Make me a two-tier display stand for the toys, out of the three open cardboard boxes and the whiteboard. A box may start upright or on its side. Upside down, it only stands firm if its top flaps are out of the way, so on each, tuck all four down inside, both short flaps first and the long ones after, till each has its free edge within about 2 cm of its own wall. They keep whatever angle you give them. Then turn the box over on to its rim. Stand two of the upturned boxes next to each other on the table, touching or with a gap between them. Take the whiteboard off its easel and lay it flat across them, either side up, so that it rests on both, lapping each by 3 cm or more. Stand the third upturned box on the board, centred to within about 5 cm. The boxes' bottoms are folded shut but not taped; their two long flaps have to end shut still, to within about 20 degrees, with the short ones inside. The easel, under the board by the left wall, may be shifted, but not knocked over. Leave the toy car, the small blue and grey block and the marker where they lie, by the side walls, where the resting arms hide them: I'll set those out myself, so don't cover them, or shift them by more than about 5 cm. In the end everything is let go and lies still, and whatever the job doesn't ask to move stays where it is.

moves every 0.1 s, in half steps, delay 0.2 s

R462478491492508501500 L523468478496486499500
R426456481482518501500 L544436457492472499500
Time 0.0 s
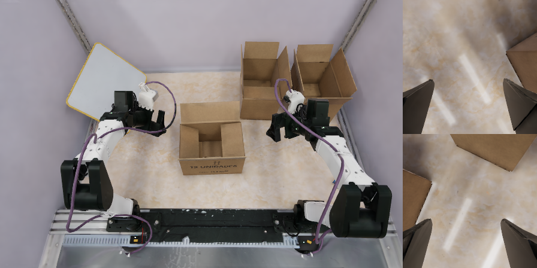C560 R558705374458562567590518540095 L439708383542573554586487451094

R405442476478524501500 L561418445491464497500
R413426483482530503500 L561404446495460497500
R435434485484538502500 L548406456495456495500
R440456479480542499500 L546432459491452497500
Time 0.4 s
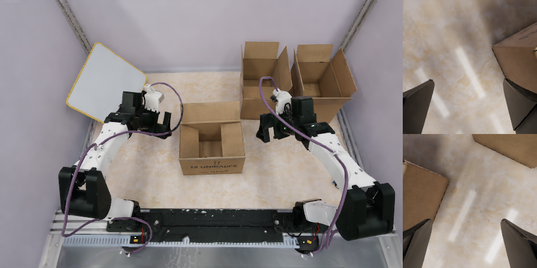C560 R546701370459568561590520538095 L446704376538576553589485457094

R438468477477540497500 L552456456490452498500
R442478478479538497500 L550468458490456498500
R462482487485534496500 L536470470495460497500
R474492490489534496500 L524472484499462496500
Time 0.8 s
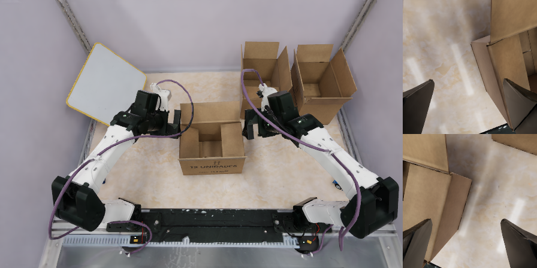C560 R533695366466573559594522526095 L456697368530579553595484472094

R481498495493530495500 L519480493504464497500
R481502497493526495500 L521486495504470497500
R484502500495524495500 L520488499506474497500
R486496504499520496500 L516492502504478497500
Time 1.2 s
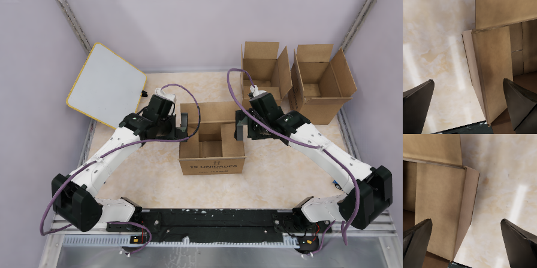C560 R527696363475579556597520514095 L461697363522582553598483485094

R487492506502518498500 L513494504504480499500
R487490506502516498500 L512498502502482500500
R487488506502516498500 L512498500502484502500
R485490506502514498500 L514496500504484499500
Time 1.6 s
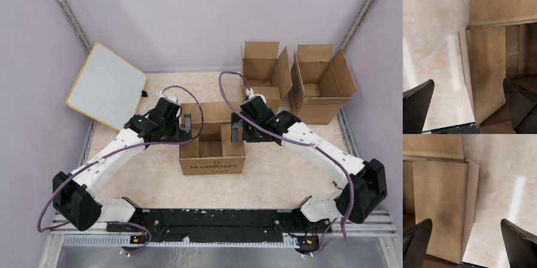C560 R525698361482582554598517507095 L464698361518582554598483493094

R491490505502512498500 L510494502504486499500
R495486507504510499500 L505492505504488499500
R498484510504508499500 L501490508504490501500
R498482510506506501500 L499490508504492501500
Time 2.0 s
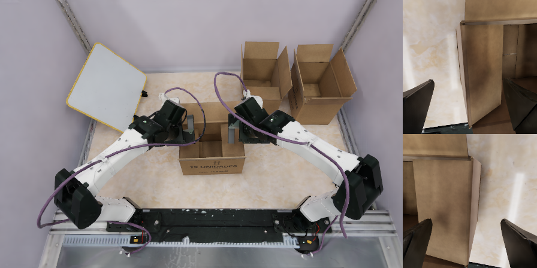C560 R523700360485583553599516504095 L466699360516583554599483497094

R496480511506506501500 L501488508504494501500
R498482510506506501500 L501486508506496499500
R497484509506504501500 L503486508506496499500
R499490506 L503486508
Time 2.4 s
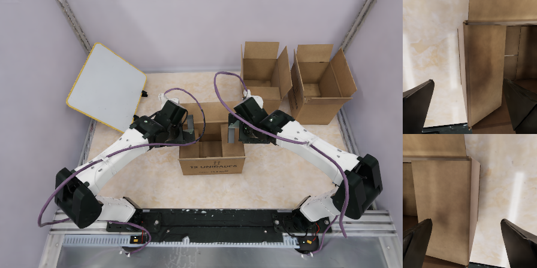C560 R523699361486583553599515502095 L465700360514583554599484499094

L503488508
L503490506
L502496502
hold
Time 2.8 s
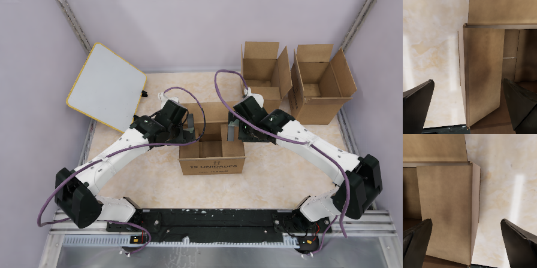C560 R523697362487582556599516501095 L466698361513582556599484501094

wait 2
R500530500499500494500 L498528500499500506500
R502558502500500486500 L498556500500500512500
R521578503499500480500 L478574501499500520500
R543590502498500476500 L455588499498500525500
R569564504500500476500 L429564500498500527500
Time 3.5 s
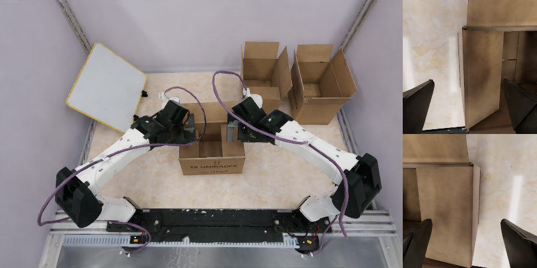C560 R522700362489582556599513501095 L466700361511581557599486501094

R588536507502498475500 L414536505502500524500
R576514509503498481500 L424516507503502518500
R558502508506498489500 L440506503504502514500
R535498501505496493500 L462506500503504510500
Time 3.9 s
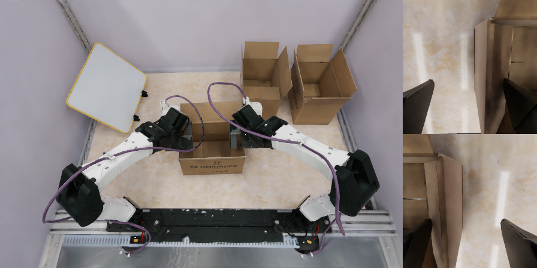C560 R530710361497584554600503500095 L459709361503584555600496502094

R526502498503496495500 L473510498501504508500
R529504488501500496500 L482514490499504508500
R535506477 L492512485499504506500
R540506468501504496500 L499512480499504506500
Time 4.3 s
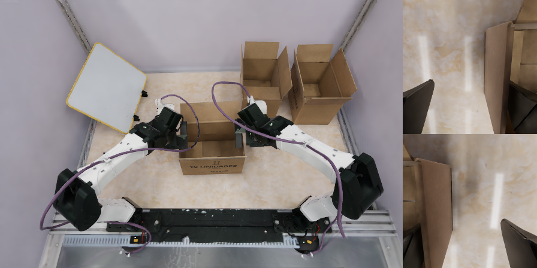C560 R533709362499584555600500502095 L455708362501583556600498501094

R543506463501506496500 L504512475499506506500
R536510470499504496500 L500516476499504506500
R529516477497504494500 L493518481
R508516483497504494500 L502516486
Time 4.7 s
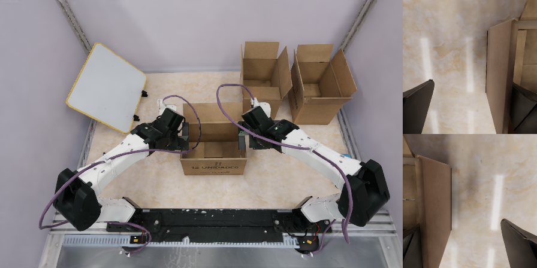C560 R536708360499582557600501501095 L457708361502582557600499498094

R488514486495502495500 L516512487
R488480488495504495500 L521476489
R489444492495502497500 L517442491
R506406497 L496408499
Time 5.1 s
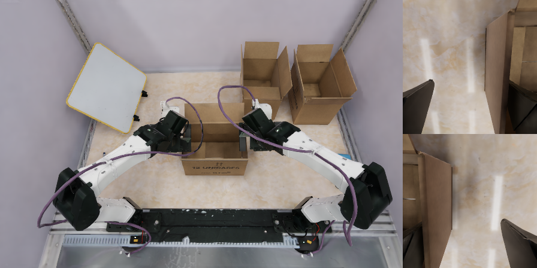C560 R536708358500582557600500500095 L459708359502582557600500497094

R523396494 L475398496
R528436486499502504500 L477422506497498505500
R530474481498500510500 L485440520499502506500
R526498482499498520500 L498452541503504506500
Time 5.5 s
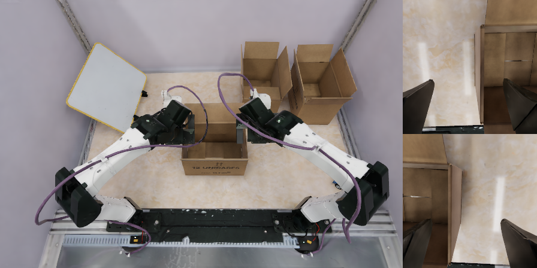C560 R533694360498581559600503500095 L463693361505580560600497497094

R516506484497496519500 L499476533499506506500
R502510490500494524500 L506476542501506506500
R491510497502492528500 L509472549501506504500
R492514499505492534500 L520460564504508501500
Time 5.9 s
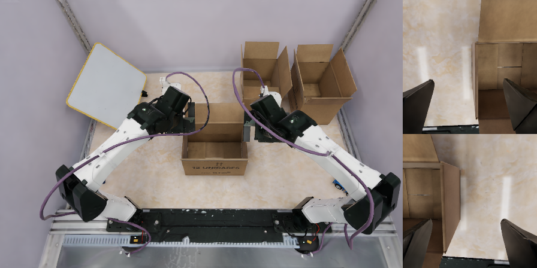C560 R537691358495580559600508498095 L464684366505578563600496497094

R492506499504492528500 L514474551502506502500
R486500504509490531500 L514482551500508500460
R483500507509488533500 L514484556502510500460
R487508506507490535500 L521478574504510497466
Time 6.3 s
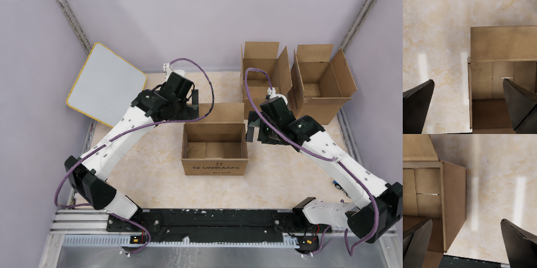C560 R537692358485579560598521497095 L468678375506575566600496496089

R488506504506490529500 L517486558502508498493
R484500504509488531500 L520492564503510495500
R482502505511488535500 L522496569505510493500
R485504506512488537500 L527494587507510491500
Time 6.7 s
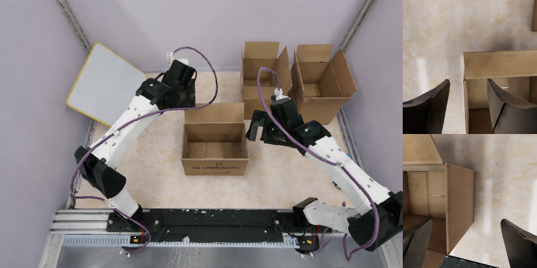C560 R537693359475575561594533498095 L471674385508574567600495494050

R484500504511490531500 L521496574507510493500
R481496507511488533460 L525504573507510491500
R481496507512488537460 L527508575507510491500
R485502506512490539460 L534506590508510487500
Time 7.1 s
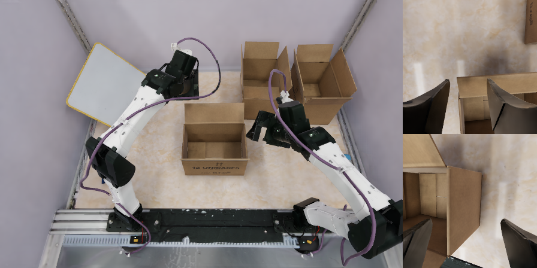C560 R537694360465569563589545500090 L475675395511572568599492492050

R484498502509490533460 L528506577508510489500
R480490503511488535460 L536522565502508490500
R481488505514488538474 L545528556499506490500
R484494504512488543493 L560530562498506488500
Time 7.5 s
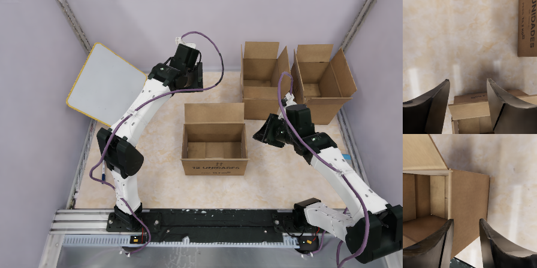C560 R537696360457564564584555501037 L479676405515570570599489490050

R484496500513488545500 L565544527490502489500
R482488501513486545500 L563554489481496493500
R482486501515484544500 L566552454477494493500
R482480499515486534500 L552530456483496494500
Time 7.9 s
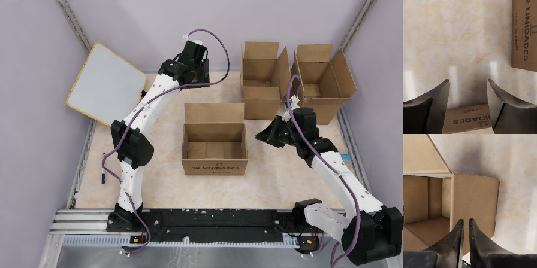C560 R537697362447554565573568502010 L486682413517571568599486490050

R483482496515484534500 L536530446484494498500
R483484494513484536500 L521536440482490501500
R487490494512484539500 L520544428480488503500
R489494494509486531500 L513542435482490505500
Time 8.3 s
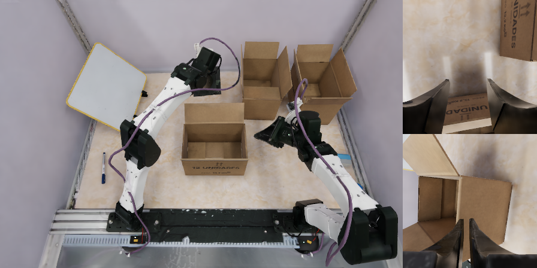C560 R536696363438543566562578506010 L496687406519576563598482492050

R487492492510480537500 L502524447488494504500
R488490490511478545500 L490502463494494501500
R492498485508474551500 L482480448500494502500
R489498479506468552500 L485460427505496503500
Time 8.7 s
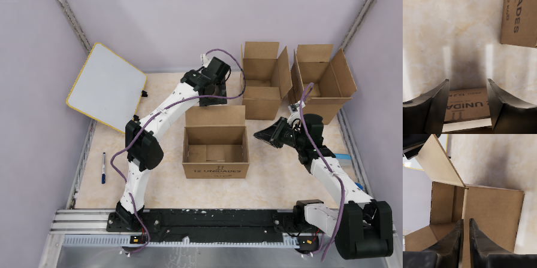C560 R536697364431532565549587509010 L500694399515580558599485496050

R489482477512470541500 L490458431
R488480471512466537500 L495452424508500501500
R491484465509462535500 L486464419507498505500
R493492467508466527500 L478484434503496508500
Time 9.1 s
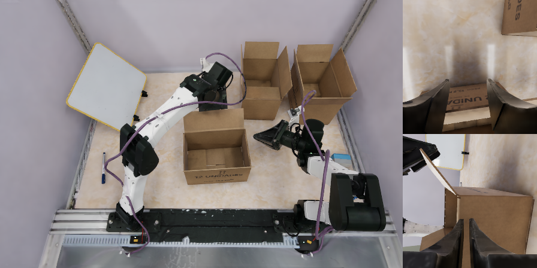C560 R536700365421519559528596507010 L500690391513579559599486497050

R496512460499462522500 L483490428505496507500
R495518454497458521500 L484500419505496507500
R498516458500462514500 L480506432503496508500
R500534458494460513500 L485514425503498508500
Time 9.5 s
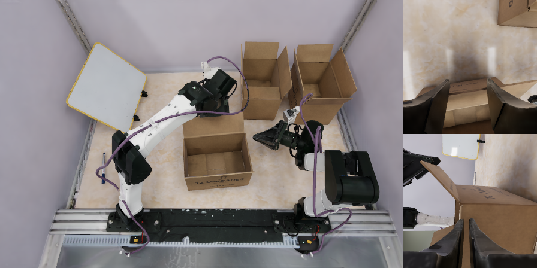C560 R535702364413508549513599507010 L500686381512577563599488497050

R500536460494456513500 L485524427505496507500
R501528465499464510500 L479528442505494507500
R503546465492462511500 L485544452505496507500
R504552461492462511500 L487556468507496505500
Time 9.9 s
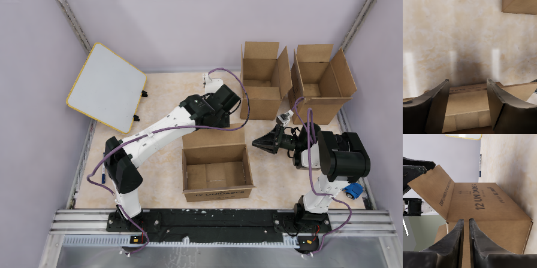C560 R534709361406506534505600499010 L499688370509576565600491496050

R505548467494464511500 L485554480507494505500
R505530467497474509500 L485572480505496507500
R507502469507482505500 L490576487507498507500
R508488474513486504500 L491558497509498503500
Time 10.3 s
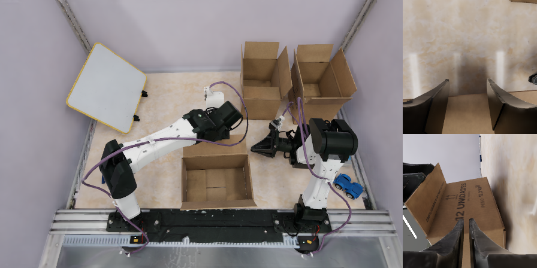C560 R534719360402504522501599489010 L498696365506574567600495497050

R507490477509488503500 L493550521512496502500
R507492479509490503500 L499546545514496502500
R507492481507492503500 L498544565515496504500
R506492483507492503500 L491544576512498510500
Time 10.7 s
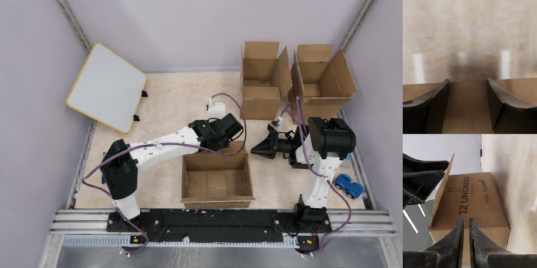C560 R534719358402502519500599490010 L498705364504574568600498497050

R504494485504494501500 L485536577510498513500
R500498488 L482522559508500511500
R501500492 L488506542507500507500
R499502496 L492490517507502503500
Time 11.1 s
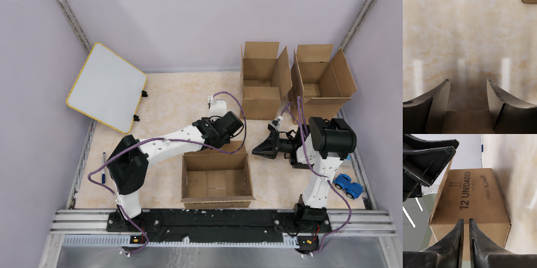C560 R534718357401501515500600494010 L499711372502570571600499498050

L493482505
L490480498
L487476494
L487472492
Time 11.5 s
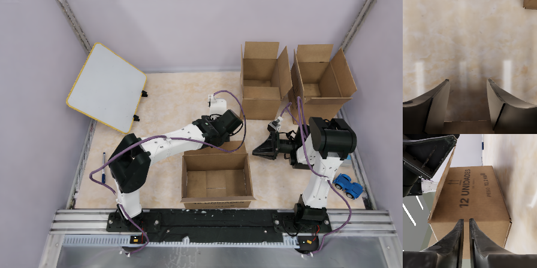C560 R535718356401500514499600493010 L499711374502569572600500498050

L488470488
L490464485
L490460485
L488464490
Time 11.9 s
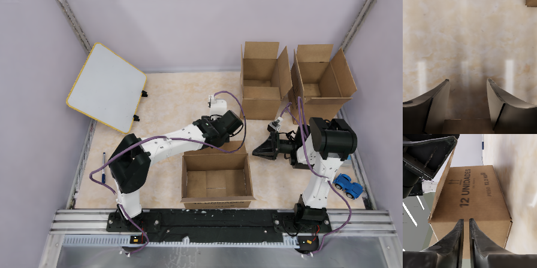C560 R535718356401500514499600492010 L499711373501569572600502497050

L487468494
L488474498
L488478498
L490478499
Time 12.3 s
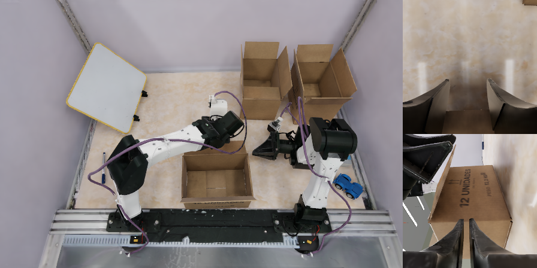C560 R535718356401500514499600492010 L499709372501569572600502497050

L490478499
L490480499
L494484499
L496494501
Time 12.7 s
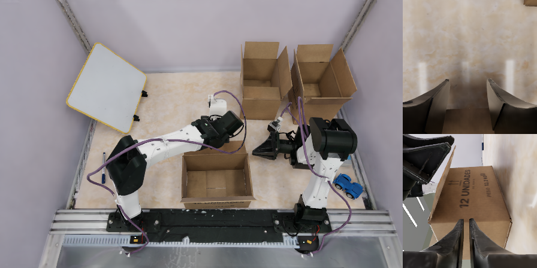C560 R534718356401501515499600492010 L498708372501569573600502497050

hold
L500506500
L500506500
L500506500
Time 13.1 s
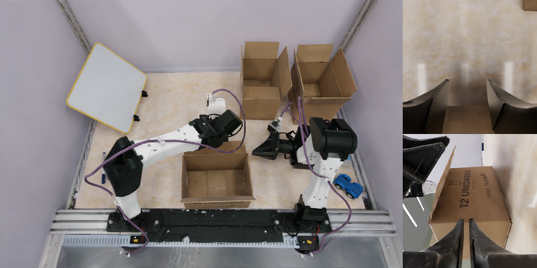C560 R534718356401501515500600492010 L497706372501567574600501498050

L502506500
L502506500
L500506500
L500506500
L502506500
R480492501504500497500 L501476504
R458486504505498495500 L499446508
R448484506507498493500 L499430510
R438478505505498493500 L495420507
R439478511503500491500 L484428500495500507500
R446482516501502492500 L481438497493500509500
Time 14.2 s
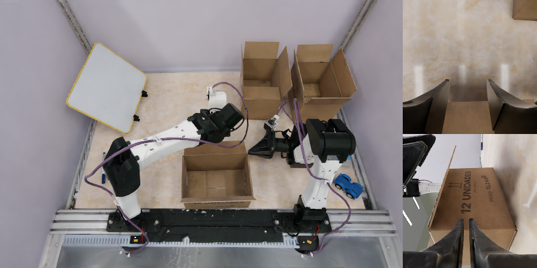C560 R530716356401502513501600496010 L499698373503566575600498498050

R454462519501504492500 L480434477492500511500
R465442521501504494500 L481434456492500513500
R479424519499504496500 L482434432492500513500
R488414518 L485436411492500513500
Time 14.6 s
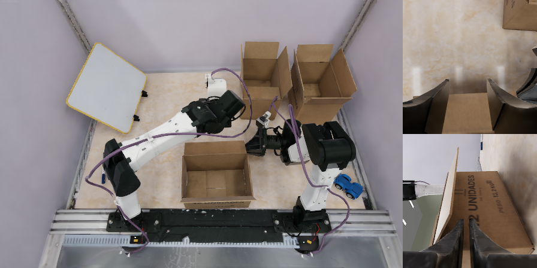C560 R522712356401505511505600498010 L499683373504565576600496498050

R495416505493502497500 L484462405492498513500
R496420488490500498500 L479488412492496513500
R495430464490500498500 L476510419492494515500
R494438446490500498500 L476512423494492513500
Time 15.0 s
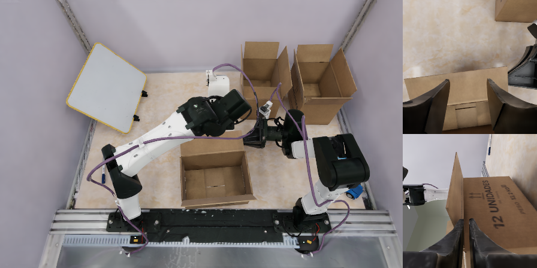C560 R520697358401506514506600502010 L500668361506566575600496496050

R496462430490500498500 L479506424497492509500
R496486416486500498500 L481504424501492504500
R497520410482498499500 L481514428501492504500
R495538412482498499500 L480524432503490504500
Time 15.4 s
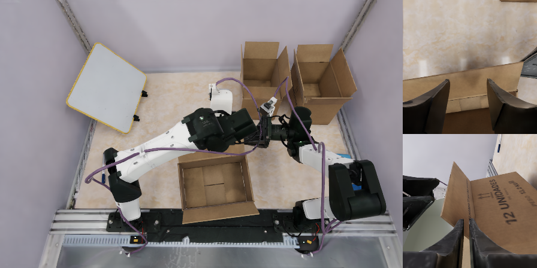C560 R520685350401505514506600506010 L500670348503568573600500496050

R505536441484500498500 L474536437501490504500
R513526468486500498500 L473542439503490504500
R532510497490512499500 L474558461502492502500
R550506509490522499500 L477572481504492501500
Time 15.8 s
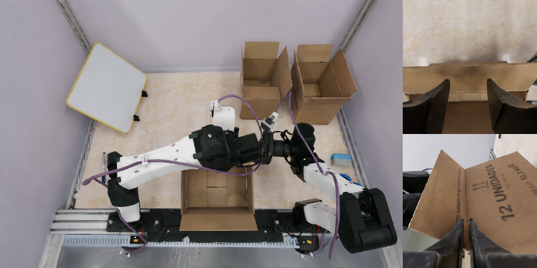C560 R520687336401506513506600503010 L500674336502569573600501497050

R543506504492518499500 L482556499506494499500
R545502501492518499500 L495558507507494495500
R547506501490518501500 L503564506507496493500
R538510500488514502500 L501552504507498495500
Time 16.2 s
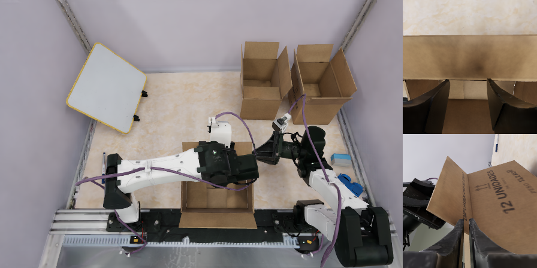C560 R526687338403506525507600502010 L497683332497569572600505499050

R529532516488504504500 L501560504505500495500
R514552526486490504500 L503564506507500495500
R507550523488486504500 L499552504508500497500
R511554533492486503500 L499560510508500497500
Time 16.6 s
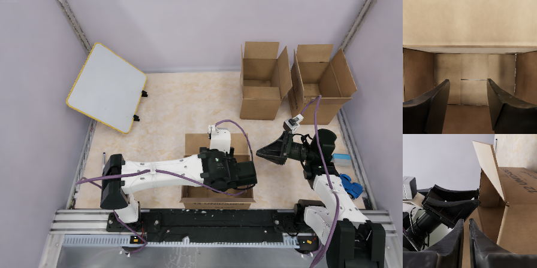C560 R532686341406506535507600501010 L497694332498568574600503500050

R513540534507486505500 L502564516507500495500
R510526529511488504500 L498556514506500497500
R512532537511486504500 L496554531506500497500
R512528541515486504500 L501552548508500497500
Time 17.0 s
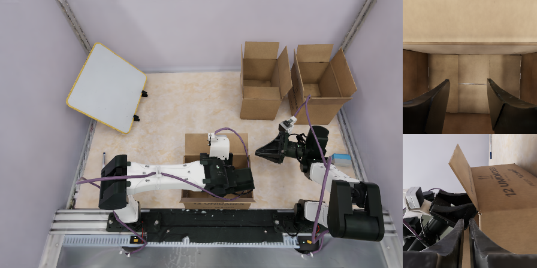C560 R534697346405508530505599489010 L497704332498567575600503500050

R513544547513482506500 L494560572506500501500
R511562545509482507500 L491556588507500503500
R508542525511486504500 L496536569507502503500
R502542516515486504500 L499526565505504503500
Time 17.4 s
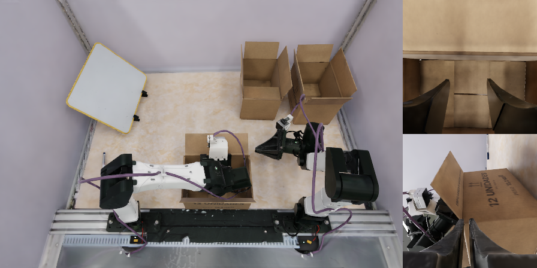C560 R535703352404506527503599489010 L498711336499566575600500500050

R500546512517484506500 L501520564503506506500
R496568515511482506500 L496522580501506508500
R494582511505482507500 L491526590499504508500
R495552505509486507500 L493526588497506509500
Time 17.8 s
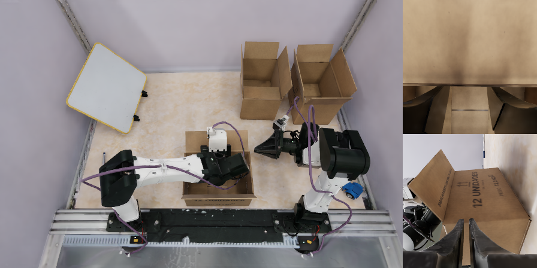C560 R535711355403504522502600490010 L499713346501563578600498501050

R496520499513488504500 L500526583495510509500
R495498497513490504500 L504522582495510507500
R497494494511490504500 L509514588496510503500
R497498492503492504500 L513508589498510500500
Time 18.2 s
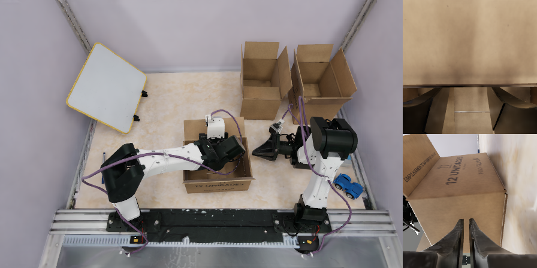C560 R535722358402503519501599490010 L496715361497563578600501503050

R497504490499492504500 L515504585498510498500
R497504492496492503500 L516504564498510498500
R497502496 L514506542498510498500
L512506525498508498500
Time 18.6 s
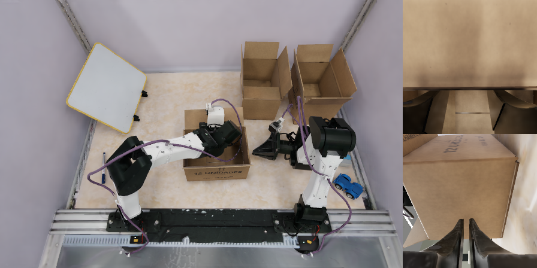C560 R535721357401501517500600493010 L496716373497563577600502502050

L509496507498508498500
L508488497498506498500
L507482491
L506478487
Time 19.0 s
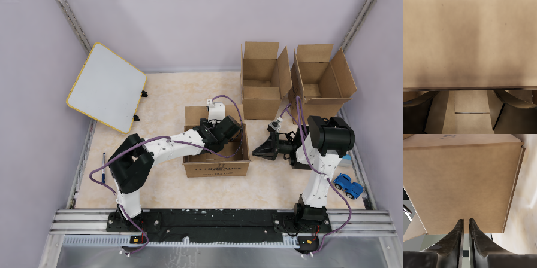C560 R535721357401500515499600493010 L497716376499563577600502500050

L502476486
L504474483
R500496502 L503470481
R500496502 L504466483
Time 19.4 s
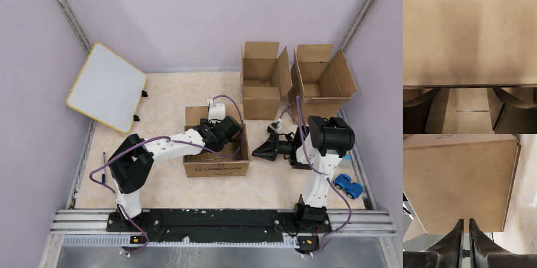C560 R535722357401501515499600491010 L497715375498564577600504499050

R500494502 L504466485
R500496502 L502470490
L503474493
L501478496
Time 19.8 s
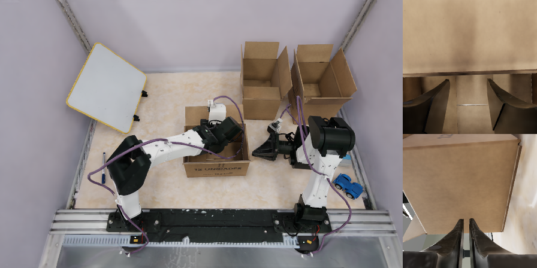C560 R535721357401501515500600492010 L497713373499565576600504498050

L502480498
L502480498
L502480500
L504480499
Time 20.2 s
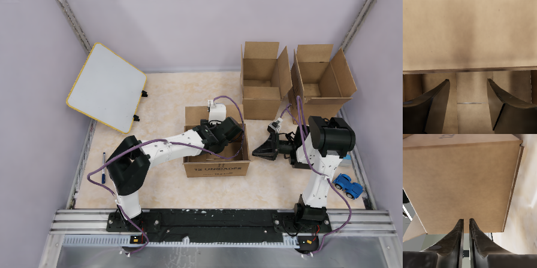C560 R535721357401501515500600493010 L497713372499565576600504498050

L504486499
L504494499
hold
L500506498
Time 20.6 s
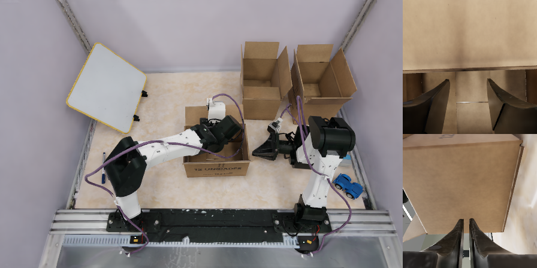C560 R535721357401501515500600493010 L497710372500564577600501498050

L500506498
L500506500
L500506500
L500506498
L500506500
L500506498
L500506498
R503464510504506499500 L485478482498506486500
R509430519508510497500 L469452466496512470500
R508396525511516494500 L452428465498516456500
R508382525513520494500 L448406477500518445500
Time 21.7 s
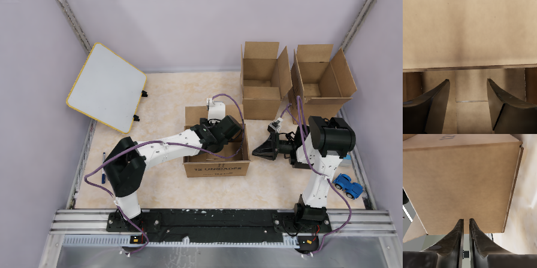C560 R535720357401501516500600493010 L497710371502565576600500497050

R499390522505524491500 L446412506502518443500
R495404523499528490500 L446432520500520447500
R485418522494530485500 L451458527501524453500
R477424522497530480500 L460468532501526455500
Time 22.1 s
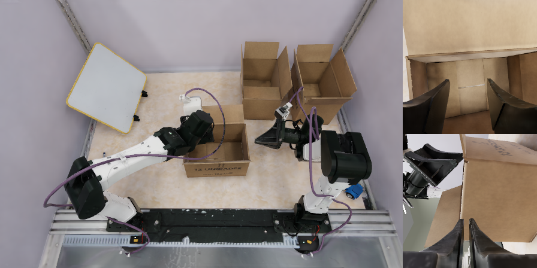C560 R535699360403502524504600509010 L486694367523560576596472493050

R476450516493524483500 L478478526503526463500
R471464508491522477500 L480478531506528461500
R464470505490524473500 L479478535510530456500
R470480502490518475500 L486482528509526464500
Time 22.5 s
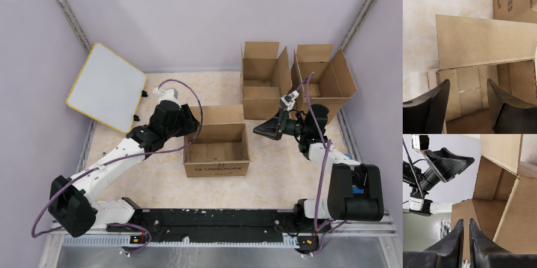C560 R532684362407507536513598515010 L476689373538554575588453490050

R467472493498518470540 L481482533510524460500
R464478489495518464540 L487480532514528456500
R452480475494516458529 L483492535510532448500
R448476465495514454500 L474504540508530444500
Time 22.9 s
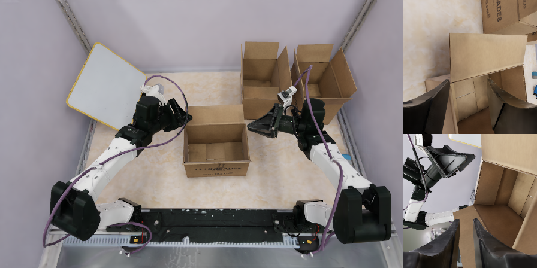C560 R527678361410515541523596515021 L471688378548548573579440487050

R456488460495516450500 L487512532506536443500
R462500459492516449500 L495512521506540443500
R467510456492516447500 L500508514504544443500
R473512453492516447500 L499504510506544445500
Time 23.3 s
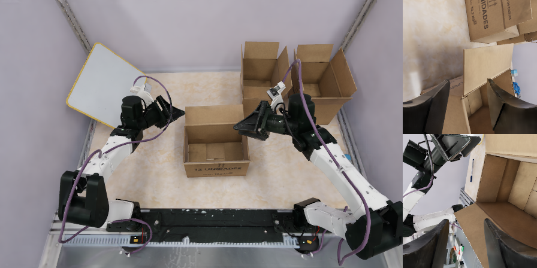C560 R514669353416532543542589516050 L465691385565532568558421482050

R479514451494516446500 L501504504505548449500
R481516452496516446500 L499508496501550453500
R485526456496518444500 L501504492500552458500
R488530457494520444500 L499498492500554462500
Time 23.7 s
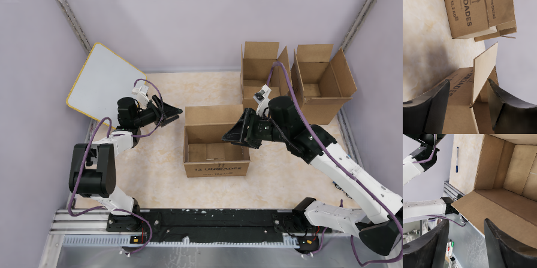C560 R506667342424549543560578516050 L464696390581516556532408480050

R494532458496522444500 L499482492504556469500
R500532460498524446500 L496476488504560475500
R505536463502524447500 L513476482506552487500
R509540466505526449500 L529484479507544495500
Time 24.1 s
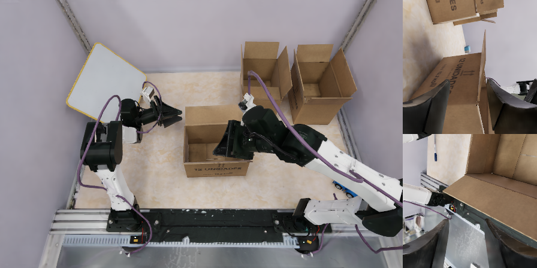C560 R500668331438566542577562516050 L465700391593502536509402483050

R513544476508526448500 L543492477506536501500
R513546482511526450500 L554500482505532505500
R515550492515526449500 L559512487503530506500
R518554497517526451500 L555520492499528506500
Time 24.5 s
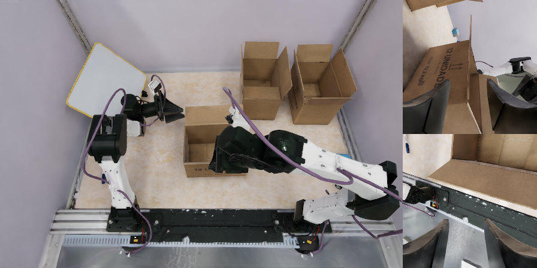C560 R498671322453576545588545514050 L468696390598497519501402479050

R517558508519524451500 L536522497499518506460
R518560515519524453500 L516526498497512505460
R516562526520522455500 L502526498496506503461
R513566532522520454500 L496520499498504502488
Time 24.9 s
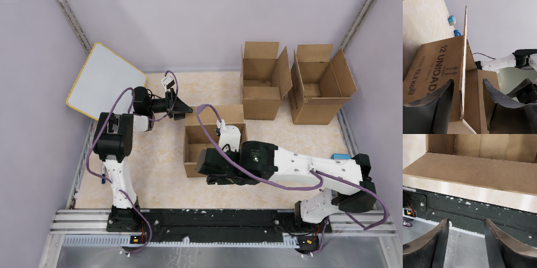C560 R497681318477583551597521510050 L478694389600499505500403478025

R513546536519514467500 L496518501500504502495
R512526537515510478500 L496518501
R512494557504506487500 L496514501
R512476579493506491500 L496512499
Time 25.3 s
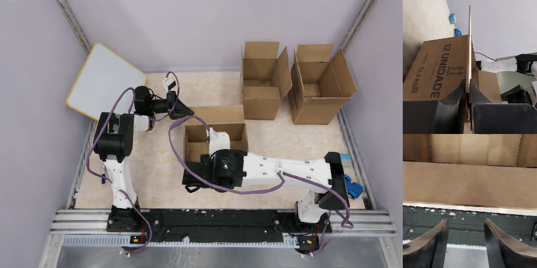C560 R498690320495583556600503504050 L478695389600499505500402480003

R510476579491504491500 L495508497
R509488577480500489500 L495502497
R510504569474494486500 L497502494
R507510558474492486500 L499502494
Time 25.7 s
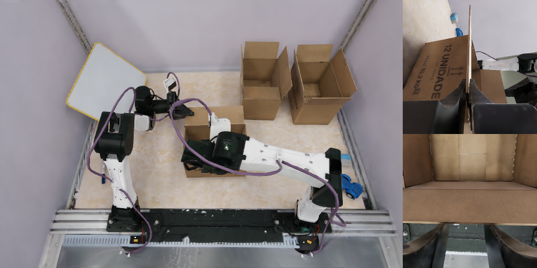C560 R498686331497583555600505499050 L478697389600500505501402479003

R508522568472494486500 L499502494
R510530565470492486500 L499502494
R508530553472492488500 L499502494
R507552549468492489500 L499502494
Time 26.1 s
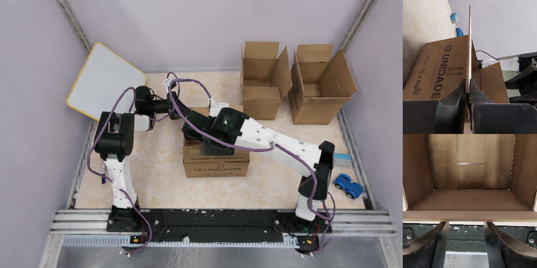C560 R498685343498589546600503498050 L478697389600500504501402479003

R508570539464492491500 L499502496
R506566527469492493500 L499502496
R502580516469494495500 L499502496
R499586506469494496500
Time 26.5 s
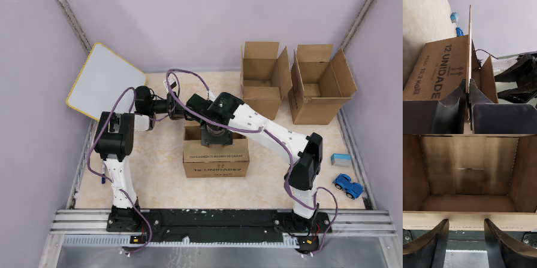C560 R498691351500594533600500500050 L478697389600500504501402479003

R498580500473496498500
R499592480467496495500
R501596464465498495500
R503580463469500496500
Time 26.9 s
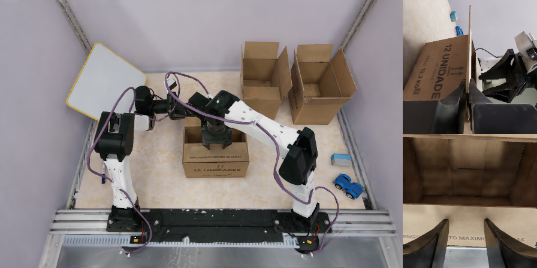C560 R498700352500598522600500502050 L478697389600500503501402479003

R502562445469500496500
R503542439471500496500
R504534433471502496500
R506524445477502495500
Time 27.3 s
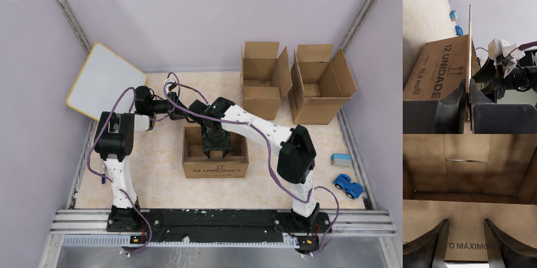C560 R498708348500599511600500503050 L478697388600500503500402479003

R505514455483504496500
R505508467489504496500
R508498483491504495500
R509488495493504497500
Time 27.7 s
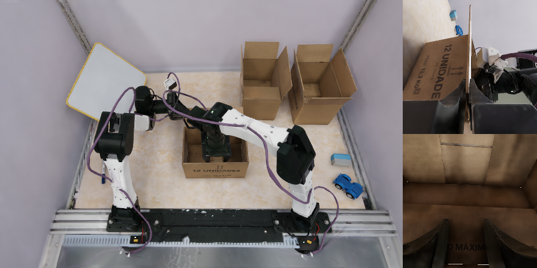C560 R498712342500600502600500503050 L478697388600500502500402479003

R509482503493504497500
R509480507493504497500
R509482509493502495500
R515490508493502493500
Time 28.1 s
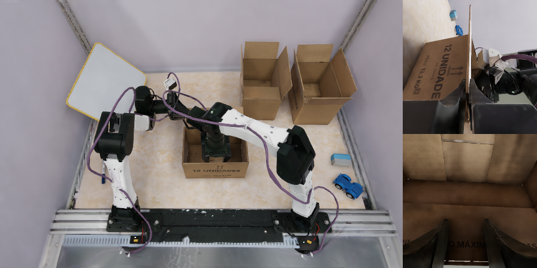C560 R497711341499600501600501503050 L478697388600500502500402479003

R517496508491502491500
R517500508490502489500
R515504504490502489500
R514508500490500489500
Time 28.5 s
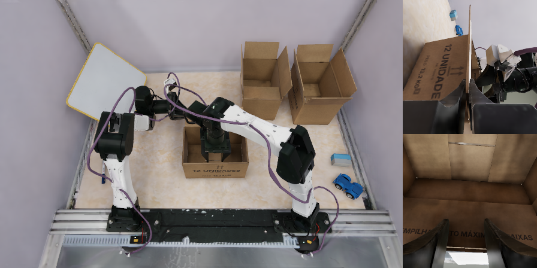C560 R497707343497600503600503502050 L478697388600500502500402479003

R518510495490500489500
R516512496491500491500
R514512498493502491500
R514512498493502491500
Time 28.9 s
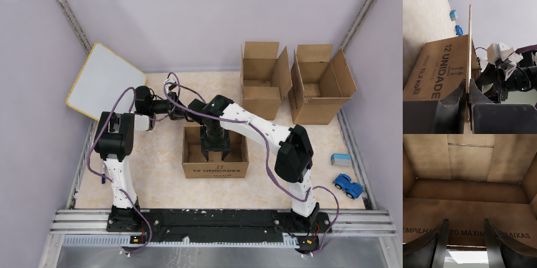C560 R497706344498600502600502502050 L478697388600500502500402479003

R512510498493502493500
R508506497495500495500
R504500497
hold
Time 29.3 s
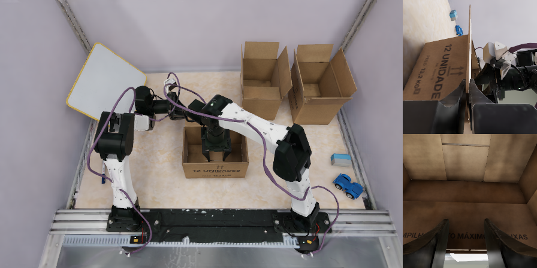C560 R498708344501600499600499502050 L478697388600500502500402479003

hold
hold
hold
hold
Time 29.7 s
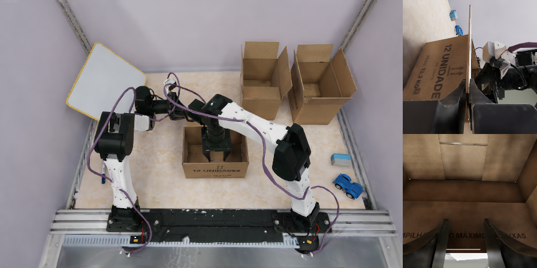C560 R499708344502600499600498502050 L478697388600500502500402479003

R500478500510502501500 L500498500518498499514
R500454500522502501500 L500494500535498501505
R500432502533504501500 L500486498549498501500
R502412502543506502500 L500470500559498501500
R504396501547506503500 L501460496567498502500
R511390506549510503500 L501458492571498502500
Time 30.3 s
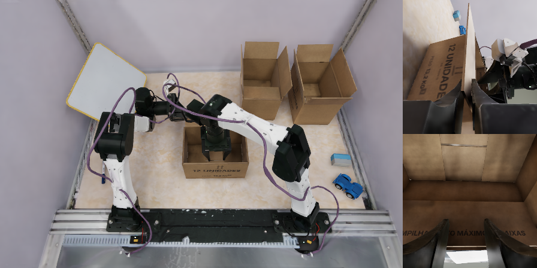C560 R498706344503600502600497502050 L478699388600500503501404472008

R514394510549510503500 L501460490571498502500
R516402510549512501500 L498462488569498502500
R518424513540510500500 L500464486569498502500
R519440517534510499500 L500466484569498502500
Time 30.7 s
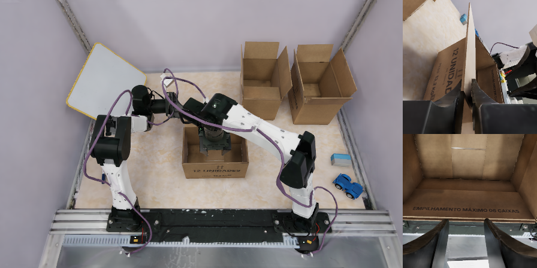C560 R497693343501598520600498503050 L478695387600500503501415447008

R520454523528510500500 L499470482567498502500
R518460526527508502500 L501472482565500502500
R514458524525506504500 L501474480565500502500
R512458525525506504500 L503478477563500503500
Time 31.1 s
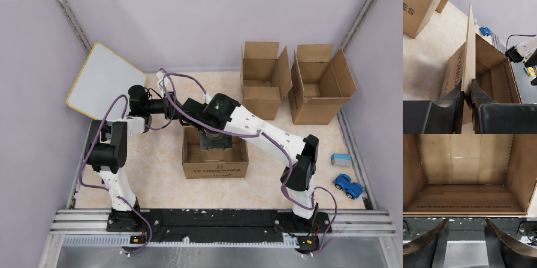C560 R498687345503594533600496501050 L477690384600499504503438421008

R510454525527504506500 L502480475563500503500
R508452527527504506500 L502482475563498503500
R508452527527504506500 L502486475561498503500
R506452527529502508500 L502488475559498503500
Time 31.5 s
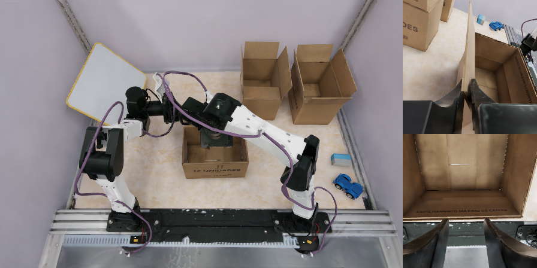C560 R499685347505592538600495500050 L477688380600499503503465406007

R508452527529502508500 L502492475557498504500
R506454527529502508500 L502494475557498504500
R506454527527502506500 L502496475555498504500
R506456525527502506500 L503494477557498502500
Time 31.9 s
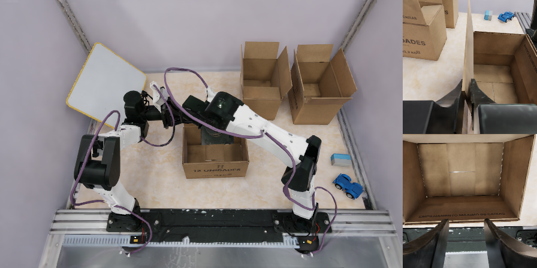C560 R499683349505590543600495499050 L477686377600499502502492400006

R504458528527502506500 L505486477559498501500
R504454528529500506500 L507480477565498501500
R504452528529500508500 L507474477569498500500
R504450528529500508500 L507474477569498500500
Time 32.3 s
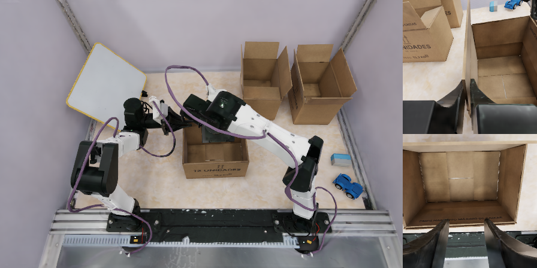C560 R500681352506587549600495498050 L476690372600500503503518402005

R504456530526502508500 L505478479569500502500
R505464532521502507500 L505480479569500502500
R503472534519502505500 L505484479569500502500
R503476536517502506500 L507488479567500500500
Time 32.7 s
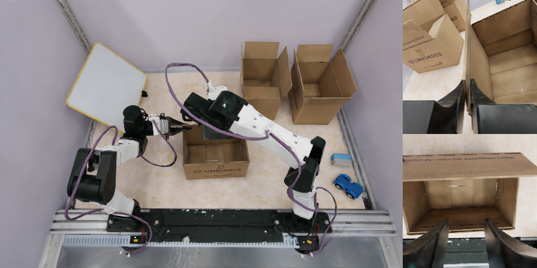C560 R500679354505584554600495499050 L476691368600500504503546411005

R504480538517504506500 L507490481567500500500
R504482542517504506500 L506490483567500500500
R504486542515504506500 L506490485549500501513
R502490540515504504500 L506490487530500500513
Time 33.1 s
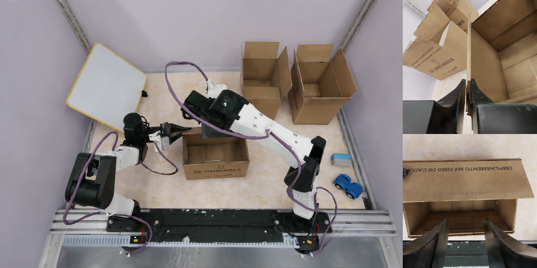C560 R500678356504584555600496500050 L476692365600500504503571429005

R502492538513504504500 L499484492518500499510
R501496536512502502500 L493482495510500499500
R500500538510502502500 L469482498504490499500
R500502538510502502500 L447480500502480502500
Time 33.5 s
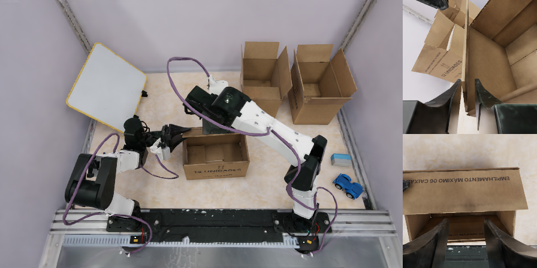C560 R500678359503582557600497499050 L476694364600500504502581441017

R498532531512502500500 L429478500500472502500
R497562523514502500500 L424474503502468502500
R496582513516502502500 L450484501471478496492
R492566513526504508500 L474494502438486491492
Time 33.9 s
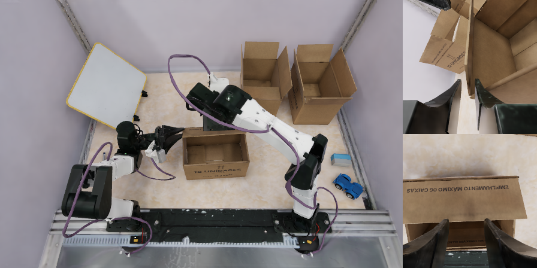C560 R501681363504582557600496499050 L469692363599501514507583445017

R480544517533504515500 L492498503396494481494
R470536515535504517500 L497492505365496474500
R464542517535504517500 L495480509348494468500
R467550523533504515500 L497480507335494464500
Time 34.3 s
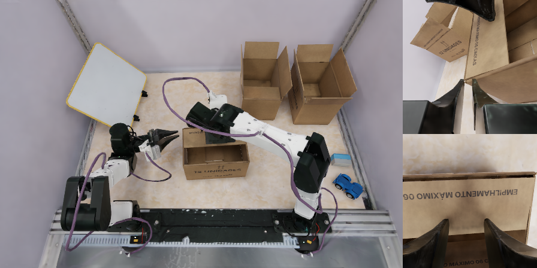C560 R502699361507582557600491500050 L464693363598502520514566426010

R476544546533506515500 L498484500329496463500
R482534567533508515500 L499480496328498461500
R485518591533506515500 L500472498328498461500
R492512606530506512500 L498466498330498460500
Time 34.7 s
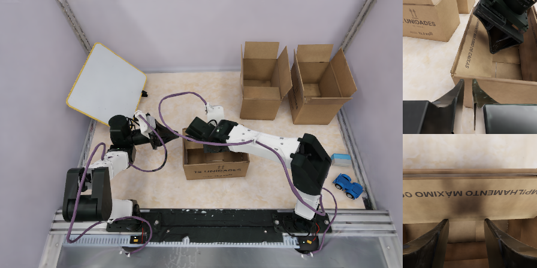C560 R500711361505578562600492501050 L464695364598503521522497402010

R497506591525506506500 L498460502349498464500
R499502565521504503500 L499458504370498467500
R496474515516502502500 L494472503405502476500
R495448481514504502500 L490488499439506481500
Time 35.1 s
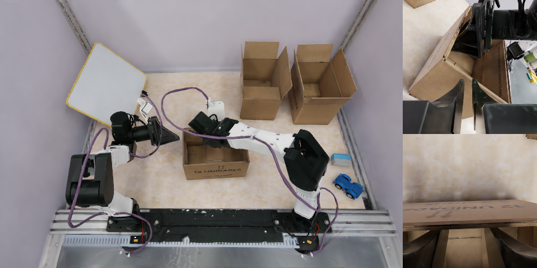C560 R499714372503573568600497499050 L464696363598504521517426435010

R498426462513500518500 L488504498459508486500
R503402451513496534500 L487516496470508488500
R505404469513500536500 L491506493483506492500
R509408476511498547500 L493506495487506494500
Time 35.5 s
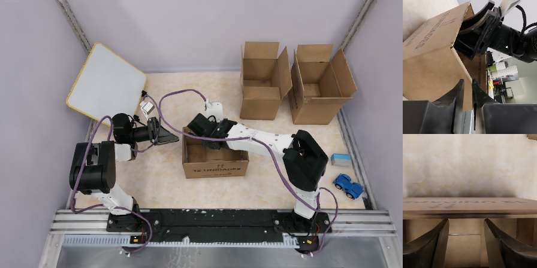C560 R498714371503573568600495501050 L464698363598502520509407464010

R502426484508496551500 L495508497487504494500
R510446482504490556500 L495522497483504494500
R511438490505490562500 L495532497477504495500
R509428503510488567500 L493530497479504495500
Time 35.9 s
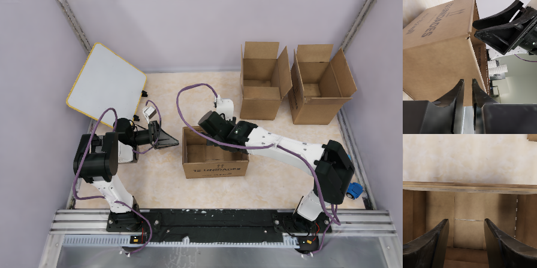C560 R500701365488569571599512505050 L463703362599501517505403475010

R503426508512486569500 L491530497479504495500
R503436510514484569461 L491538493479504495500
R504440512514482569461 L493540491477504495500
R506438513516480568472 L493540491479504497500
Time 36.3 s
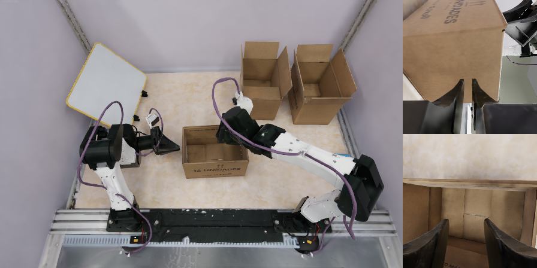C560 R506695363469565570593536507050 L463711360599501515503401489010

R506434513518480570500 L495542491481504497500
R510432513518478570500 L493524497490504498500
R514430510520478570500 L496508501
R519430507519476572500 L495492507
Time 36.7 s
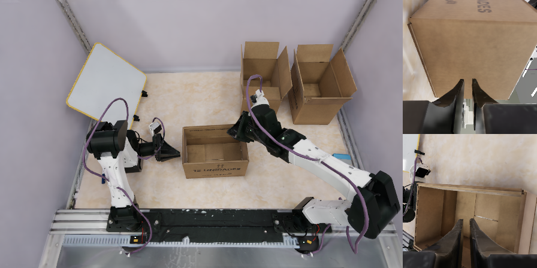C560 R512692366449552569578561511011 L462722357599502513501400506010

R523432503521474572500 L495486509
R530436496518470570500 L495488509
R535438489518468568500 L495488509
R539450480516464564500 L495490509
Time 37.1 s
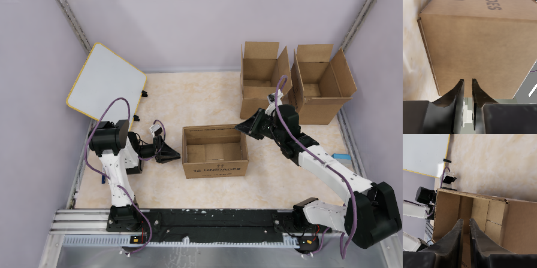C560 R519690369436537567560579513011 L462723357599501513501400507010

R544470471511458559500 L497492509
R541502460501454550500 L497494509
R537518452498450543500 L499496506
R519508451504456530500 L501498504
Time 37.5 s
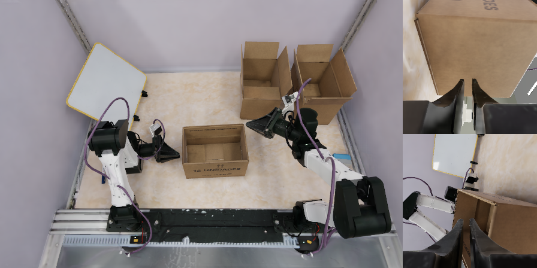C560 R530689370422515561530594515011 L462722357599501512500400507010

R510518448503456522500
R506524447504460516500
R509538450500462512500
R509548454495470509500
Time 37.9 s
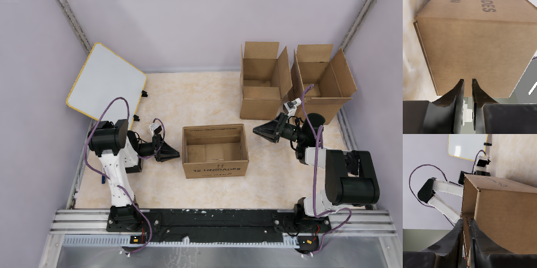C560 R534696368412506547512599510011 L462722358599501512500400506010

R502536457499474506500
R498528462503478506500
R499522466503482504500
R500520472503486504500
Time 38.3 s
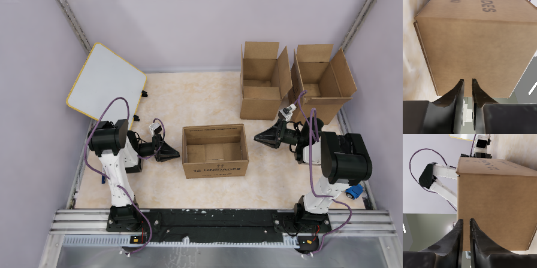C560 R536704364406504535505600504011 L462722358599501512500400506010

R500514474503488504500
R500512476504490501500
R501514478502490502500
R501510480502492502500
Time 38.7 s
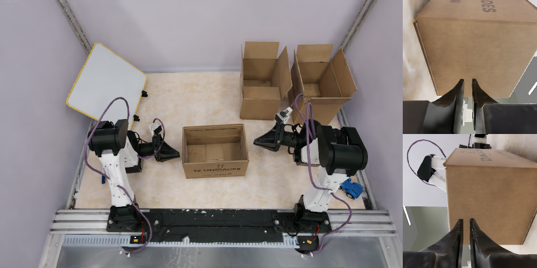C560 R536708362404502529503600502011 L462722358599501512500400506010

R501514482502492502500
R502508484504494501500
R502500486506494501500
R502494488506496501500
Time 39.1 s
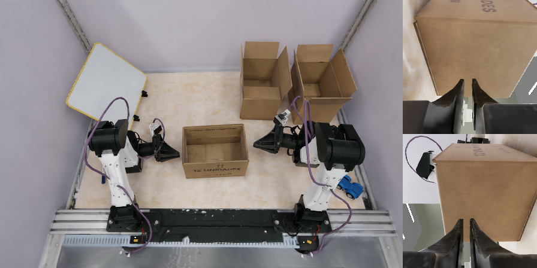C560 R535710361403502526502600500011 L462722358599501512500400506010

R502494488506496499500
R500494488
R501496490
R501492490506498499500
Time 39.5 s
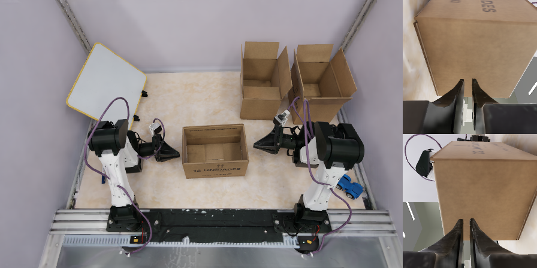C560 R536711360403502525502600500011 L462722358599501512500400506010

R501492492506500499500
R501492494
R499496496
hold
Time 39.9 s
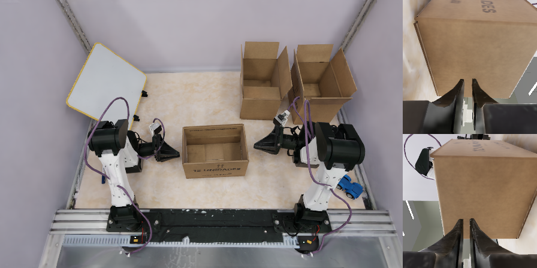C560 R536710359403502524502600501011 L462722358599501512500400506010

hold
hold
R493514497496494503500 L505498495500502500500
R487528496494488503500 L513500492500506500500
R481542495490484503500 L517500489500508500500
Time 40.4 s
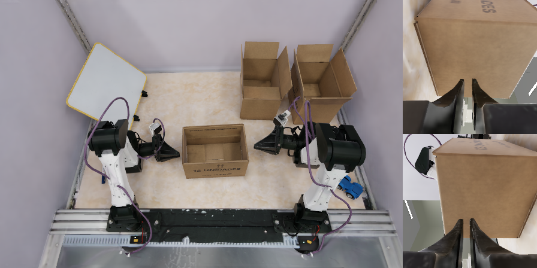C560 R536710359403502524502600502011 L462722358599501512500400506010

R477548495486480504500 L522500487500510500500
R471542498488478504500 L524500486500512500500
R471540498490478503500 L527500488500512500500
R465532499492476503500 L525500490500512500500
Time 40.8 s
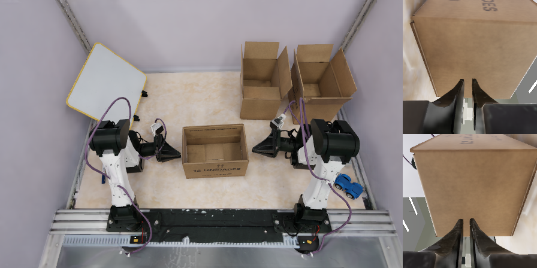C560 R534716358402501519501600498011 L464722357600501510500400506010

R461526498492476501500 L527500492498512500500
R464516499494480501500 L525502494496512501500
R470510500496484501500 L523502494496510501500
R476512502494490501500 L522502497496508501500
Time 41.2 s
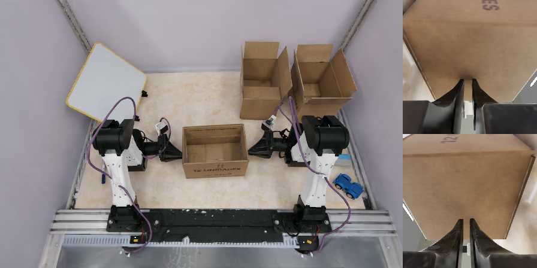C560 R529720357400501508500600495011 L467721356600501504501400504010

R476512502494490501500 L521502495496508501500
R476482500494492501500 L524472500498508500500
R477452495494494499500 L525444506498506500500
R476424502496496499500 L526416508
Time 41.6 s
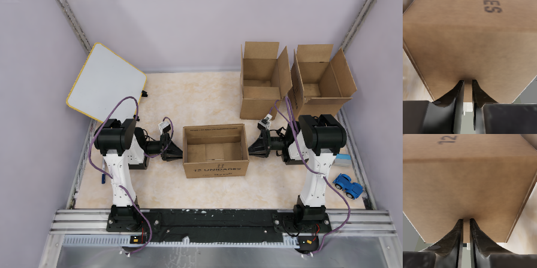C560 R528720357400500504500600496011 L468721356600501501501400506010

R477402507 L524402511498506500500
R475400512494498499500 L524402513492504501500
R476410514486496498500 L524410513486504500500
R474444516512498498500 L523444505512504500500
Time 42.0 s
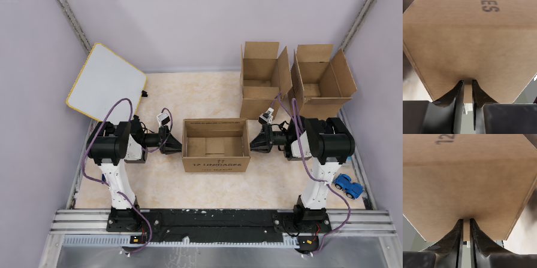C560 R528708357400500502500600500011 L469709359600500500500400499010

R473470512542498498500 L522474501540504500500
R475494506587498497500 L521496495585504502500
R475500506623498496500 L523504494621504500500
R475498506649498496500 L523500494648504500500
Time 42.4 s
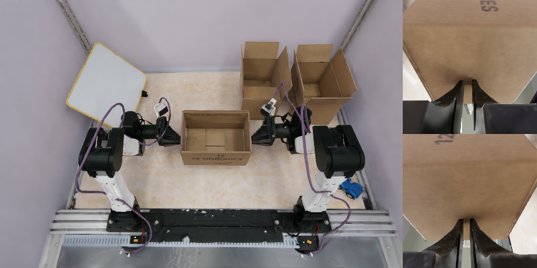C560 R528699358400499502500599511011 L469699360600500500500401488010

R475496506663498496500 L523502494662504500500
R475502506667500495500 L523508494666504500500
R474508504665500496500 L523518493664502500500
R474514502665500496500 L523522491664502500500
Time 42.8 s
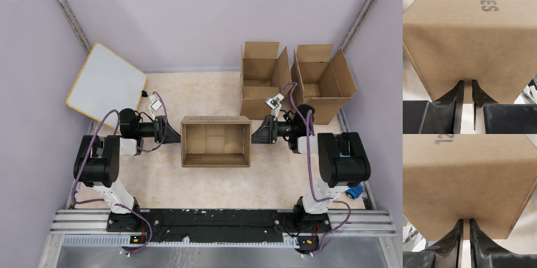C560 R528698359400499502501570571011 L469697361600500500500431427010

R474512504665498496500 L523522493664502500500
R475508506667498495500 L523516494666502500500
R474504504669498495500 L523512494668504501500
R476502502669496495500 L523510493668506501500
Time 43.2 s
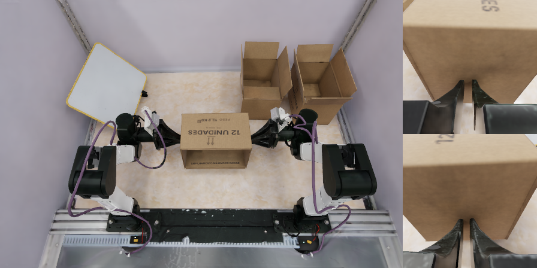C560 R528699358400499504504498600011 L469698361600500501501504400010

R476500500671496495500 L524508486670508503500
R475496498669492495500 L524510482668510503500
R475492494665492496500 L523508478664510502500
R481492493632494493500 L517506477634508506500
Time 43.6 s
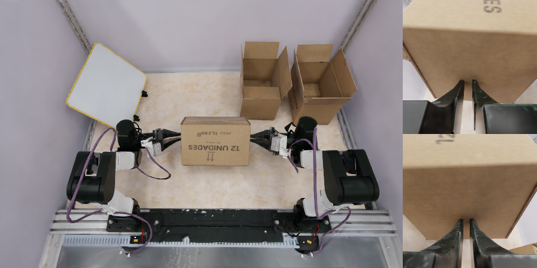C560 R528701360400500507505428569011 L469698363600500505503573432010

R488498490600500491500 L511508476602502507500
R488496488564500493500 L510504474566502506500
R488500490534500495500 L510506474535504505500
R489504496514498498500 L511510478514506502500
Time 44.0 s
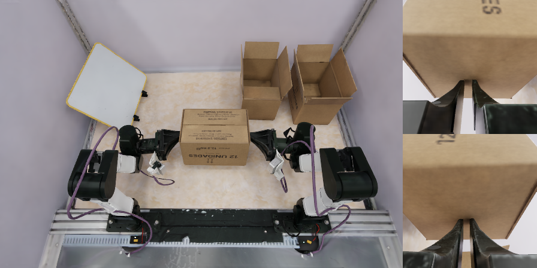C560 R528700360400500508501401512011 L469698363600501507500599489010

R490510498 L511514478502508502500
R489512496 L511518478496508501500
R490512498 L511520478494508501500
R490512498494498499500 L511518480492508499500
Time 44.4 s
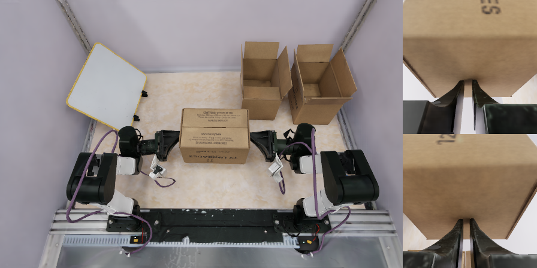C560 R528699360400500508500400499011 L469697363600501508498600502010

R490508498 L512514482492508499500
R491504495 L512508486494508499500
R491502491496494501500 L510502486496508499500
R490502489498494500500 L510498488496508499500
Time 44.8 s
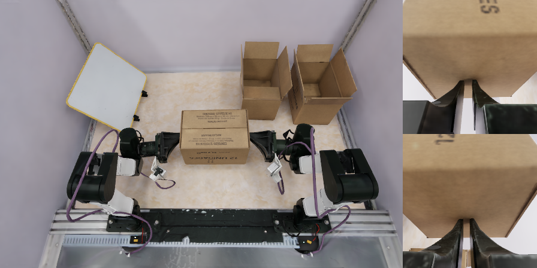C560 R528700360400501510499400500011 L469699362600502509498600502010

R490500489496492501500 L510498486496508499500
R490500489496492501500 L510498486496508499500
R490500487496492503500 L510498486496508499500
R490498489498492502500 L510498488498508498500
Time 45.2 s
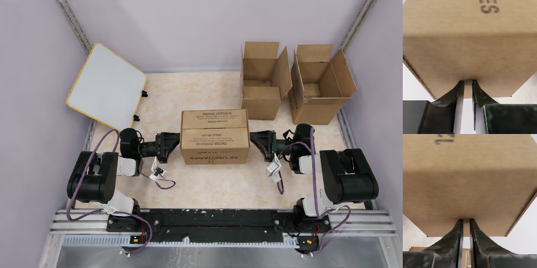C560 R528700361401502511498400500011 L469699362600502509498600501010

R490496489498492502500 L510498488498508498500
R490496487498492502500 L510498488498508498500
R490496487496492501500 L510498488496508499500
R490496487496492501500 L510498488496508499500
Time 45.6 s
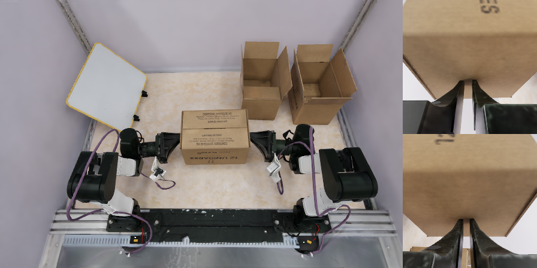C560 R528701361401501511499400500011 L469699362600502509498600501010

R490498487496492501500 L510500488496508499500
R490494487498490502500 L508500489496508499500
R490490487500490502500 L508498489496508499500
R490490487500490502500 L508500489496508499500
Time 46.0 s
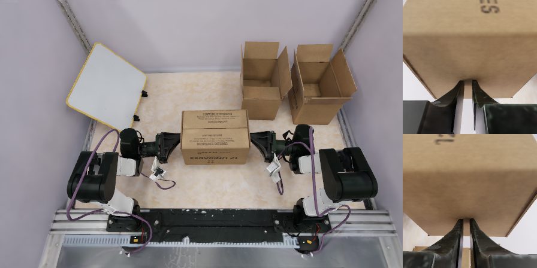C560 R528702361401502512498400502011 L469699362600502509498600501010

R482490515500488502500 L505500518496506499500
R476492544500488502500 L499500547496502499500
R474490556501486504500 L497498559
R470486567503488504500 L493490576502498498500
R465482566505488503500 L492486580504494497500
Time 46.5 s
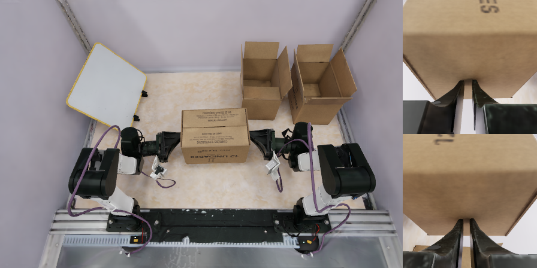C560 R527703366401502512498400503011 L469701365599503510497600499010

R466480558505488503500 L493486574504494497500
R463480564505490503500 L490484580504492497500
R461484564503492504500 L490484584504490497500
R462484558501492504500 L489484578504492497500
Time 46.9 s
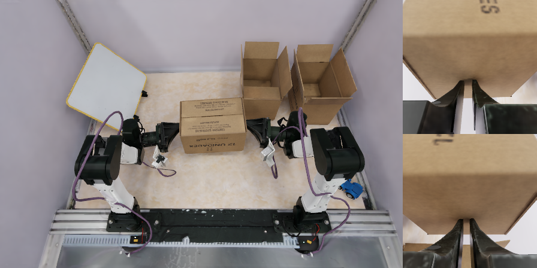C560 R526703378401502513499400502011 L467702376599503514498600498010

R462496560501494504500 L490496580502490498500
R461504562501494504500 L492506580501490496500
R464506554503494504500 L492508570501492496500
R465526538503494504500 L496528553504496497500
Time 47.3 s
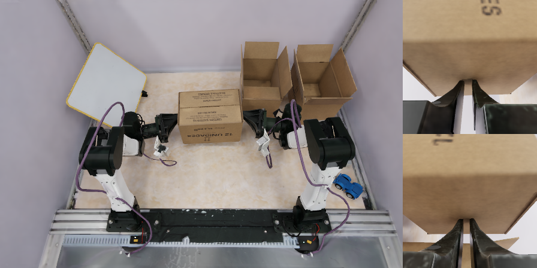C560 R524704388401501515499400502011 L465702387598502520498600498010

R468540519503492504500 L497540535
R471542512505492503500 L500542526508500497500
R472528504506490501500 L503530518508502497500
R473504498509490503500 L504506512510502499500
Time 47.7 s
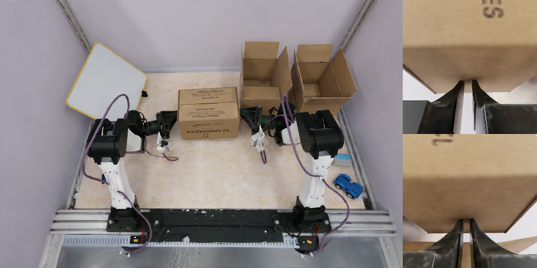C560 R522713397402501517500400504011 L463711396597503526498600495010

R475490496510488502500 L503494508510504499500
R475498496509488503500 L503500506506504497500
R489496494507492503500 L491500505506502497500
R501496492504494501500 L479498505504498497500
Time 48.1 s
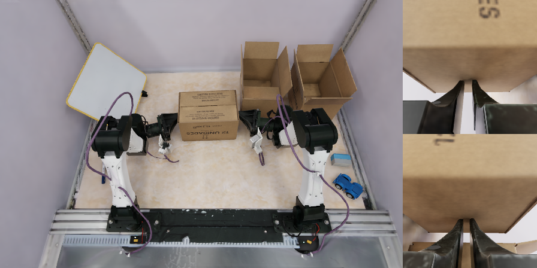C560 R522717398402501518500400504011 L463715397596502527499600497010

R504494489 L477498506
R511492490500502502500 L470496504498492498500
R517490491500508502500 L464492505498486498500
R521486495500512502500 L461492508498480498500
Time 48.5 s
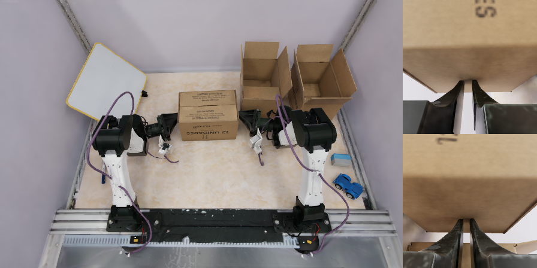C560 R522717398402500518500400501011 L463716397596501526499600500010

R527480504500518502500 L457486512500476498500
R532472513502522502500 L454474519504472499500
R535466517502524502500 L449468524506470499500
R535460521504522501500 L449464526506472499500
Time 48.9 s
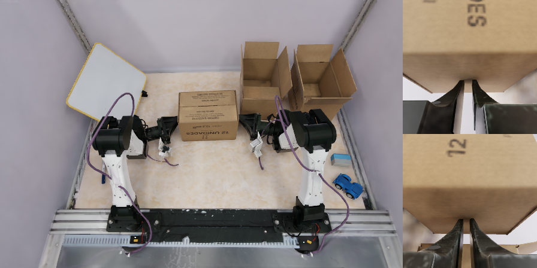C560 R522719395402501518500400502011 L463718395596502527499600497010

R532462524504520501500 L453470527506476499500
R528468522504516501500 L457474527506478497500
R527474520502514502500 L461480524504482497500
R525476519502512502500 L463480522504484497500
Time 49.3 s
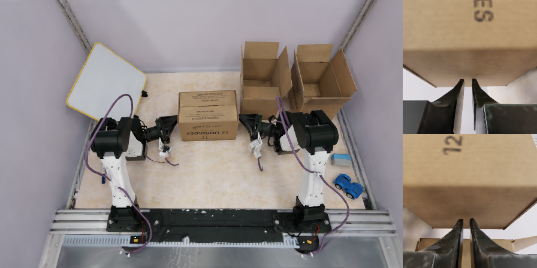C560 R523718394403501524500400502011 L461716395594502533498600498010

R525474517502510502500 L465482521502484498500
R520476515502508502500 L468484519502486498500
R516482512502506502500 L479484511502490500500
R511494506 L493488505
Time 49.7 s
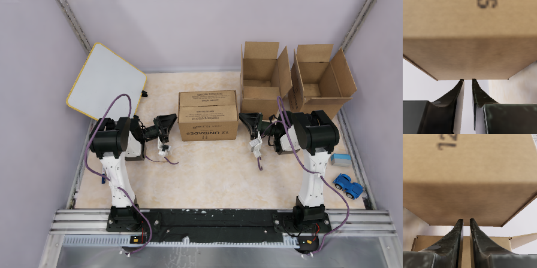C560 R524716395403501526500400502011 L458715397593502538499600498010

R502502502 L498494500
hold
L502508498
L502508498
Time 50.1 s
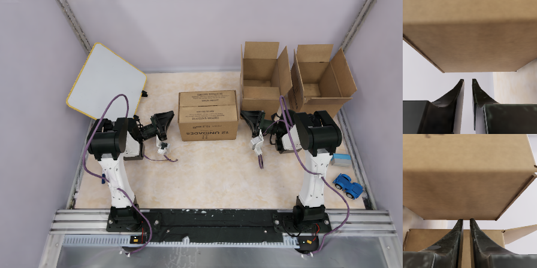C560 R526714397404500529500400501011 L456712398591501541499600500010

L502508498
R500504500 L502508500
R500504500 L502506500
R500506500 L502504500
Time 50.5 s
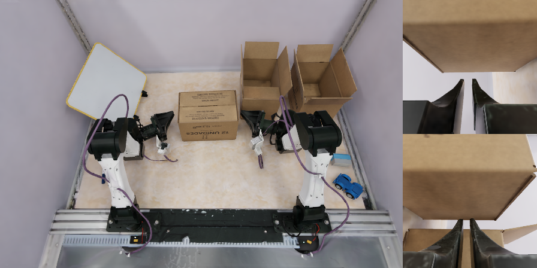C560 R526714397404500529501400501011 L456713398591501541499600500010

R500504500
R500504500
R500504500
R500504500
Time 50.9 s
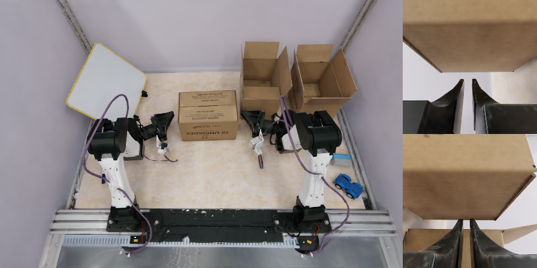C560 R526714397404500529501400501011 L456713398591501541499600498010

R514484498488512504500 L496500472491490497500
R528462498479524507500 L490500445481478493500
R532442497470534513500 L489496429472470490500
R531416504470540515500 L491476439474464486500
R522418509466544517500 L498470456475462483500
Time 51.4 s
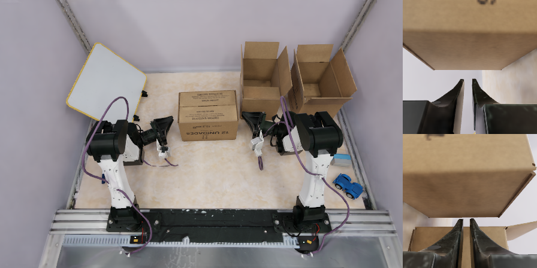C560 R527714395406501533502400507011 L455717392589505546500599489010

R513438508458544518500 L501480464471460480500
R501456508452542519500 L500490470468460476500
R495464509449542522500 L500494474466460473500
R498470512449544522534 L501498478463460469540
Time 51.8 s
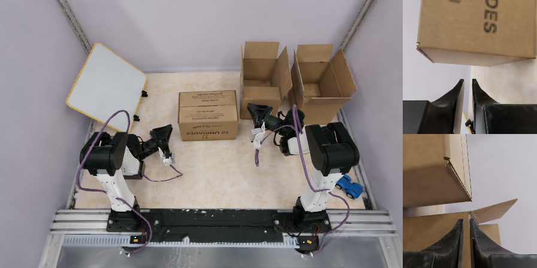C560 R531699396414498551511402516011 L455715382581508559508597476010

R498472512449546522534 L503500477463460467540
R498472516451546521525 L507502481464460465540
R497462523455546523500 L507508481462460463540
R500454526457546525500 L511512480462460461540
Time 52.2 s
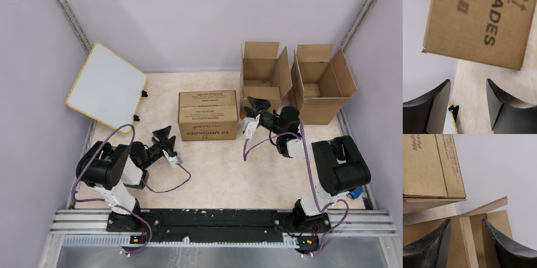C560 R529694396422502563523408531044 L457714378572510568521591465048

R500454526459546524500 L511512480464458461527
R502454524461548526500 L517510481466458459507
R501454522461548526500 L519512481466456459500
R503452520464548528500 L522512483466454461500
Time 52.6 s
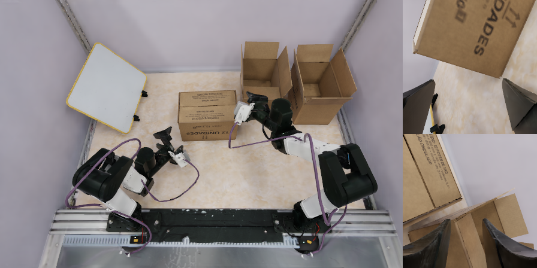C560 R526688399437511577540420545045 L462717372562513577541578453093

R503448520466548527500 L524508484466452461500
R505446519468548527500 L529504490468450462500
R503450520468548527500 L534498497470448462500
R503460522468548527500 L536498499470446464500
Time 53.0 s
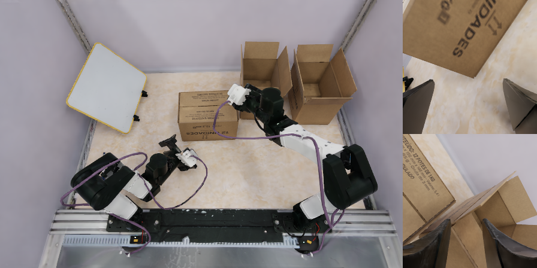C560 R525682403452519586558434547045 L467721367552521583558563448094

R501474522466548527500 L536502497469444466500
R501484520465548525500 L536504499467444468500
R503482520467550525500 L538506498467444470500
R503478518471550524500 L539510502468444474500
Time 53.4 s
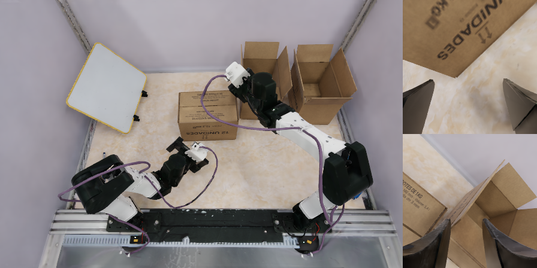C560 R524674407466524591574447542045 L474722365539527588573549452094

R503478518471550524500 L538518500466446477500
R505484518473552524500 L537524505467446479500
R507492517473552524500 L535524507468446476500
R508506515473552522500 L535520519476446473500
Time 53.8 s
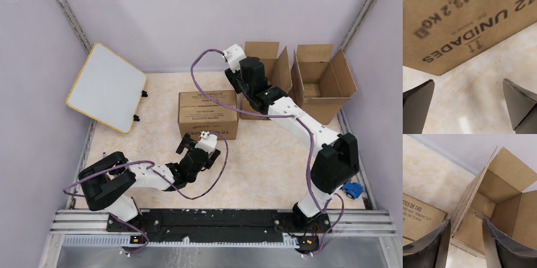C560 R523669412485535592589463528045 L483722366521539590589531466094

R512518514475552522500 L534520525479448471500
R516536516475554520500 L525514543493452465500
R519552517474554518500 L519508560504456459500
R519544507481540511500 L507500576509468468500
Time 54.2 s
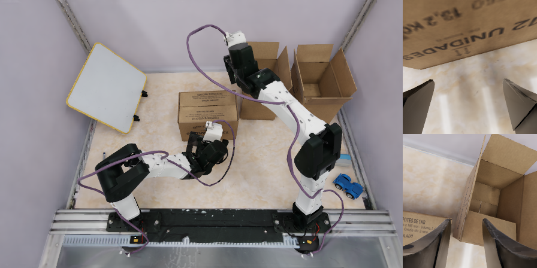C560 R523668417502545589597477510045 L490725368507549587597517483094

R518528497489528506500 L503492590511476476500
R516508487494516501500 L512480605512486482500
R513486492502510500500 L522474610512492482500
R510482499504508499500 L527478601508500487500
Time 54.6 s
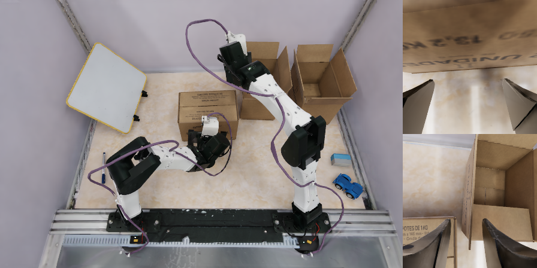C560 R523676419513555582598483496045 L489728377498550586600508497094

R506480501506506499500 L525482601507502491500
R506480501506504499500 L523484604507504493500
R504486501 L523484600507504493500
R502494502 L521484602507504493500
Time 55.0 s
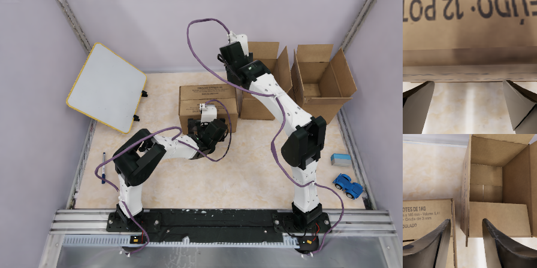C560 R525676418515555582598483493045 L489727389497550587600505501094

R500494500 L520484604507506493500
R500494500 L521484600507506493500
R498496500 L517486603507506495500
R498496500 L517486603507504495500
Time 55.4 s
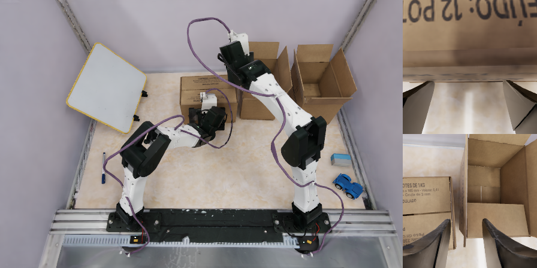C560 R525675418517554582598482491045 L490727404498550587600504501094

R498496500 L516488597507504495500
R500496502 L513490599506504497500
R500496502 L509492600504504497500
R498496500 L508492596
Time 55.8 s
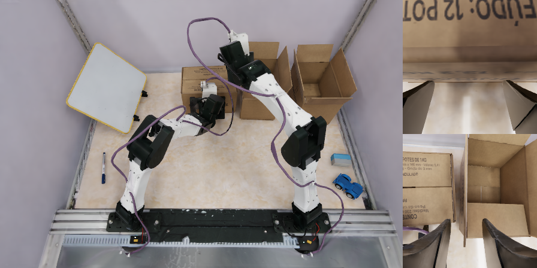C560 R525675418517554582598482491045 L491727416499548588600502500094

R498496500 L506494596
L504496594
L507498590
L505500574
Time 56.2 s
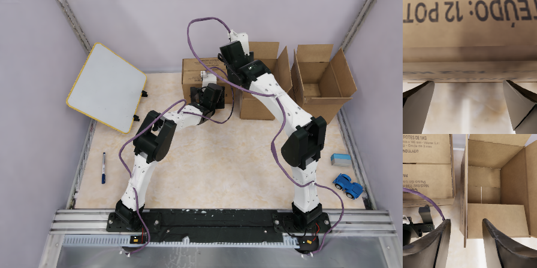C560 R525675419517554583598482491045 L492726430499548588600501500094

L503502558
L502496524
L504490501
L502486486
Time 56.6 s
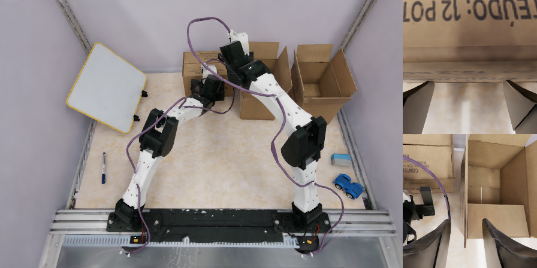C560 R525675419517554583598482491045 L492727441500548588600501500094

L503482481
L504462485508502497500
L511436494513502492500
L513432494515502492500
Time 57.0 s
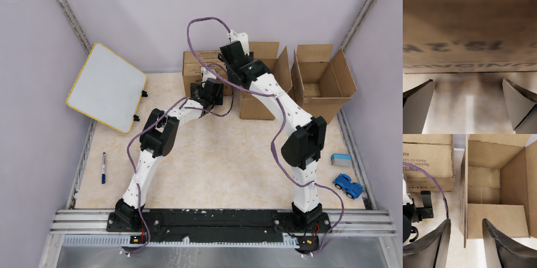C560 R525675419517554583598482491045 L490733438498553585600505499094

L517436493515502492500
L519440493515502492500
L522442499515502492500
L521442505517502491500
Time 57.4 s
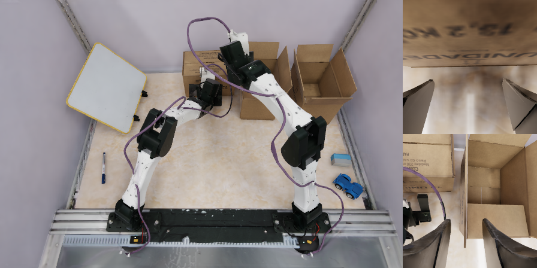C560 R525675419517554583598482491045 L489731436498553585600505499094

L520442509517500491500
L518442510517500491500
L518440512517500491500
L518440512517500491500
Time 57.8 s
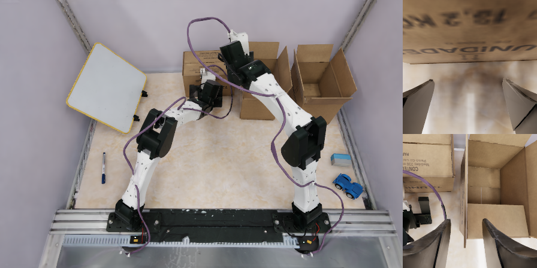C560 R525675419517554583598482491045 L489731435499553585600505498094

L516446510515500492500
L511460508511500494500
L505482505506500497500
L498504500
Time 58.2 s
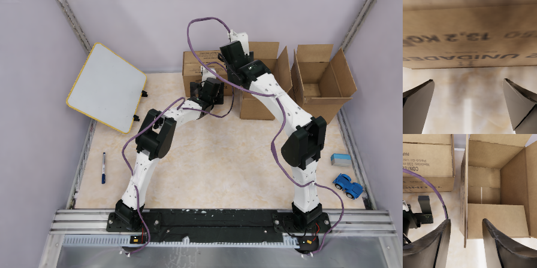C560 R525675419517554583598482492045 L492725436501548588600502498094

L496516499
L495518497
L496516499
L496514499
L498512498
L498512498
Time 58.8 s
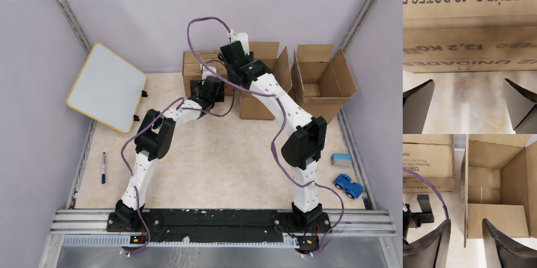C560 R525674419517554583598483492045 L492722436501546589600501498094

L498512498
L498512498
L498512498
R503522508 L483496478492500501500
R504540514500502498500 L467480456486500500500
R507558519 L455464440482500499500
R508570525497502494500 L454428436485500492500
R511572531499502494500 L459404439488498486500
R509568533 L455410442488498486500
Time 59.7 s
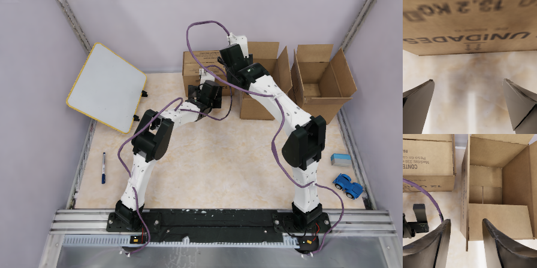C560 R525678419517554583598482492045 L488727430499553585600506497094

R504560526499502496460 L450430437484496486500
R501546518499500496460 L445450431480498489500
R498534514497500496468 L447460427478498491500
R500536512495500495500 L448456425480498491500
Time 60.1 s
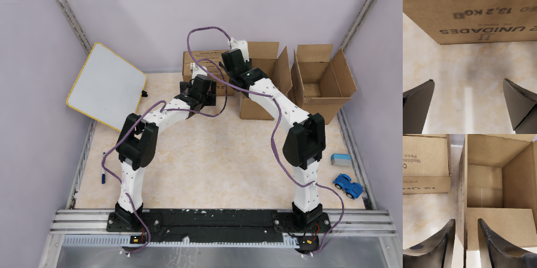C560 R527684422518553583598481491018 L481712421501557582600501497094

R499536510495502495500 L448452425482498488500
R499536510495502495500 L448452425482498488500
R499534510495502497498 L448452425482500488500
R501534510495502497498 L448456425482500488500
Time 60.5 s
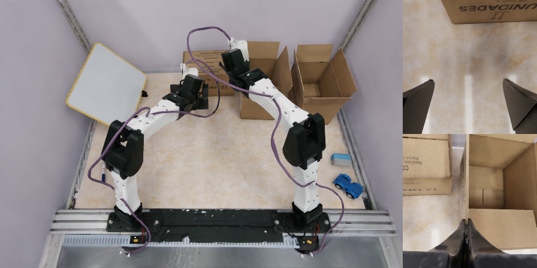C560 R527684422518552583598481491003 L474706410502564577600500497094

R501534506495502497498 L448462423480500491500
R504532475493500497498 L448464421480500491500
R508530442491496497498 L448464419480500491500
R512528415491494497498 L449468419480500491500
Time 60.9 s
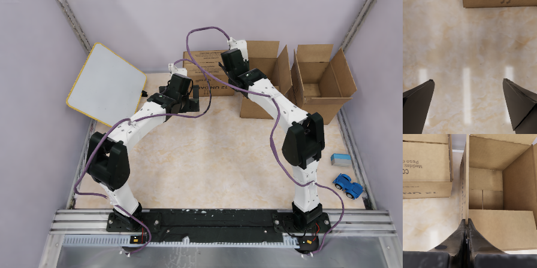C560 R526684424518551584598481491003 L466698400504568573600497497094

R514528393487490496498 L449468417480500489500
R517526380483488492499 L449470417482500488500
R512528375480484491499 L449474415482500490500
R507528372478480491498 L449476415482502490500
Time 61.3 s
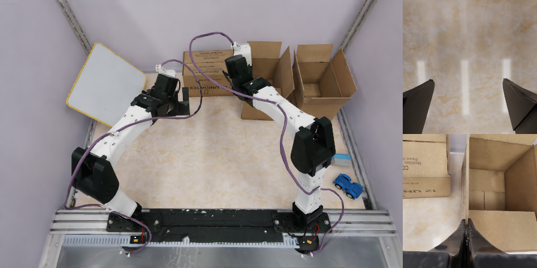C560 R528684419517546587598484490003 L459692391506572570600494497094

R505528372480476491498 L451474414482502490500
R506528374480474491498 L451478416481504493500
R504526374482470490498 L451480412481504493500
R502526374482466490499 L452480410481506493500
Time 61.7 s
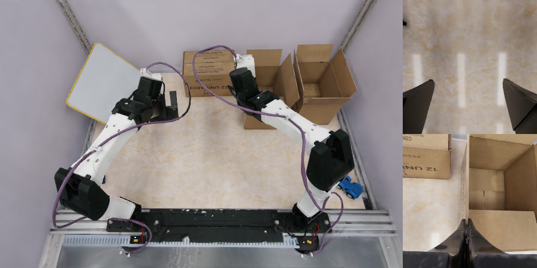C560 R529684405512547588598483496003 L451686380508574566599490499094

R500526377482464490499 L453480412483506492500
R496526379484460490499 L452480410483506492500
R495524383484458490499 L454482410483508492500
R493524388484456490499 L459482411483508492500
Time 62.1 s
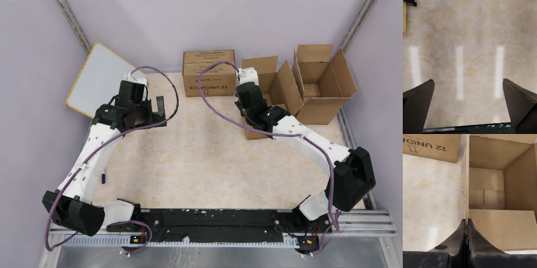C560 R529684391501547588598483508003 L442681369510577563599487500094

R489524386484450490499 L476488435487508494500
R485522383487446492499 L494492458489508494500
R482522381489440492499 L507494479493508495500
R478522382489438492499 L509494491495506495500
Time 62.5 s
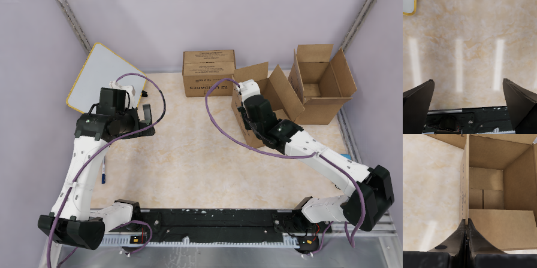C560 R528684378487548587595481525003 L433679358511580559599486501094

R475522388489436492499 L508492497497504494500
R470520395489436494499 L506490499499504494500
R471520399489434494499 L506490499
R469518401491434495499 L504492501
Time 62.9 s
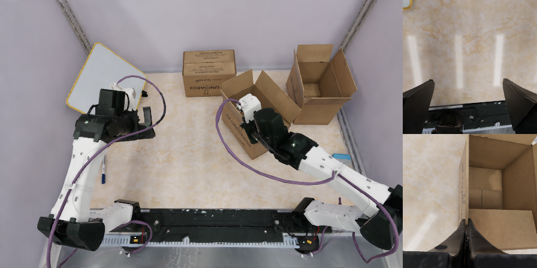C560 R526684363465549580584479550003 L434679355513582556599485499094

R467518402491434495499 L502496502
R466518404491434495499
R466516404490432498499
R466516406490432498499
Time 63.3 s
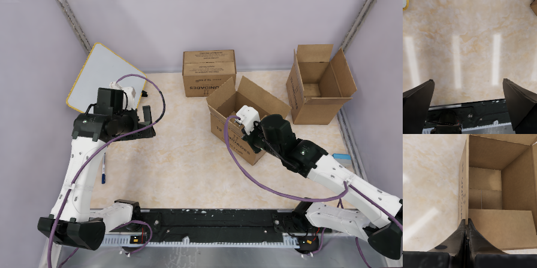C560 R522685354446550568567477570003 L435678355516581556598483498094

R466516406490430499499
R466514406492430499499
R466514406492428499499
R468516406492428499499
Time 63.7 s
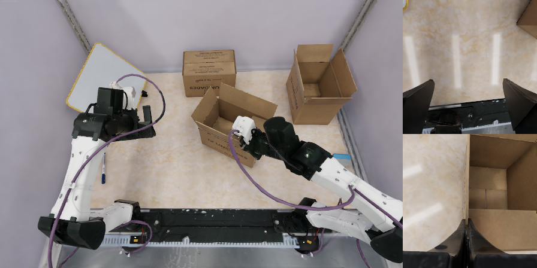C560 R517685346431552551547477585003 L434678355516582556598483498094

R470514409492432499499
R475514413490436499499
R481512424490448499499
R486508433490458499499
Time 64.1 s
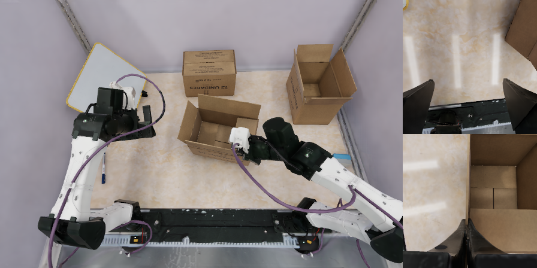C560 R513686338421552531522477595003 L434678355516582556598483498094

R492502449492470501499
R496498458492478503499
R499494466495484505540
R499492466495486505540
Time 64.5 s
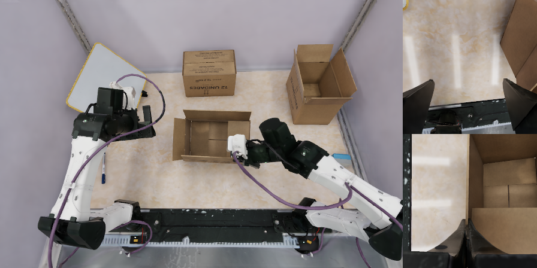C560 R511689333418555518508479597003 L434678355516582556598483498094

R499492468495488505537
R500494470494490503506
R502494471494490503500
R502494473494492503500
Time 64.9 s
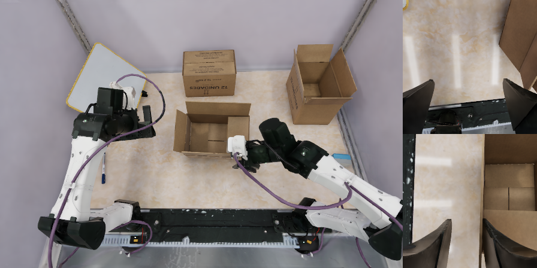C560 R511689332418554517506479598042 L434678355516582556598483498094

R501492480496492503500
R500494488
R508470489
R518442487
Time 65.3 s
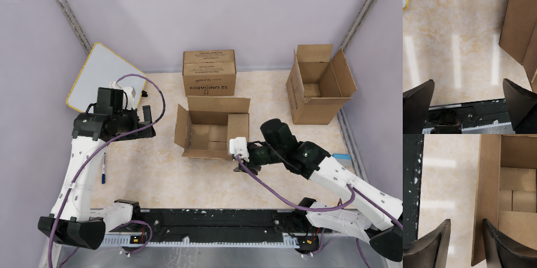C560 R511688330417554513503481598045 L434678355516582556598483498094

R525416488
R526414496498516502500
R527434502490532499500
R527460516481546497500
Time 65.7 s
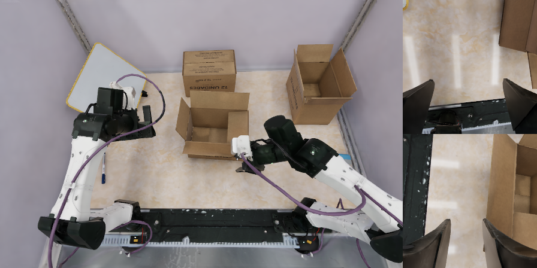C560 R513680327416553510500482598045 L434678355516582556598483498094

R527468534477556495500
R523474549475560496500
R521478560477564497500
R520492568477566495540
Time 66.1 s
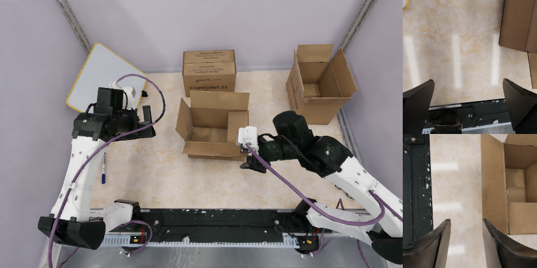C560 R516672327417553519515488598045 L434678355516582556598483498094

R522500569477566495540
R523504571479566497538
R525506571482568499512
R522514567484568498508
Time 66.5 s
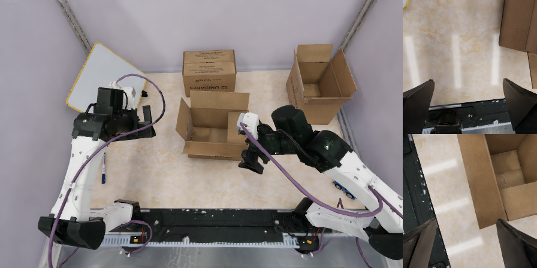C560 R517671332424558531537499593085 L434678355516582556598483498094

R522518566484568498500
R522526566486568498500
R520532564486568500500
R519538560488568500500
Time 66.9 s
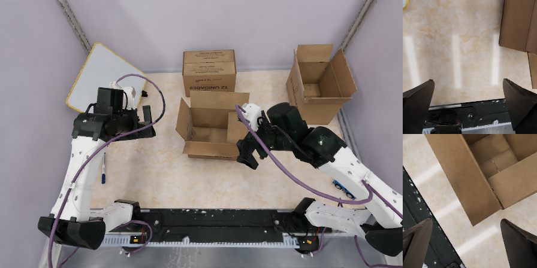C560 R520674338435564542559508580095 L434678355516582556598483498094

R519548558488570498500
R518554556488570498500
R518554554488570498500
R516552552490568498500
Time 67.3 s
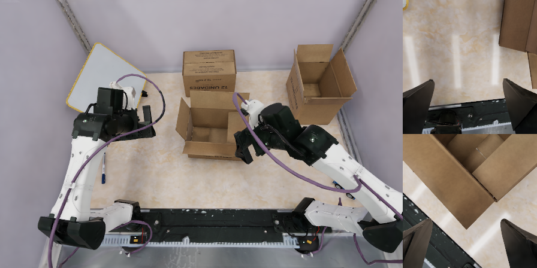C560 R522680343449570550578514561095 L434678355516582556598483498094

R516550552490568498500
R515546548491564497500 L512522496
R515542544491558497500 L519540495
R516536538495552497500 L525554492
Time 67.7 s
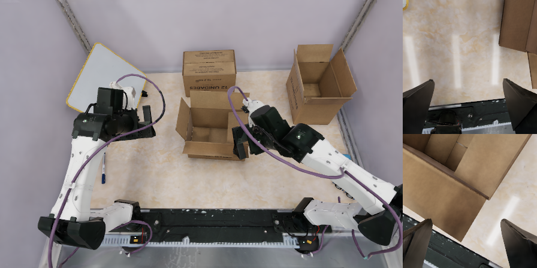C560 R523687346462575554590516540095 L434678355516582556598483498094

R515526532500540498500 L521548493
R514522528499536496500 L518542499
R516520524499532494500 L514538502
R515522522499530492500 L514540498
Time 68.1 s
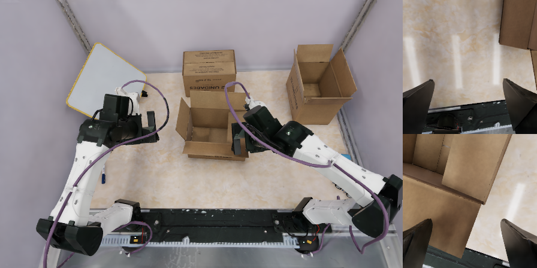C560 R524692349474579555596519519095 L437683354516581556598483496094

R515520522501528492500 L514538496
R515514520501524492500 L512534498
R515514520503524493500 L512532498
R515514520503522491500 L512532496
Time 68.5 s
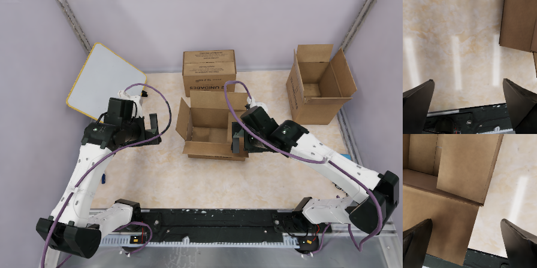C560 R524695350478581554597519511095 L438686354516581556598483496094

R515514520503522491500 L512534496
R515512518503520491500 L509530495
R515510518503516491500 L507524495
R517506518505514491500 L506518497
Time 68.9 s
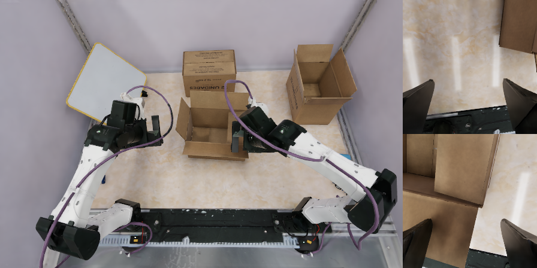C560 R524696350481582553598520505095 L439689354516581557598483497094

R517504518507512491500 L505516495
R517504518507512491500 L505518495
R515504518507512491500 L505518493
R515504516505510491500 L505516493
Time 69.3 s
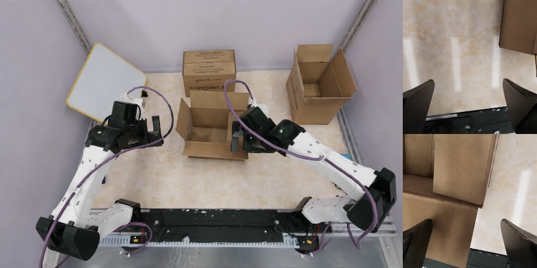C560 R524697350481583553598520503095 L439690355516580557598483497094

R512502512505508493500 L501510496
R507500509503506495500
R505496505
R500496502
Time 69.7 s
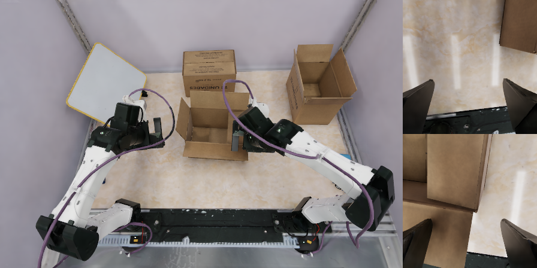C560 R526698352486582555599517499095 L440692354516581556598483498094

hold
R496496501
R496496501
R496496501
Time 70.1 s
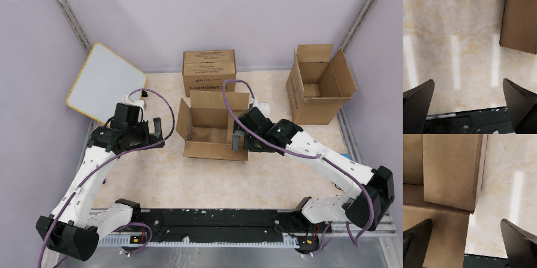C560 R526698353489582556599515498095 L440692354515581556598483498094

R496496501
R496498501
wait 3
R500482516500500502486 L502498530500502502500
R501466532501504504486 L507496560500504502500
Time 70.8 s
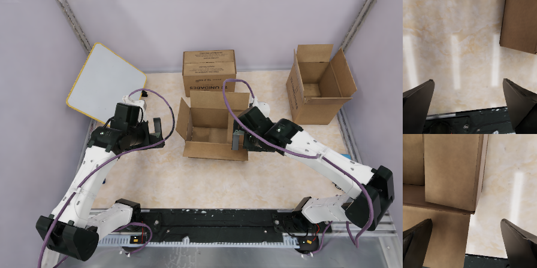C560 R526697353488582556599516498095 L440692354515581556598483498094

R500456542503504504489 L510494579500506500500
R506472556500506502500 L513482599504510499500
R511496561498504498500 L511476603510510497500
R511512563495504497500 L513468601512512496500
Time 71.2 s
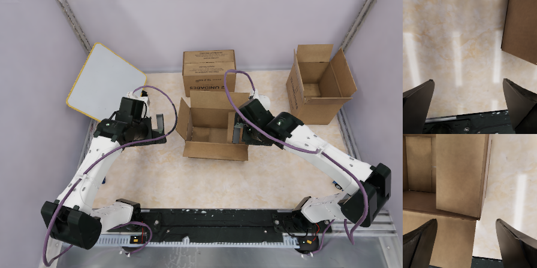C560 R525693357488581558598518496081 L441694358514584553599484498094

R509528563495504497500 L519476600510514497500
R504530566498504498500 L521482600508516497500
R501528564 L522486592506516497500
R499540547503500491500 L522488564506512497500
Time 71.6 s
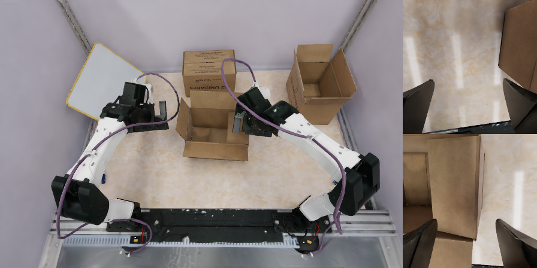C560 R527694367493583556598515490081 L442694374516583553599484495094

R496552529504498483500 L521486535506508497500
R506560513502496475500 L543472514506506499500
R521572507502498469500 L566456508507504503500
R528562500500498474500 L564458507506504501500
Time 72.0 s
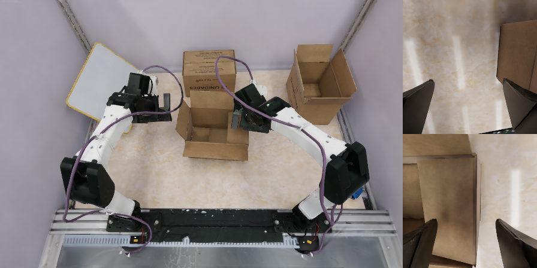C560 R527700374497584555599511488081 L445695382518583552598484491094

R526544500501500480500 L569470500503500504500
R516528502502500488500 L562486493497494507500
R512520502503500491500 L548492497497492507500
R512520500501500492460 L562500495497494507500
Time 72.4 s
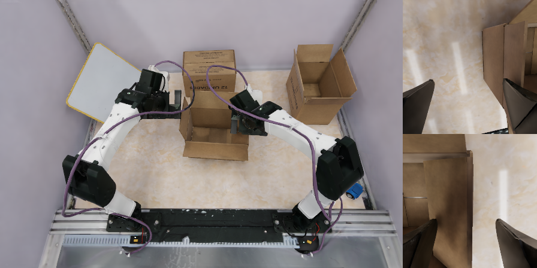C560 R529707374504584554599502488081 L456689382520581555598486486094

R512520498501498492460 L562510493497492509500
R512520496501498492460 L548506497499492506500
R512520496499498492460 L548526497499494508500
R513518494499498492462 L538544500501494508500
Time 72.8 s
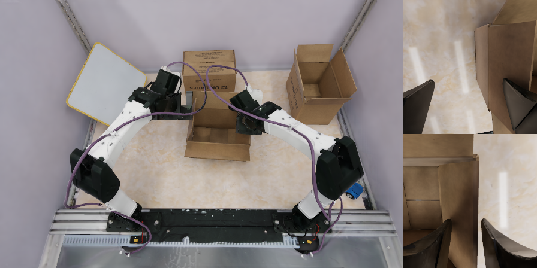C560 R529707375505583555599502488042 L464690381517582555598489486094

R509514495499500494480 L529566506501492510500
R505512495499500496495 L523590505501494510500
R505512495499500496495 L493594509499494510500
R505512495497500496495 L468586515501494510500
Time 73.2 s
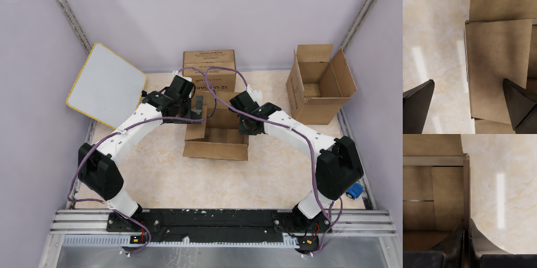C560 R530708375506583556599500489006 L472696379514583555599493486094

R505512495 L440554521505496509500
R505512495 L421530526508498511500
R505512495 L431504526507498509500
R505512495 L455484521509502505500
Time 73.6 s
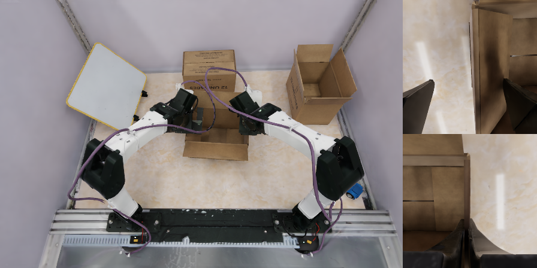C560 R530708375506582556599500489006 L470709378510585553599497487094

R505512495 L480476515510504501500
R505512495 L485482510508504501500
R505512495 L487486506
R505512495 L503486504
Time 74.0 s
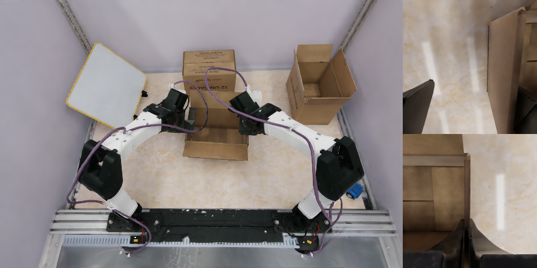C560 R529708375506582557599500489006 L462712381506584554599500489094

R505512495 L518484501
R505512495 L520456501
R505512495 L519424503
R505512495 L515420506
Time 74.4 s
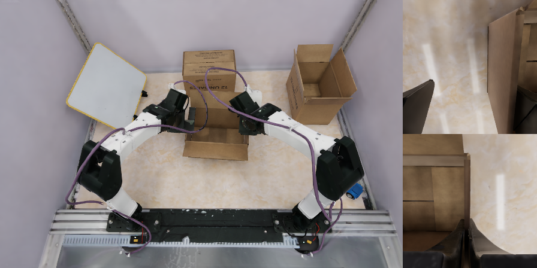C560 R529708375506582557599500489006 L462711381506583555599500488094

R505512495 L499414504
R505512495 L481422495495496505500
R505512495 L478436489493496505500
R502510475495498497495 L459436496492496501460
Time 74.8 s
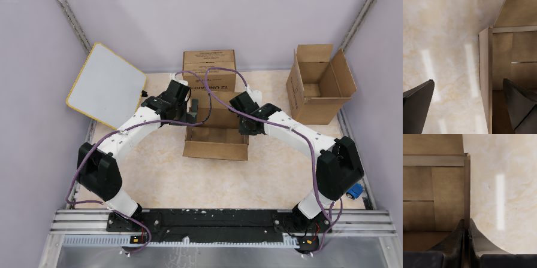C560 R529708375506582557599500489006 L465699383509581558599499487094

R499510456495496497495 L441444499488496500460
R497510438495492497495 L441444523486494498460
R494512422493490497495 L456440545487496494474
R491516410488488498495 L499460559485500492478
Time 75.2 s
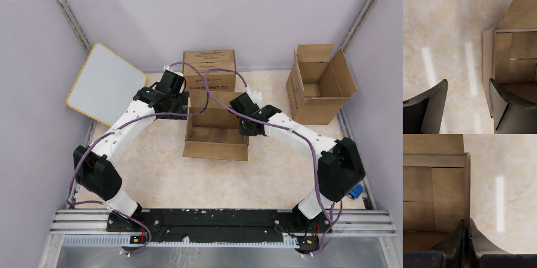C560 R529708374506581558599500490007 L462691383508582557599498489056

R492516406484486498495 L527488557481502493489
R494514406482488499495 L554512536479502493500
R498510405484488498495 L571518518479500493500
R501512423484490498495 L581518500482498490500
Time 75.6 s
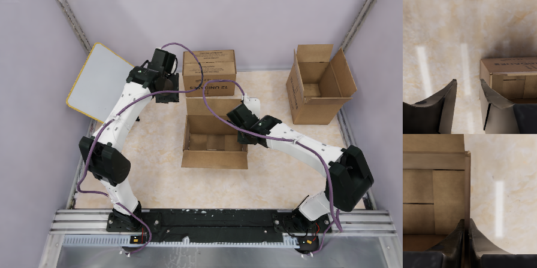C560 R527708367504578562600500493007 L459681394509582557600494493030

R505512441483494496495 L598514490486498490500
R510512460483496496495 L598518481486496490500
R509512466483498496495 L594520482486492490500
R509512466483498496495 L585524471486490490500
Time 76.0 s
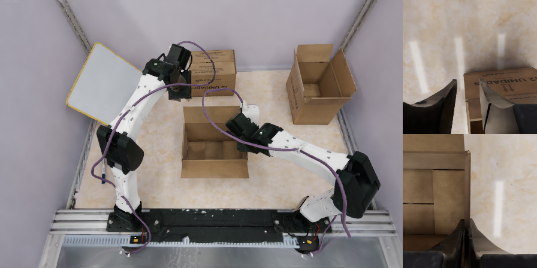C560 R526708360502578562600500498007 L472684398512585551599490493030

R509512466483498496495 L574528457486490490500
R511512466483498496495 L545514433495490495500
R509510468484498498495 L520502418502490498500
R510510470486498498495 L502484431508490497500
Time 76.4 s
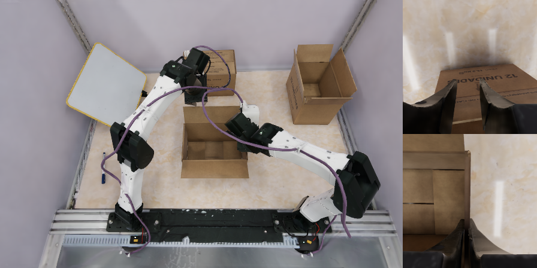C560 R526708359502578562600500497007 L486688394516587547599485495030

R508510473486496498495 L497454436519490493500
R508508474487496496495 L497446440525490490500
R507508479489496496495 L496462448521492495500
R506508483491496497495 L499478439520492497500
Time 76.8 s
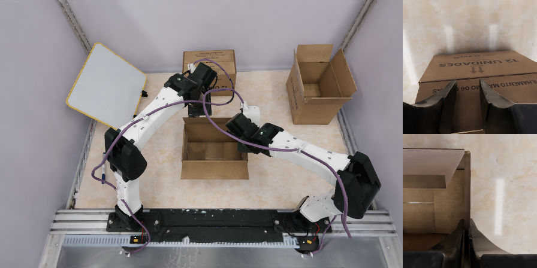C560 R526708358502579561600500497007 L488691382515588545599486496030

R506508487493498497495 L501492439520492497500
R505508491493498497495 L496502446516490498500
R505508493495498497495 L496520444514492498500
R504508499 L494550434510494501500
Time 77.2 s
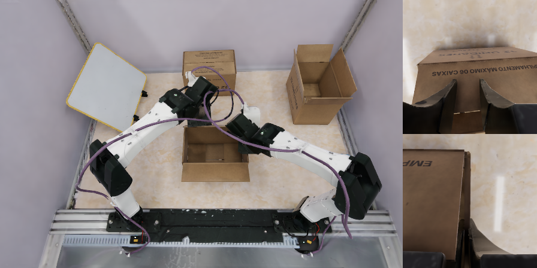C560 R526708356501581558600500498007 L488687372515581557599484496030

R504508499 L495560438
R504508499 L497592436495500507500
R504508501 L497628436484502513500
R502508502 L499628436478506515500
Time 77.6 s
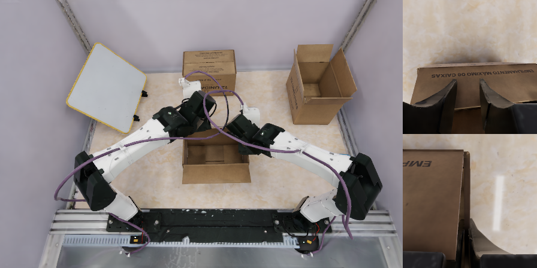C560 R526708356501581558600500499007 L487685371516568572598478499029

R502508500 L498630434466508519500
R502508500 L498632432457512525500
R502506500 L496630430453512527500
R502506500 L498634430451514527500
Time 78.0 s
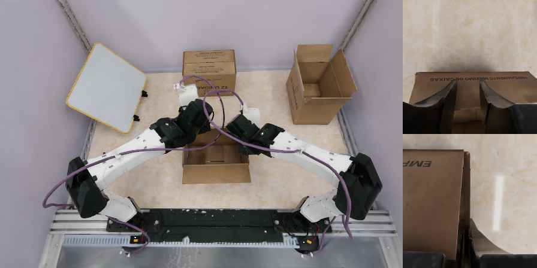C560 R526708356501581558600500499007 L487683371517556581596472500029

R502506500 L495634428452514529500
R502506500 L495632428451514527500
R502506500 L495632428451514527500
R502506500 L495632428451514527500
R502506500 L495632428451514527500
R502506500 L495632428451514527500
R502506500 L495632428451514527500
R502506500 L495634428451514527500
R500500500500500500495 L500500500500500500500
hold
L499506496
L501510494
L501510494
R500500500500500500514 L501512494491504505500
R500500500500500500508 L501512492485504508500
R500500500500500500506 L501514490481506511500
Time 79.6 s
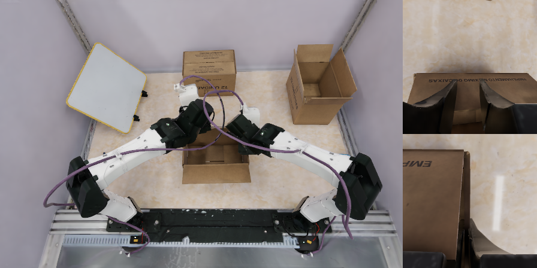C560 R526708356501581558600500499007 L488683372516555582596471500029

R491482522513502506500 L501508492480506513500
R483460525526504512500 L499502494479506511500
R482456515530504512500 L497500492479506511500
R484456502530504512500 L495502493479504511500
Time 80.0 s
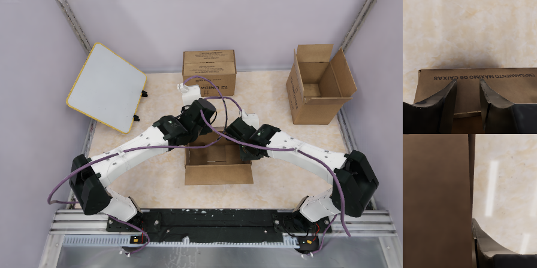C560 R529714350505588547600494501014 L488686370516562577597476499029

R485458494530506512500 L491504495478504513500
R488464504526508510500 L489504496478504513500
R490470514524510509500 L489504496478504515500
R491474524522508509500 L488524475486502512500
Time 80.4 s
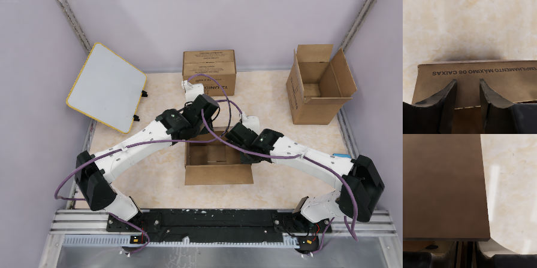C560 R528712346502586552600495503014 L489686369516569571598480498029

R492476526520508509500 L487544455493502509500
R489476524520506509500 L486568449499500506500
R487474524520506509500 L491576451505498503500
R487476524518506510500 L499568478512494496500
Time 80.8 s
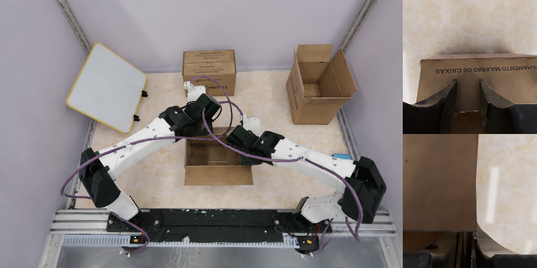C560 R528711346504585553600495501014 L488691365512575565599485498029

R487478520514504510500 L503564504517492493500
R490486516509502507500 L505560534519492491500
R493492509505500503500 L508552553521492491500
R495496505 L512528581521494491500
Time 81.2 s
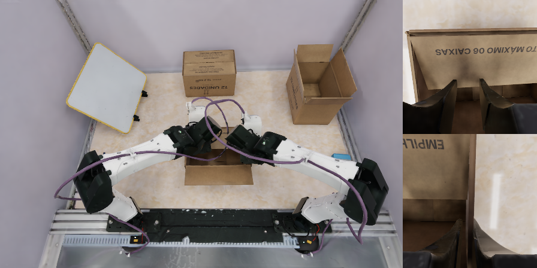C560 R528709348502581558600498499014 L486707358510576564599489497029

R496498503 L509518602519494495500
R496498501 L503508590516494500500
L503498564512498500500
L508466515510502499500
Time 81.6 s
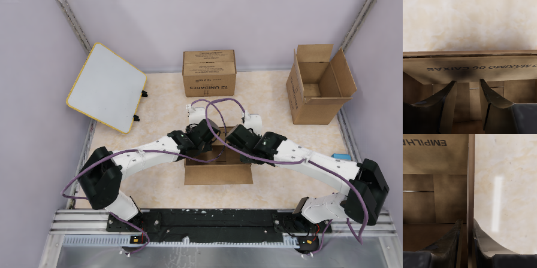C560 R527708349502580560600499499014 L486714366511572569599485499029

L508440483508502499500
L506422461510506497500
L502402445512508496500
L499400450513508494500
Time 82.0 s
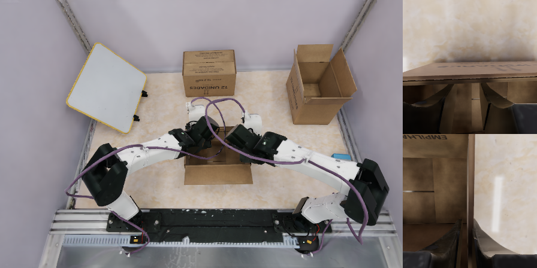C560 R527708349502580560600499499014 L486714368511571570599486499029

R498500512494500501500 L494414444512506498500
R498500527488500500500 L495430436510506501500
R497500535482498501500 L498442434510504502500
R499506536478496499500 L500444429510506501482
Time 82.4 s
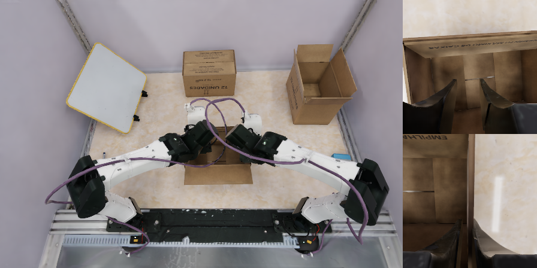C560 R527708349502580560600499499014 L488703360519567572598482491029

R500512530475494498500 L496446430512504500482
R502512524473492496500 L494448434512502500487
R502512524473492496500 L496450432512502500500
R502512524471492496500 L496452432512504502500
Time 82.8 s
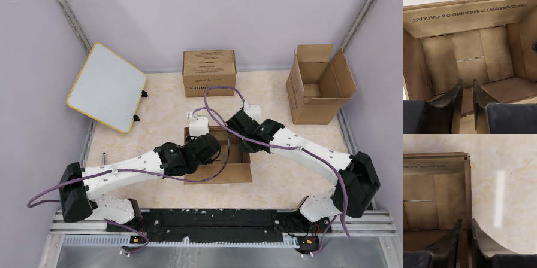C560 R526707357501584554600500497014 L490696346526564573597483481012

R503512520471492498500 L497452436512502500500
R503514520471492498500 L494450434514504500500
R505514519469492498500 L492450432516504498500
R505514518471494496500 L491452437516504500500
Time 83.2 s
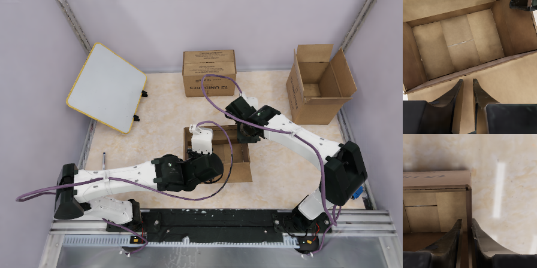C560 R526707364501588547600500498014 L493692332531561572595484473012

R505514505475494498487 L490456435520506499500
R505514491481494497487 L488462435522506499500
R503512481486494498493 L487468439522506499500
R506512483488496498495 L482494448529504502500
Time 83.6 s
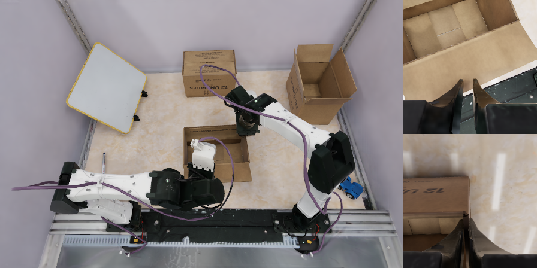C560 R526707369501592539600500499007 L494688319539558572592485463012

R506512483488496498495 L480512461533500503500
R506512483488496498495 L481528468535498505500
R506512485490496498495 L480528489529494508500
R506512485490498498495 L479528511527490506500
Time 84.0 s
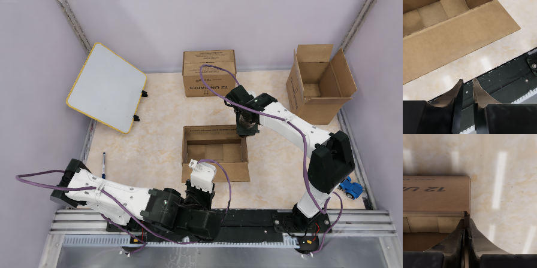C560 R526707369500592538600500499006 L494689307546551573588487454012

R506510487491498497495 L482522527525488504500
R506510487491498497495 L482526529525490504500
R506510487493500497495 L487524522523492505500
R504508489495500497495 L492516517521494503500
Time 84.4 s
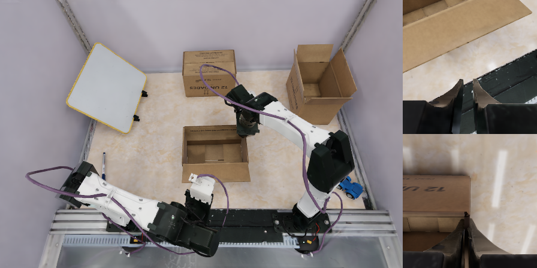C560 R526707368500593537600500500006 L492695305543547578589494455012

R503508491 L496510515520494501500
R503508491 L496508515518494501500
R505508493 L494508517518496501500
R505508493 L494508515519496503500
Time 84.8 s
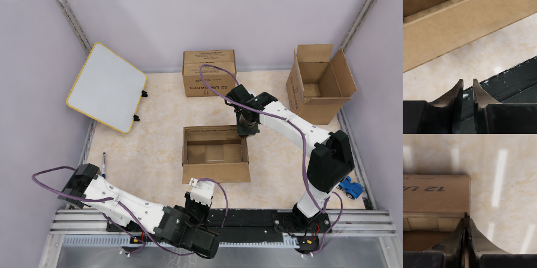C560 R526707368500593537600500500006 L491699306540544581590497457012

R505508495 L494506515519496503500
R505508493 L496498513516496502500
R505506495 L496496513514498502500
R503506495 L496492513514498502500
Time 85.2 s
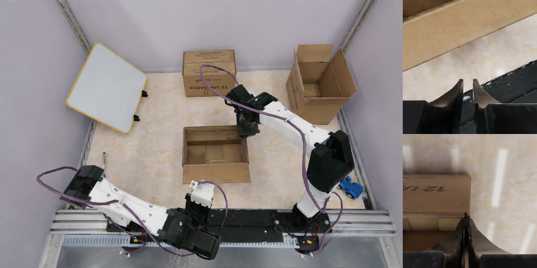C560 R526707368500593536600500500006 L490702307539542582591499458012

R503506495 L496490511512498502500
R503506495 L496488511512498502500
R503506495 L494490511512498502500
R503506495 L496490511512500502500
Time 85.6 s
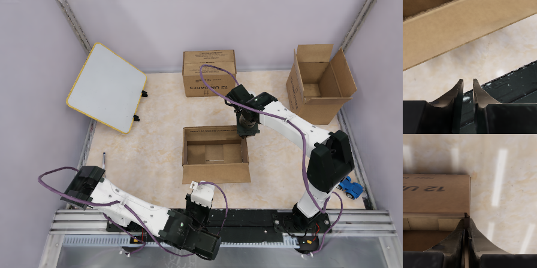C560 R526707368500593536600500500006 L491702307539541583591499458012

R503506495 L495494507509500503500
R503506495 L495496505507500503500
R503506495 L494500503
R503506495
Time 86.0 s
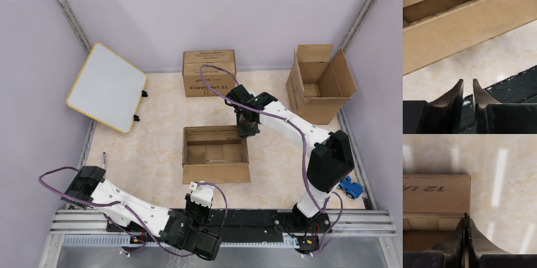C560 R526707368500593536600500500006 L491701308539537584591499459012

R503506495
R503506495
R503506495
R503506495 L501504518
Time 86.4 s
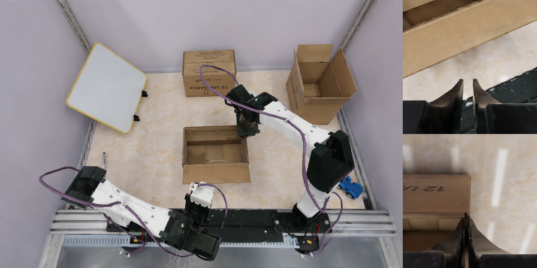C560 R526707368500593536600500500006 L490700309538536585591502459012

R503506495 L500506538
R503506495 L500506555
R503506495 L505496564495500495500
R503506495 L515462546493502495500
R503506495 L523436529489504496500
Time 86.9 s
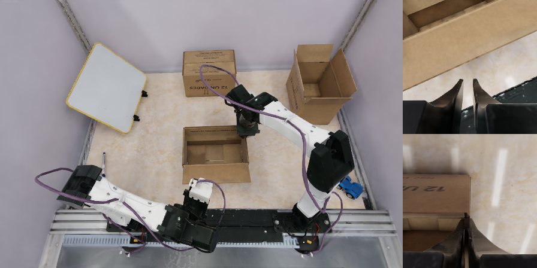C560 R526707368500593536600500500006 L488703315536535586592505460012

R503506495 L526440510490506498500
R503506495 L523430517477498497500
R503506495 L514430528466490503500
R503506495 L508436541454482505500
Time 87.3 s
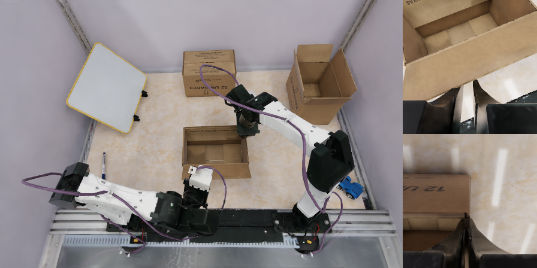C560 R526707368500593536600500500006 L488697320535536587592504461012

R503506495 L504450544449480508500
R503506495 L498482539445482508500
R503506495 L497496535440484507500
R503506495 L499506535438484503500
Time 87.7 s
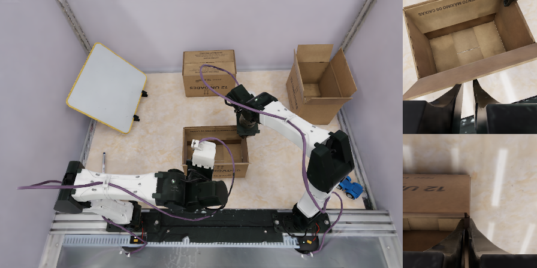C560 R526707368500593536600500500006 L490685327526547584596499471012

R503506495 L503508536437484497500
R503506495 L506516540437486495518
R505506495 L508518541436488491518
R505506495 L512524543436492489513
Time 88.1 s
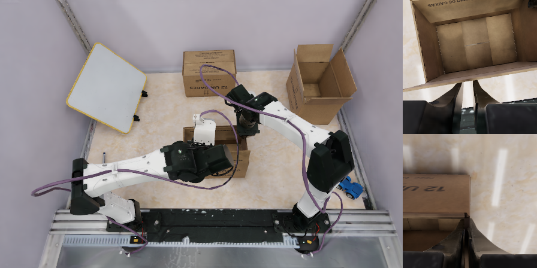C560 R526707368500593536600500500006 L489685336512567573599498485012

R503506495 L514528542437496487500
R503506495 L517546532439502487500
R503506495 L519560521441506486500
R503506495 L523542505457510484500
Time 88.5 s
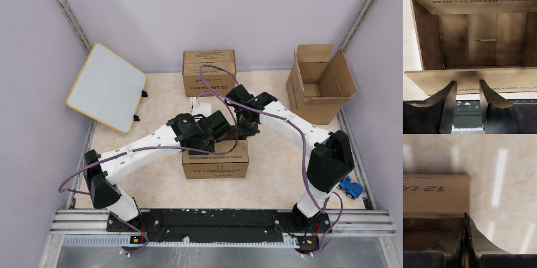C560 R526707368500593536600500500006 L487690346504585553600496499029

R503506495 L527546494461512484500
R503506495 L529552488465512481500
R503506495 L527544492471510482500
R503506495 L523558476467510485500
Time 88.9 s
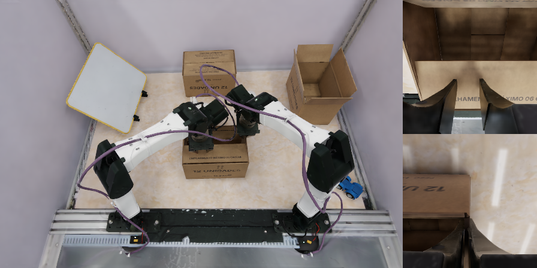C560 R526707368500593536600500500006 L486700350502595533600497503029

R503506495 L524558460465510485500
R503506495 L524544432461510484500
R503506495 L524530416457508484500
R505506495 L525510434467506483500
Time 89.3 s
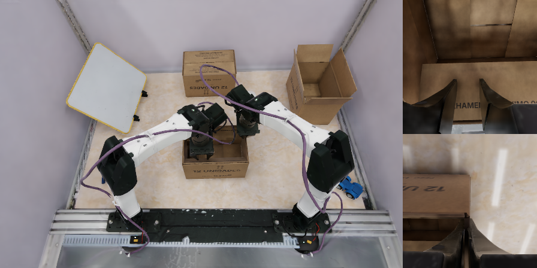C560 R526707368500593536600500500006 L486710345503599517600497500029

R505506495 L525500450477504483500
R505506495 L522494460484502484500
R503506495 L520490483500502484500
R503506495 L517484506516500484500
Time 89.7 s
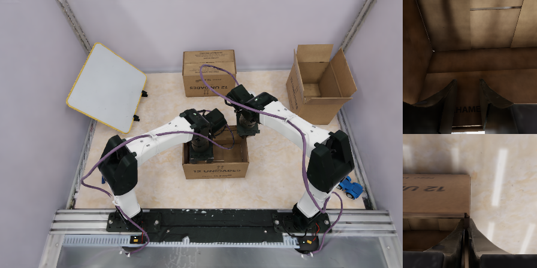C560 R526707368500593536600500500006 L486713341504600508600496500029

R503506495 L514478528532498483500
R504506497 L511472545544498483500
R506506497 L511472561552496482500
R506506497 L515472577558496481500
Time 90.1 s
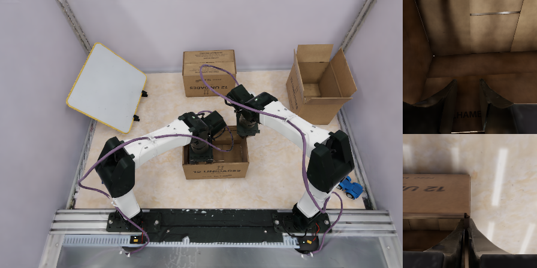C560 R526707368500593536600500501006 L486714341505599515600495500029

R504506497 L519474584560494481500
R503506495 L523474590562496481500
R503506495 L525478589564496482500
R506506497 L528478591566498484500
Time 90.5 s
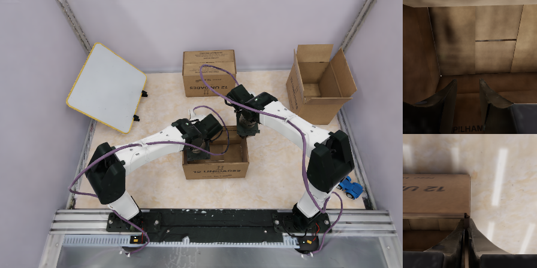C560 R526707368500593536600500501006 L484714349505593538600494501029

R506506497 L530476593566498484500
R506506497 L532474596568498484500
R503506495 L533468600554500482500
R503506495 L533462602540502482500
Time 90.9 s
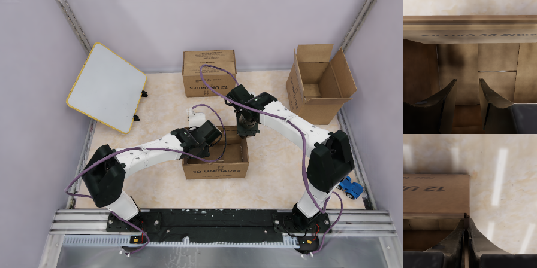C560 R526707368500593536600500501006 L483718359503580560600495502029

R503506495498500498525 L533458586526504482500
R506506497498500498525 L526468569516502485500
R504504499498500498522 L526448526512504486500
R487482522513500506500 L531420493512506484500
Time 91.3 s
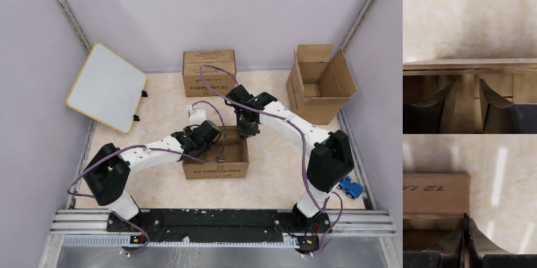C560 R527709366502595532600498501018 L484718368504570571600493501029

R479424521520502511500 L530396473514510470500
R479378511520502511500 L528376457513514454500
R484358515526500526500 L525374462513516437500
R492364511532500538500 L519396463508518434500
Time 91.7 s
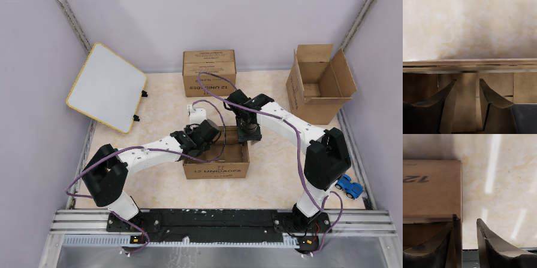C560 R529710363505596526600494501030 L484713367507568573600491499029

R499392508531500548500 L522422472504522433500
R494408515532498552500 L528430484504524433500
R482428527531498556500 L524428498506524428500
R467440537533496558500 L527420504509526426500
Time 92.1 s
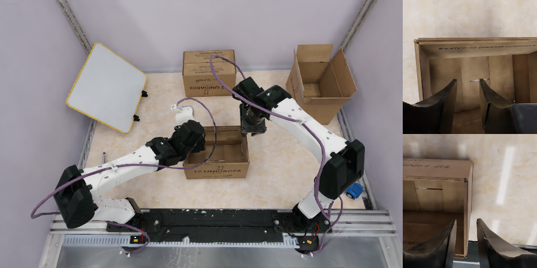C560 R528695363494594535600506501030 L483701361524561575595470494029

R456444543533494562500 L526416508513528423480
R452440546538496563500 L526412508515530423480
R450434548540496565500 L522412511517532423486
R450432548540496567500 L518406510521534422500
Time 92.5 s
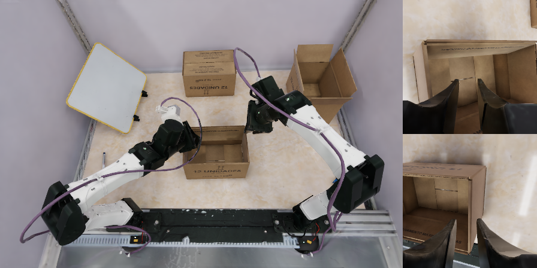C560 R529690363476588541596527500030 L481697361541554573585447491024

R452430547539496569480 L509406509523536424500
R454428545539496571480 L503402506523538424500
R458426541539496571486 L492400501525542423500
R461420536541494571500 L481402497525544425500
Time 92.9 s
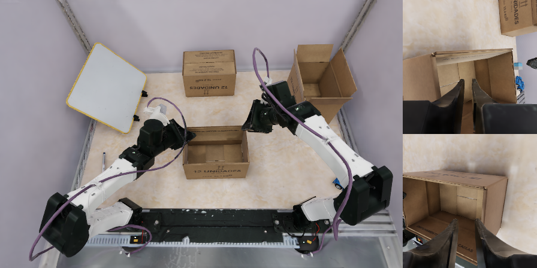C560 R525689366454574549585552502018 L477695365559538571563423488009

R468414533541492573500 L467424485520550432500
R476410528541490573500 L455442472515556439500
R485408522541486569500 L457466458511562450500
R490406514540484565500 L462484445508564460500
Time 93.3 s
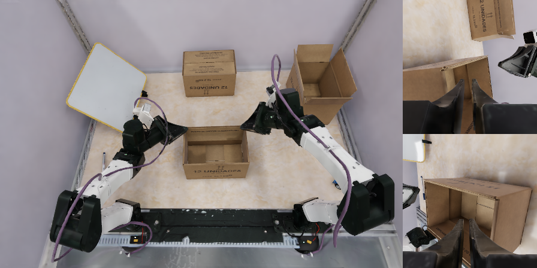C560 R523689368437556554568573504010 L469692369572517568535407487009

R491406509540484553500 L479486438512560474500
R498412502538482549500 L486500433512558482500
R506416497538480549500 L488516433510556488500
R511424494535480545500 L487530439507550491500
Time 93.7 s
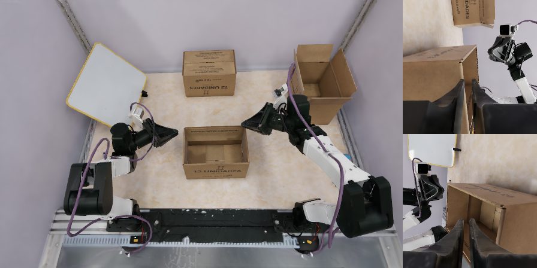C560 R524688370426538555549587507010 L462696369582508556514401493009

R517438489530478542500 L489548441501548494500
R520450487528474540500 L493552442501546494500
R524464484526472537500 L496554444501546494500
R525490480519470532500 L498560446499544494500
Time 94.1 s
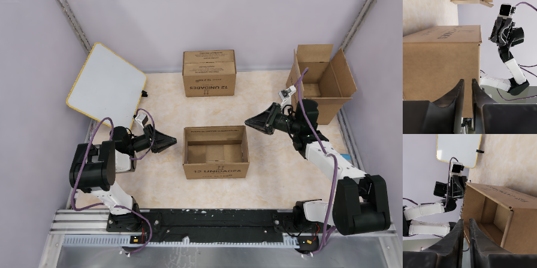C560 R527684370417517553529595514010 L460705363592505539505400500009

R522504474516468526500 L501562449501542494500
R522518470513466520500 L503562455505540493500
R514506474516472514500 L501542465511534492500
R510516472515474508500 L498516474515528494500
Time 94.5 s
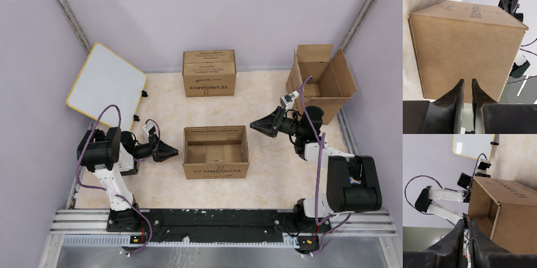C560 R531689369411505545512599511010 L461718357596506526503401513009

R505526469513474504500 L499490478521524493500
R507550469507474503500 L498478484523522494500
R506540475504480501500 L498478484521520493500
R504542471504482501500 L498476486519518493500
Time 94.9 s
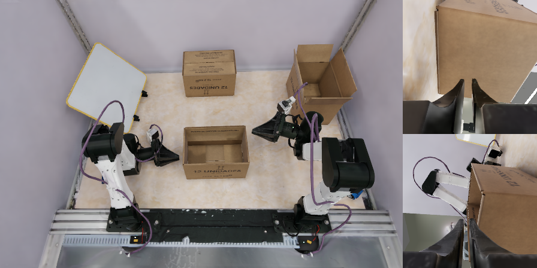C560 R533695367407501536505599509010 L461724355598506521503401517009

R503544467506482501500 L498476486517516493500
R503556465502480502500 L498476488515516494500
R504550471502484502500 L498478488513514494500
R504536473508484501500 L499484490510510497500
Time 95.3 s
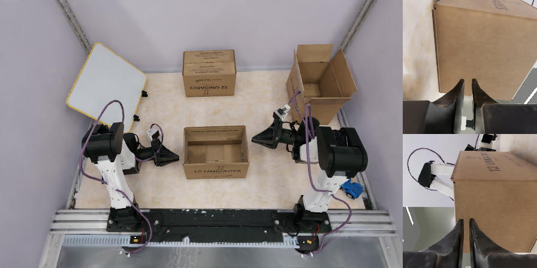C560 R533706363404503527502600499010 L461724355598505518503401513009

R504524475514486502500 L499492490506506497500
R504524475514486502500 L499498494
R504524475512488502500
R505516479512490502500
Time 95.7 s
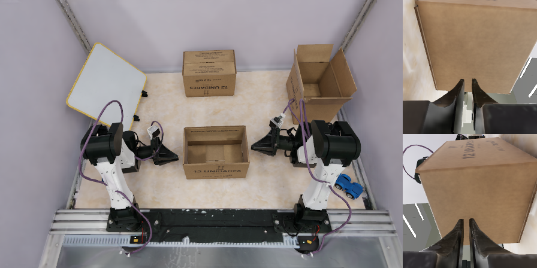C560 R533714359402503522501600491010 L461721354599502513501400507009

R506508483514490502500
R504504485514492500500
R504504485512492500500
R504504485512492500500
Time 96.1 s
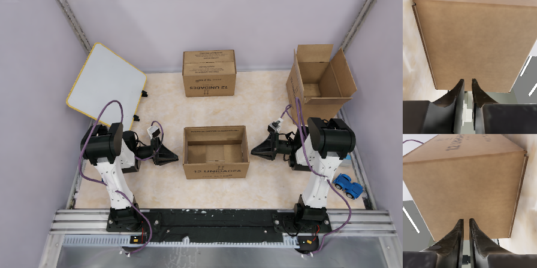C560 R534719357402502519500599489010 L461721354599502513501400507009

R504508485510492501500
R504508487508492501500
R505504491508494501500 L500504500
R505500493510494501500 L500504500
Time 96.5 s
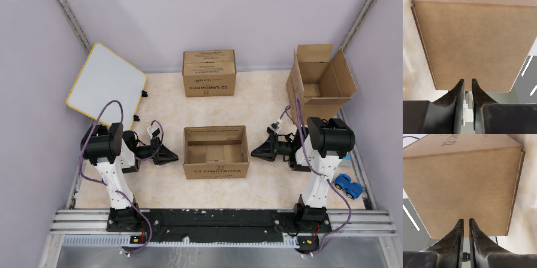C560 R534720355401502517500599489010 L461721354599502513501400505009

R503496495512496500500 L500504498
R503494495512496500500
R504494497514496500500
R504494497512496500500
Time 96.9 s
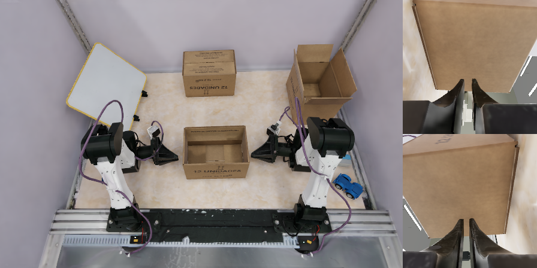C560 R534721355401502516500599487010 L461721354599502513501400507009

R504494499510498501500
R502494502508498501500
R500494502506500501500
R500496502
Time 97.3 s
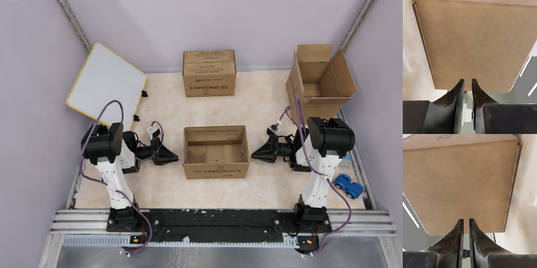C560 R534721354401501515500600490010 L461721353599502513501400507009

hold
hold
hold
hold
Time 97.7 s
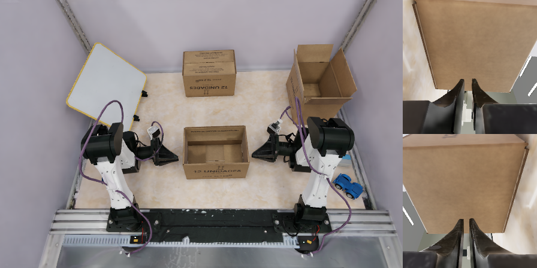C560 R534720354401500514500600495010 L461721353599502513501400507009

hold
hold
hold
hold
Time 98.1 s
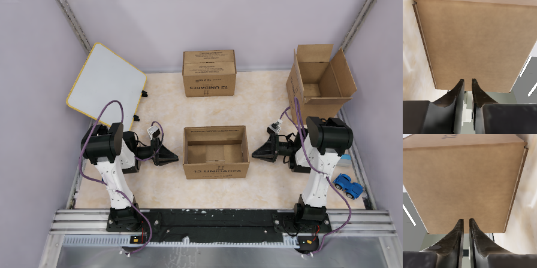C560 R534720354401500514499600493010 L461721353599502513501400507009

hold
hold
hold
R488502500500496500500 L516500500500508500500
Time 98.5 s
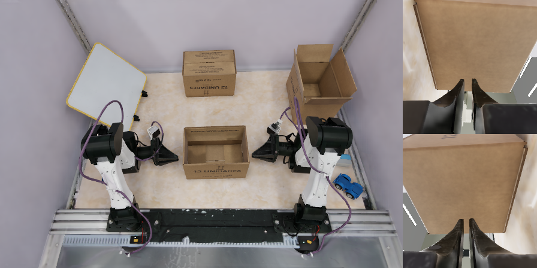C560 R534720354401500514499600493010 L461722353599502513501400507009

R474502500500490500500 L532500497500516500500
R464500499500484500500 L544500498500522500500
R456498502502480500500 L551498503500526500500
R461496508504484499500 L541498506500518500500
R467498509500488500500 L531498507498512500500
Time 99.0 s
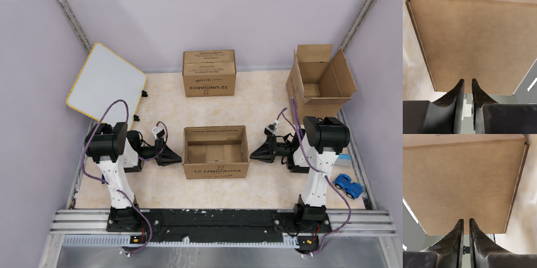C560 R532721353401500511499600491010 L464722352600502508501400508009

R473500506498492500500 L525498504498506500500
R473500508498492500500 L524498509
R473470510 L522466515
R471440510 L523436521506504499500
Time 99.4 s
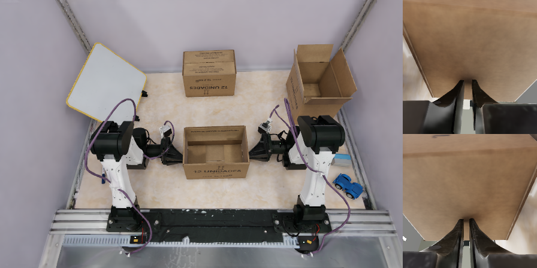C560 R528720353400500503499600492010 L469722352600502500502400510009

R472412518 L524408527508504501500
R471390524508498499500 L523388535512504500500
R472384530506498499500 L524382537510504501500
R472390532 L524392537
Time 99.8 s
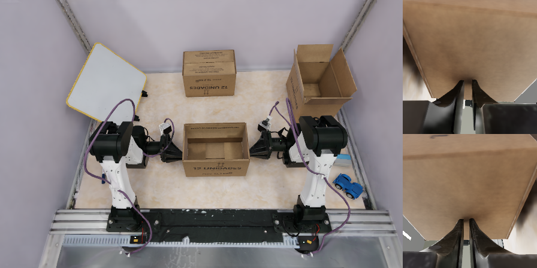C560 R528717354400499502499599490010 L469718353600501499501401512009

R473428524524498498500 L524430525525502502500
R472458514552498498500 L524460513553502502500
R472482504596498496500 L523482505597502500500
R472488502631500497500 L523488503634502500500
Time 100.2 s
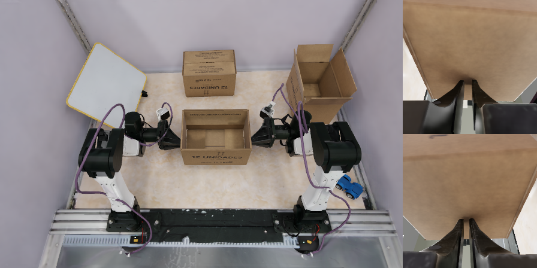C560 R528701359400499502499600500010 L469702358600500498500400501009

R472484504659500497500 L523488505660502499500
R473484506673500497500 L523486505674502499500
R472488504677500496500 L525490504680504498500
R472494502675500496500 L524496500678504500500
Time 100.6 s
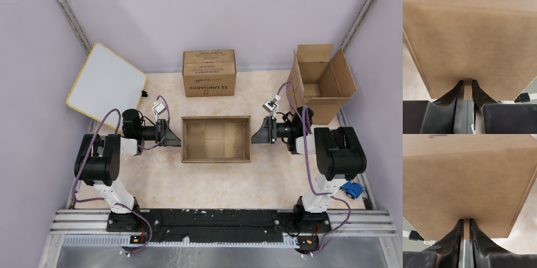C560 R528700358400499502500591542010 L469701358600501498500409459009

R472496500675500496500 L524496500678504500500
R472496502675500496500 L524494498680506500500
R472496504677500496500 L524494498682506499500
R474494504677500496500 L526492496682508499500
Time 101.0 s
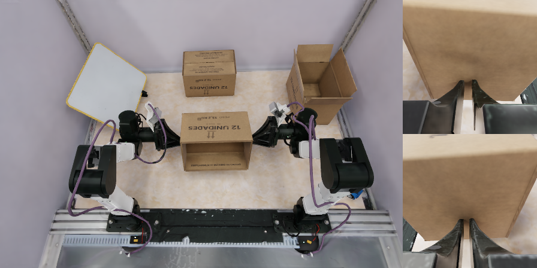C560 R528700358400499502502522598010 L469700360600501501501476403009

R474490502679498496500 L525490492684512501500
R475488498683496495500 L527482490686514501500
R475480494681494495500 L525474490684516501500
R474478492679492496500 L526474482682516499500
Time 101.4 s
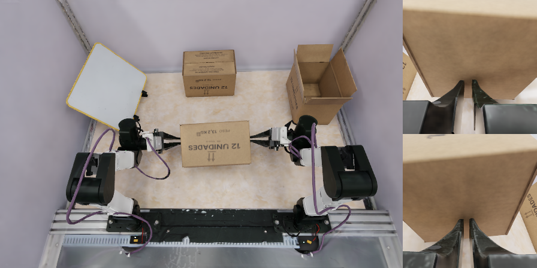C560 R528702360400499506505448585010 L469703361600502505503551414009

R480478491646496492500 L519474481648514502500
R488480490612500491500 L515478478614510505500
R488478488576500493500 L515474478578508505500
R488480486546498495500 L515478478549508503500
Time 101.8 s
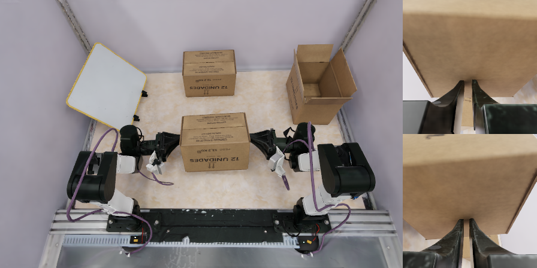C560 R528702361400500507502404528010 L469702362600503507499596471009

R486488488526496498500 L513488480526508500500
R486494488512496498500 L513494482512508500500
R486496488508494499500 L514494484506508499500
R486494490506494499500 L512494486506508499500
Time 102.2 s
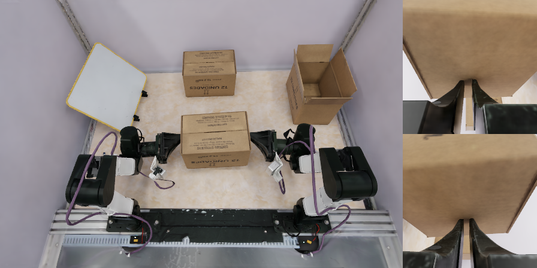C560 R528700361400500509500400504010 L469700361600503507497600495009

R486494488504494499500 L512494486504508499500
R486492488502494500500 L512494486504510499500
R488492488500492502500 L512494486502510500500
R488494488500492502500 L512494486500510498500
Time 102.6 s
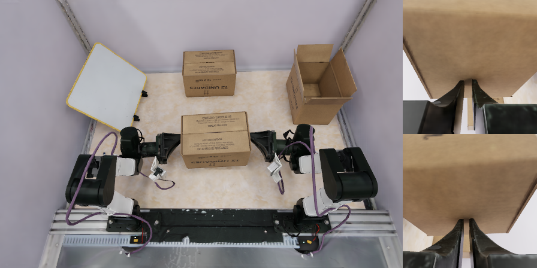C560 R528701361401501511499400502010 L469700361600504508497600498009

R488494486500490502500 L512492486498510498500
R488496486498490502500 L510492488498510498500
R488498486496490503500 L510494488498508498500
R488498486498490502500 L512494486498510498500
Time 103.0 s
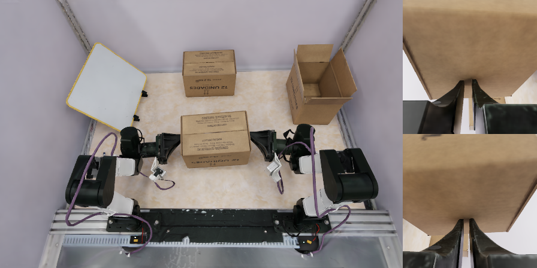C560 R528700361401501512499400500010 L469700361600504508496600499009

R487500484498490500500 L512492488498510498500
R487502484496490501500 L510492488498508498500
R487502484496490501500 L510492488500508498500
R487498484496490503500 L510490488500508498500
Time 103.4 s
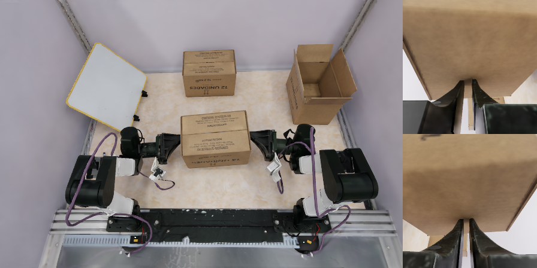C560 R528699361401501512499400500010 L469701361600504508496600498009

R488496486498490502500 L510490488500508498500
R487496484498490502500 L510490488500508498500
R488498486498488502500 L510490488500508498500
R487498484498488502500 L510490488500508498500
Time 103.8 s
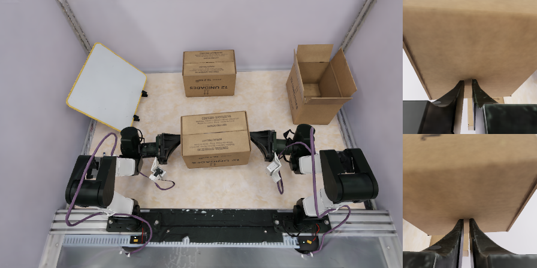C560 R528700361401501512499400501010 L469701361600504508496600498009

R484498515498490502500 L511492519500506498500
R482498545498492502500 L509492549500504498500
R480496558498492502500 L509492561
R478488570501492504500 L507486578501500496500
R476484568503490504500 L506484580501500496500
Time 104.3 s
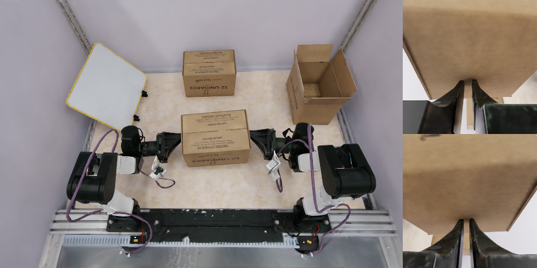C560 R528701364401501513499400502010 L469701363600504508496600498009

R475486560501490504500 L505484572501498496500
R473486563501490504500 L504484578501498496500
R471488565501492504500 L504482582501494496500
R470490559501492504500 L504486578
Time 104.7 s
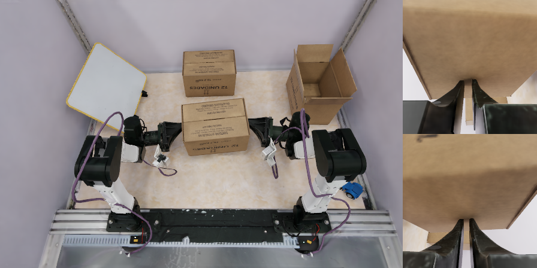C560 R528701379401501517499400502010 L469702376599504511497600498009

R467492564498494502500 L502488583500492498500
R465492566498494502500 L500488585500492498500
R466492560498494502500 L502488579498494498500
R465500564496494503500 L502494583496494499500
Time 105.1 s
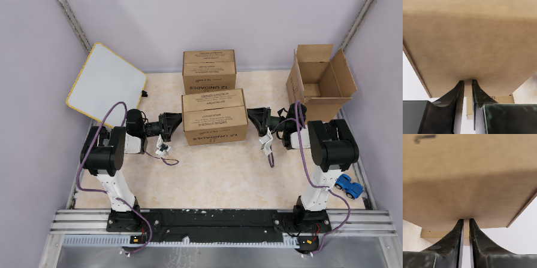C560 R528701389402500519500400501010 L469702387599503515497600498009

R465504564492494503500 L502498585494492499500
R464504560492494503500 L504500578493494497500
R463512564492494501500 L504512580491494497500
R461522564492494501500 L504522580491494497500
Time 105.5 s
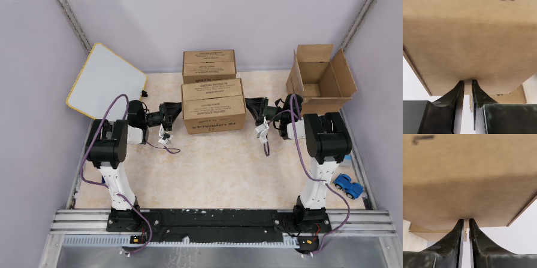C560 R527700402403500523500400498010 L468700399598502521497600501009

R462522556494494501500 L505520572494496499500
R462546542494492501500 L505540558494498499500
R462564528494490503500 L504556544494500499500
R462564520496488503500 L505558534
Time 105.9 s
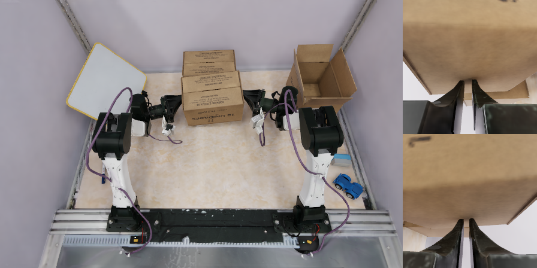C560 R526703415404500527500400500010 L468704413596503526497600500009

R465546507500488502500 L507544521
R465518495505488503500 L508516511504504497500
R466494491509486503500 L509500505506506497500
R466498491509486503500 L509506503504506497500
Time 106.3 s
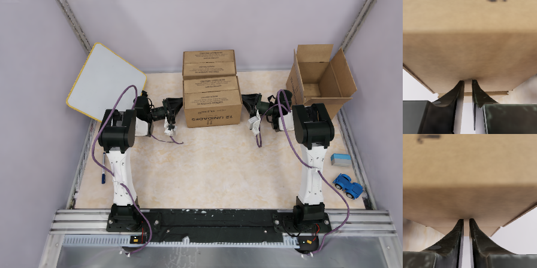C560 R526715419404502528500400506010 L467715417596504528497600495009

R484500490507490503500 L492504503502502498500
R496500488505494503500 L480504503500500498500
R504498487502496502500 L472504502498498498500
R510496488500502502500 L466502503498492498500
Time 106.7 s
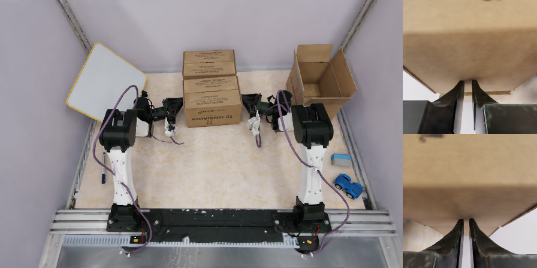C560 R526715420404501528500400503010 L467715418596503528497600499009

R517496489500506502500 L460498504498486498500
R521488495500512502500 L458496506498482498500
R527480502502516502500 L455488513498478498500
R534470509502520502500 L452476519502474498500
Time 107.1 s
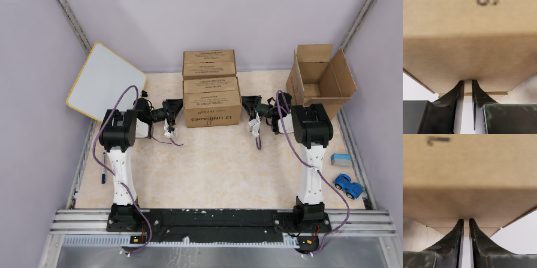C560 R525717417404501528500400503010 L467716416596503528497600498009

R537460515506522501500 L449468524502472498500
R537458517507522503500 L449462524504474497500
R533464519507518503500 L453462525506478497500
R531472518505516503500 L455466525506480497500
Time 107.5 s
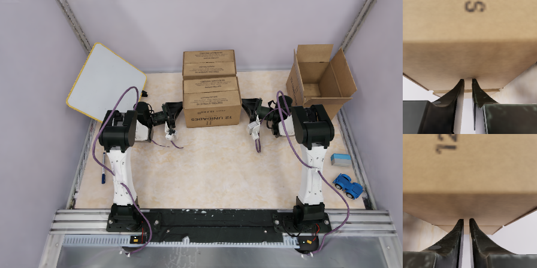C560 R526717415405502531500400504010 L466718415595504532497600495009

R529476518502514502500 L459472522504484497500
R527476516502512502500 L461474520502484498500
R526476514502512502500 L461474520502486498500
R526476514502510502500 L461474520502486498500
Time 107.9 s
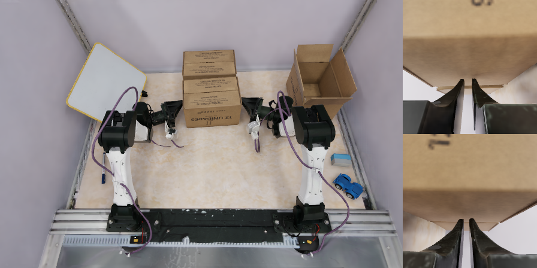C560 R527716416406501533500400502010 L465717415594504535497600497009

R522478513500508502500 L466474517502488498500
R516484510500506502500 L479482511502492498500
R513494508 L495490505
R509500505
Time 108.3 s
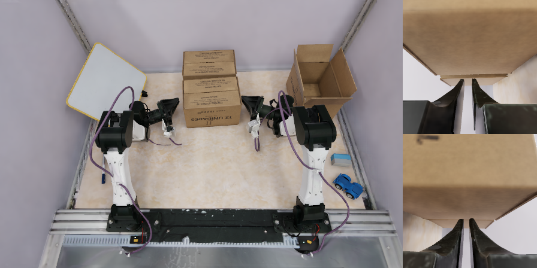C560 R528714417406501535500400502010 L461715417592503540498600497009

L504504497
L504504497
L504504497
L504504497
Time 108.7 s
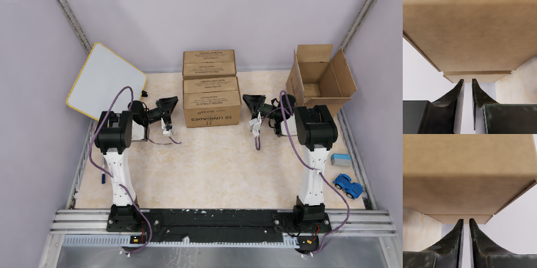C560 R530713418407500538501400502010 L459713418591502541498600498009

L502504498
L502504500
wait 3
R510482497489508506500 L482498490487494492500
R524464496476518514500 L465492481475486483500
R529446492466526519500 L451486473464482475500
R531430493463532524500 L440468477463476469500
R528432496459534526500 L437456483465474467500
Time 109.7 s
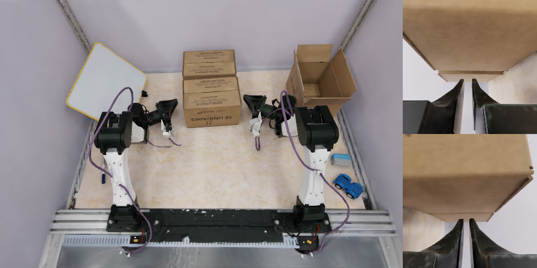C560 R530713417408500539502400506010 L459715416591503542501600492009

R521450495454534529500 L439460483464474465500
R517468493450534530500 L441466482462476463500
R513478492448534532500 L441470482462476461500
R506482489450534532500 L439472485462476461500
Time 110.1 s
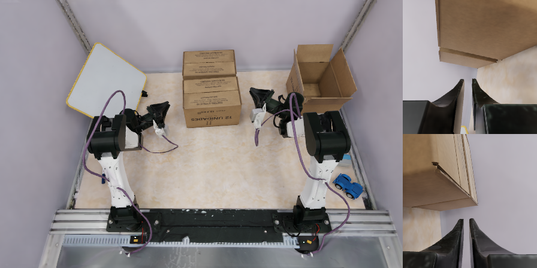C560 R536698416416496555517403520010 L449712411585500553518594472009

R506482489450534534500 L441472484462476461500
R510484486452536533500 L441474486464476459540
R512486486452536533500 L443476486464476459540
R516490485452538533500 L443480484463476457529
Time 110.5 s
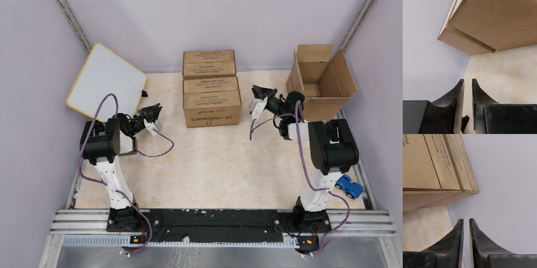C560 R537691414426497567534412533010 L441709408578497563537582457015

R516492485455538535500 L443480482463476457500
R520498485455538535535 L444480480465476455500
R524502484457538535535 L444480478467476454500
R528504484457540535525 L444486474467476454500
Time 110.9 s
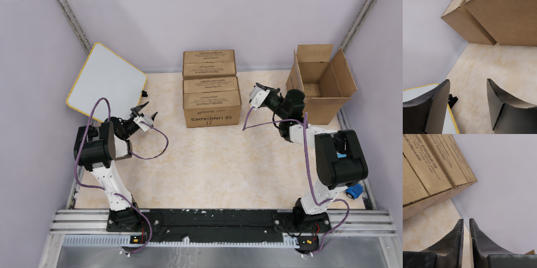C560 R538685412438498579553426540015 L433707405569496572557565449049

R530502483459540534500 L443488470469474452500
R532500483461540536500 L442486466471474452500
R534496485463542536500 L442486462473474451500
R538490486467542535500 L441486458475476451500
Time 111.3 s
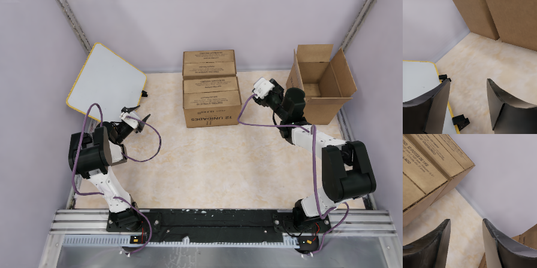C560 R542682409453504588571443541045 L425706400559495580574542448049

R541480488471542537500 L441486454475476451500
R545474487475542536500 L440488452477476451500
R547472487475544536500 L440492450477478451500
R551474486475544536500 L440498448476478449500
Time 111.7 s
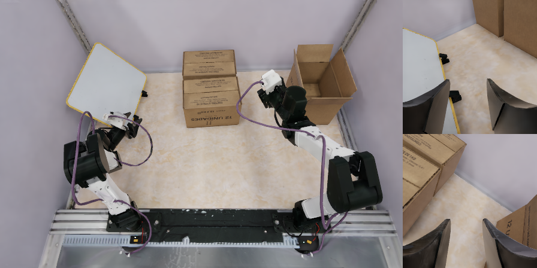C560 R547682406468512594585459534045 L417705394549495587586520453049

R553474486477544534500 L440504448476480447500
R558478483477546534500 L442506450478482447500
R560482483477546534500 L444508452478484447500
R568484482479548533500 L445510460480486446500
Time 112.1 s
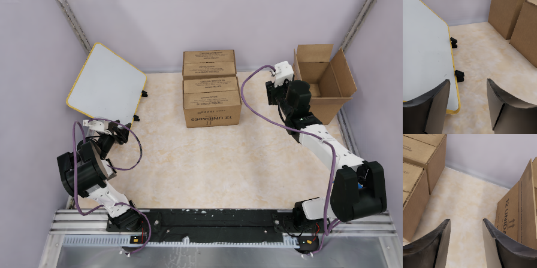C560 R555677404486520597596480518045 L405704385533495594594491467049

R572484481479548533500 L446510465480488446500
R572484479481548533500 L446514480480490444500
R571484477481548533500 L444518490479492442500
R571484475482550531500 L439520513481492442500
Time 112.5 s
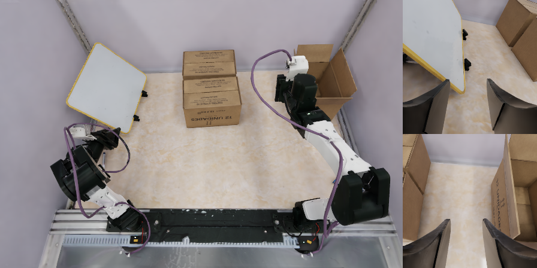C560 R564675402503529596600496498045 L395705379521497598591466479049

R571486475482550531500 L432522530481492440500
R569488476482550531500 L451516527485496456500
R569494476482550529500 L472510516490498471500
R569504476482550529500 L489506506496500486500
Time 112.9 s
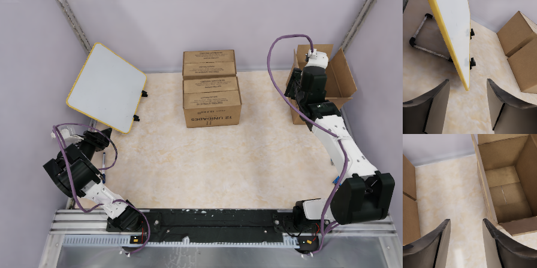C560 R573672399518537591597509478045 L387707380516500599582444487049

R566516478480550529500 L492504503497500494500
R564522478478550530500 L491502505
R562520479478550528500 L491502505
R560518479480550527500 L491502505
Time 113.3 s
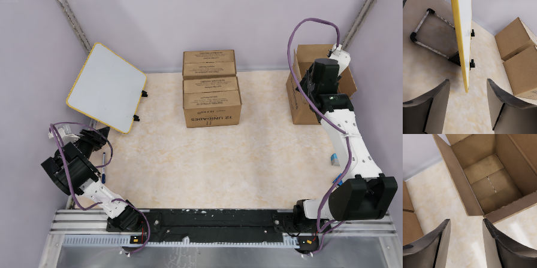C560 R584669396533547582585522453045 L385709381515502599574434490049

R559518475480552527500 L492500503
R555522476480552527500 L496502501
R551524474482552527500
R547528475482552527500
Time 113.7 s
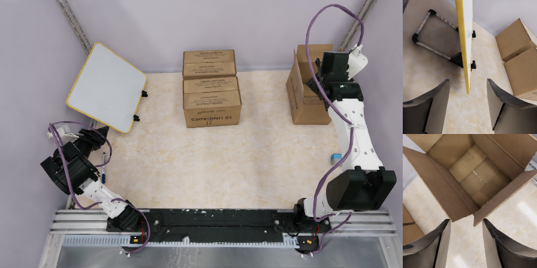C560 R593668393543557569568530433045 L383709382514502599574434491049

R543528475481552525500
R539528478481554525500
R535530479481552525500
R525530478482540517500
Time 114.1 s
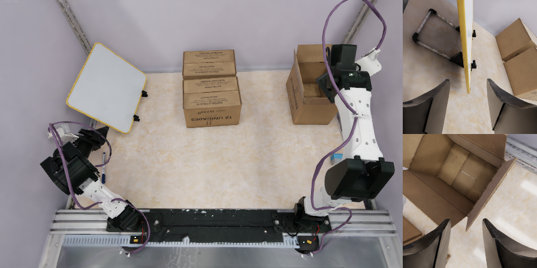C560 R600669391549567555545535418045 L383709382515502599574433491049

R521532479482538517500
R517530481484536515500
R518526487486534514500
R519530489486536514500
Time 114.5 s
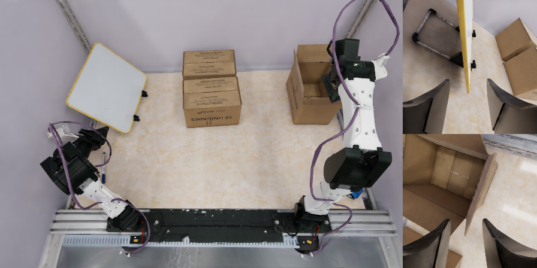C560 R603671390550575544526535410045 L383709382515502599574433491049

R515534490484536515500
R511534492484536515500
R509530491485526510500
R508524487486516504500
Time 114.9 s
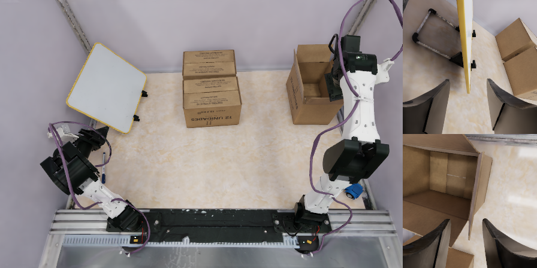C560 R604673390549580533506534406045 L383709382515502599574433491049

R506518485488508500500
R506512489490504499500
R507510491490502498500
R505510493491502497500
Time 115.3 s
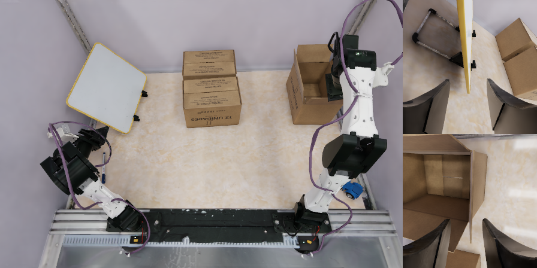C560 R605675389548583527497532405045 L383709382515502599574433491049

R505510495491502497500
R506512497493502497500
R506508499
R504502499
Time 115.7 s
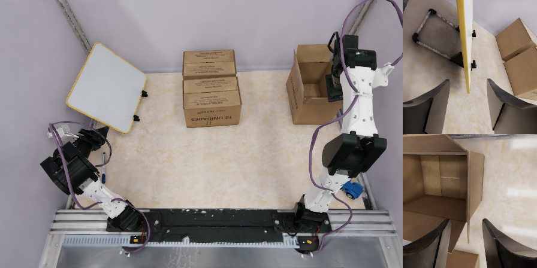C560 R605676389549584524496530405045 L383709382515502599574434491049

hold
hold
hold
hold
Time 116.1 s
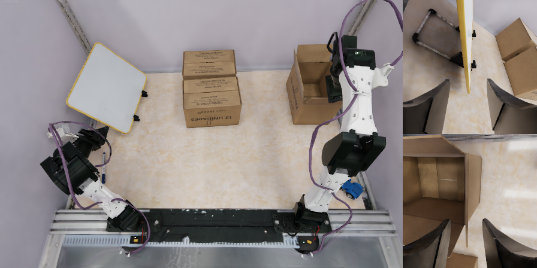C560 R606677388550584523496528404045 L383709382515502599574434491049

hold
L504504524502502498500
L507508546
L508512566502504498500
L513510575
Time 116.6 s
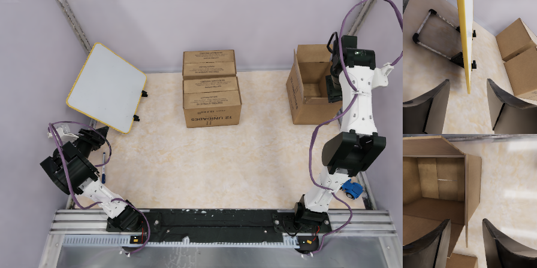C560 R606677388550584523496528404045 L383709382515502599574434491049

L509506575504502497500
L505506576
L502504554501498496500
L501500534501496494500
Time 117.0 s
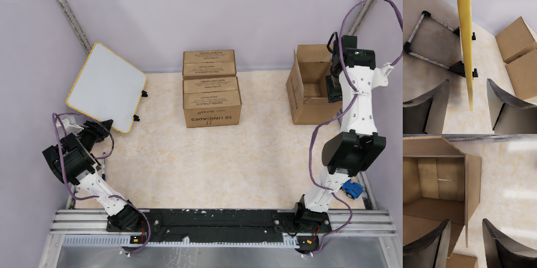C560 R606677388550584523496528404045 L385712393520502598574434487049

L500496514501496494460
L499498508499496494460
L501500506499496494461
L501502506499496496488
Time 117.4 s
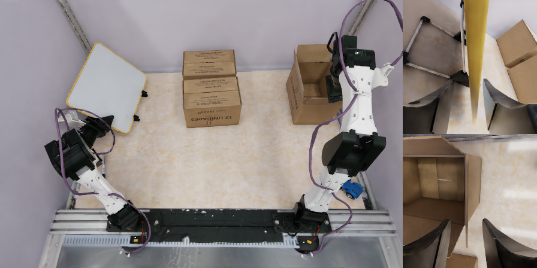C560 R606677388550584523496528404045 L385712398520501598574434486025

L501506504497496494495
L502508502497496494500
L500508502497496494500
L500508502497496496500
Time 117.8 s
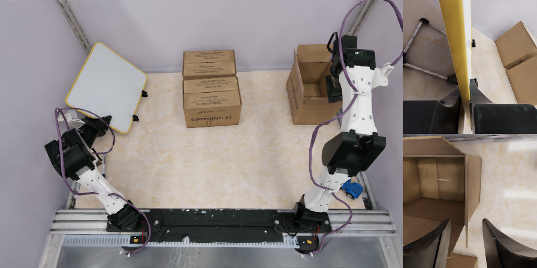C560 R606677388550584523496528404045 L385711399520500598574434485003

L494496503
L486484502
L480472503
L472460504
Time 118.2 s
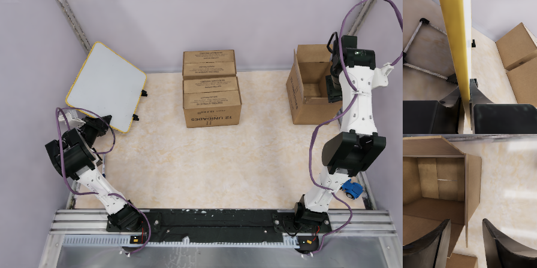C560 R606677388550584523496528404045 L385711399519500598574434486003

L482436501
L491412495
L508396489
L524384484507502503497
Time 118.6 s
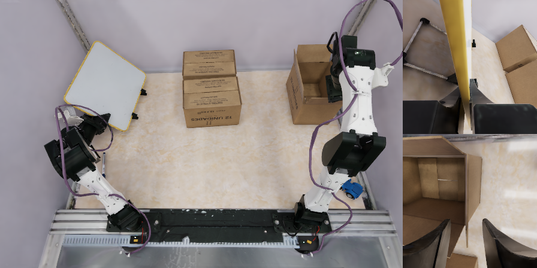C560 R606677388550584523496529404045 L384709401519503598572431489003

L521398489511504506497
L515416492516504510497
L510436497518506512497
L508446499516506512497
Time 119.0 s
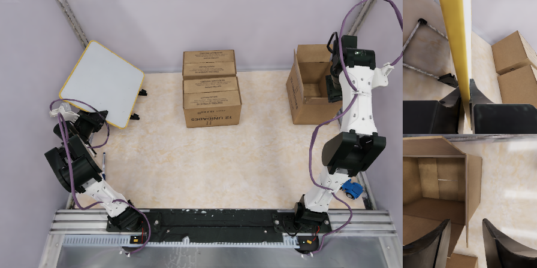C560 R606677389550584523496529404045 L385701399516508598569428495003

L508442499518506515497
L508438501521506517497
L506438501521506517497
L506442501520506515497
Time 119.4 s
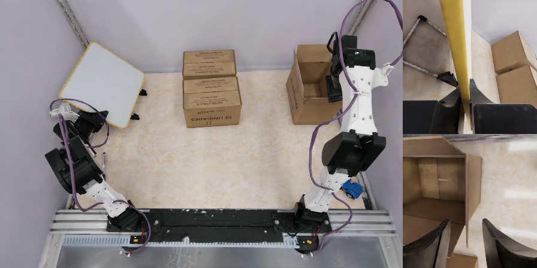C560 R606677389550584523496529404045 L385702398515510598568426497003

L506454501518506513497
L502470502514506510497
L500484502507504507497
L498494502
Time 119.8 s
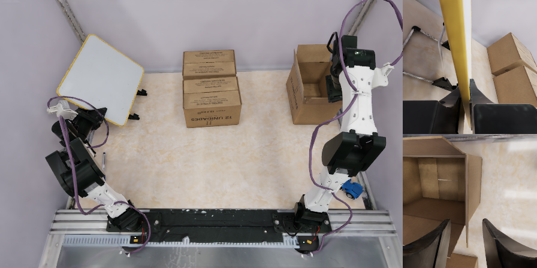C560 R606677389550584523496529404045 L386696398517504598571430490003

L494498503
L492500503
L492500503
L492500503
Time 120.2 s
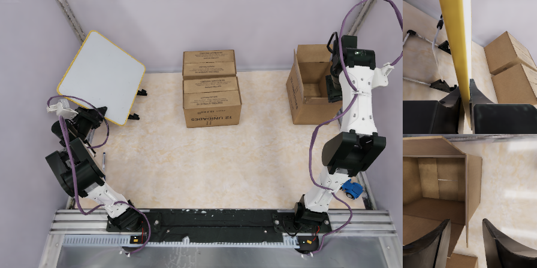C560 R606677389550584523496529404045 L387694398519502598572432487003

L494504503
L494506501
L496508501
L498508500
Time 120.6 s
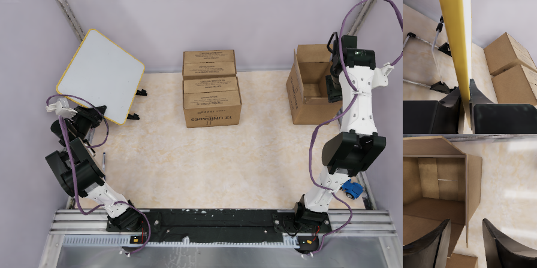C560 R606677389550584523496529404045 L387693398519501598573433486003

L498508500
L526500500499496492497
L555490502498494488497
L575486501498492484497
L592480496499494478497
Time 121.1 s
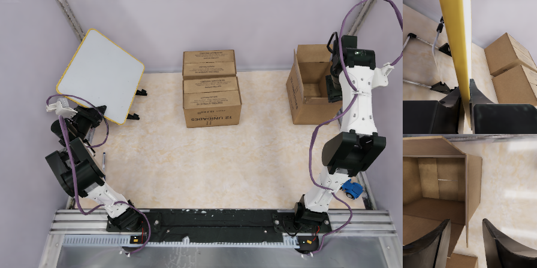C560 R606677389550584523496529404045 L387693399518501598573433487003

L594482494498494476497
L580490494496490474497
L576496493494486473497
L576496493492486471497
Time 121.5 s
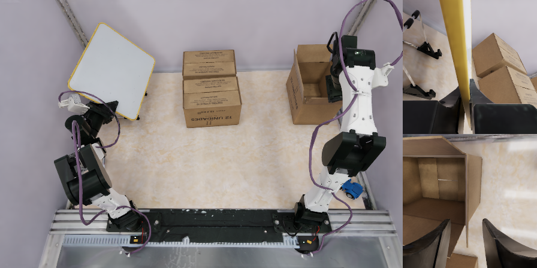C560 R606677388550584523496529404045 L402688400519498598569430485003

L570496492492486473497
L572494491494488473497
L572496491494488473497
L568498492494488473497
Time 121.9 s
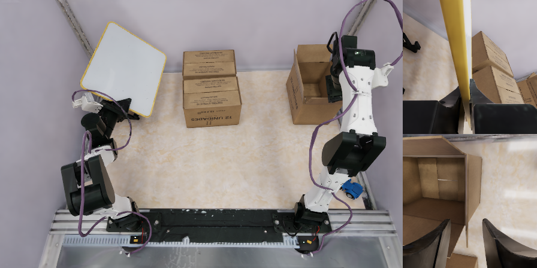C560 R606677388550584523496528404045 L416684400517498598563423487003

L570496492496488472497
L569492490496488472497
L563490491498488474497
L567486488498488474497
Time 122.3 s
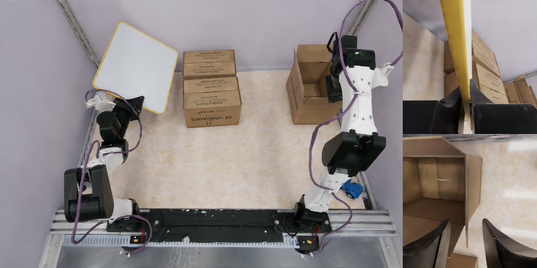C560 R606677388550584523496528404045 L429682400516498599556418489003

L567484490500488472497
L561482491500488474497
L563474491502490473497
L564466493504490473497
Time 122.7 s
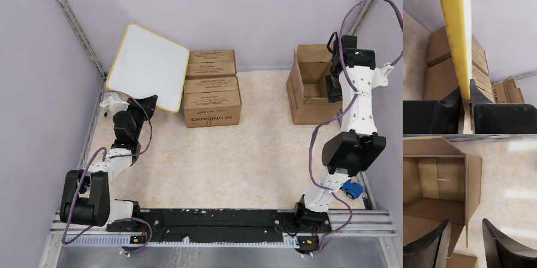C560 R606677388550584523496528404045 L441681399515499599549413491003

L562458495506490473497
L568450496508490471497
L570446498508490471497
L565456501506488471497
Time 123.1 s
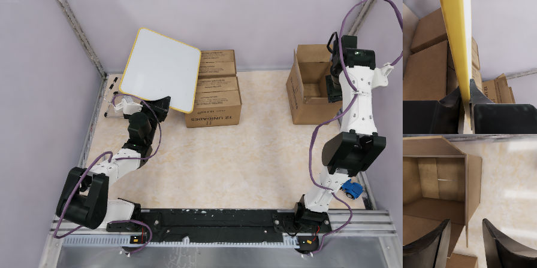C560 R606677388550584523496528404045 L455680396514500599541409494003

L569470500504490471497
L571484502502488471497
L569486500502488471497
L573488499502488469497
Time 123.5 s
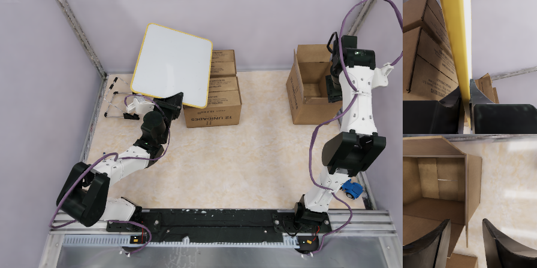C560 R606677388550584523496528404045 L466673395513496599533406492003

L575486499503488467497
L569486500505488467497
L567504502504488469497
L565520502502488471497
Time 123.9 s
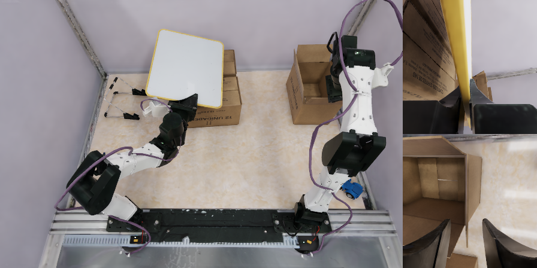C560 R606677388550584523496528404045 L481675394510498599525403495003

L559528503500488472497
L557542506500488474497
L553550504498490474497
L547550505498490476497
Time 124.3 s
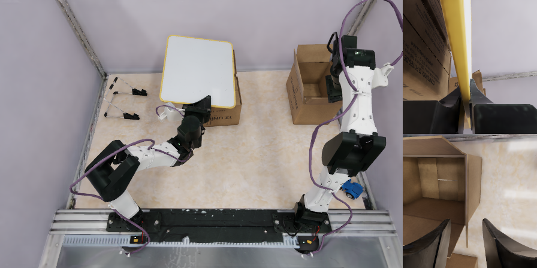C560 R606677388550584523496528404045 L493680394507498600517402497003

L543558506497492478497
L543564506497492480497
L539564506497492480497
L527558502498494484497
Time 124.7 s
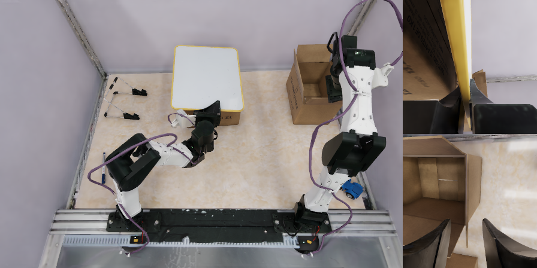C560 R606677388550584523496529404045 L501689395503500600511401500003

L512548498498496488497
L500536498498496488497
L498540498497496492497
L497538496497498494497
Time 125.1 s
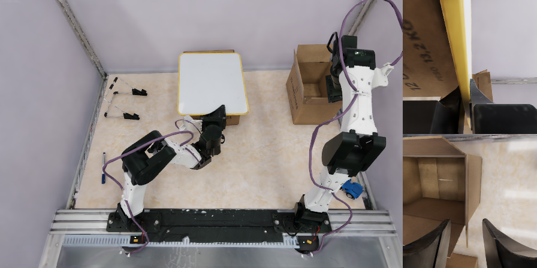C560 R606677388550584523496529404045 L505697396501502600506400502003

L497536496
L497532496496498501537
L497532494496498501537
L497534494494498503531
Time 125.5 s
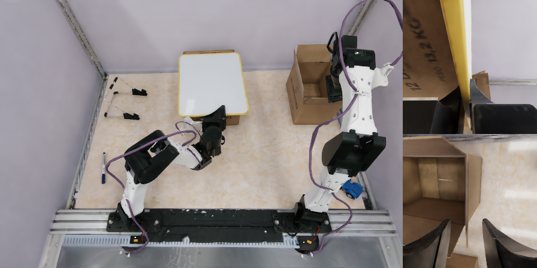C560 R606677388550584523496529404045 L505698396501500600502400500005

L499544494491498507500
L499552494487500510500
L499550494488500512500
L499546496490502512500
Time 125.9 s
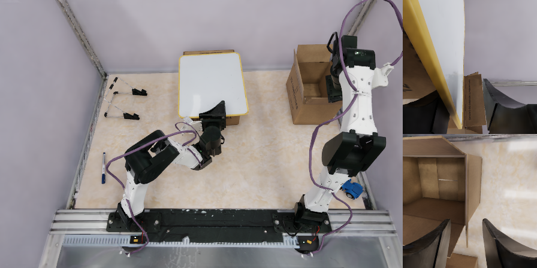C560 R606677388550584523496529404045 L505695396500498600498400498039

L498536470492500511500
L497528450493500509500
L497516436497500507500
L495496454
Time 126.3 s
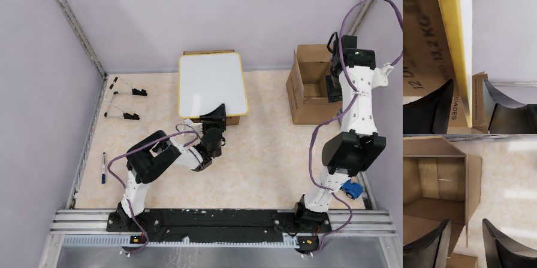C560 R606677388550584523496529404045 L505700394500502600502400502039

L489478465
L489478467
L489478465
L491478469
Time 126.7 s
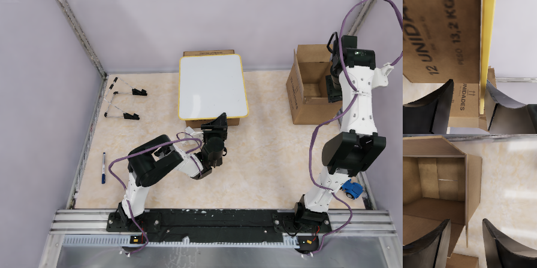C560 R606677388550584523496529404045 L506704387500503600503400503039

L490478473
L491478477
L489478477
L491478477
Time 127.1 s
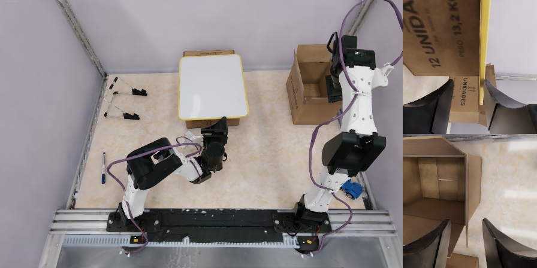C560 R606677388550584523496529404045 L506704383500503600504400503040

L489472483
L490468489
L489466496503498495500
L490470498
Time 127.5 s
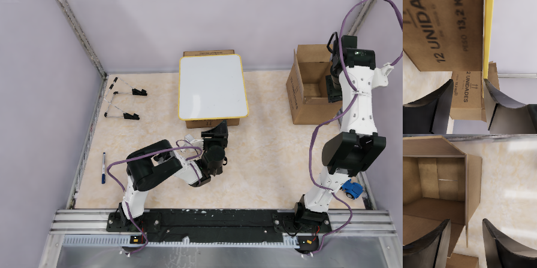C560 R606677388550584523496529404045 L506705380500504600505400504040

L490472498
L491474497
L491480497
L496488499
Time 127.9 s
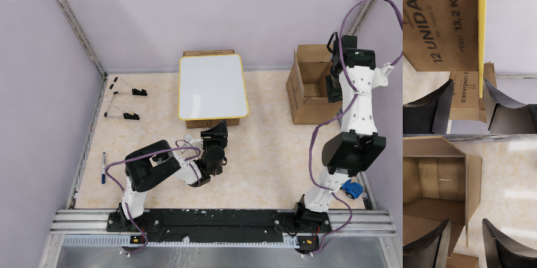C560 R606677388550584523496529404045 L505703379500503600504400503040

hold
L500506500
L500506500
L500504500
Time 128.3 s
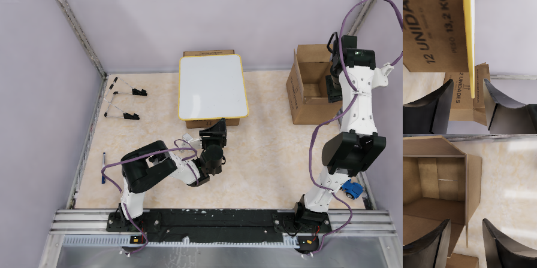C560 R606677388550584523496529404045 L504700379500502600502400502040

hold
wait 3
R505528507502500500500 L490500499500500500467
R513556516506500499500 L479496497500500500466
R513554516506500499500 L479494497500500498477
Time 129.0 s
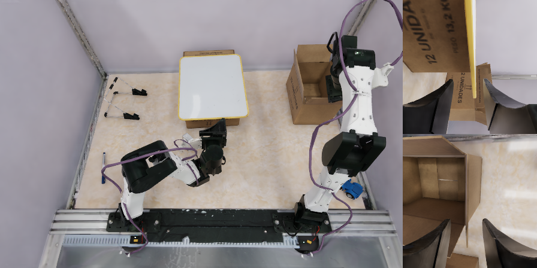C560 R606677388550584523496529404045 L504700379500502600503400502040

R519556530512502500500 L476484500
R522554541518502497500 L474480502
R519546534516500498500 L478488501
R514524528512498498460 L474488502
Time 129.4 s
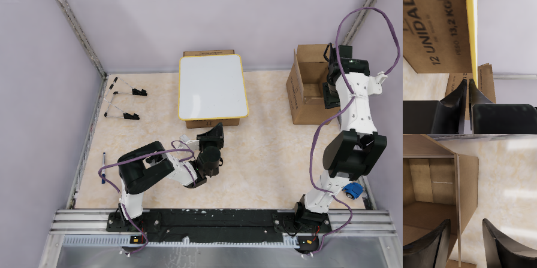C560 R607687389549584522495528404045 L501701377500503600505400503002

R510498527512498498460 L470486504
R509488519510498497468 L474486518
R505496505 L485484533503500493500
R507498503 L496488543503502495500
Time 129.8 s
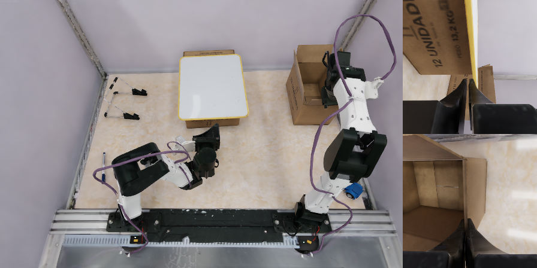C560 R608692392550583527495534406003 L498700376499504600505400504002

R506498501 L503492546
R499496492502484500500 L509490549503504495500
R493494483502468500499 L516492550503504495500
R486492472502454500499 L514496540
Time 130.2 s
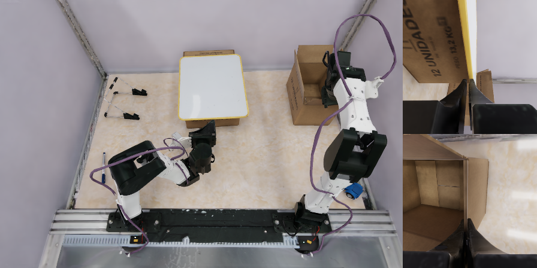C560 R608692392550582527496534406003 L495700381498503600505400503002

R479490467500444500499 L513500530
R477490467500438500499 L508498501
R477492469502436502498 L506498475
R479496465502434502498 L495496452495508509500
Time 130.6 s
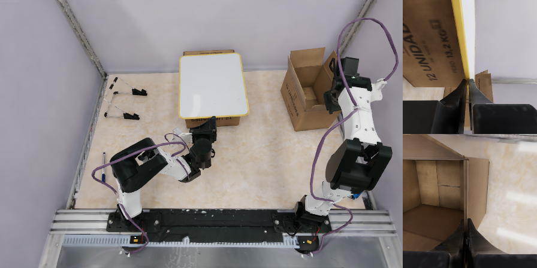C560 R608691386544582535512534407003 L496699384500503600504400503002

R478498461502434502499 L480494434489514522500
R475498455502432502498 L465482441486518530500
R475498451502432502498 L460476459485522537500
R474500445502430502498 L462496477480526545540
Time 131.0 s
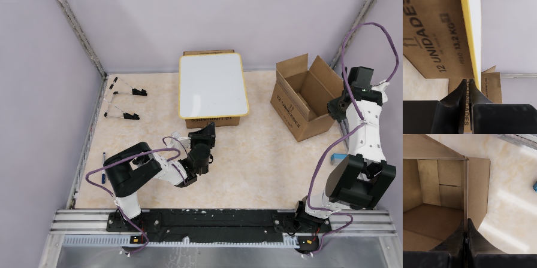C560 R607690378533583545536534413003 L494699377503506600511401506003

R473500439503430504498 L459520486476528554540
R468502432503428504498 L453528495474528556540
R461502425501428504498 L449530495472530559540
R451504418499428504499 L446526492472532559540
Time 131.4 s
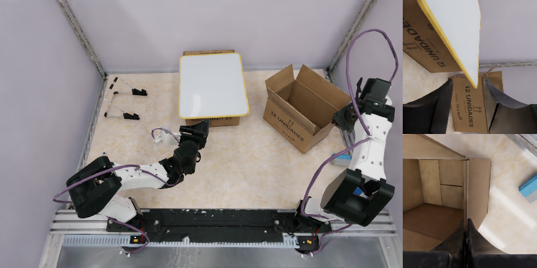C560 R606689368521582554557534426003 L487692373512512598526404508043

R443506413499426506499 L446520490472534557533
R448508439499442508499 L469512493478526542513
R437510441497444509499 L473498492481526535507
R425508444498444510499 L470492488481528535500
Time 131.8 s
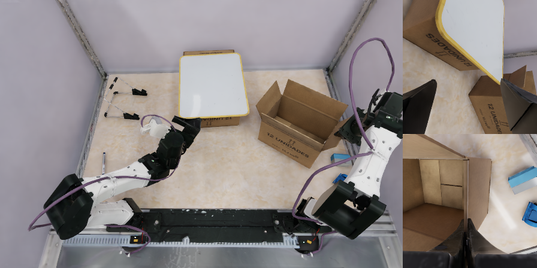C560 R604688355507582557576533444003 L476693372518527595551415515090

R430508450498452510499 L472488490484524529500
R415504456500454512499 L462474491488522526500
R404504466500458512499 L468474487486524526500
R397506471498460512499 L464478487486522526500
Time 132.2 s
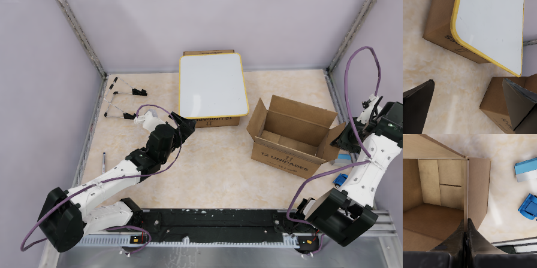C560 R597688347495582557586532461003 L470694370522539590565426516094

R386506483498462514499 L455470484484522529500
R388506492496468515499 L450468479482526531500
R409506499494478515499 L459470482484524527500
R412506507492486513499 L452470477482524527500
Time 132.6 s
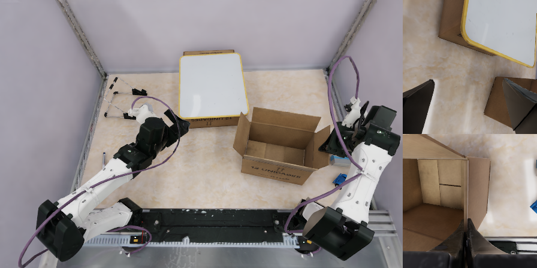C560 R584688343485581556592532478003 L463691368523548584576437515094

R417506512492494511499 L449472471478528532500
R435508514493498509499 L460476478483522525500
R432506520495500507499 L456472478483524525500
R433504528497504507499 L454478475478526528500
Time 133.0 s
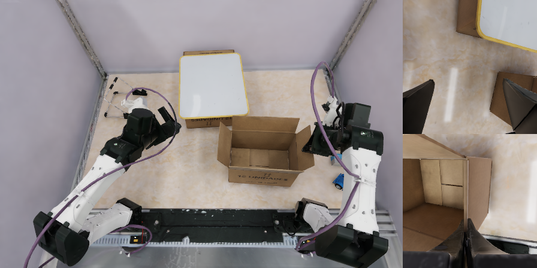C560 R572688343477581553594534489003 L456688365523558578585449513094

R442502529499504504499 L459480480481520523500
R434502534499504506499 L455474482481520523500
R431504539497506505499 L456480476479522525500
R433506540497504505499 L459480482479520523500
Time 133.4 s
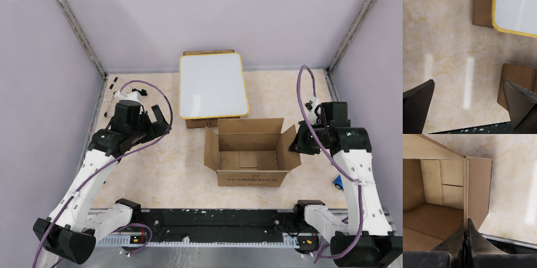C560 R560688344473582551594535495003 L446683361521568570593463509094

R422506544497502505499 L453476483481518523500
R422502548499506506499 L456476476479520523500
R416498547501504506498 L454476475481520523500
R408494550503502506499 L469480484486514516500
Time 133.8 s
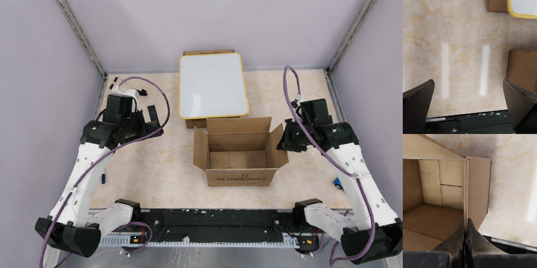C560 R550690347472583548594534497003 L439681358517577562597476504094

R405488553505504505499 L485490492491510507500
R430490545503506506498 L496494499494506503500
R443490539503506506498 L499492508
R455490535503508506498 L500488514
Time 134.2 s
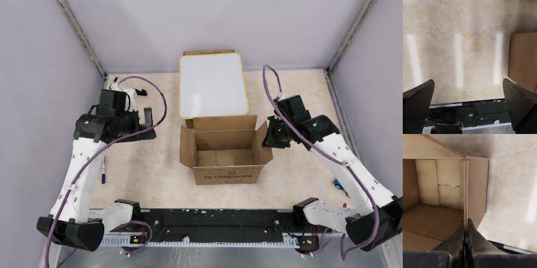C560 R538691351470583546594534500003 L434679354513583555599485498094

R464492530503506506498 L502486516
R470494527505504505498 L502488516503498495500
R479494521503504506540 L503492510
R483494519503504504540 L503496508
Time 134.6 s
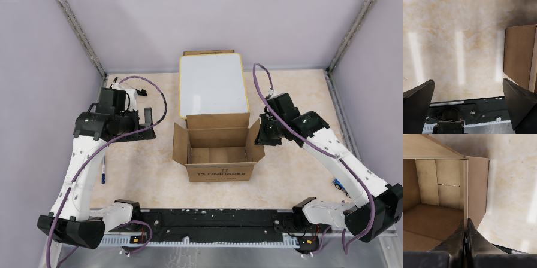C560 R533691353470583547594534499003 L434679354513583553599486497094

R483494519503504504537 L503496506
R484496516502504502506 L501498504
R484496515 L501498504
R486496512 L501498504
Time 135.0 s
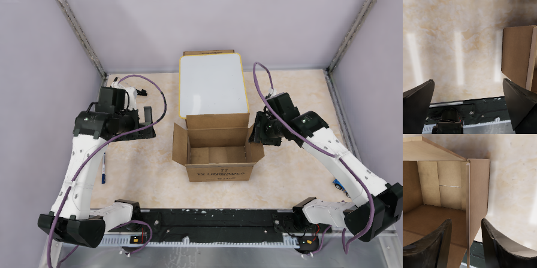C560 R533691354470583548594535499044 L434678355514583554599485497094

R492494511 L501498504
R497494507 L501498504
R510470499
R523446489
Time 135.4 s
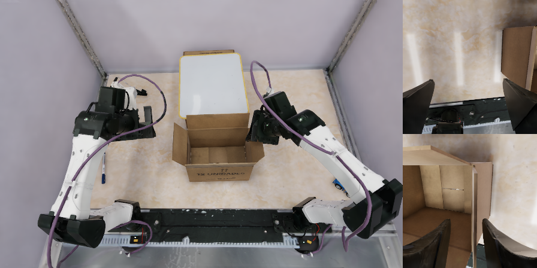C560 R531691355470582549593536498045 L434678355514583554599485497094

R532426483
R555434476499498496540
R575450471501498490540
R580466466502498488538
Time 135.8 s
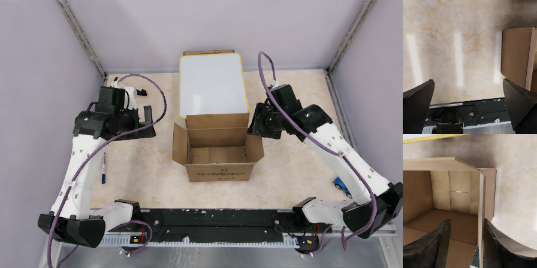C560 R531682357469579552593538498045 L435678355515583554599484497094

R580498466502496484512 L508520501
R576526470503494479508 L515540504
R573550477501494478500 L521556503
R553556478495492481500 L518552497
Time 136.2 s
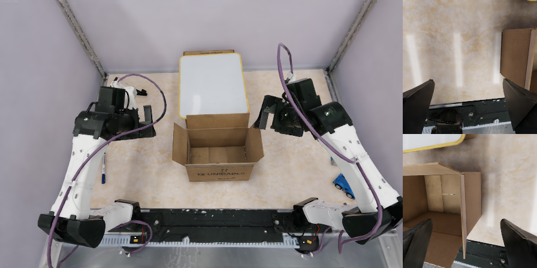C560 R543674357475577558594534495094 L435678356515582555599484498094

R533554489496490484500 L514542498
R520550497498490486500 L508532501
R518552497498492486500 L508534499
R518548495498494488500 L508534497
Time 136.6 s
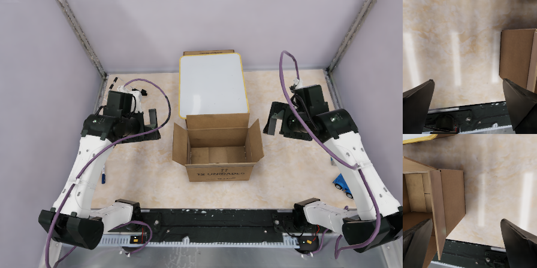C560 R550679355481579557596527495095 L437684356516583553598483498094

R518538497501496490500 L505530495
R518534497501498490500 L503528495
R518530495501498490500 L503526493
R518530495499498490500 L503526491
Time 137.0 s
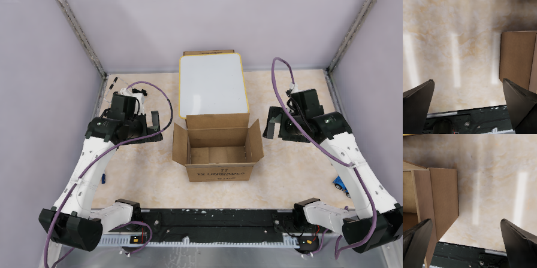C560 R551686355483581556597522498095 L439688357516582554598482498094

R517530493499496492500 L503526491
R515530492499496492500 L503524491
R515526492497498492500 L501520492
R513520490497498494500 L501518490
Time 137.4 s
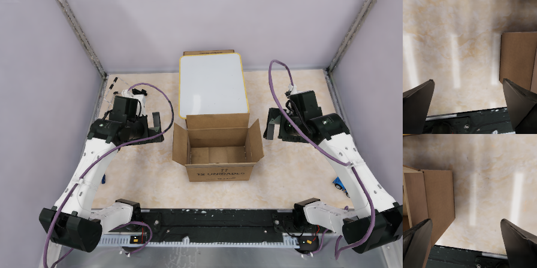C560 R552688356485581556598520498095 L439690357516582555598482498094

R511516490 L501516490
R509516491 L498516488
R509516491 L498516488
R510516488 L498516488
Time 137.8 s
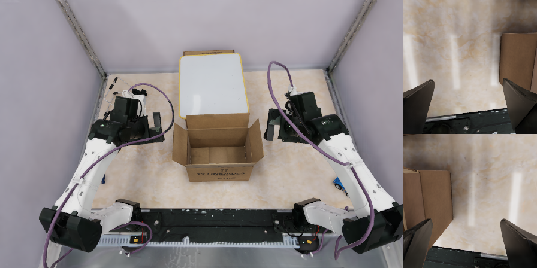C560 R553689356486581557598519497095 L440690358516582555598482498094

R509514491 L498514488
R507508493 L499508494
R503502495 L497504496
R501502496
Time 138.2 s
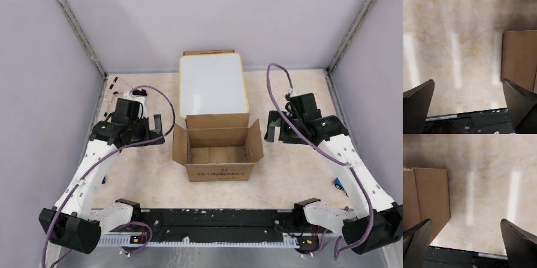C560 R554691356487582556598517498095 L440692357515582554599484498094

hold
hold
hold
hold
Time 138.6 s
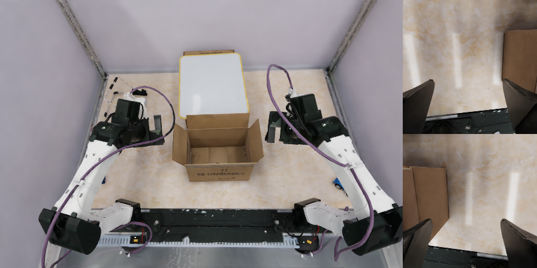C560 R554691355487582556599517499095 L439692356514583554599484498094

R507506495499500510500 L505508493501500490500
R519510491499498520500 L508514487499500480500
R515512490500498530500 L512518482500498470500
R499506492503492536500 L516512485501498464500
R471500498506486529500 L523506494502498471500
R460498502505486521500 L533502501501500480500
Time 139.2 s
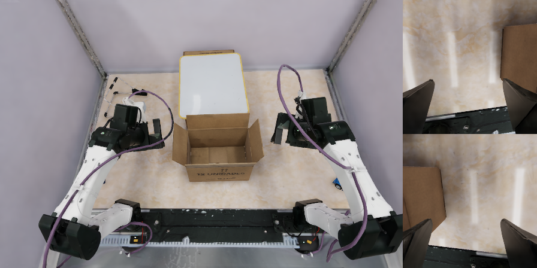C560 R560694353485582555597523493095 L439695354519582554598478499094

R438482505505488507500 L553482506501502492500
R424468507504492499500 L572468506500502500500
R410464507503496493500 L586462505501500506500
R417460514504504489500 L585456512503494510500
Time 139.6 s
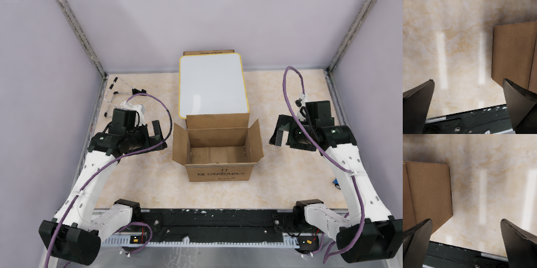C560 R555694352475580554595530498095 L444696352525580554596471498094

R425476515502512488500 L576466511502488514500
R429490511500514486500 L572480510500486516500
R435508512500516484500 L568500510499484518500
R437518511502516484500 L564512509501484518500
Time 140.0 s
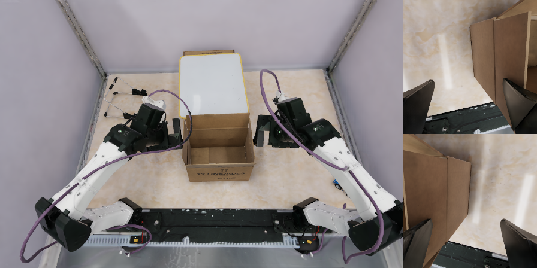C560 R541691352476581554597525506095 L460692352525581554597475492094

R455536513504516483500 L548532509501486518500
R468546515506514485500 L536546509503486518500
R485556518506514487500 L516558512505488518500
R496570515506512485500 L504570514507490517500
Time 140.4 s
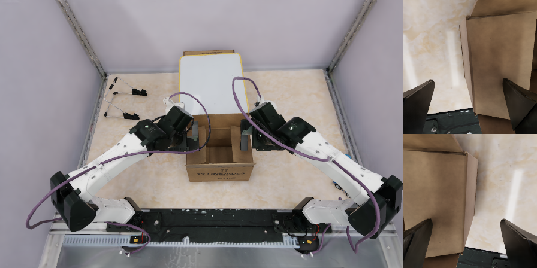C560 R532696352485584553599515504095 L470696351516584552599485494094

R518568512504508483500 L477574511505492518500
R536558511506506483500 L457568512503492520500
R556534512506504483500 L435542514505494518500
R570514512506502483500 L419520514505496519500
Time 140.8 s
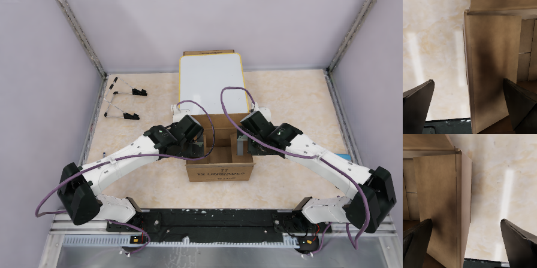C560 R532706352493584553600508501095 L471706351508584553600493496094

R561496513508502487500 L427502515506498515500
R540490510509500491500 L447490514506500511500
R519494505505498493500 L469492511505502509500
R513498506503500493500 L477498507501502508500
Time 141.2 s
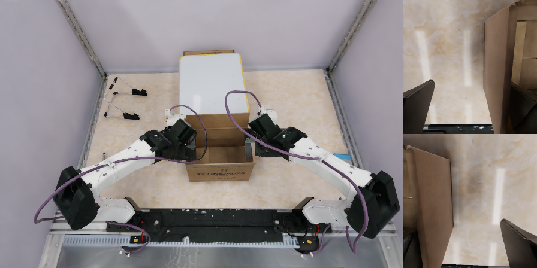C560 R541710352499584554600502499095 L462711352502584554600498499094

R505498507 L471502508501500508500
R499498506 L463500512499500508500
R493498507501504496500 L457502512499500508500
R489500508501504494500 L453502511498502510500
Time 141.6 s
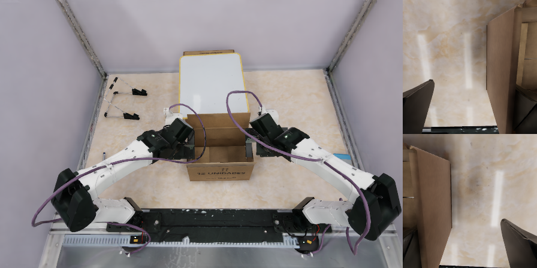C560 R541709353498584555600502501095 L462710353503583555600498497094

R493502507499504494500 L456506504498502512500
R501502506501504492500 L464506501498502512500
R491498505501506492500 L486504498498500510500
R474494504501506492500 L504502497498500510500
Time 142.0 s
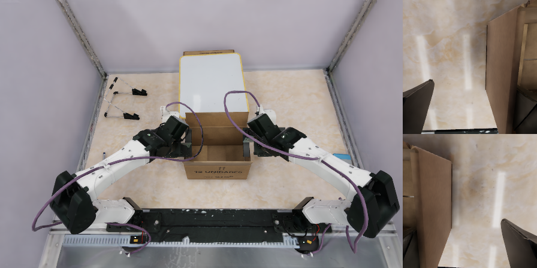C560 R539710354497583555600503501095 L459710355504583556600497497095

R475460506501506492500 L508468499498498510500
R475420508501506496500 L508432501498498510500
R497388509504506499500 L497396505499496506500
R514382502502506498500 L481382505501496506500
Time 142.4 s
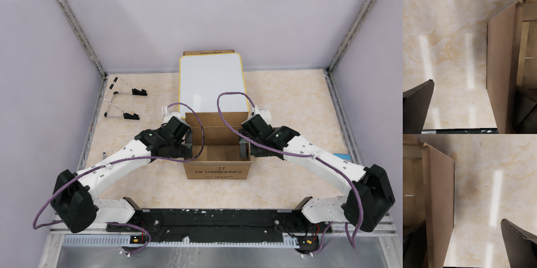C560 R536709354499584554600500501095 L460709354503584555600499495095

R521428491499504504500 L479402509497496505500
R520464487499502510500 L487418518494498503500
R516488487501500520500 L496426531494500501500
R506496489501498518500 L499456522492502503500
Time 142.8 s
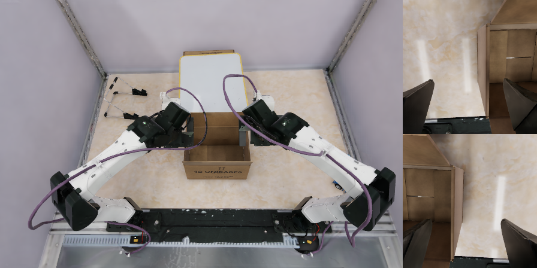C560 R535693356497581558600504500095 L463691357506581558600496496095

R495498495504496524500 L506460529494506499500
R486498504506494529500 L512460539493508497500
R485500506507494535500 L521448558497508492500
R485494506506494529500 L517460546497506494500
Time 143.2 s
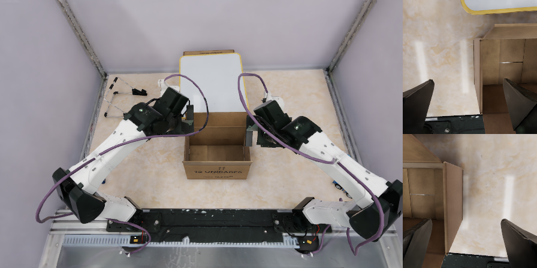C560 R538692354492581559599511498095 L464683361507581559600494496095

R479488509509492531500 L519470548497508494460
R475492512509492533500 L520476554497508494460
R482498513510492537500 L525470575499508490466
R481494511508492529500 L519478560499506492493
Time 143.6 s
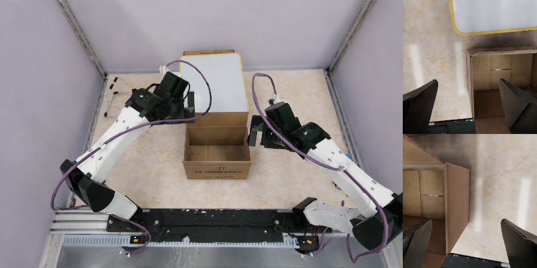C560 R538693354482578560597523498095 L467677369511580559599490495084

R478488513511492533500 L521486560499508492500
R474486514513490534500 L527490563501508492500
R478492513512492539500 L534486582502508490500
R479488511511492531500 L526492567503506493500
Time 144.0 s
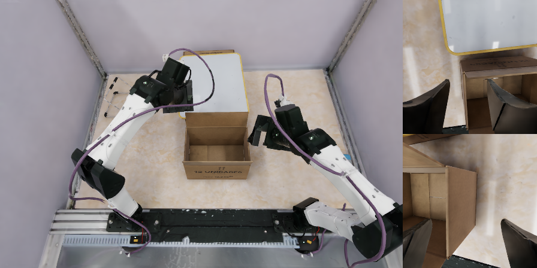C560 R539695355472573563593537499095 L472674380516579559599485493050

R474484514511490533460 L535502561501506494500
R474484514512490537460 L547508556499504494500
R478490513512492541460 L560508566499504492500
R477488511513492545460 L569528544491502495500
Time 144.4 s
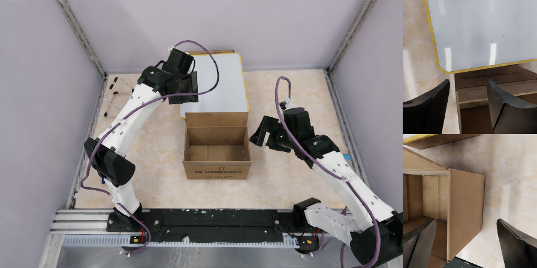C560 R539696356464567564588547501084 L476675388518579559598483492050

R472480514515490546460 L573546513484500500500
R472476516515488546474 L576554483480498503500
R472476514515488546493 L573552459481496505500
R471474512515488546500 L557552449479492507500
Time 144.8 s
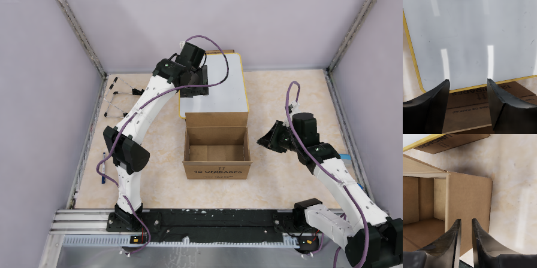C560 R539699357452558566578562502015 L487679397520580557598481492050

R471472510515488546500 L544554445479488509500
R475468508513488536500 L525538464485488508500
R477468509514486542500 L509528462491490505500
R477472509515484548500 L494518458494492503500
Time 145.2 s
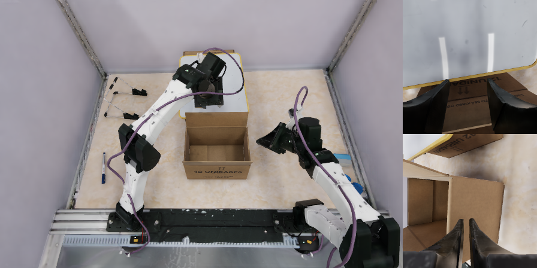C560 R538700359444548567568574504010 L497686390519585550598482492050

R479484507512482557500 L487500439503492506500
R478486503509478559500 L491466425513494504500
R478470501513480547500 L500444445518494499500
R480462499515474544500 L502448443522494497500
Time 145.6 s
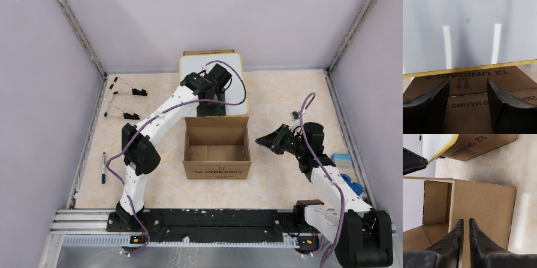C560 R538702360434533567550587507010 L498694381512589543599489496050

R481462495515470544500 L491472443520492501500
R487472494512474537500 L485496456515492506500
R489488483503466534500 L492504449517492506500
R489486477503460532500 L495510450521492503500
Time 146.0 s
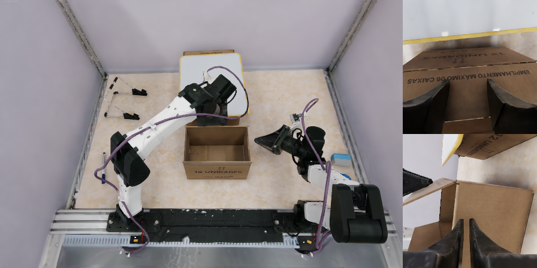C560 R537703361425518563530595509010 L498690370512586550599489495050

R492504473496452529500 L489538453521492505500
R491522467490448526500 L492550463523492505500
R490526463489444522500 L499560492527490504500
R491526467491444520500 L500568514529490504500
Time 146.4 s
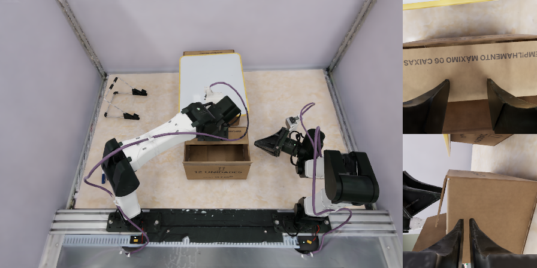C560 R537706360416510554516599506010 L498694361508584554600494493050

R491534467489444520500 L504564540529490502500
R491546465485444518500 L505554558531492502500
R493532469490456514500 L510530581529492502500
R494510477499470508500 L507520590527494504500
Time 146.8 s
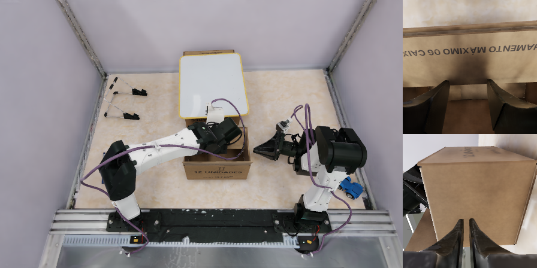C560 R535715356405505531503600495010 L496709358504578562600500495050

R498490484507480505500 L502514585522496509500
R499488490507486503500 L494504570515496508500
R499492494503488504500 L493496552511498506500
R497494496501490504500 L494484527509498505500
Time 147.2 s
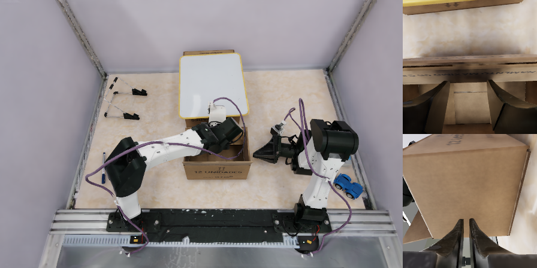C560 R535718354402502521500600492010 L499713367503572569600500496050

R497496496500492502500 L494476513507498505500
R497500496 L495472505507498505500
R497502496 L494470501507496505500
L492466499507496505500
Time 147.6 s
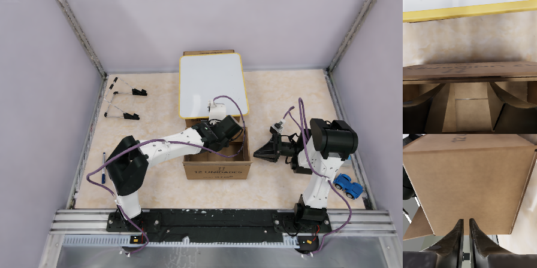C560 R535717353402500517499600494010 L498713369503571570600500496050

L493462495505496503500
L495458493506498501500
L495456493506496499500
L495458497506496499500
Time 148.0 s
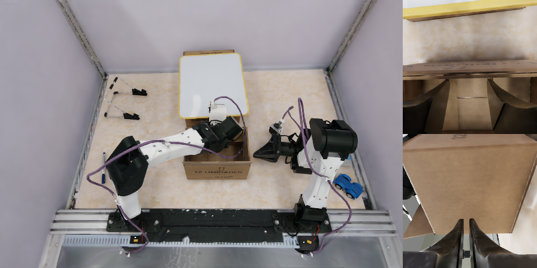C560 R535717353401500516499600494010 L498713368501571570600503496050

L494462501506496499500
L495466505506496499500
L495468507506496499500
L495466507506496499500
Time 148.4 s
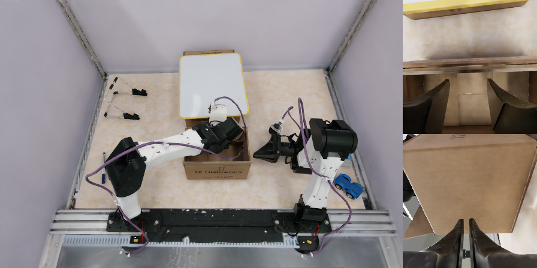C560 R535717353401500516499600492010 L498712367501571570600503495050

L495468507506496499500
L497470507506496499500
L497478505
L498492500
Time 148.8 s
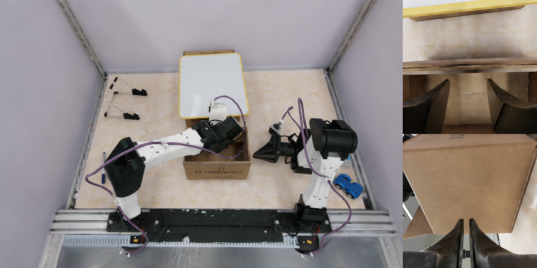C560 R535718353401500516499600492010 L498709367501570571600503496050

L498502498
L500506498
L502504498
L502504500
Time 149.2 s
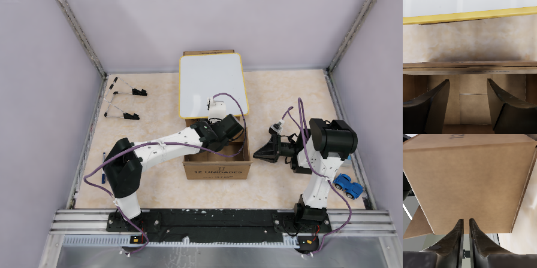C560 R535718353401500516499600492010 L497707368500569573600503497050

L502504500
L502504500
L502504500
L502504500
L502504500
L502504500
L501466478497502496500
L501428455495504493500
L500394431492506487500
L494372418493508483500
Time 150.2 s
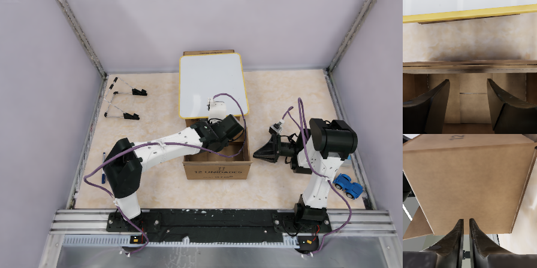C560 R535718353401500516499600492010 L497706367500569572600503497050

L484376405489508483500
L477394398486508488500
L473414389481510493500
L472428383479510495500
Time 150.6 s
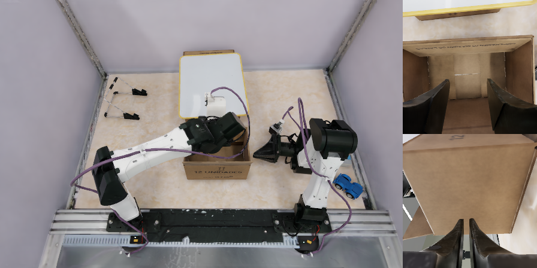C560 R535718353401500516499600492010 L499685356510568573599493493050

L471448387477510497500
L470460393479508497500
L471472403480506499500
L475490403478504503500
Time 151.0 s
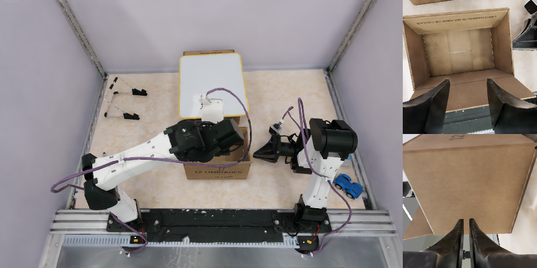C560 R535718353401500516499600492010 L499673342518570569598487487050

L483502399478502503500
L485514401477500507500
L491546423478494515500
L498574446477488522500
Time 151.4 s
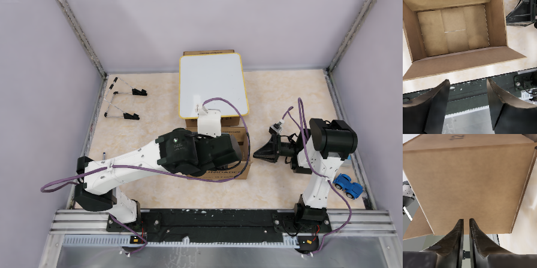C560 R535718353401500516499600492010 L497668325523575562597484483050

L503596463478484528500
L505606491480484531500
L502608514481484533500
L498604531482484531500
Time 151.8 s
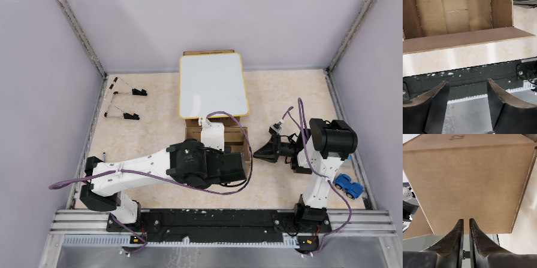C560 R535718353401500516499600492010 L498674318517580557599488488050

L497580535487488522500
L496556529490492516500
L498524543483498509500
L497508563477502507500
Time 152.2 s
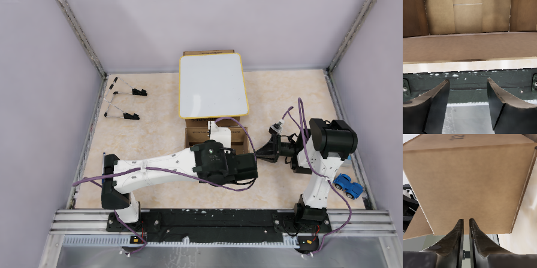C560 R535718353401500516499600493010 L499686321503584554600499496050

L499504561477502507500
L501508564473506508500
L503516560469510509500
L501520546471512510500
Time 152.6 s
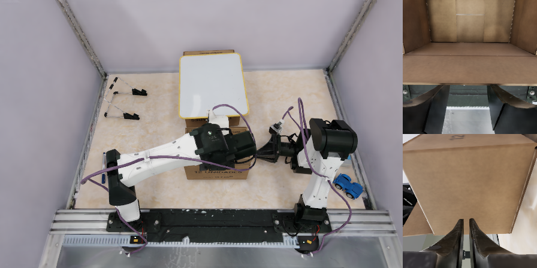C560 R535718353401500516499600493010 L498685331501587549600498501050

L492534558469508511500
L490544556467510509500
L494540543471510508500
L495560537467510507500
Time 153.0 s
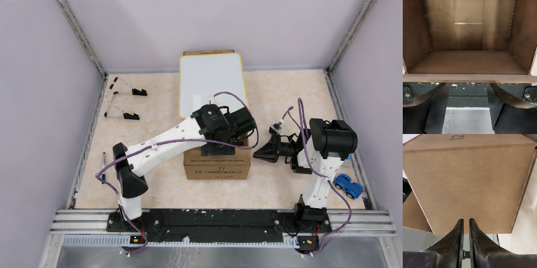C560 R535718353401500516499600493010 L500686341501592540600499500050

L498578525464510505500
L500568514470510502500
L501586504468508503500
L499600496466506503500
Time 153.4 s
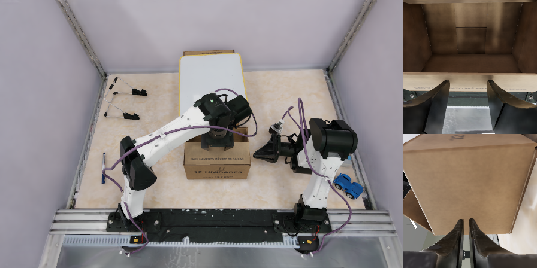C560 R535718353401500516499600493010 L499692348499596530600501499050

L501590490470506502500
L500590474468504501500
L499586456465504499500
L498566458469504498500
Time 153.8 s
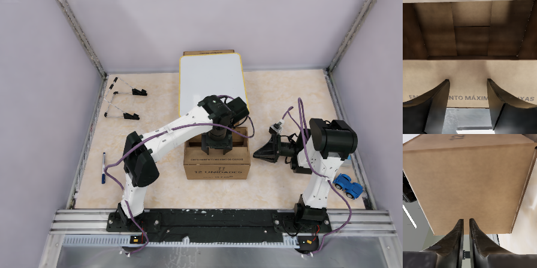C560 R535718353401500516499600493010 L499702348498598519600503497050

L499546439467502499500
L501528423467502497500
L497524428471502498500
L495518436476500500500
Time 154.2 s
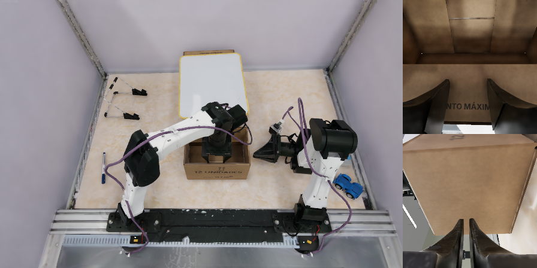C560 R535718353401500516499600493010 L499710343498600509600503497050

L497502454485500496500
L497476490489498496500
L496456517490498498500
L497440535493498483500
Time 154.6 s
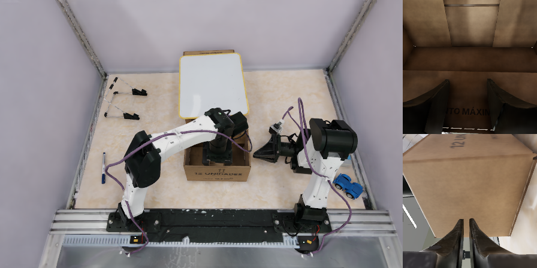C560 R535718353401500516499600493010 L499714337497600502600503496050

L492440544498498470500
L475458536496498462500
L478452532499498454500
L492446526504500445500
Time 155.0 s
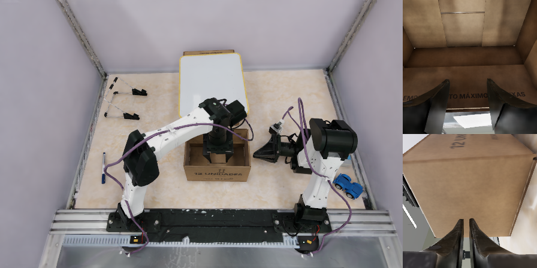C560 R535718353401500516499600493010 L500706343506600504600494498050

L502446528507502440500
L506460523507502440500
L506466523507502440500
L505466521509500438500
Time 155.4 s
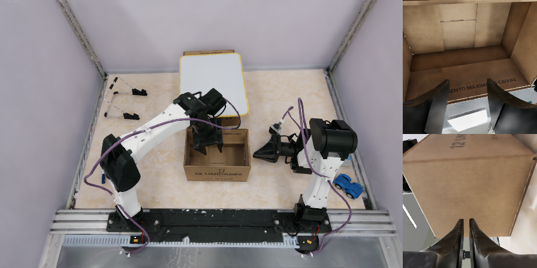C560 R535718353401500516499600493010 L496698348527596509596472502050

L507462521511500436500
L507458521514500433460
L509456521514498433460
L507456519516498433471
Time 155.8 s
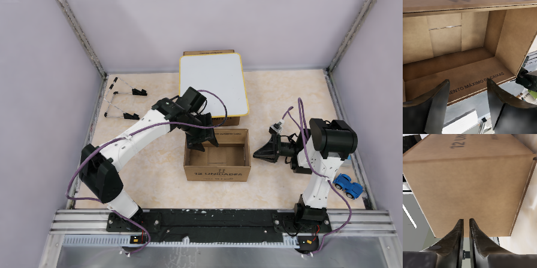C560 R535718353401500516499600493010 L494695351549586515587450505044

L507454519514498433500
L503452520516498433500
L499448520516498433500
L493446519518498433500
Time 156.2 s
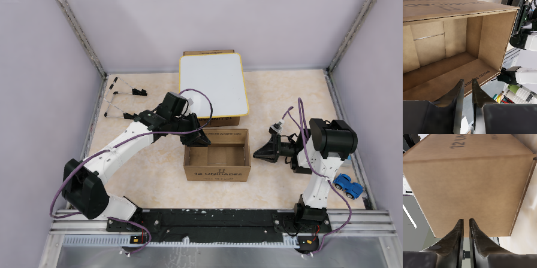C560 R535718353401500516499600493010 L491692354568570524571429506010

L489444520520498432500
L481440521522500432500
L475440520525502434500
L463438522527504433500
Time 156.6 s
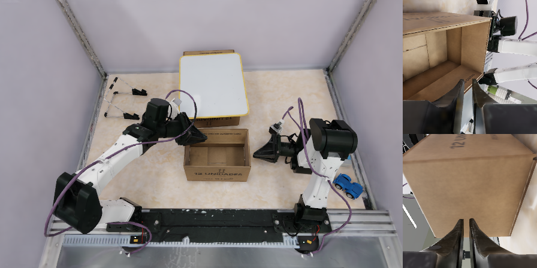C560 R535718353401500516499600493010 L488688357581548533549413506010

L452440519529506435500
L438452515528512441500
L427466509527518450500
L428482503524524458500
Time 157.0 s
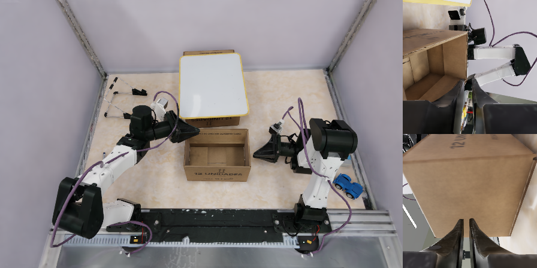C560 R535718353401500516499600493010 L481684363588522542523403502010

L433512486518530473500
L441530468516536484500
L443546458513538492500
L461536457512532496500
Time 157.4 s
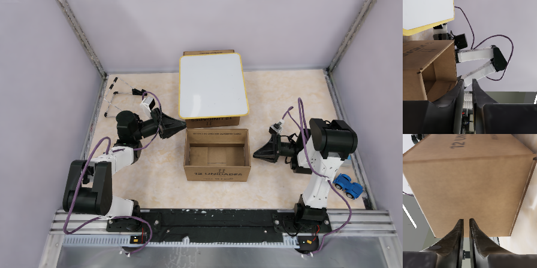C560 R535718353401500516499600493010 L470685369591502542503400498010

L472552450506532499500
L480564444504532501500
L477586443499532504500
L477572453497522505500
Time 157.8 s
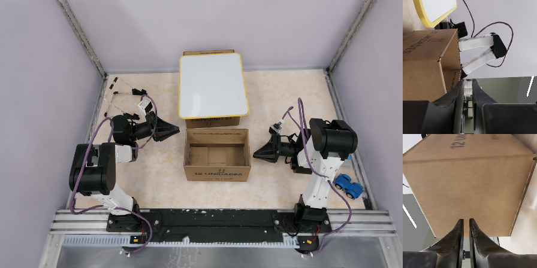C560 R535718353401500516499600493010 L464690367595498531499400496010

L484570450499522504500
L490574447503522504500
L492590447499522504500
L491580451496518503500
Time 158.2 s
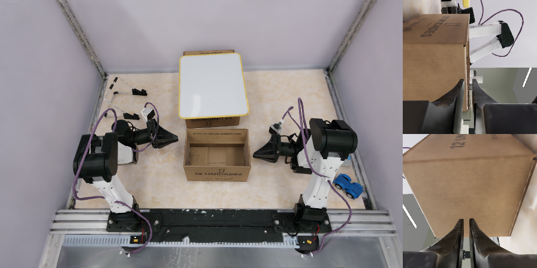C560 R535718353401500516499600493010 L463700363597500523500400501010

L493566453498516502500
L495556454500516500500
L497556454496514499500
L497552454493514497500
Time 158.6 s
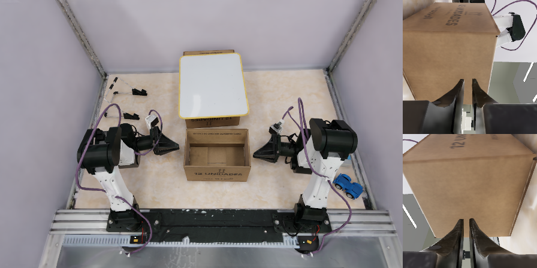C560 R535718353401500516499600493010 L463710360598502518502400503010

L498544456493514497500
L498534460497514496500
L498528460497514496500
L498526460497514496500
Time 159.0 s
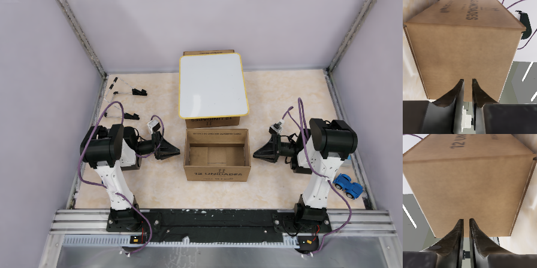C560 R535718353401500516499600493010 L463717358599503516502400506010

L498524460495514497500
L500526460495514495500
L500520460495514495500
L498514462497512494500
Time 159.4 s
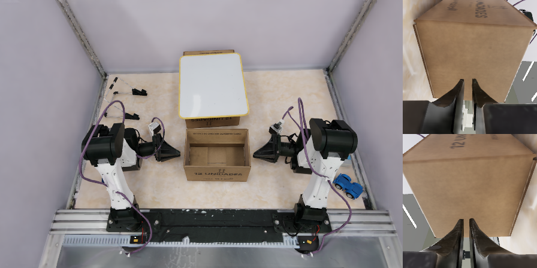C560 R535718353401500516499600493010 L463720357599504516503400506010

L499506464499512494500
L499504466499512494500
L499504466499512494500
L499504466499512494500
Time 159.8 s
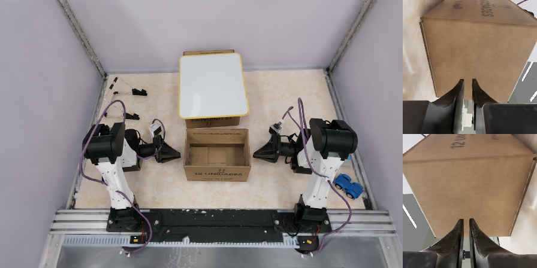C560 R535718353401500516499600493010 L463721357599504516503400508010

L499502468499512494500
L499498478501510496500
L499496490504506497500
L499498496
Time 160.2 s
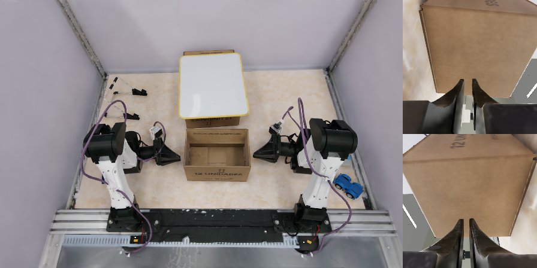C560 R535718353401500516499600493010 L463722353599503512502400509010

hold
hold
hold
hold
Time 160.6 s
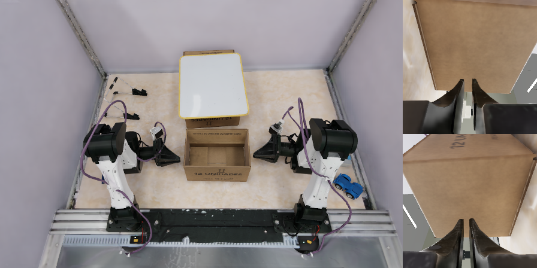C560 R535718353401500516499600493010 L463722352600502509501400508010

R493510491500498500500 L514500502498506500500
R485518484500494500500 L530500500498514500500
R473522482500488500500 L542500500498518500500
R465524483498484500500 L547500505498520500500
R468518489498484500500 L538500511496512501500
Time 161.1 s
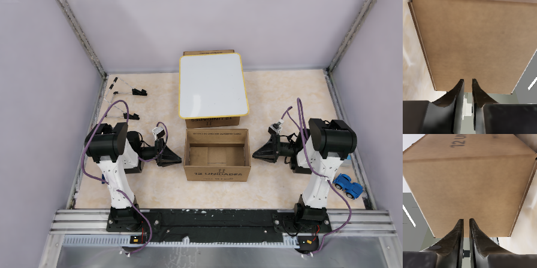C560 R534718352401500514499600493010 L465722351600501505501400506010

R475512498502488500500 L528500512496504501500
R482508501502490500500 L522498513
R482510499498492500500 L521498517498496502500
R473482496496490501500 L516468510
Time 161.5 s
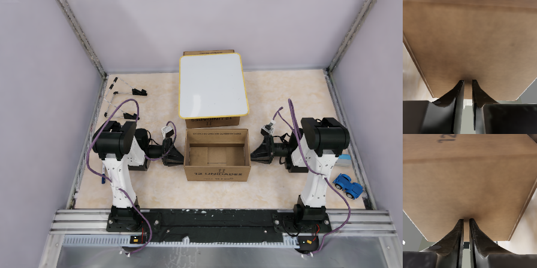C560 R530719351400500507500600494010 L470722350600501496501400507010

R465454493496492501500 L509438503
R463426485494494499500 L507410495
R465404479 L508396489498494502500
R470400472 L514400486494492503500
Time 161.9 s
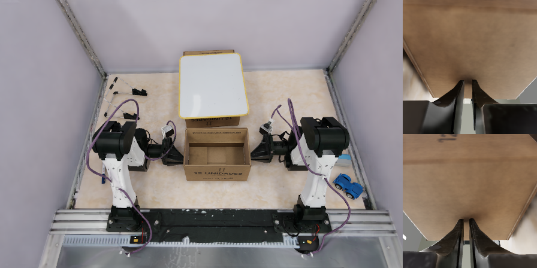C560 R529716351400499502499600494010 L470718349600500494500400506009

R473412466488500498500 L515410482486492504500
R474452474510502499500 L517444489510492502500
R473486484536502499500 L516470500541494502500
R474514492581502498500 L517496508583494500500
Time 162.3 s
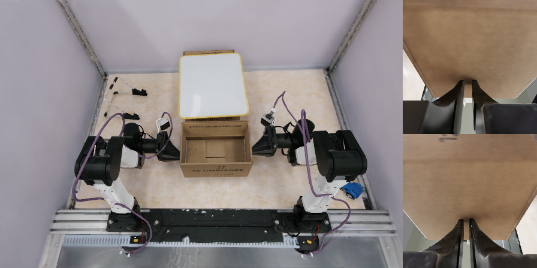C560 R528698348400499500499600504010 L469701345600500494500400498009

R475522494613504497500 L518506512615494499500
R475516494641504497500 L518500513645494499500
R475514496657504497500 L518498513661494498500
R474518500661504498500 L518500513667494497500
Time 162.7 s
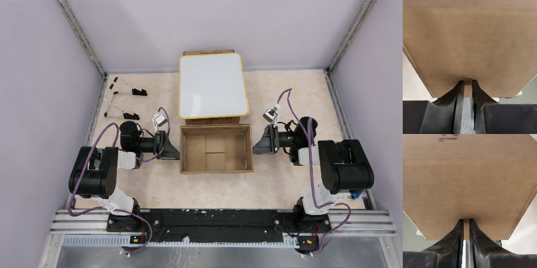C560 R528696346400499500499592540010 L469700344600500495498407462009

R474528502661506498500 L518506515667494497500
R474532504661506498500 L518510513665494498500
R474528504661506498500 L518508512667498497500
R475518508665506498500 L517502508670500499500
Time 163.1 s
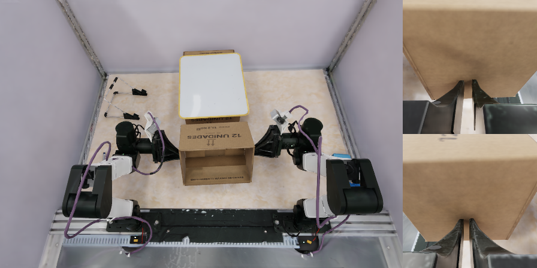C560 R528696345400499500500536593010 L469699345600500497497462407009

R475516506667504497500 L518498501670504499500
R477514506667504497500 L519498495670508499500
R478514499667500495500 L521498489668512501500
R479510493665496496500 L522492483666516502500
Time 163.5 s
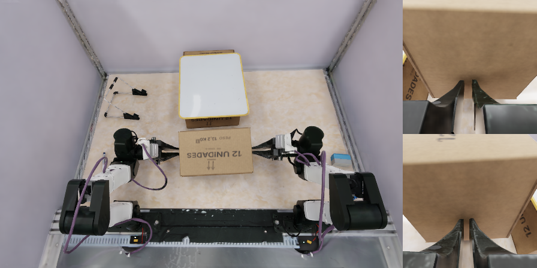C560 R527697346400499504504458591010 L468700348600502504503541409009

R480504491665494496500 L525486476666520502500
R488502490632496493500 L520484471634518504500
R496500486604500493500 L514488470602514505500
R495494482568498494500 L513488468565512502500
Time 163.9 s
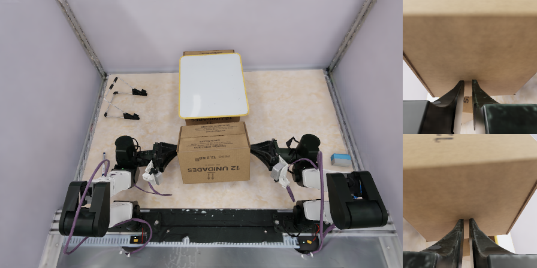C560 R527699348400499506504411546010 L468701350600503508501589454009

R493502479538496496500 L514494470535512501500
R491512483514494498500 L513498476514510500500
R491518483502494498500 L513496482506510501500
R491518483496494499500 L512498482502510500500
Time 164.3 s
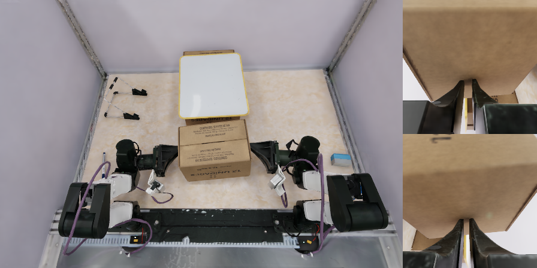C560 R527697348400500509500400501010 L468700348600503508497600496009

R491520483494494499500 L512498484498510500500
R491516481494492499500 L512498486496508499500
R491512481494492499500 L510498488496508499500
R491510481494490501500 L510496488496508499500
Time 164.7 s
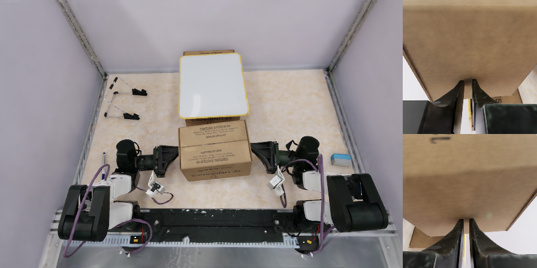C560 R527698348400500510500400499010 L468700348600504507496600500009

R489508481494490501500 L510498488494508499500
R489508483494490501500 L510498488494508499500
R489508481494490501500 L508498489494508499500
R489508481494490501500 L510498488494508499500
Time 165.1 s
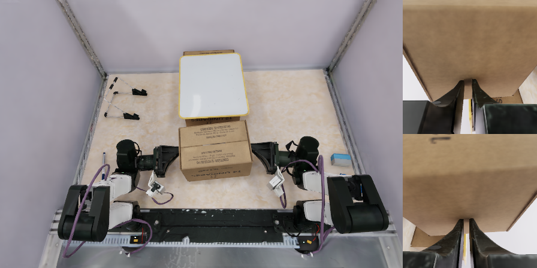C560 R527698348401501510499400499010 L468699347600503507496600501009

R489508481494490501500 L508498489494508499500
R489508481494490501500 L509498491494508499500
R489508481494490501500 L511498490494508499500
R489508481494490501500 L511498490494508499500
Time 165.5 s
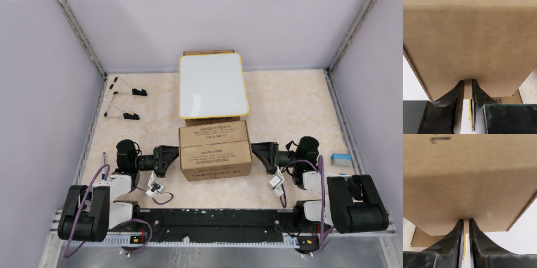C560 R527698348401501510499400499010 L468699347600504507496600500009

R489508481494490501500 L509498491494508499500
R489468481494490501500 L511460490494508499500
R489430481494488501500 L511420490494508499500
R489394483496488501500 L511384492496508499500
R490380487492488501500 L512372496494508499500
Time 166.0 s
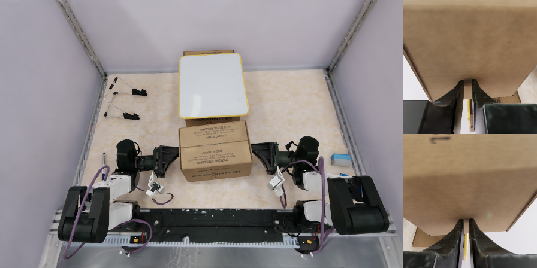C560 R527697348401501510499400499010 L468698347600504507496600500009

R488400486480486501500 L511390494480508501500
R488414486472486500500 L511402494472508500500
R487422506472486500500 L510412515474506500500
R486420526476486500500 L511418533476506500500
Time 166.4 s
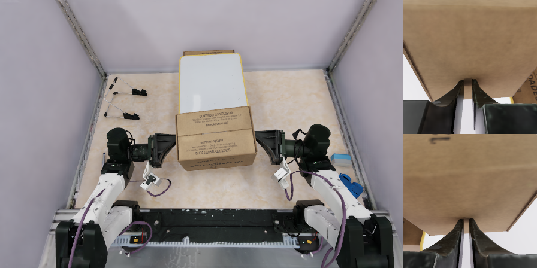C560 R528676349401500511499400490010 L469676348600502507497600509009

R485452551480486501500 L512450557478506499500
R486482567482486501500 L513480575480506499500
R484508557484486502500 L512506569480506499500
R482504557492486503500 L512502569488506498500
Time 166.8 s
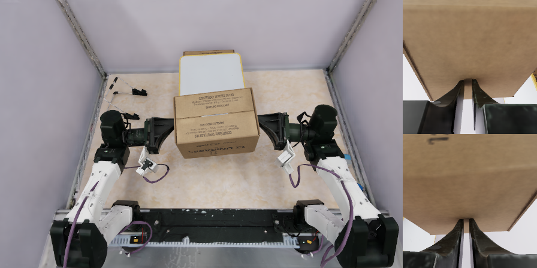C560 R528663356401501512499400496010 L469663355600502507497600506009

R480484556503484504500 L512484569498506498500
R480474554509484505500 L512474565502506498500
R479478560507484505500 L513480571502508498500
R479484560507484505500 L515486571502508498500
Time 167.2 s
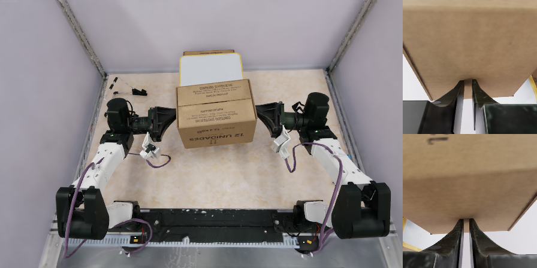C560 R528667370401502513499400505010 L469667368600504508497600497009

R480482556507484503500 L516486566502508498500
R478482558507484503500 L516488568501508496500
R477482560507484503500 L516488568501508496500
R476486554505484503500 L516486564499508496500
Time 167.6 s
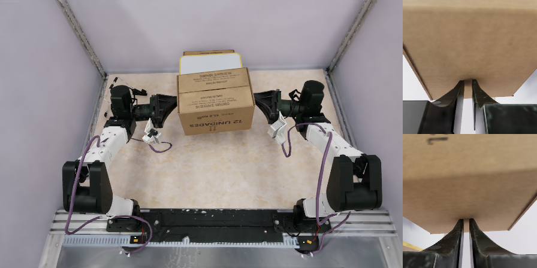C560 R528668382401501514499400504010 L469668381600504509497600497009

R474494558503484504500 L517486570500508498500
R475496560503484504500 L518486570500508498500
R476496554503484504500 L520486564500508498500
R474502558500484502500 L520496566498508498500
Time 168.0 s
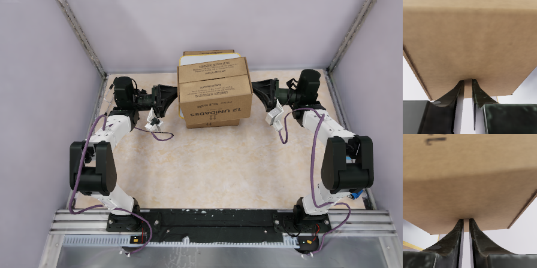C560 R528668393401501514500400503010 L469669392599503510497600498009

R472504559498484502500 L520500570496508499500
R472500555498484502500 L520496566498508498500
R470510557498484502500 L520502568495508497500
R470516557496484501500 L522510567493510497500
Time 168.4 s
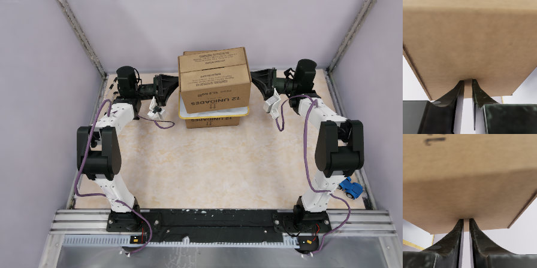C560 R528668408401500515500400500010 L469669407599503510497600500009

R469516553494484501500 L522506564493510497500
R469528551494484501500 L523516561494510499500
R469544547494484501500 L524526555494510499500
R468548541494484503500 L523526547496510499500
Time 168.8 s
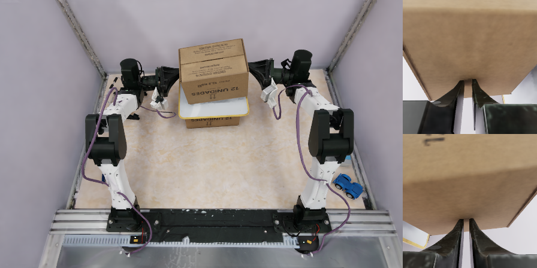C560 R528669419401500515500400499010 L469672418599502511498600500009

R468548519494484501500 L524526525496510499500
R469536496494484503500 L523518503496510499500
R469518482498484502500 L523512493496508499500
R469514480500484502500 L521516493496508499500
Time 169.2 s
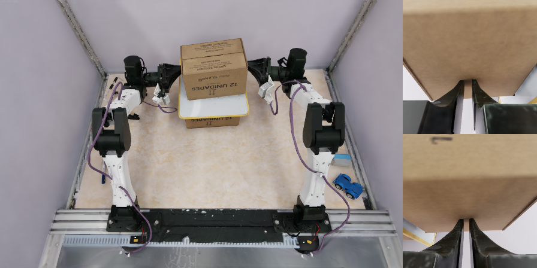C560 R528677429401500515500400501010 L469678427600502510498600499009

R489518479498488502500 L501516494494502499500
R507520481496492501500 L483518494492498499500
R526512482494508501500 L465508495490484499500
R544498485494524501500 L447494500490466499500
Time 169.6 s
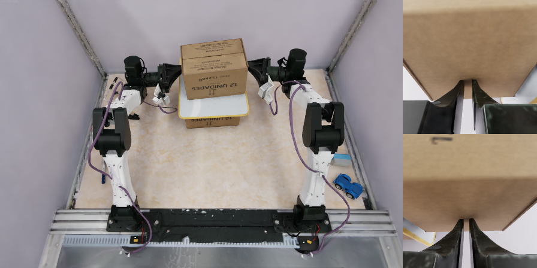C560 R528677429401500515500400500010 L469677428600502509498600502009

R560486467496536501540 L431476482494456499540
R570458453502544502540 L422446467500448500540
R567448460506540501540 L423434471506454499540
R564446456508540499540 L427436468507454503540
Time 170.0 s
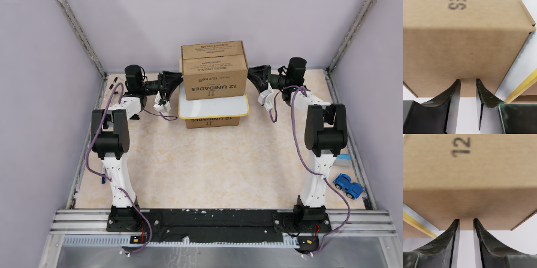C560 R530682423402501520500400506035 L467684422599503516498600494034

R560460453503540495540 L430452464505454503540
R554484456497536496527 L436474465497458505527
R551484448497536492507 L439474456497458509507
R549486450496536488500 L442472460498458512500
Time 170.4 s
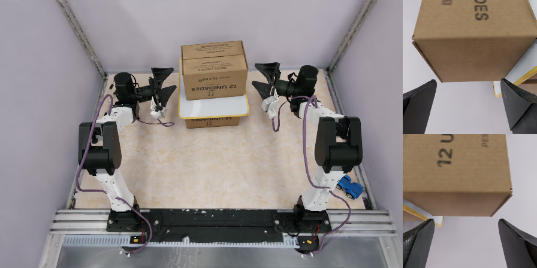C560 R536676415405501532500400502088 L461677415596503529497600498087

R545500449492536487500 L445484456494460513500
R538502468492528489500 L452492475494466511500
R535510477491524491500 L455502484491470509500
R530522483489522492500 L458514488487472508500
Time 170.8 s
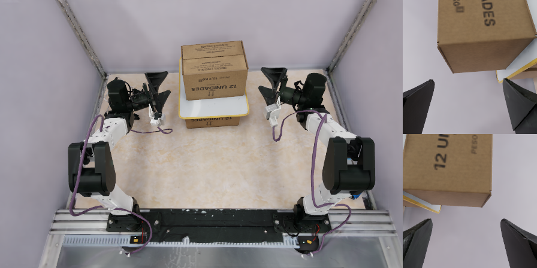C560 R540670403411504545495400500095 L457671404590507542492600500094

R529528479487522492500 L459518486487472508500
R525516478491520493500 L461506484491474507500
R525508480493516493500 L464498487493476507500
R524512484493516495500 L466500491493478507500
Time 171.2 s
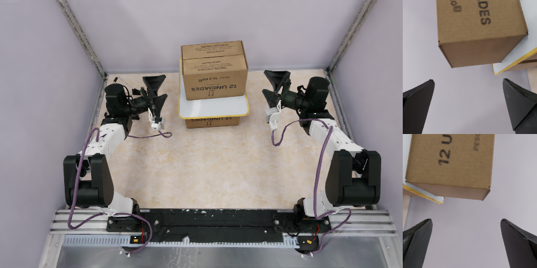C560 R542670399415509552491400503095 L455672400587512548489599497094

R522516487491514495500 L469506493493480505500
R520518487491514495500 L471508492493480505500
R518514487491514495500 L470508490493480505500
R517514491493512497500 L473504496492482503500
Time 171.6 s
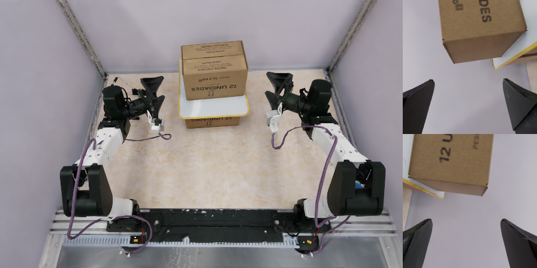C560 R544669397417511555489401503095 L454670397585514552486599496094

R514516496493510497500 L474502500494484503500
R512518500494506499500 L475504506494486501500
R510518501494506499500 L477506507494488501500
R510516501494506499500 L477504507496488501500
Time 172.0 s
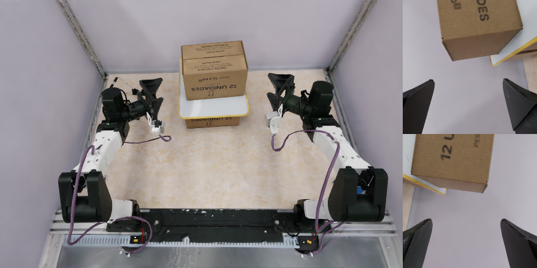C560 R545669395420513558487401505095 L452670395583516554484599495094

R510514501496506499500 L477502507496488501500
R508512501496504501500 L481502507498490500500
R508506501 L484500504498492500500
R506500501 L488500504498494500500
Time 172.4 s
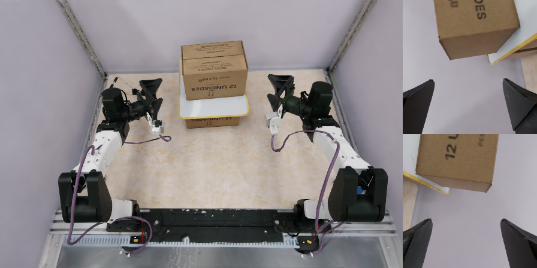C560 R545671395420515559487401507095 L452671395582517555484598493094

R504496501 L492500501
R502496500
R502496500
hold
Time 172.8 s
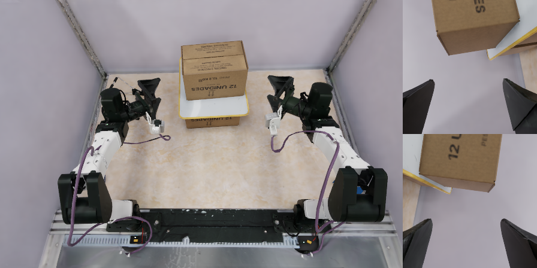C560 R545671394420515559487401508095 L450671396580518558483598492094

hold
hold
hold
hold
hold
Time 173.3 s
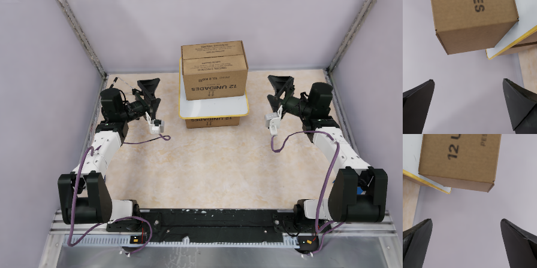C560 R545671394420515559487401508095 L450671396579518558484598491094

hold
hold
hold
hold
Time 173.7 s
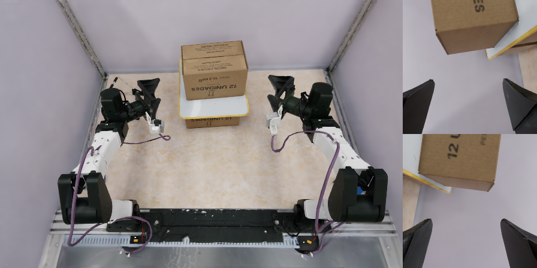C560 R546671394421515559487401508095 L450671396579518558484598491094

hold
hold
hold
hold
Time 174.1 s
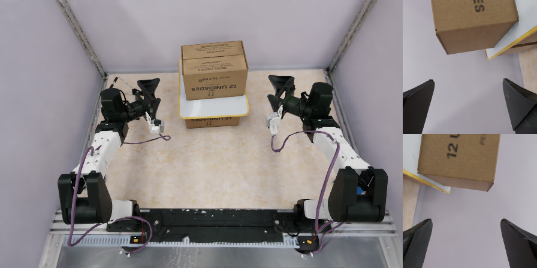C560 R546671395421515559487401508095 L450671396579518558484598491094

done
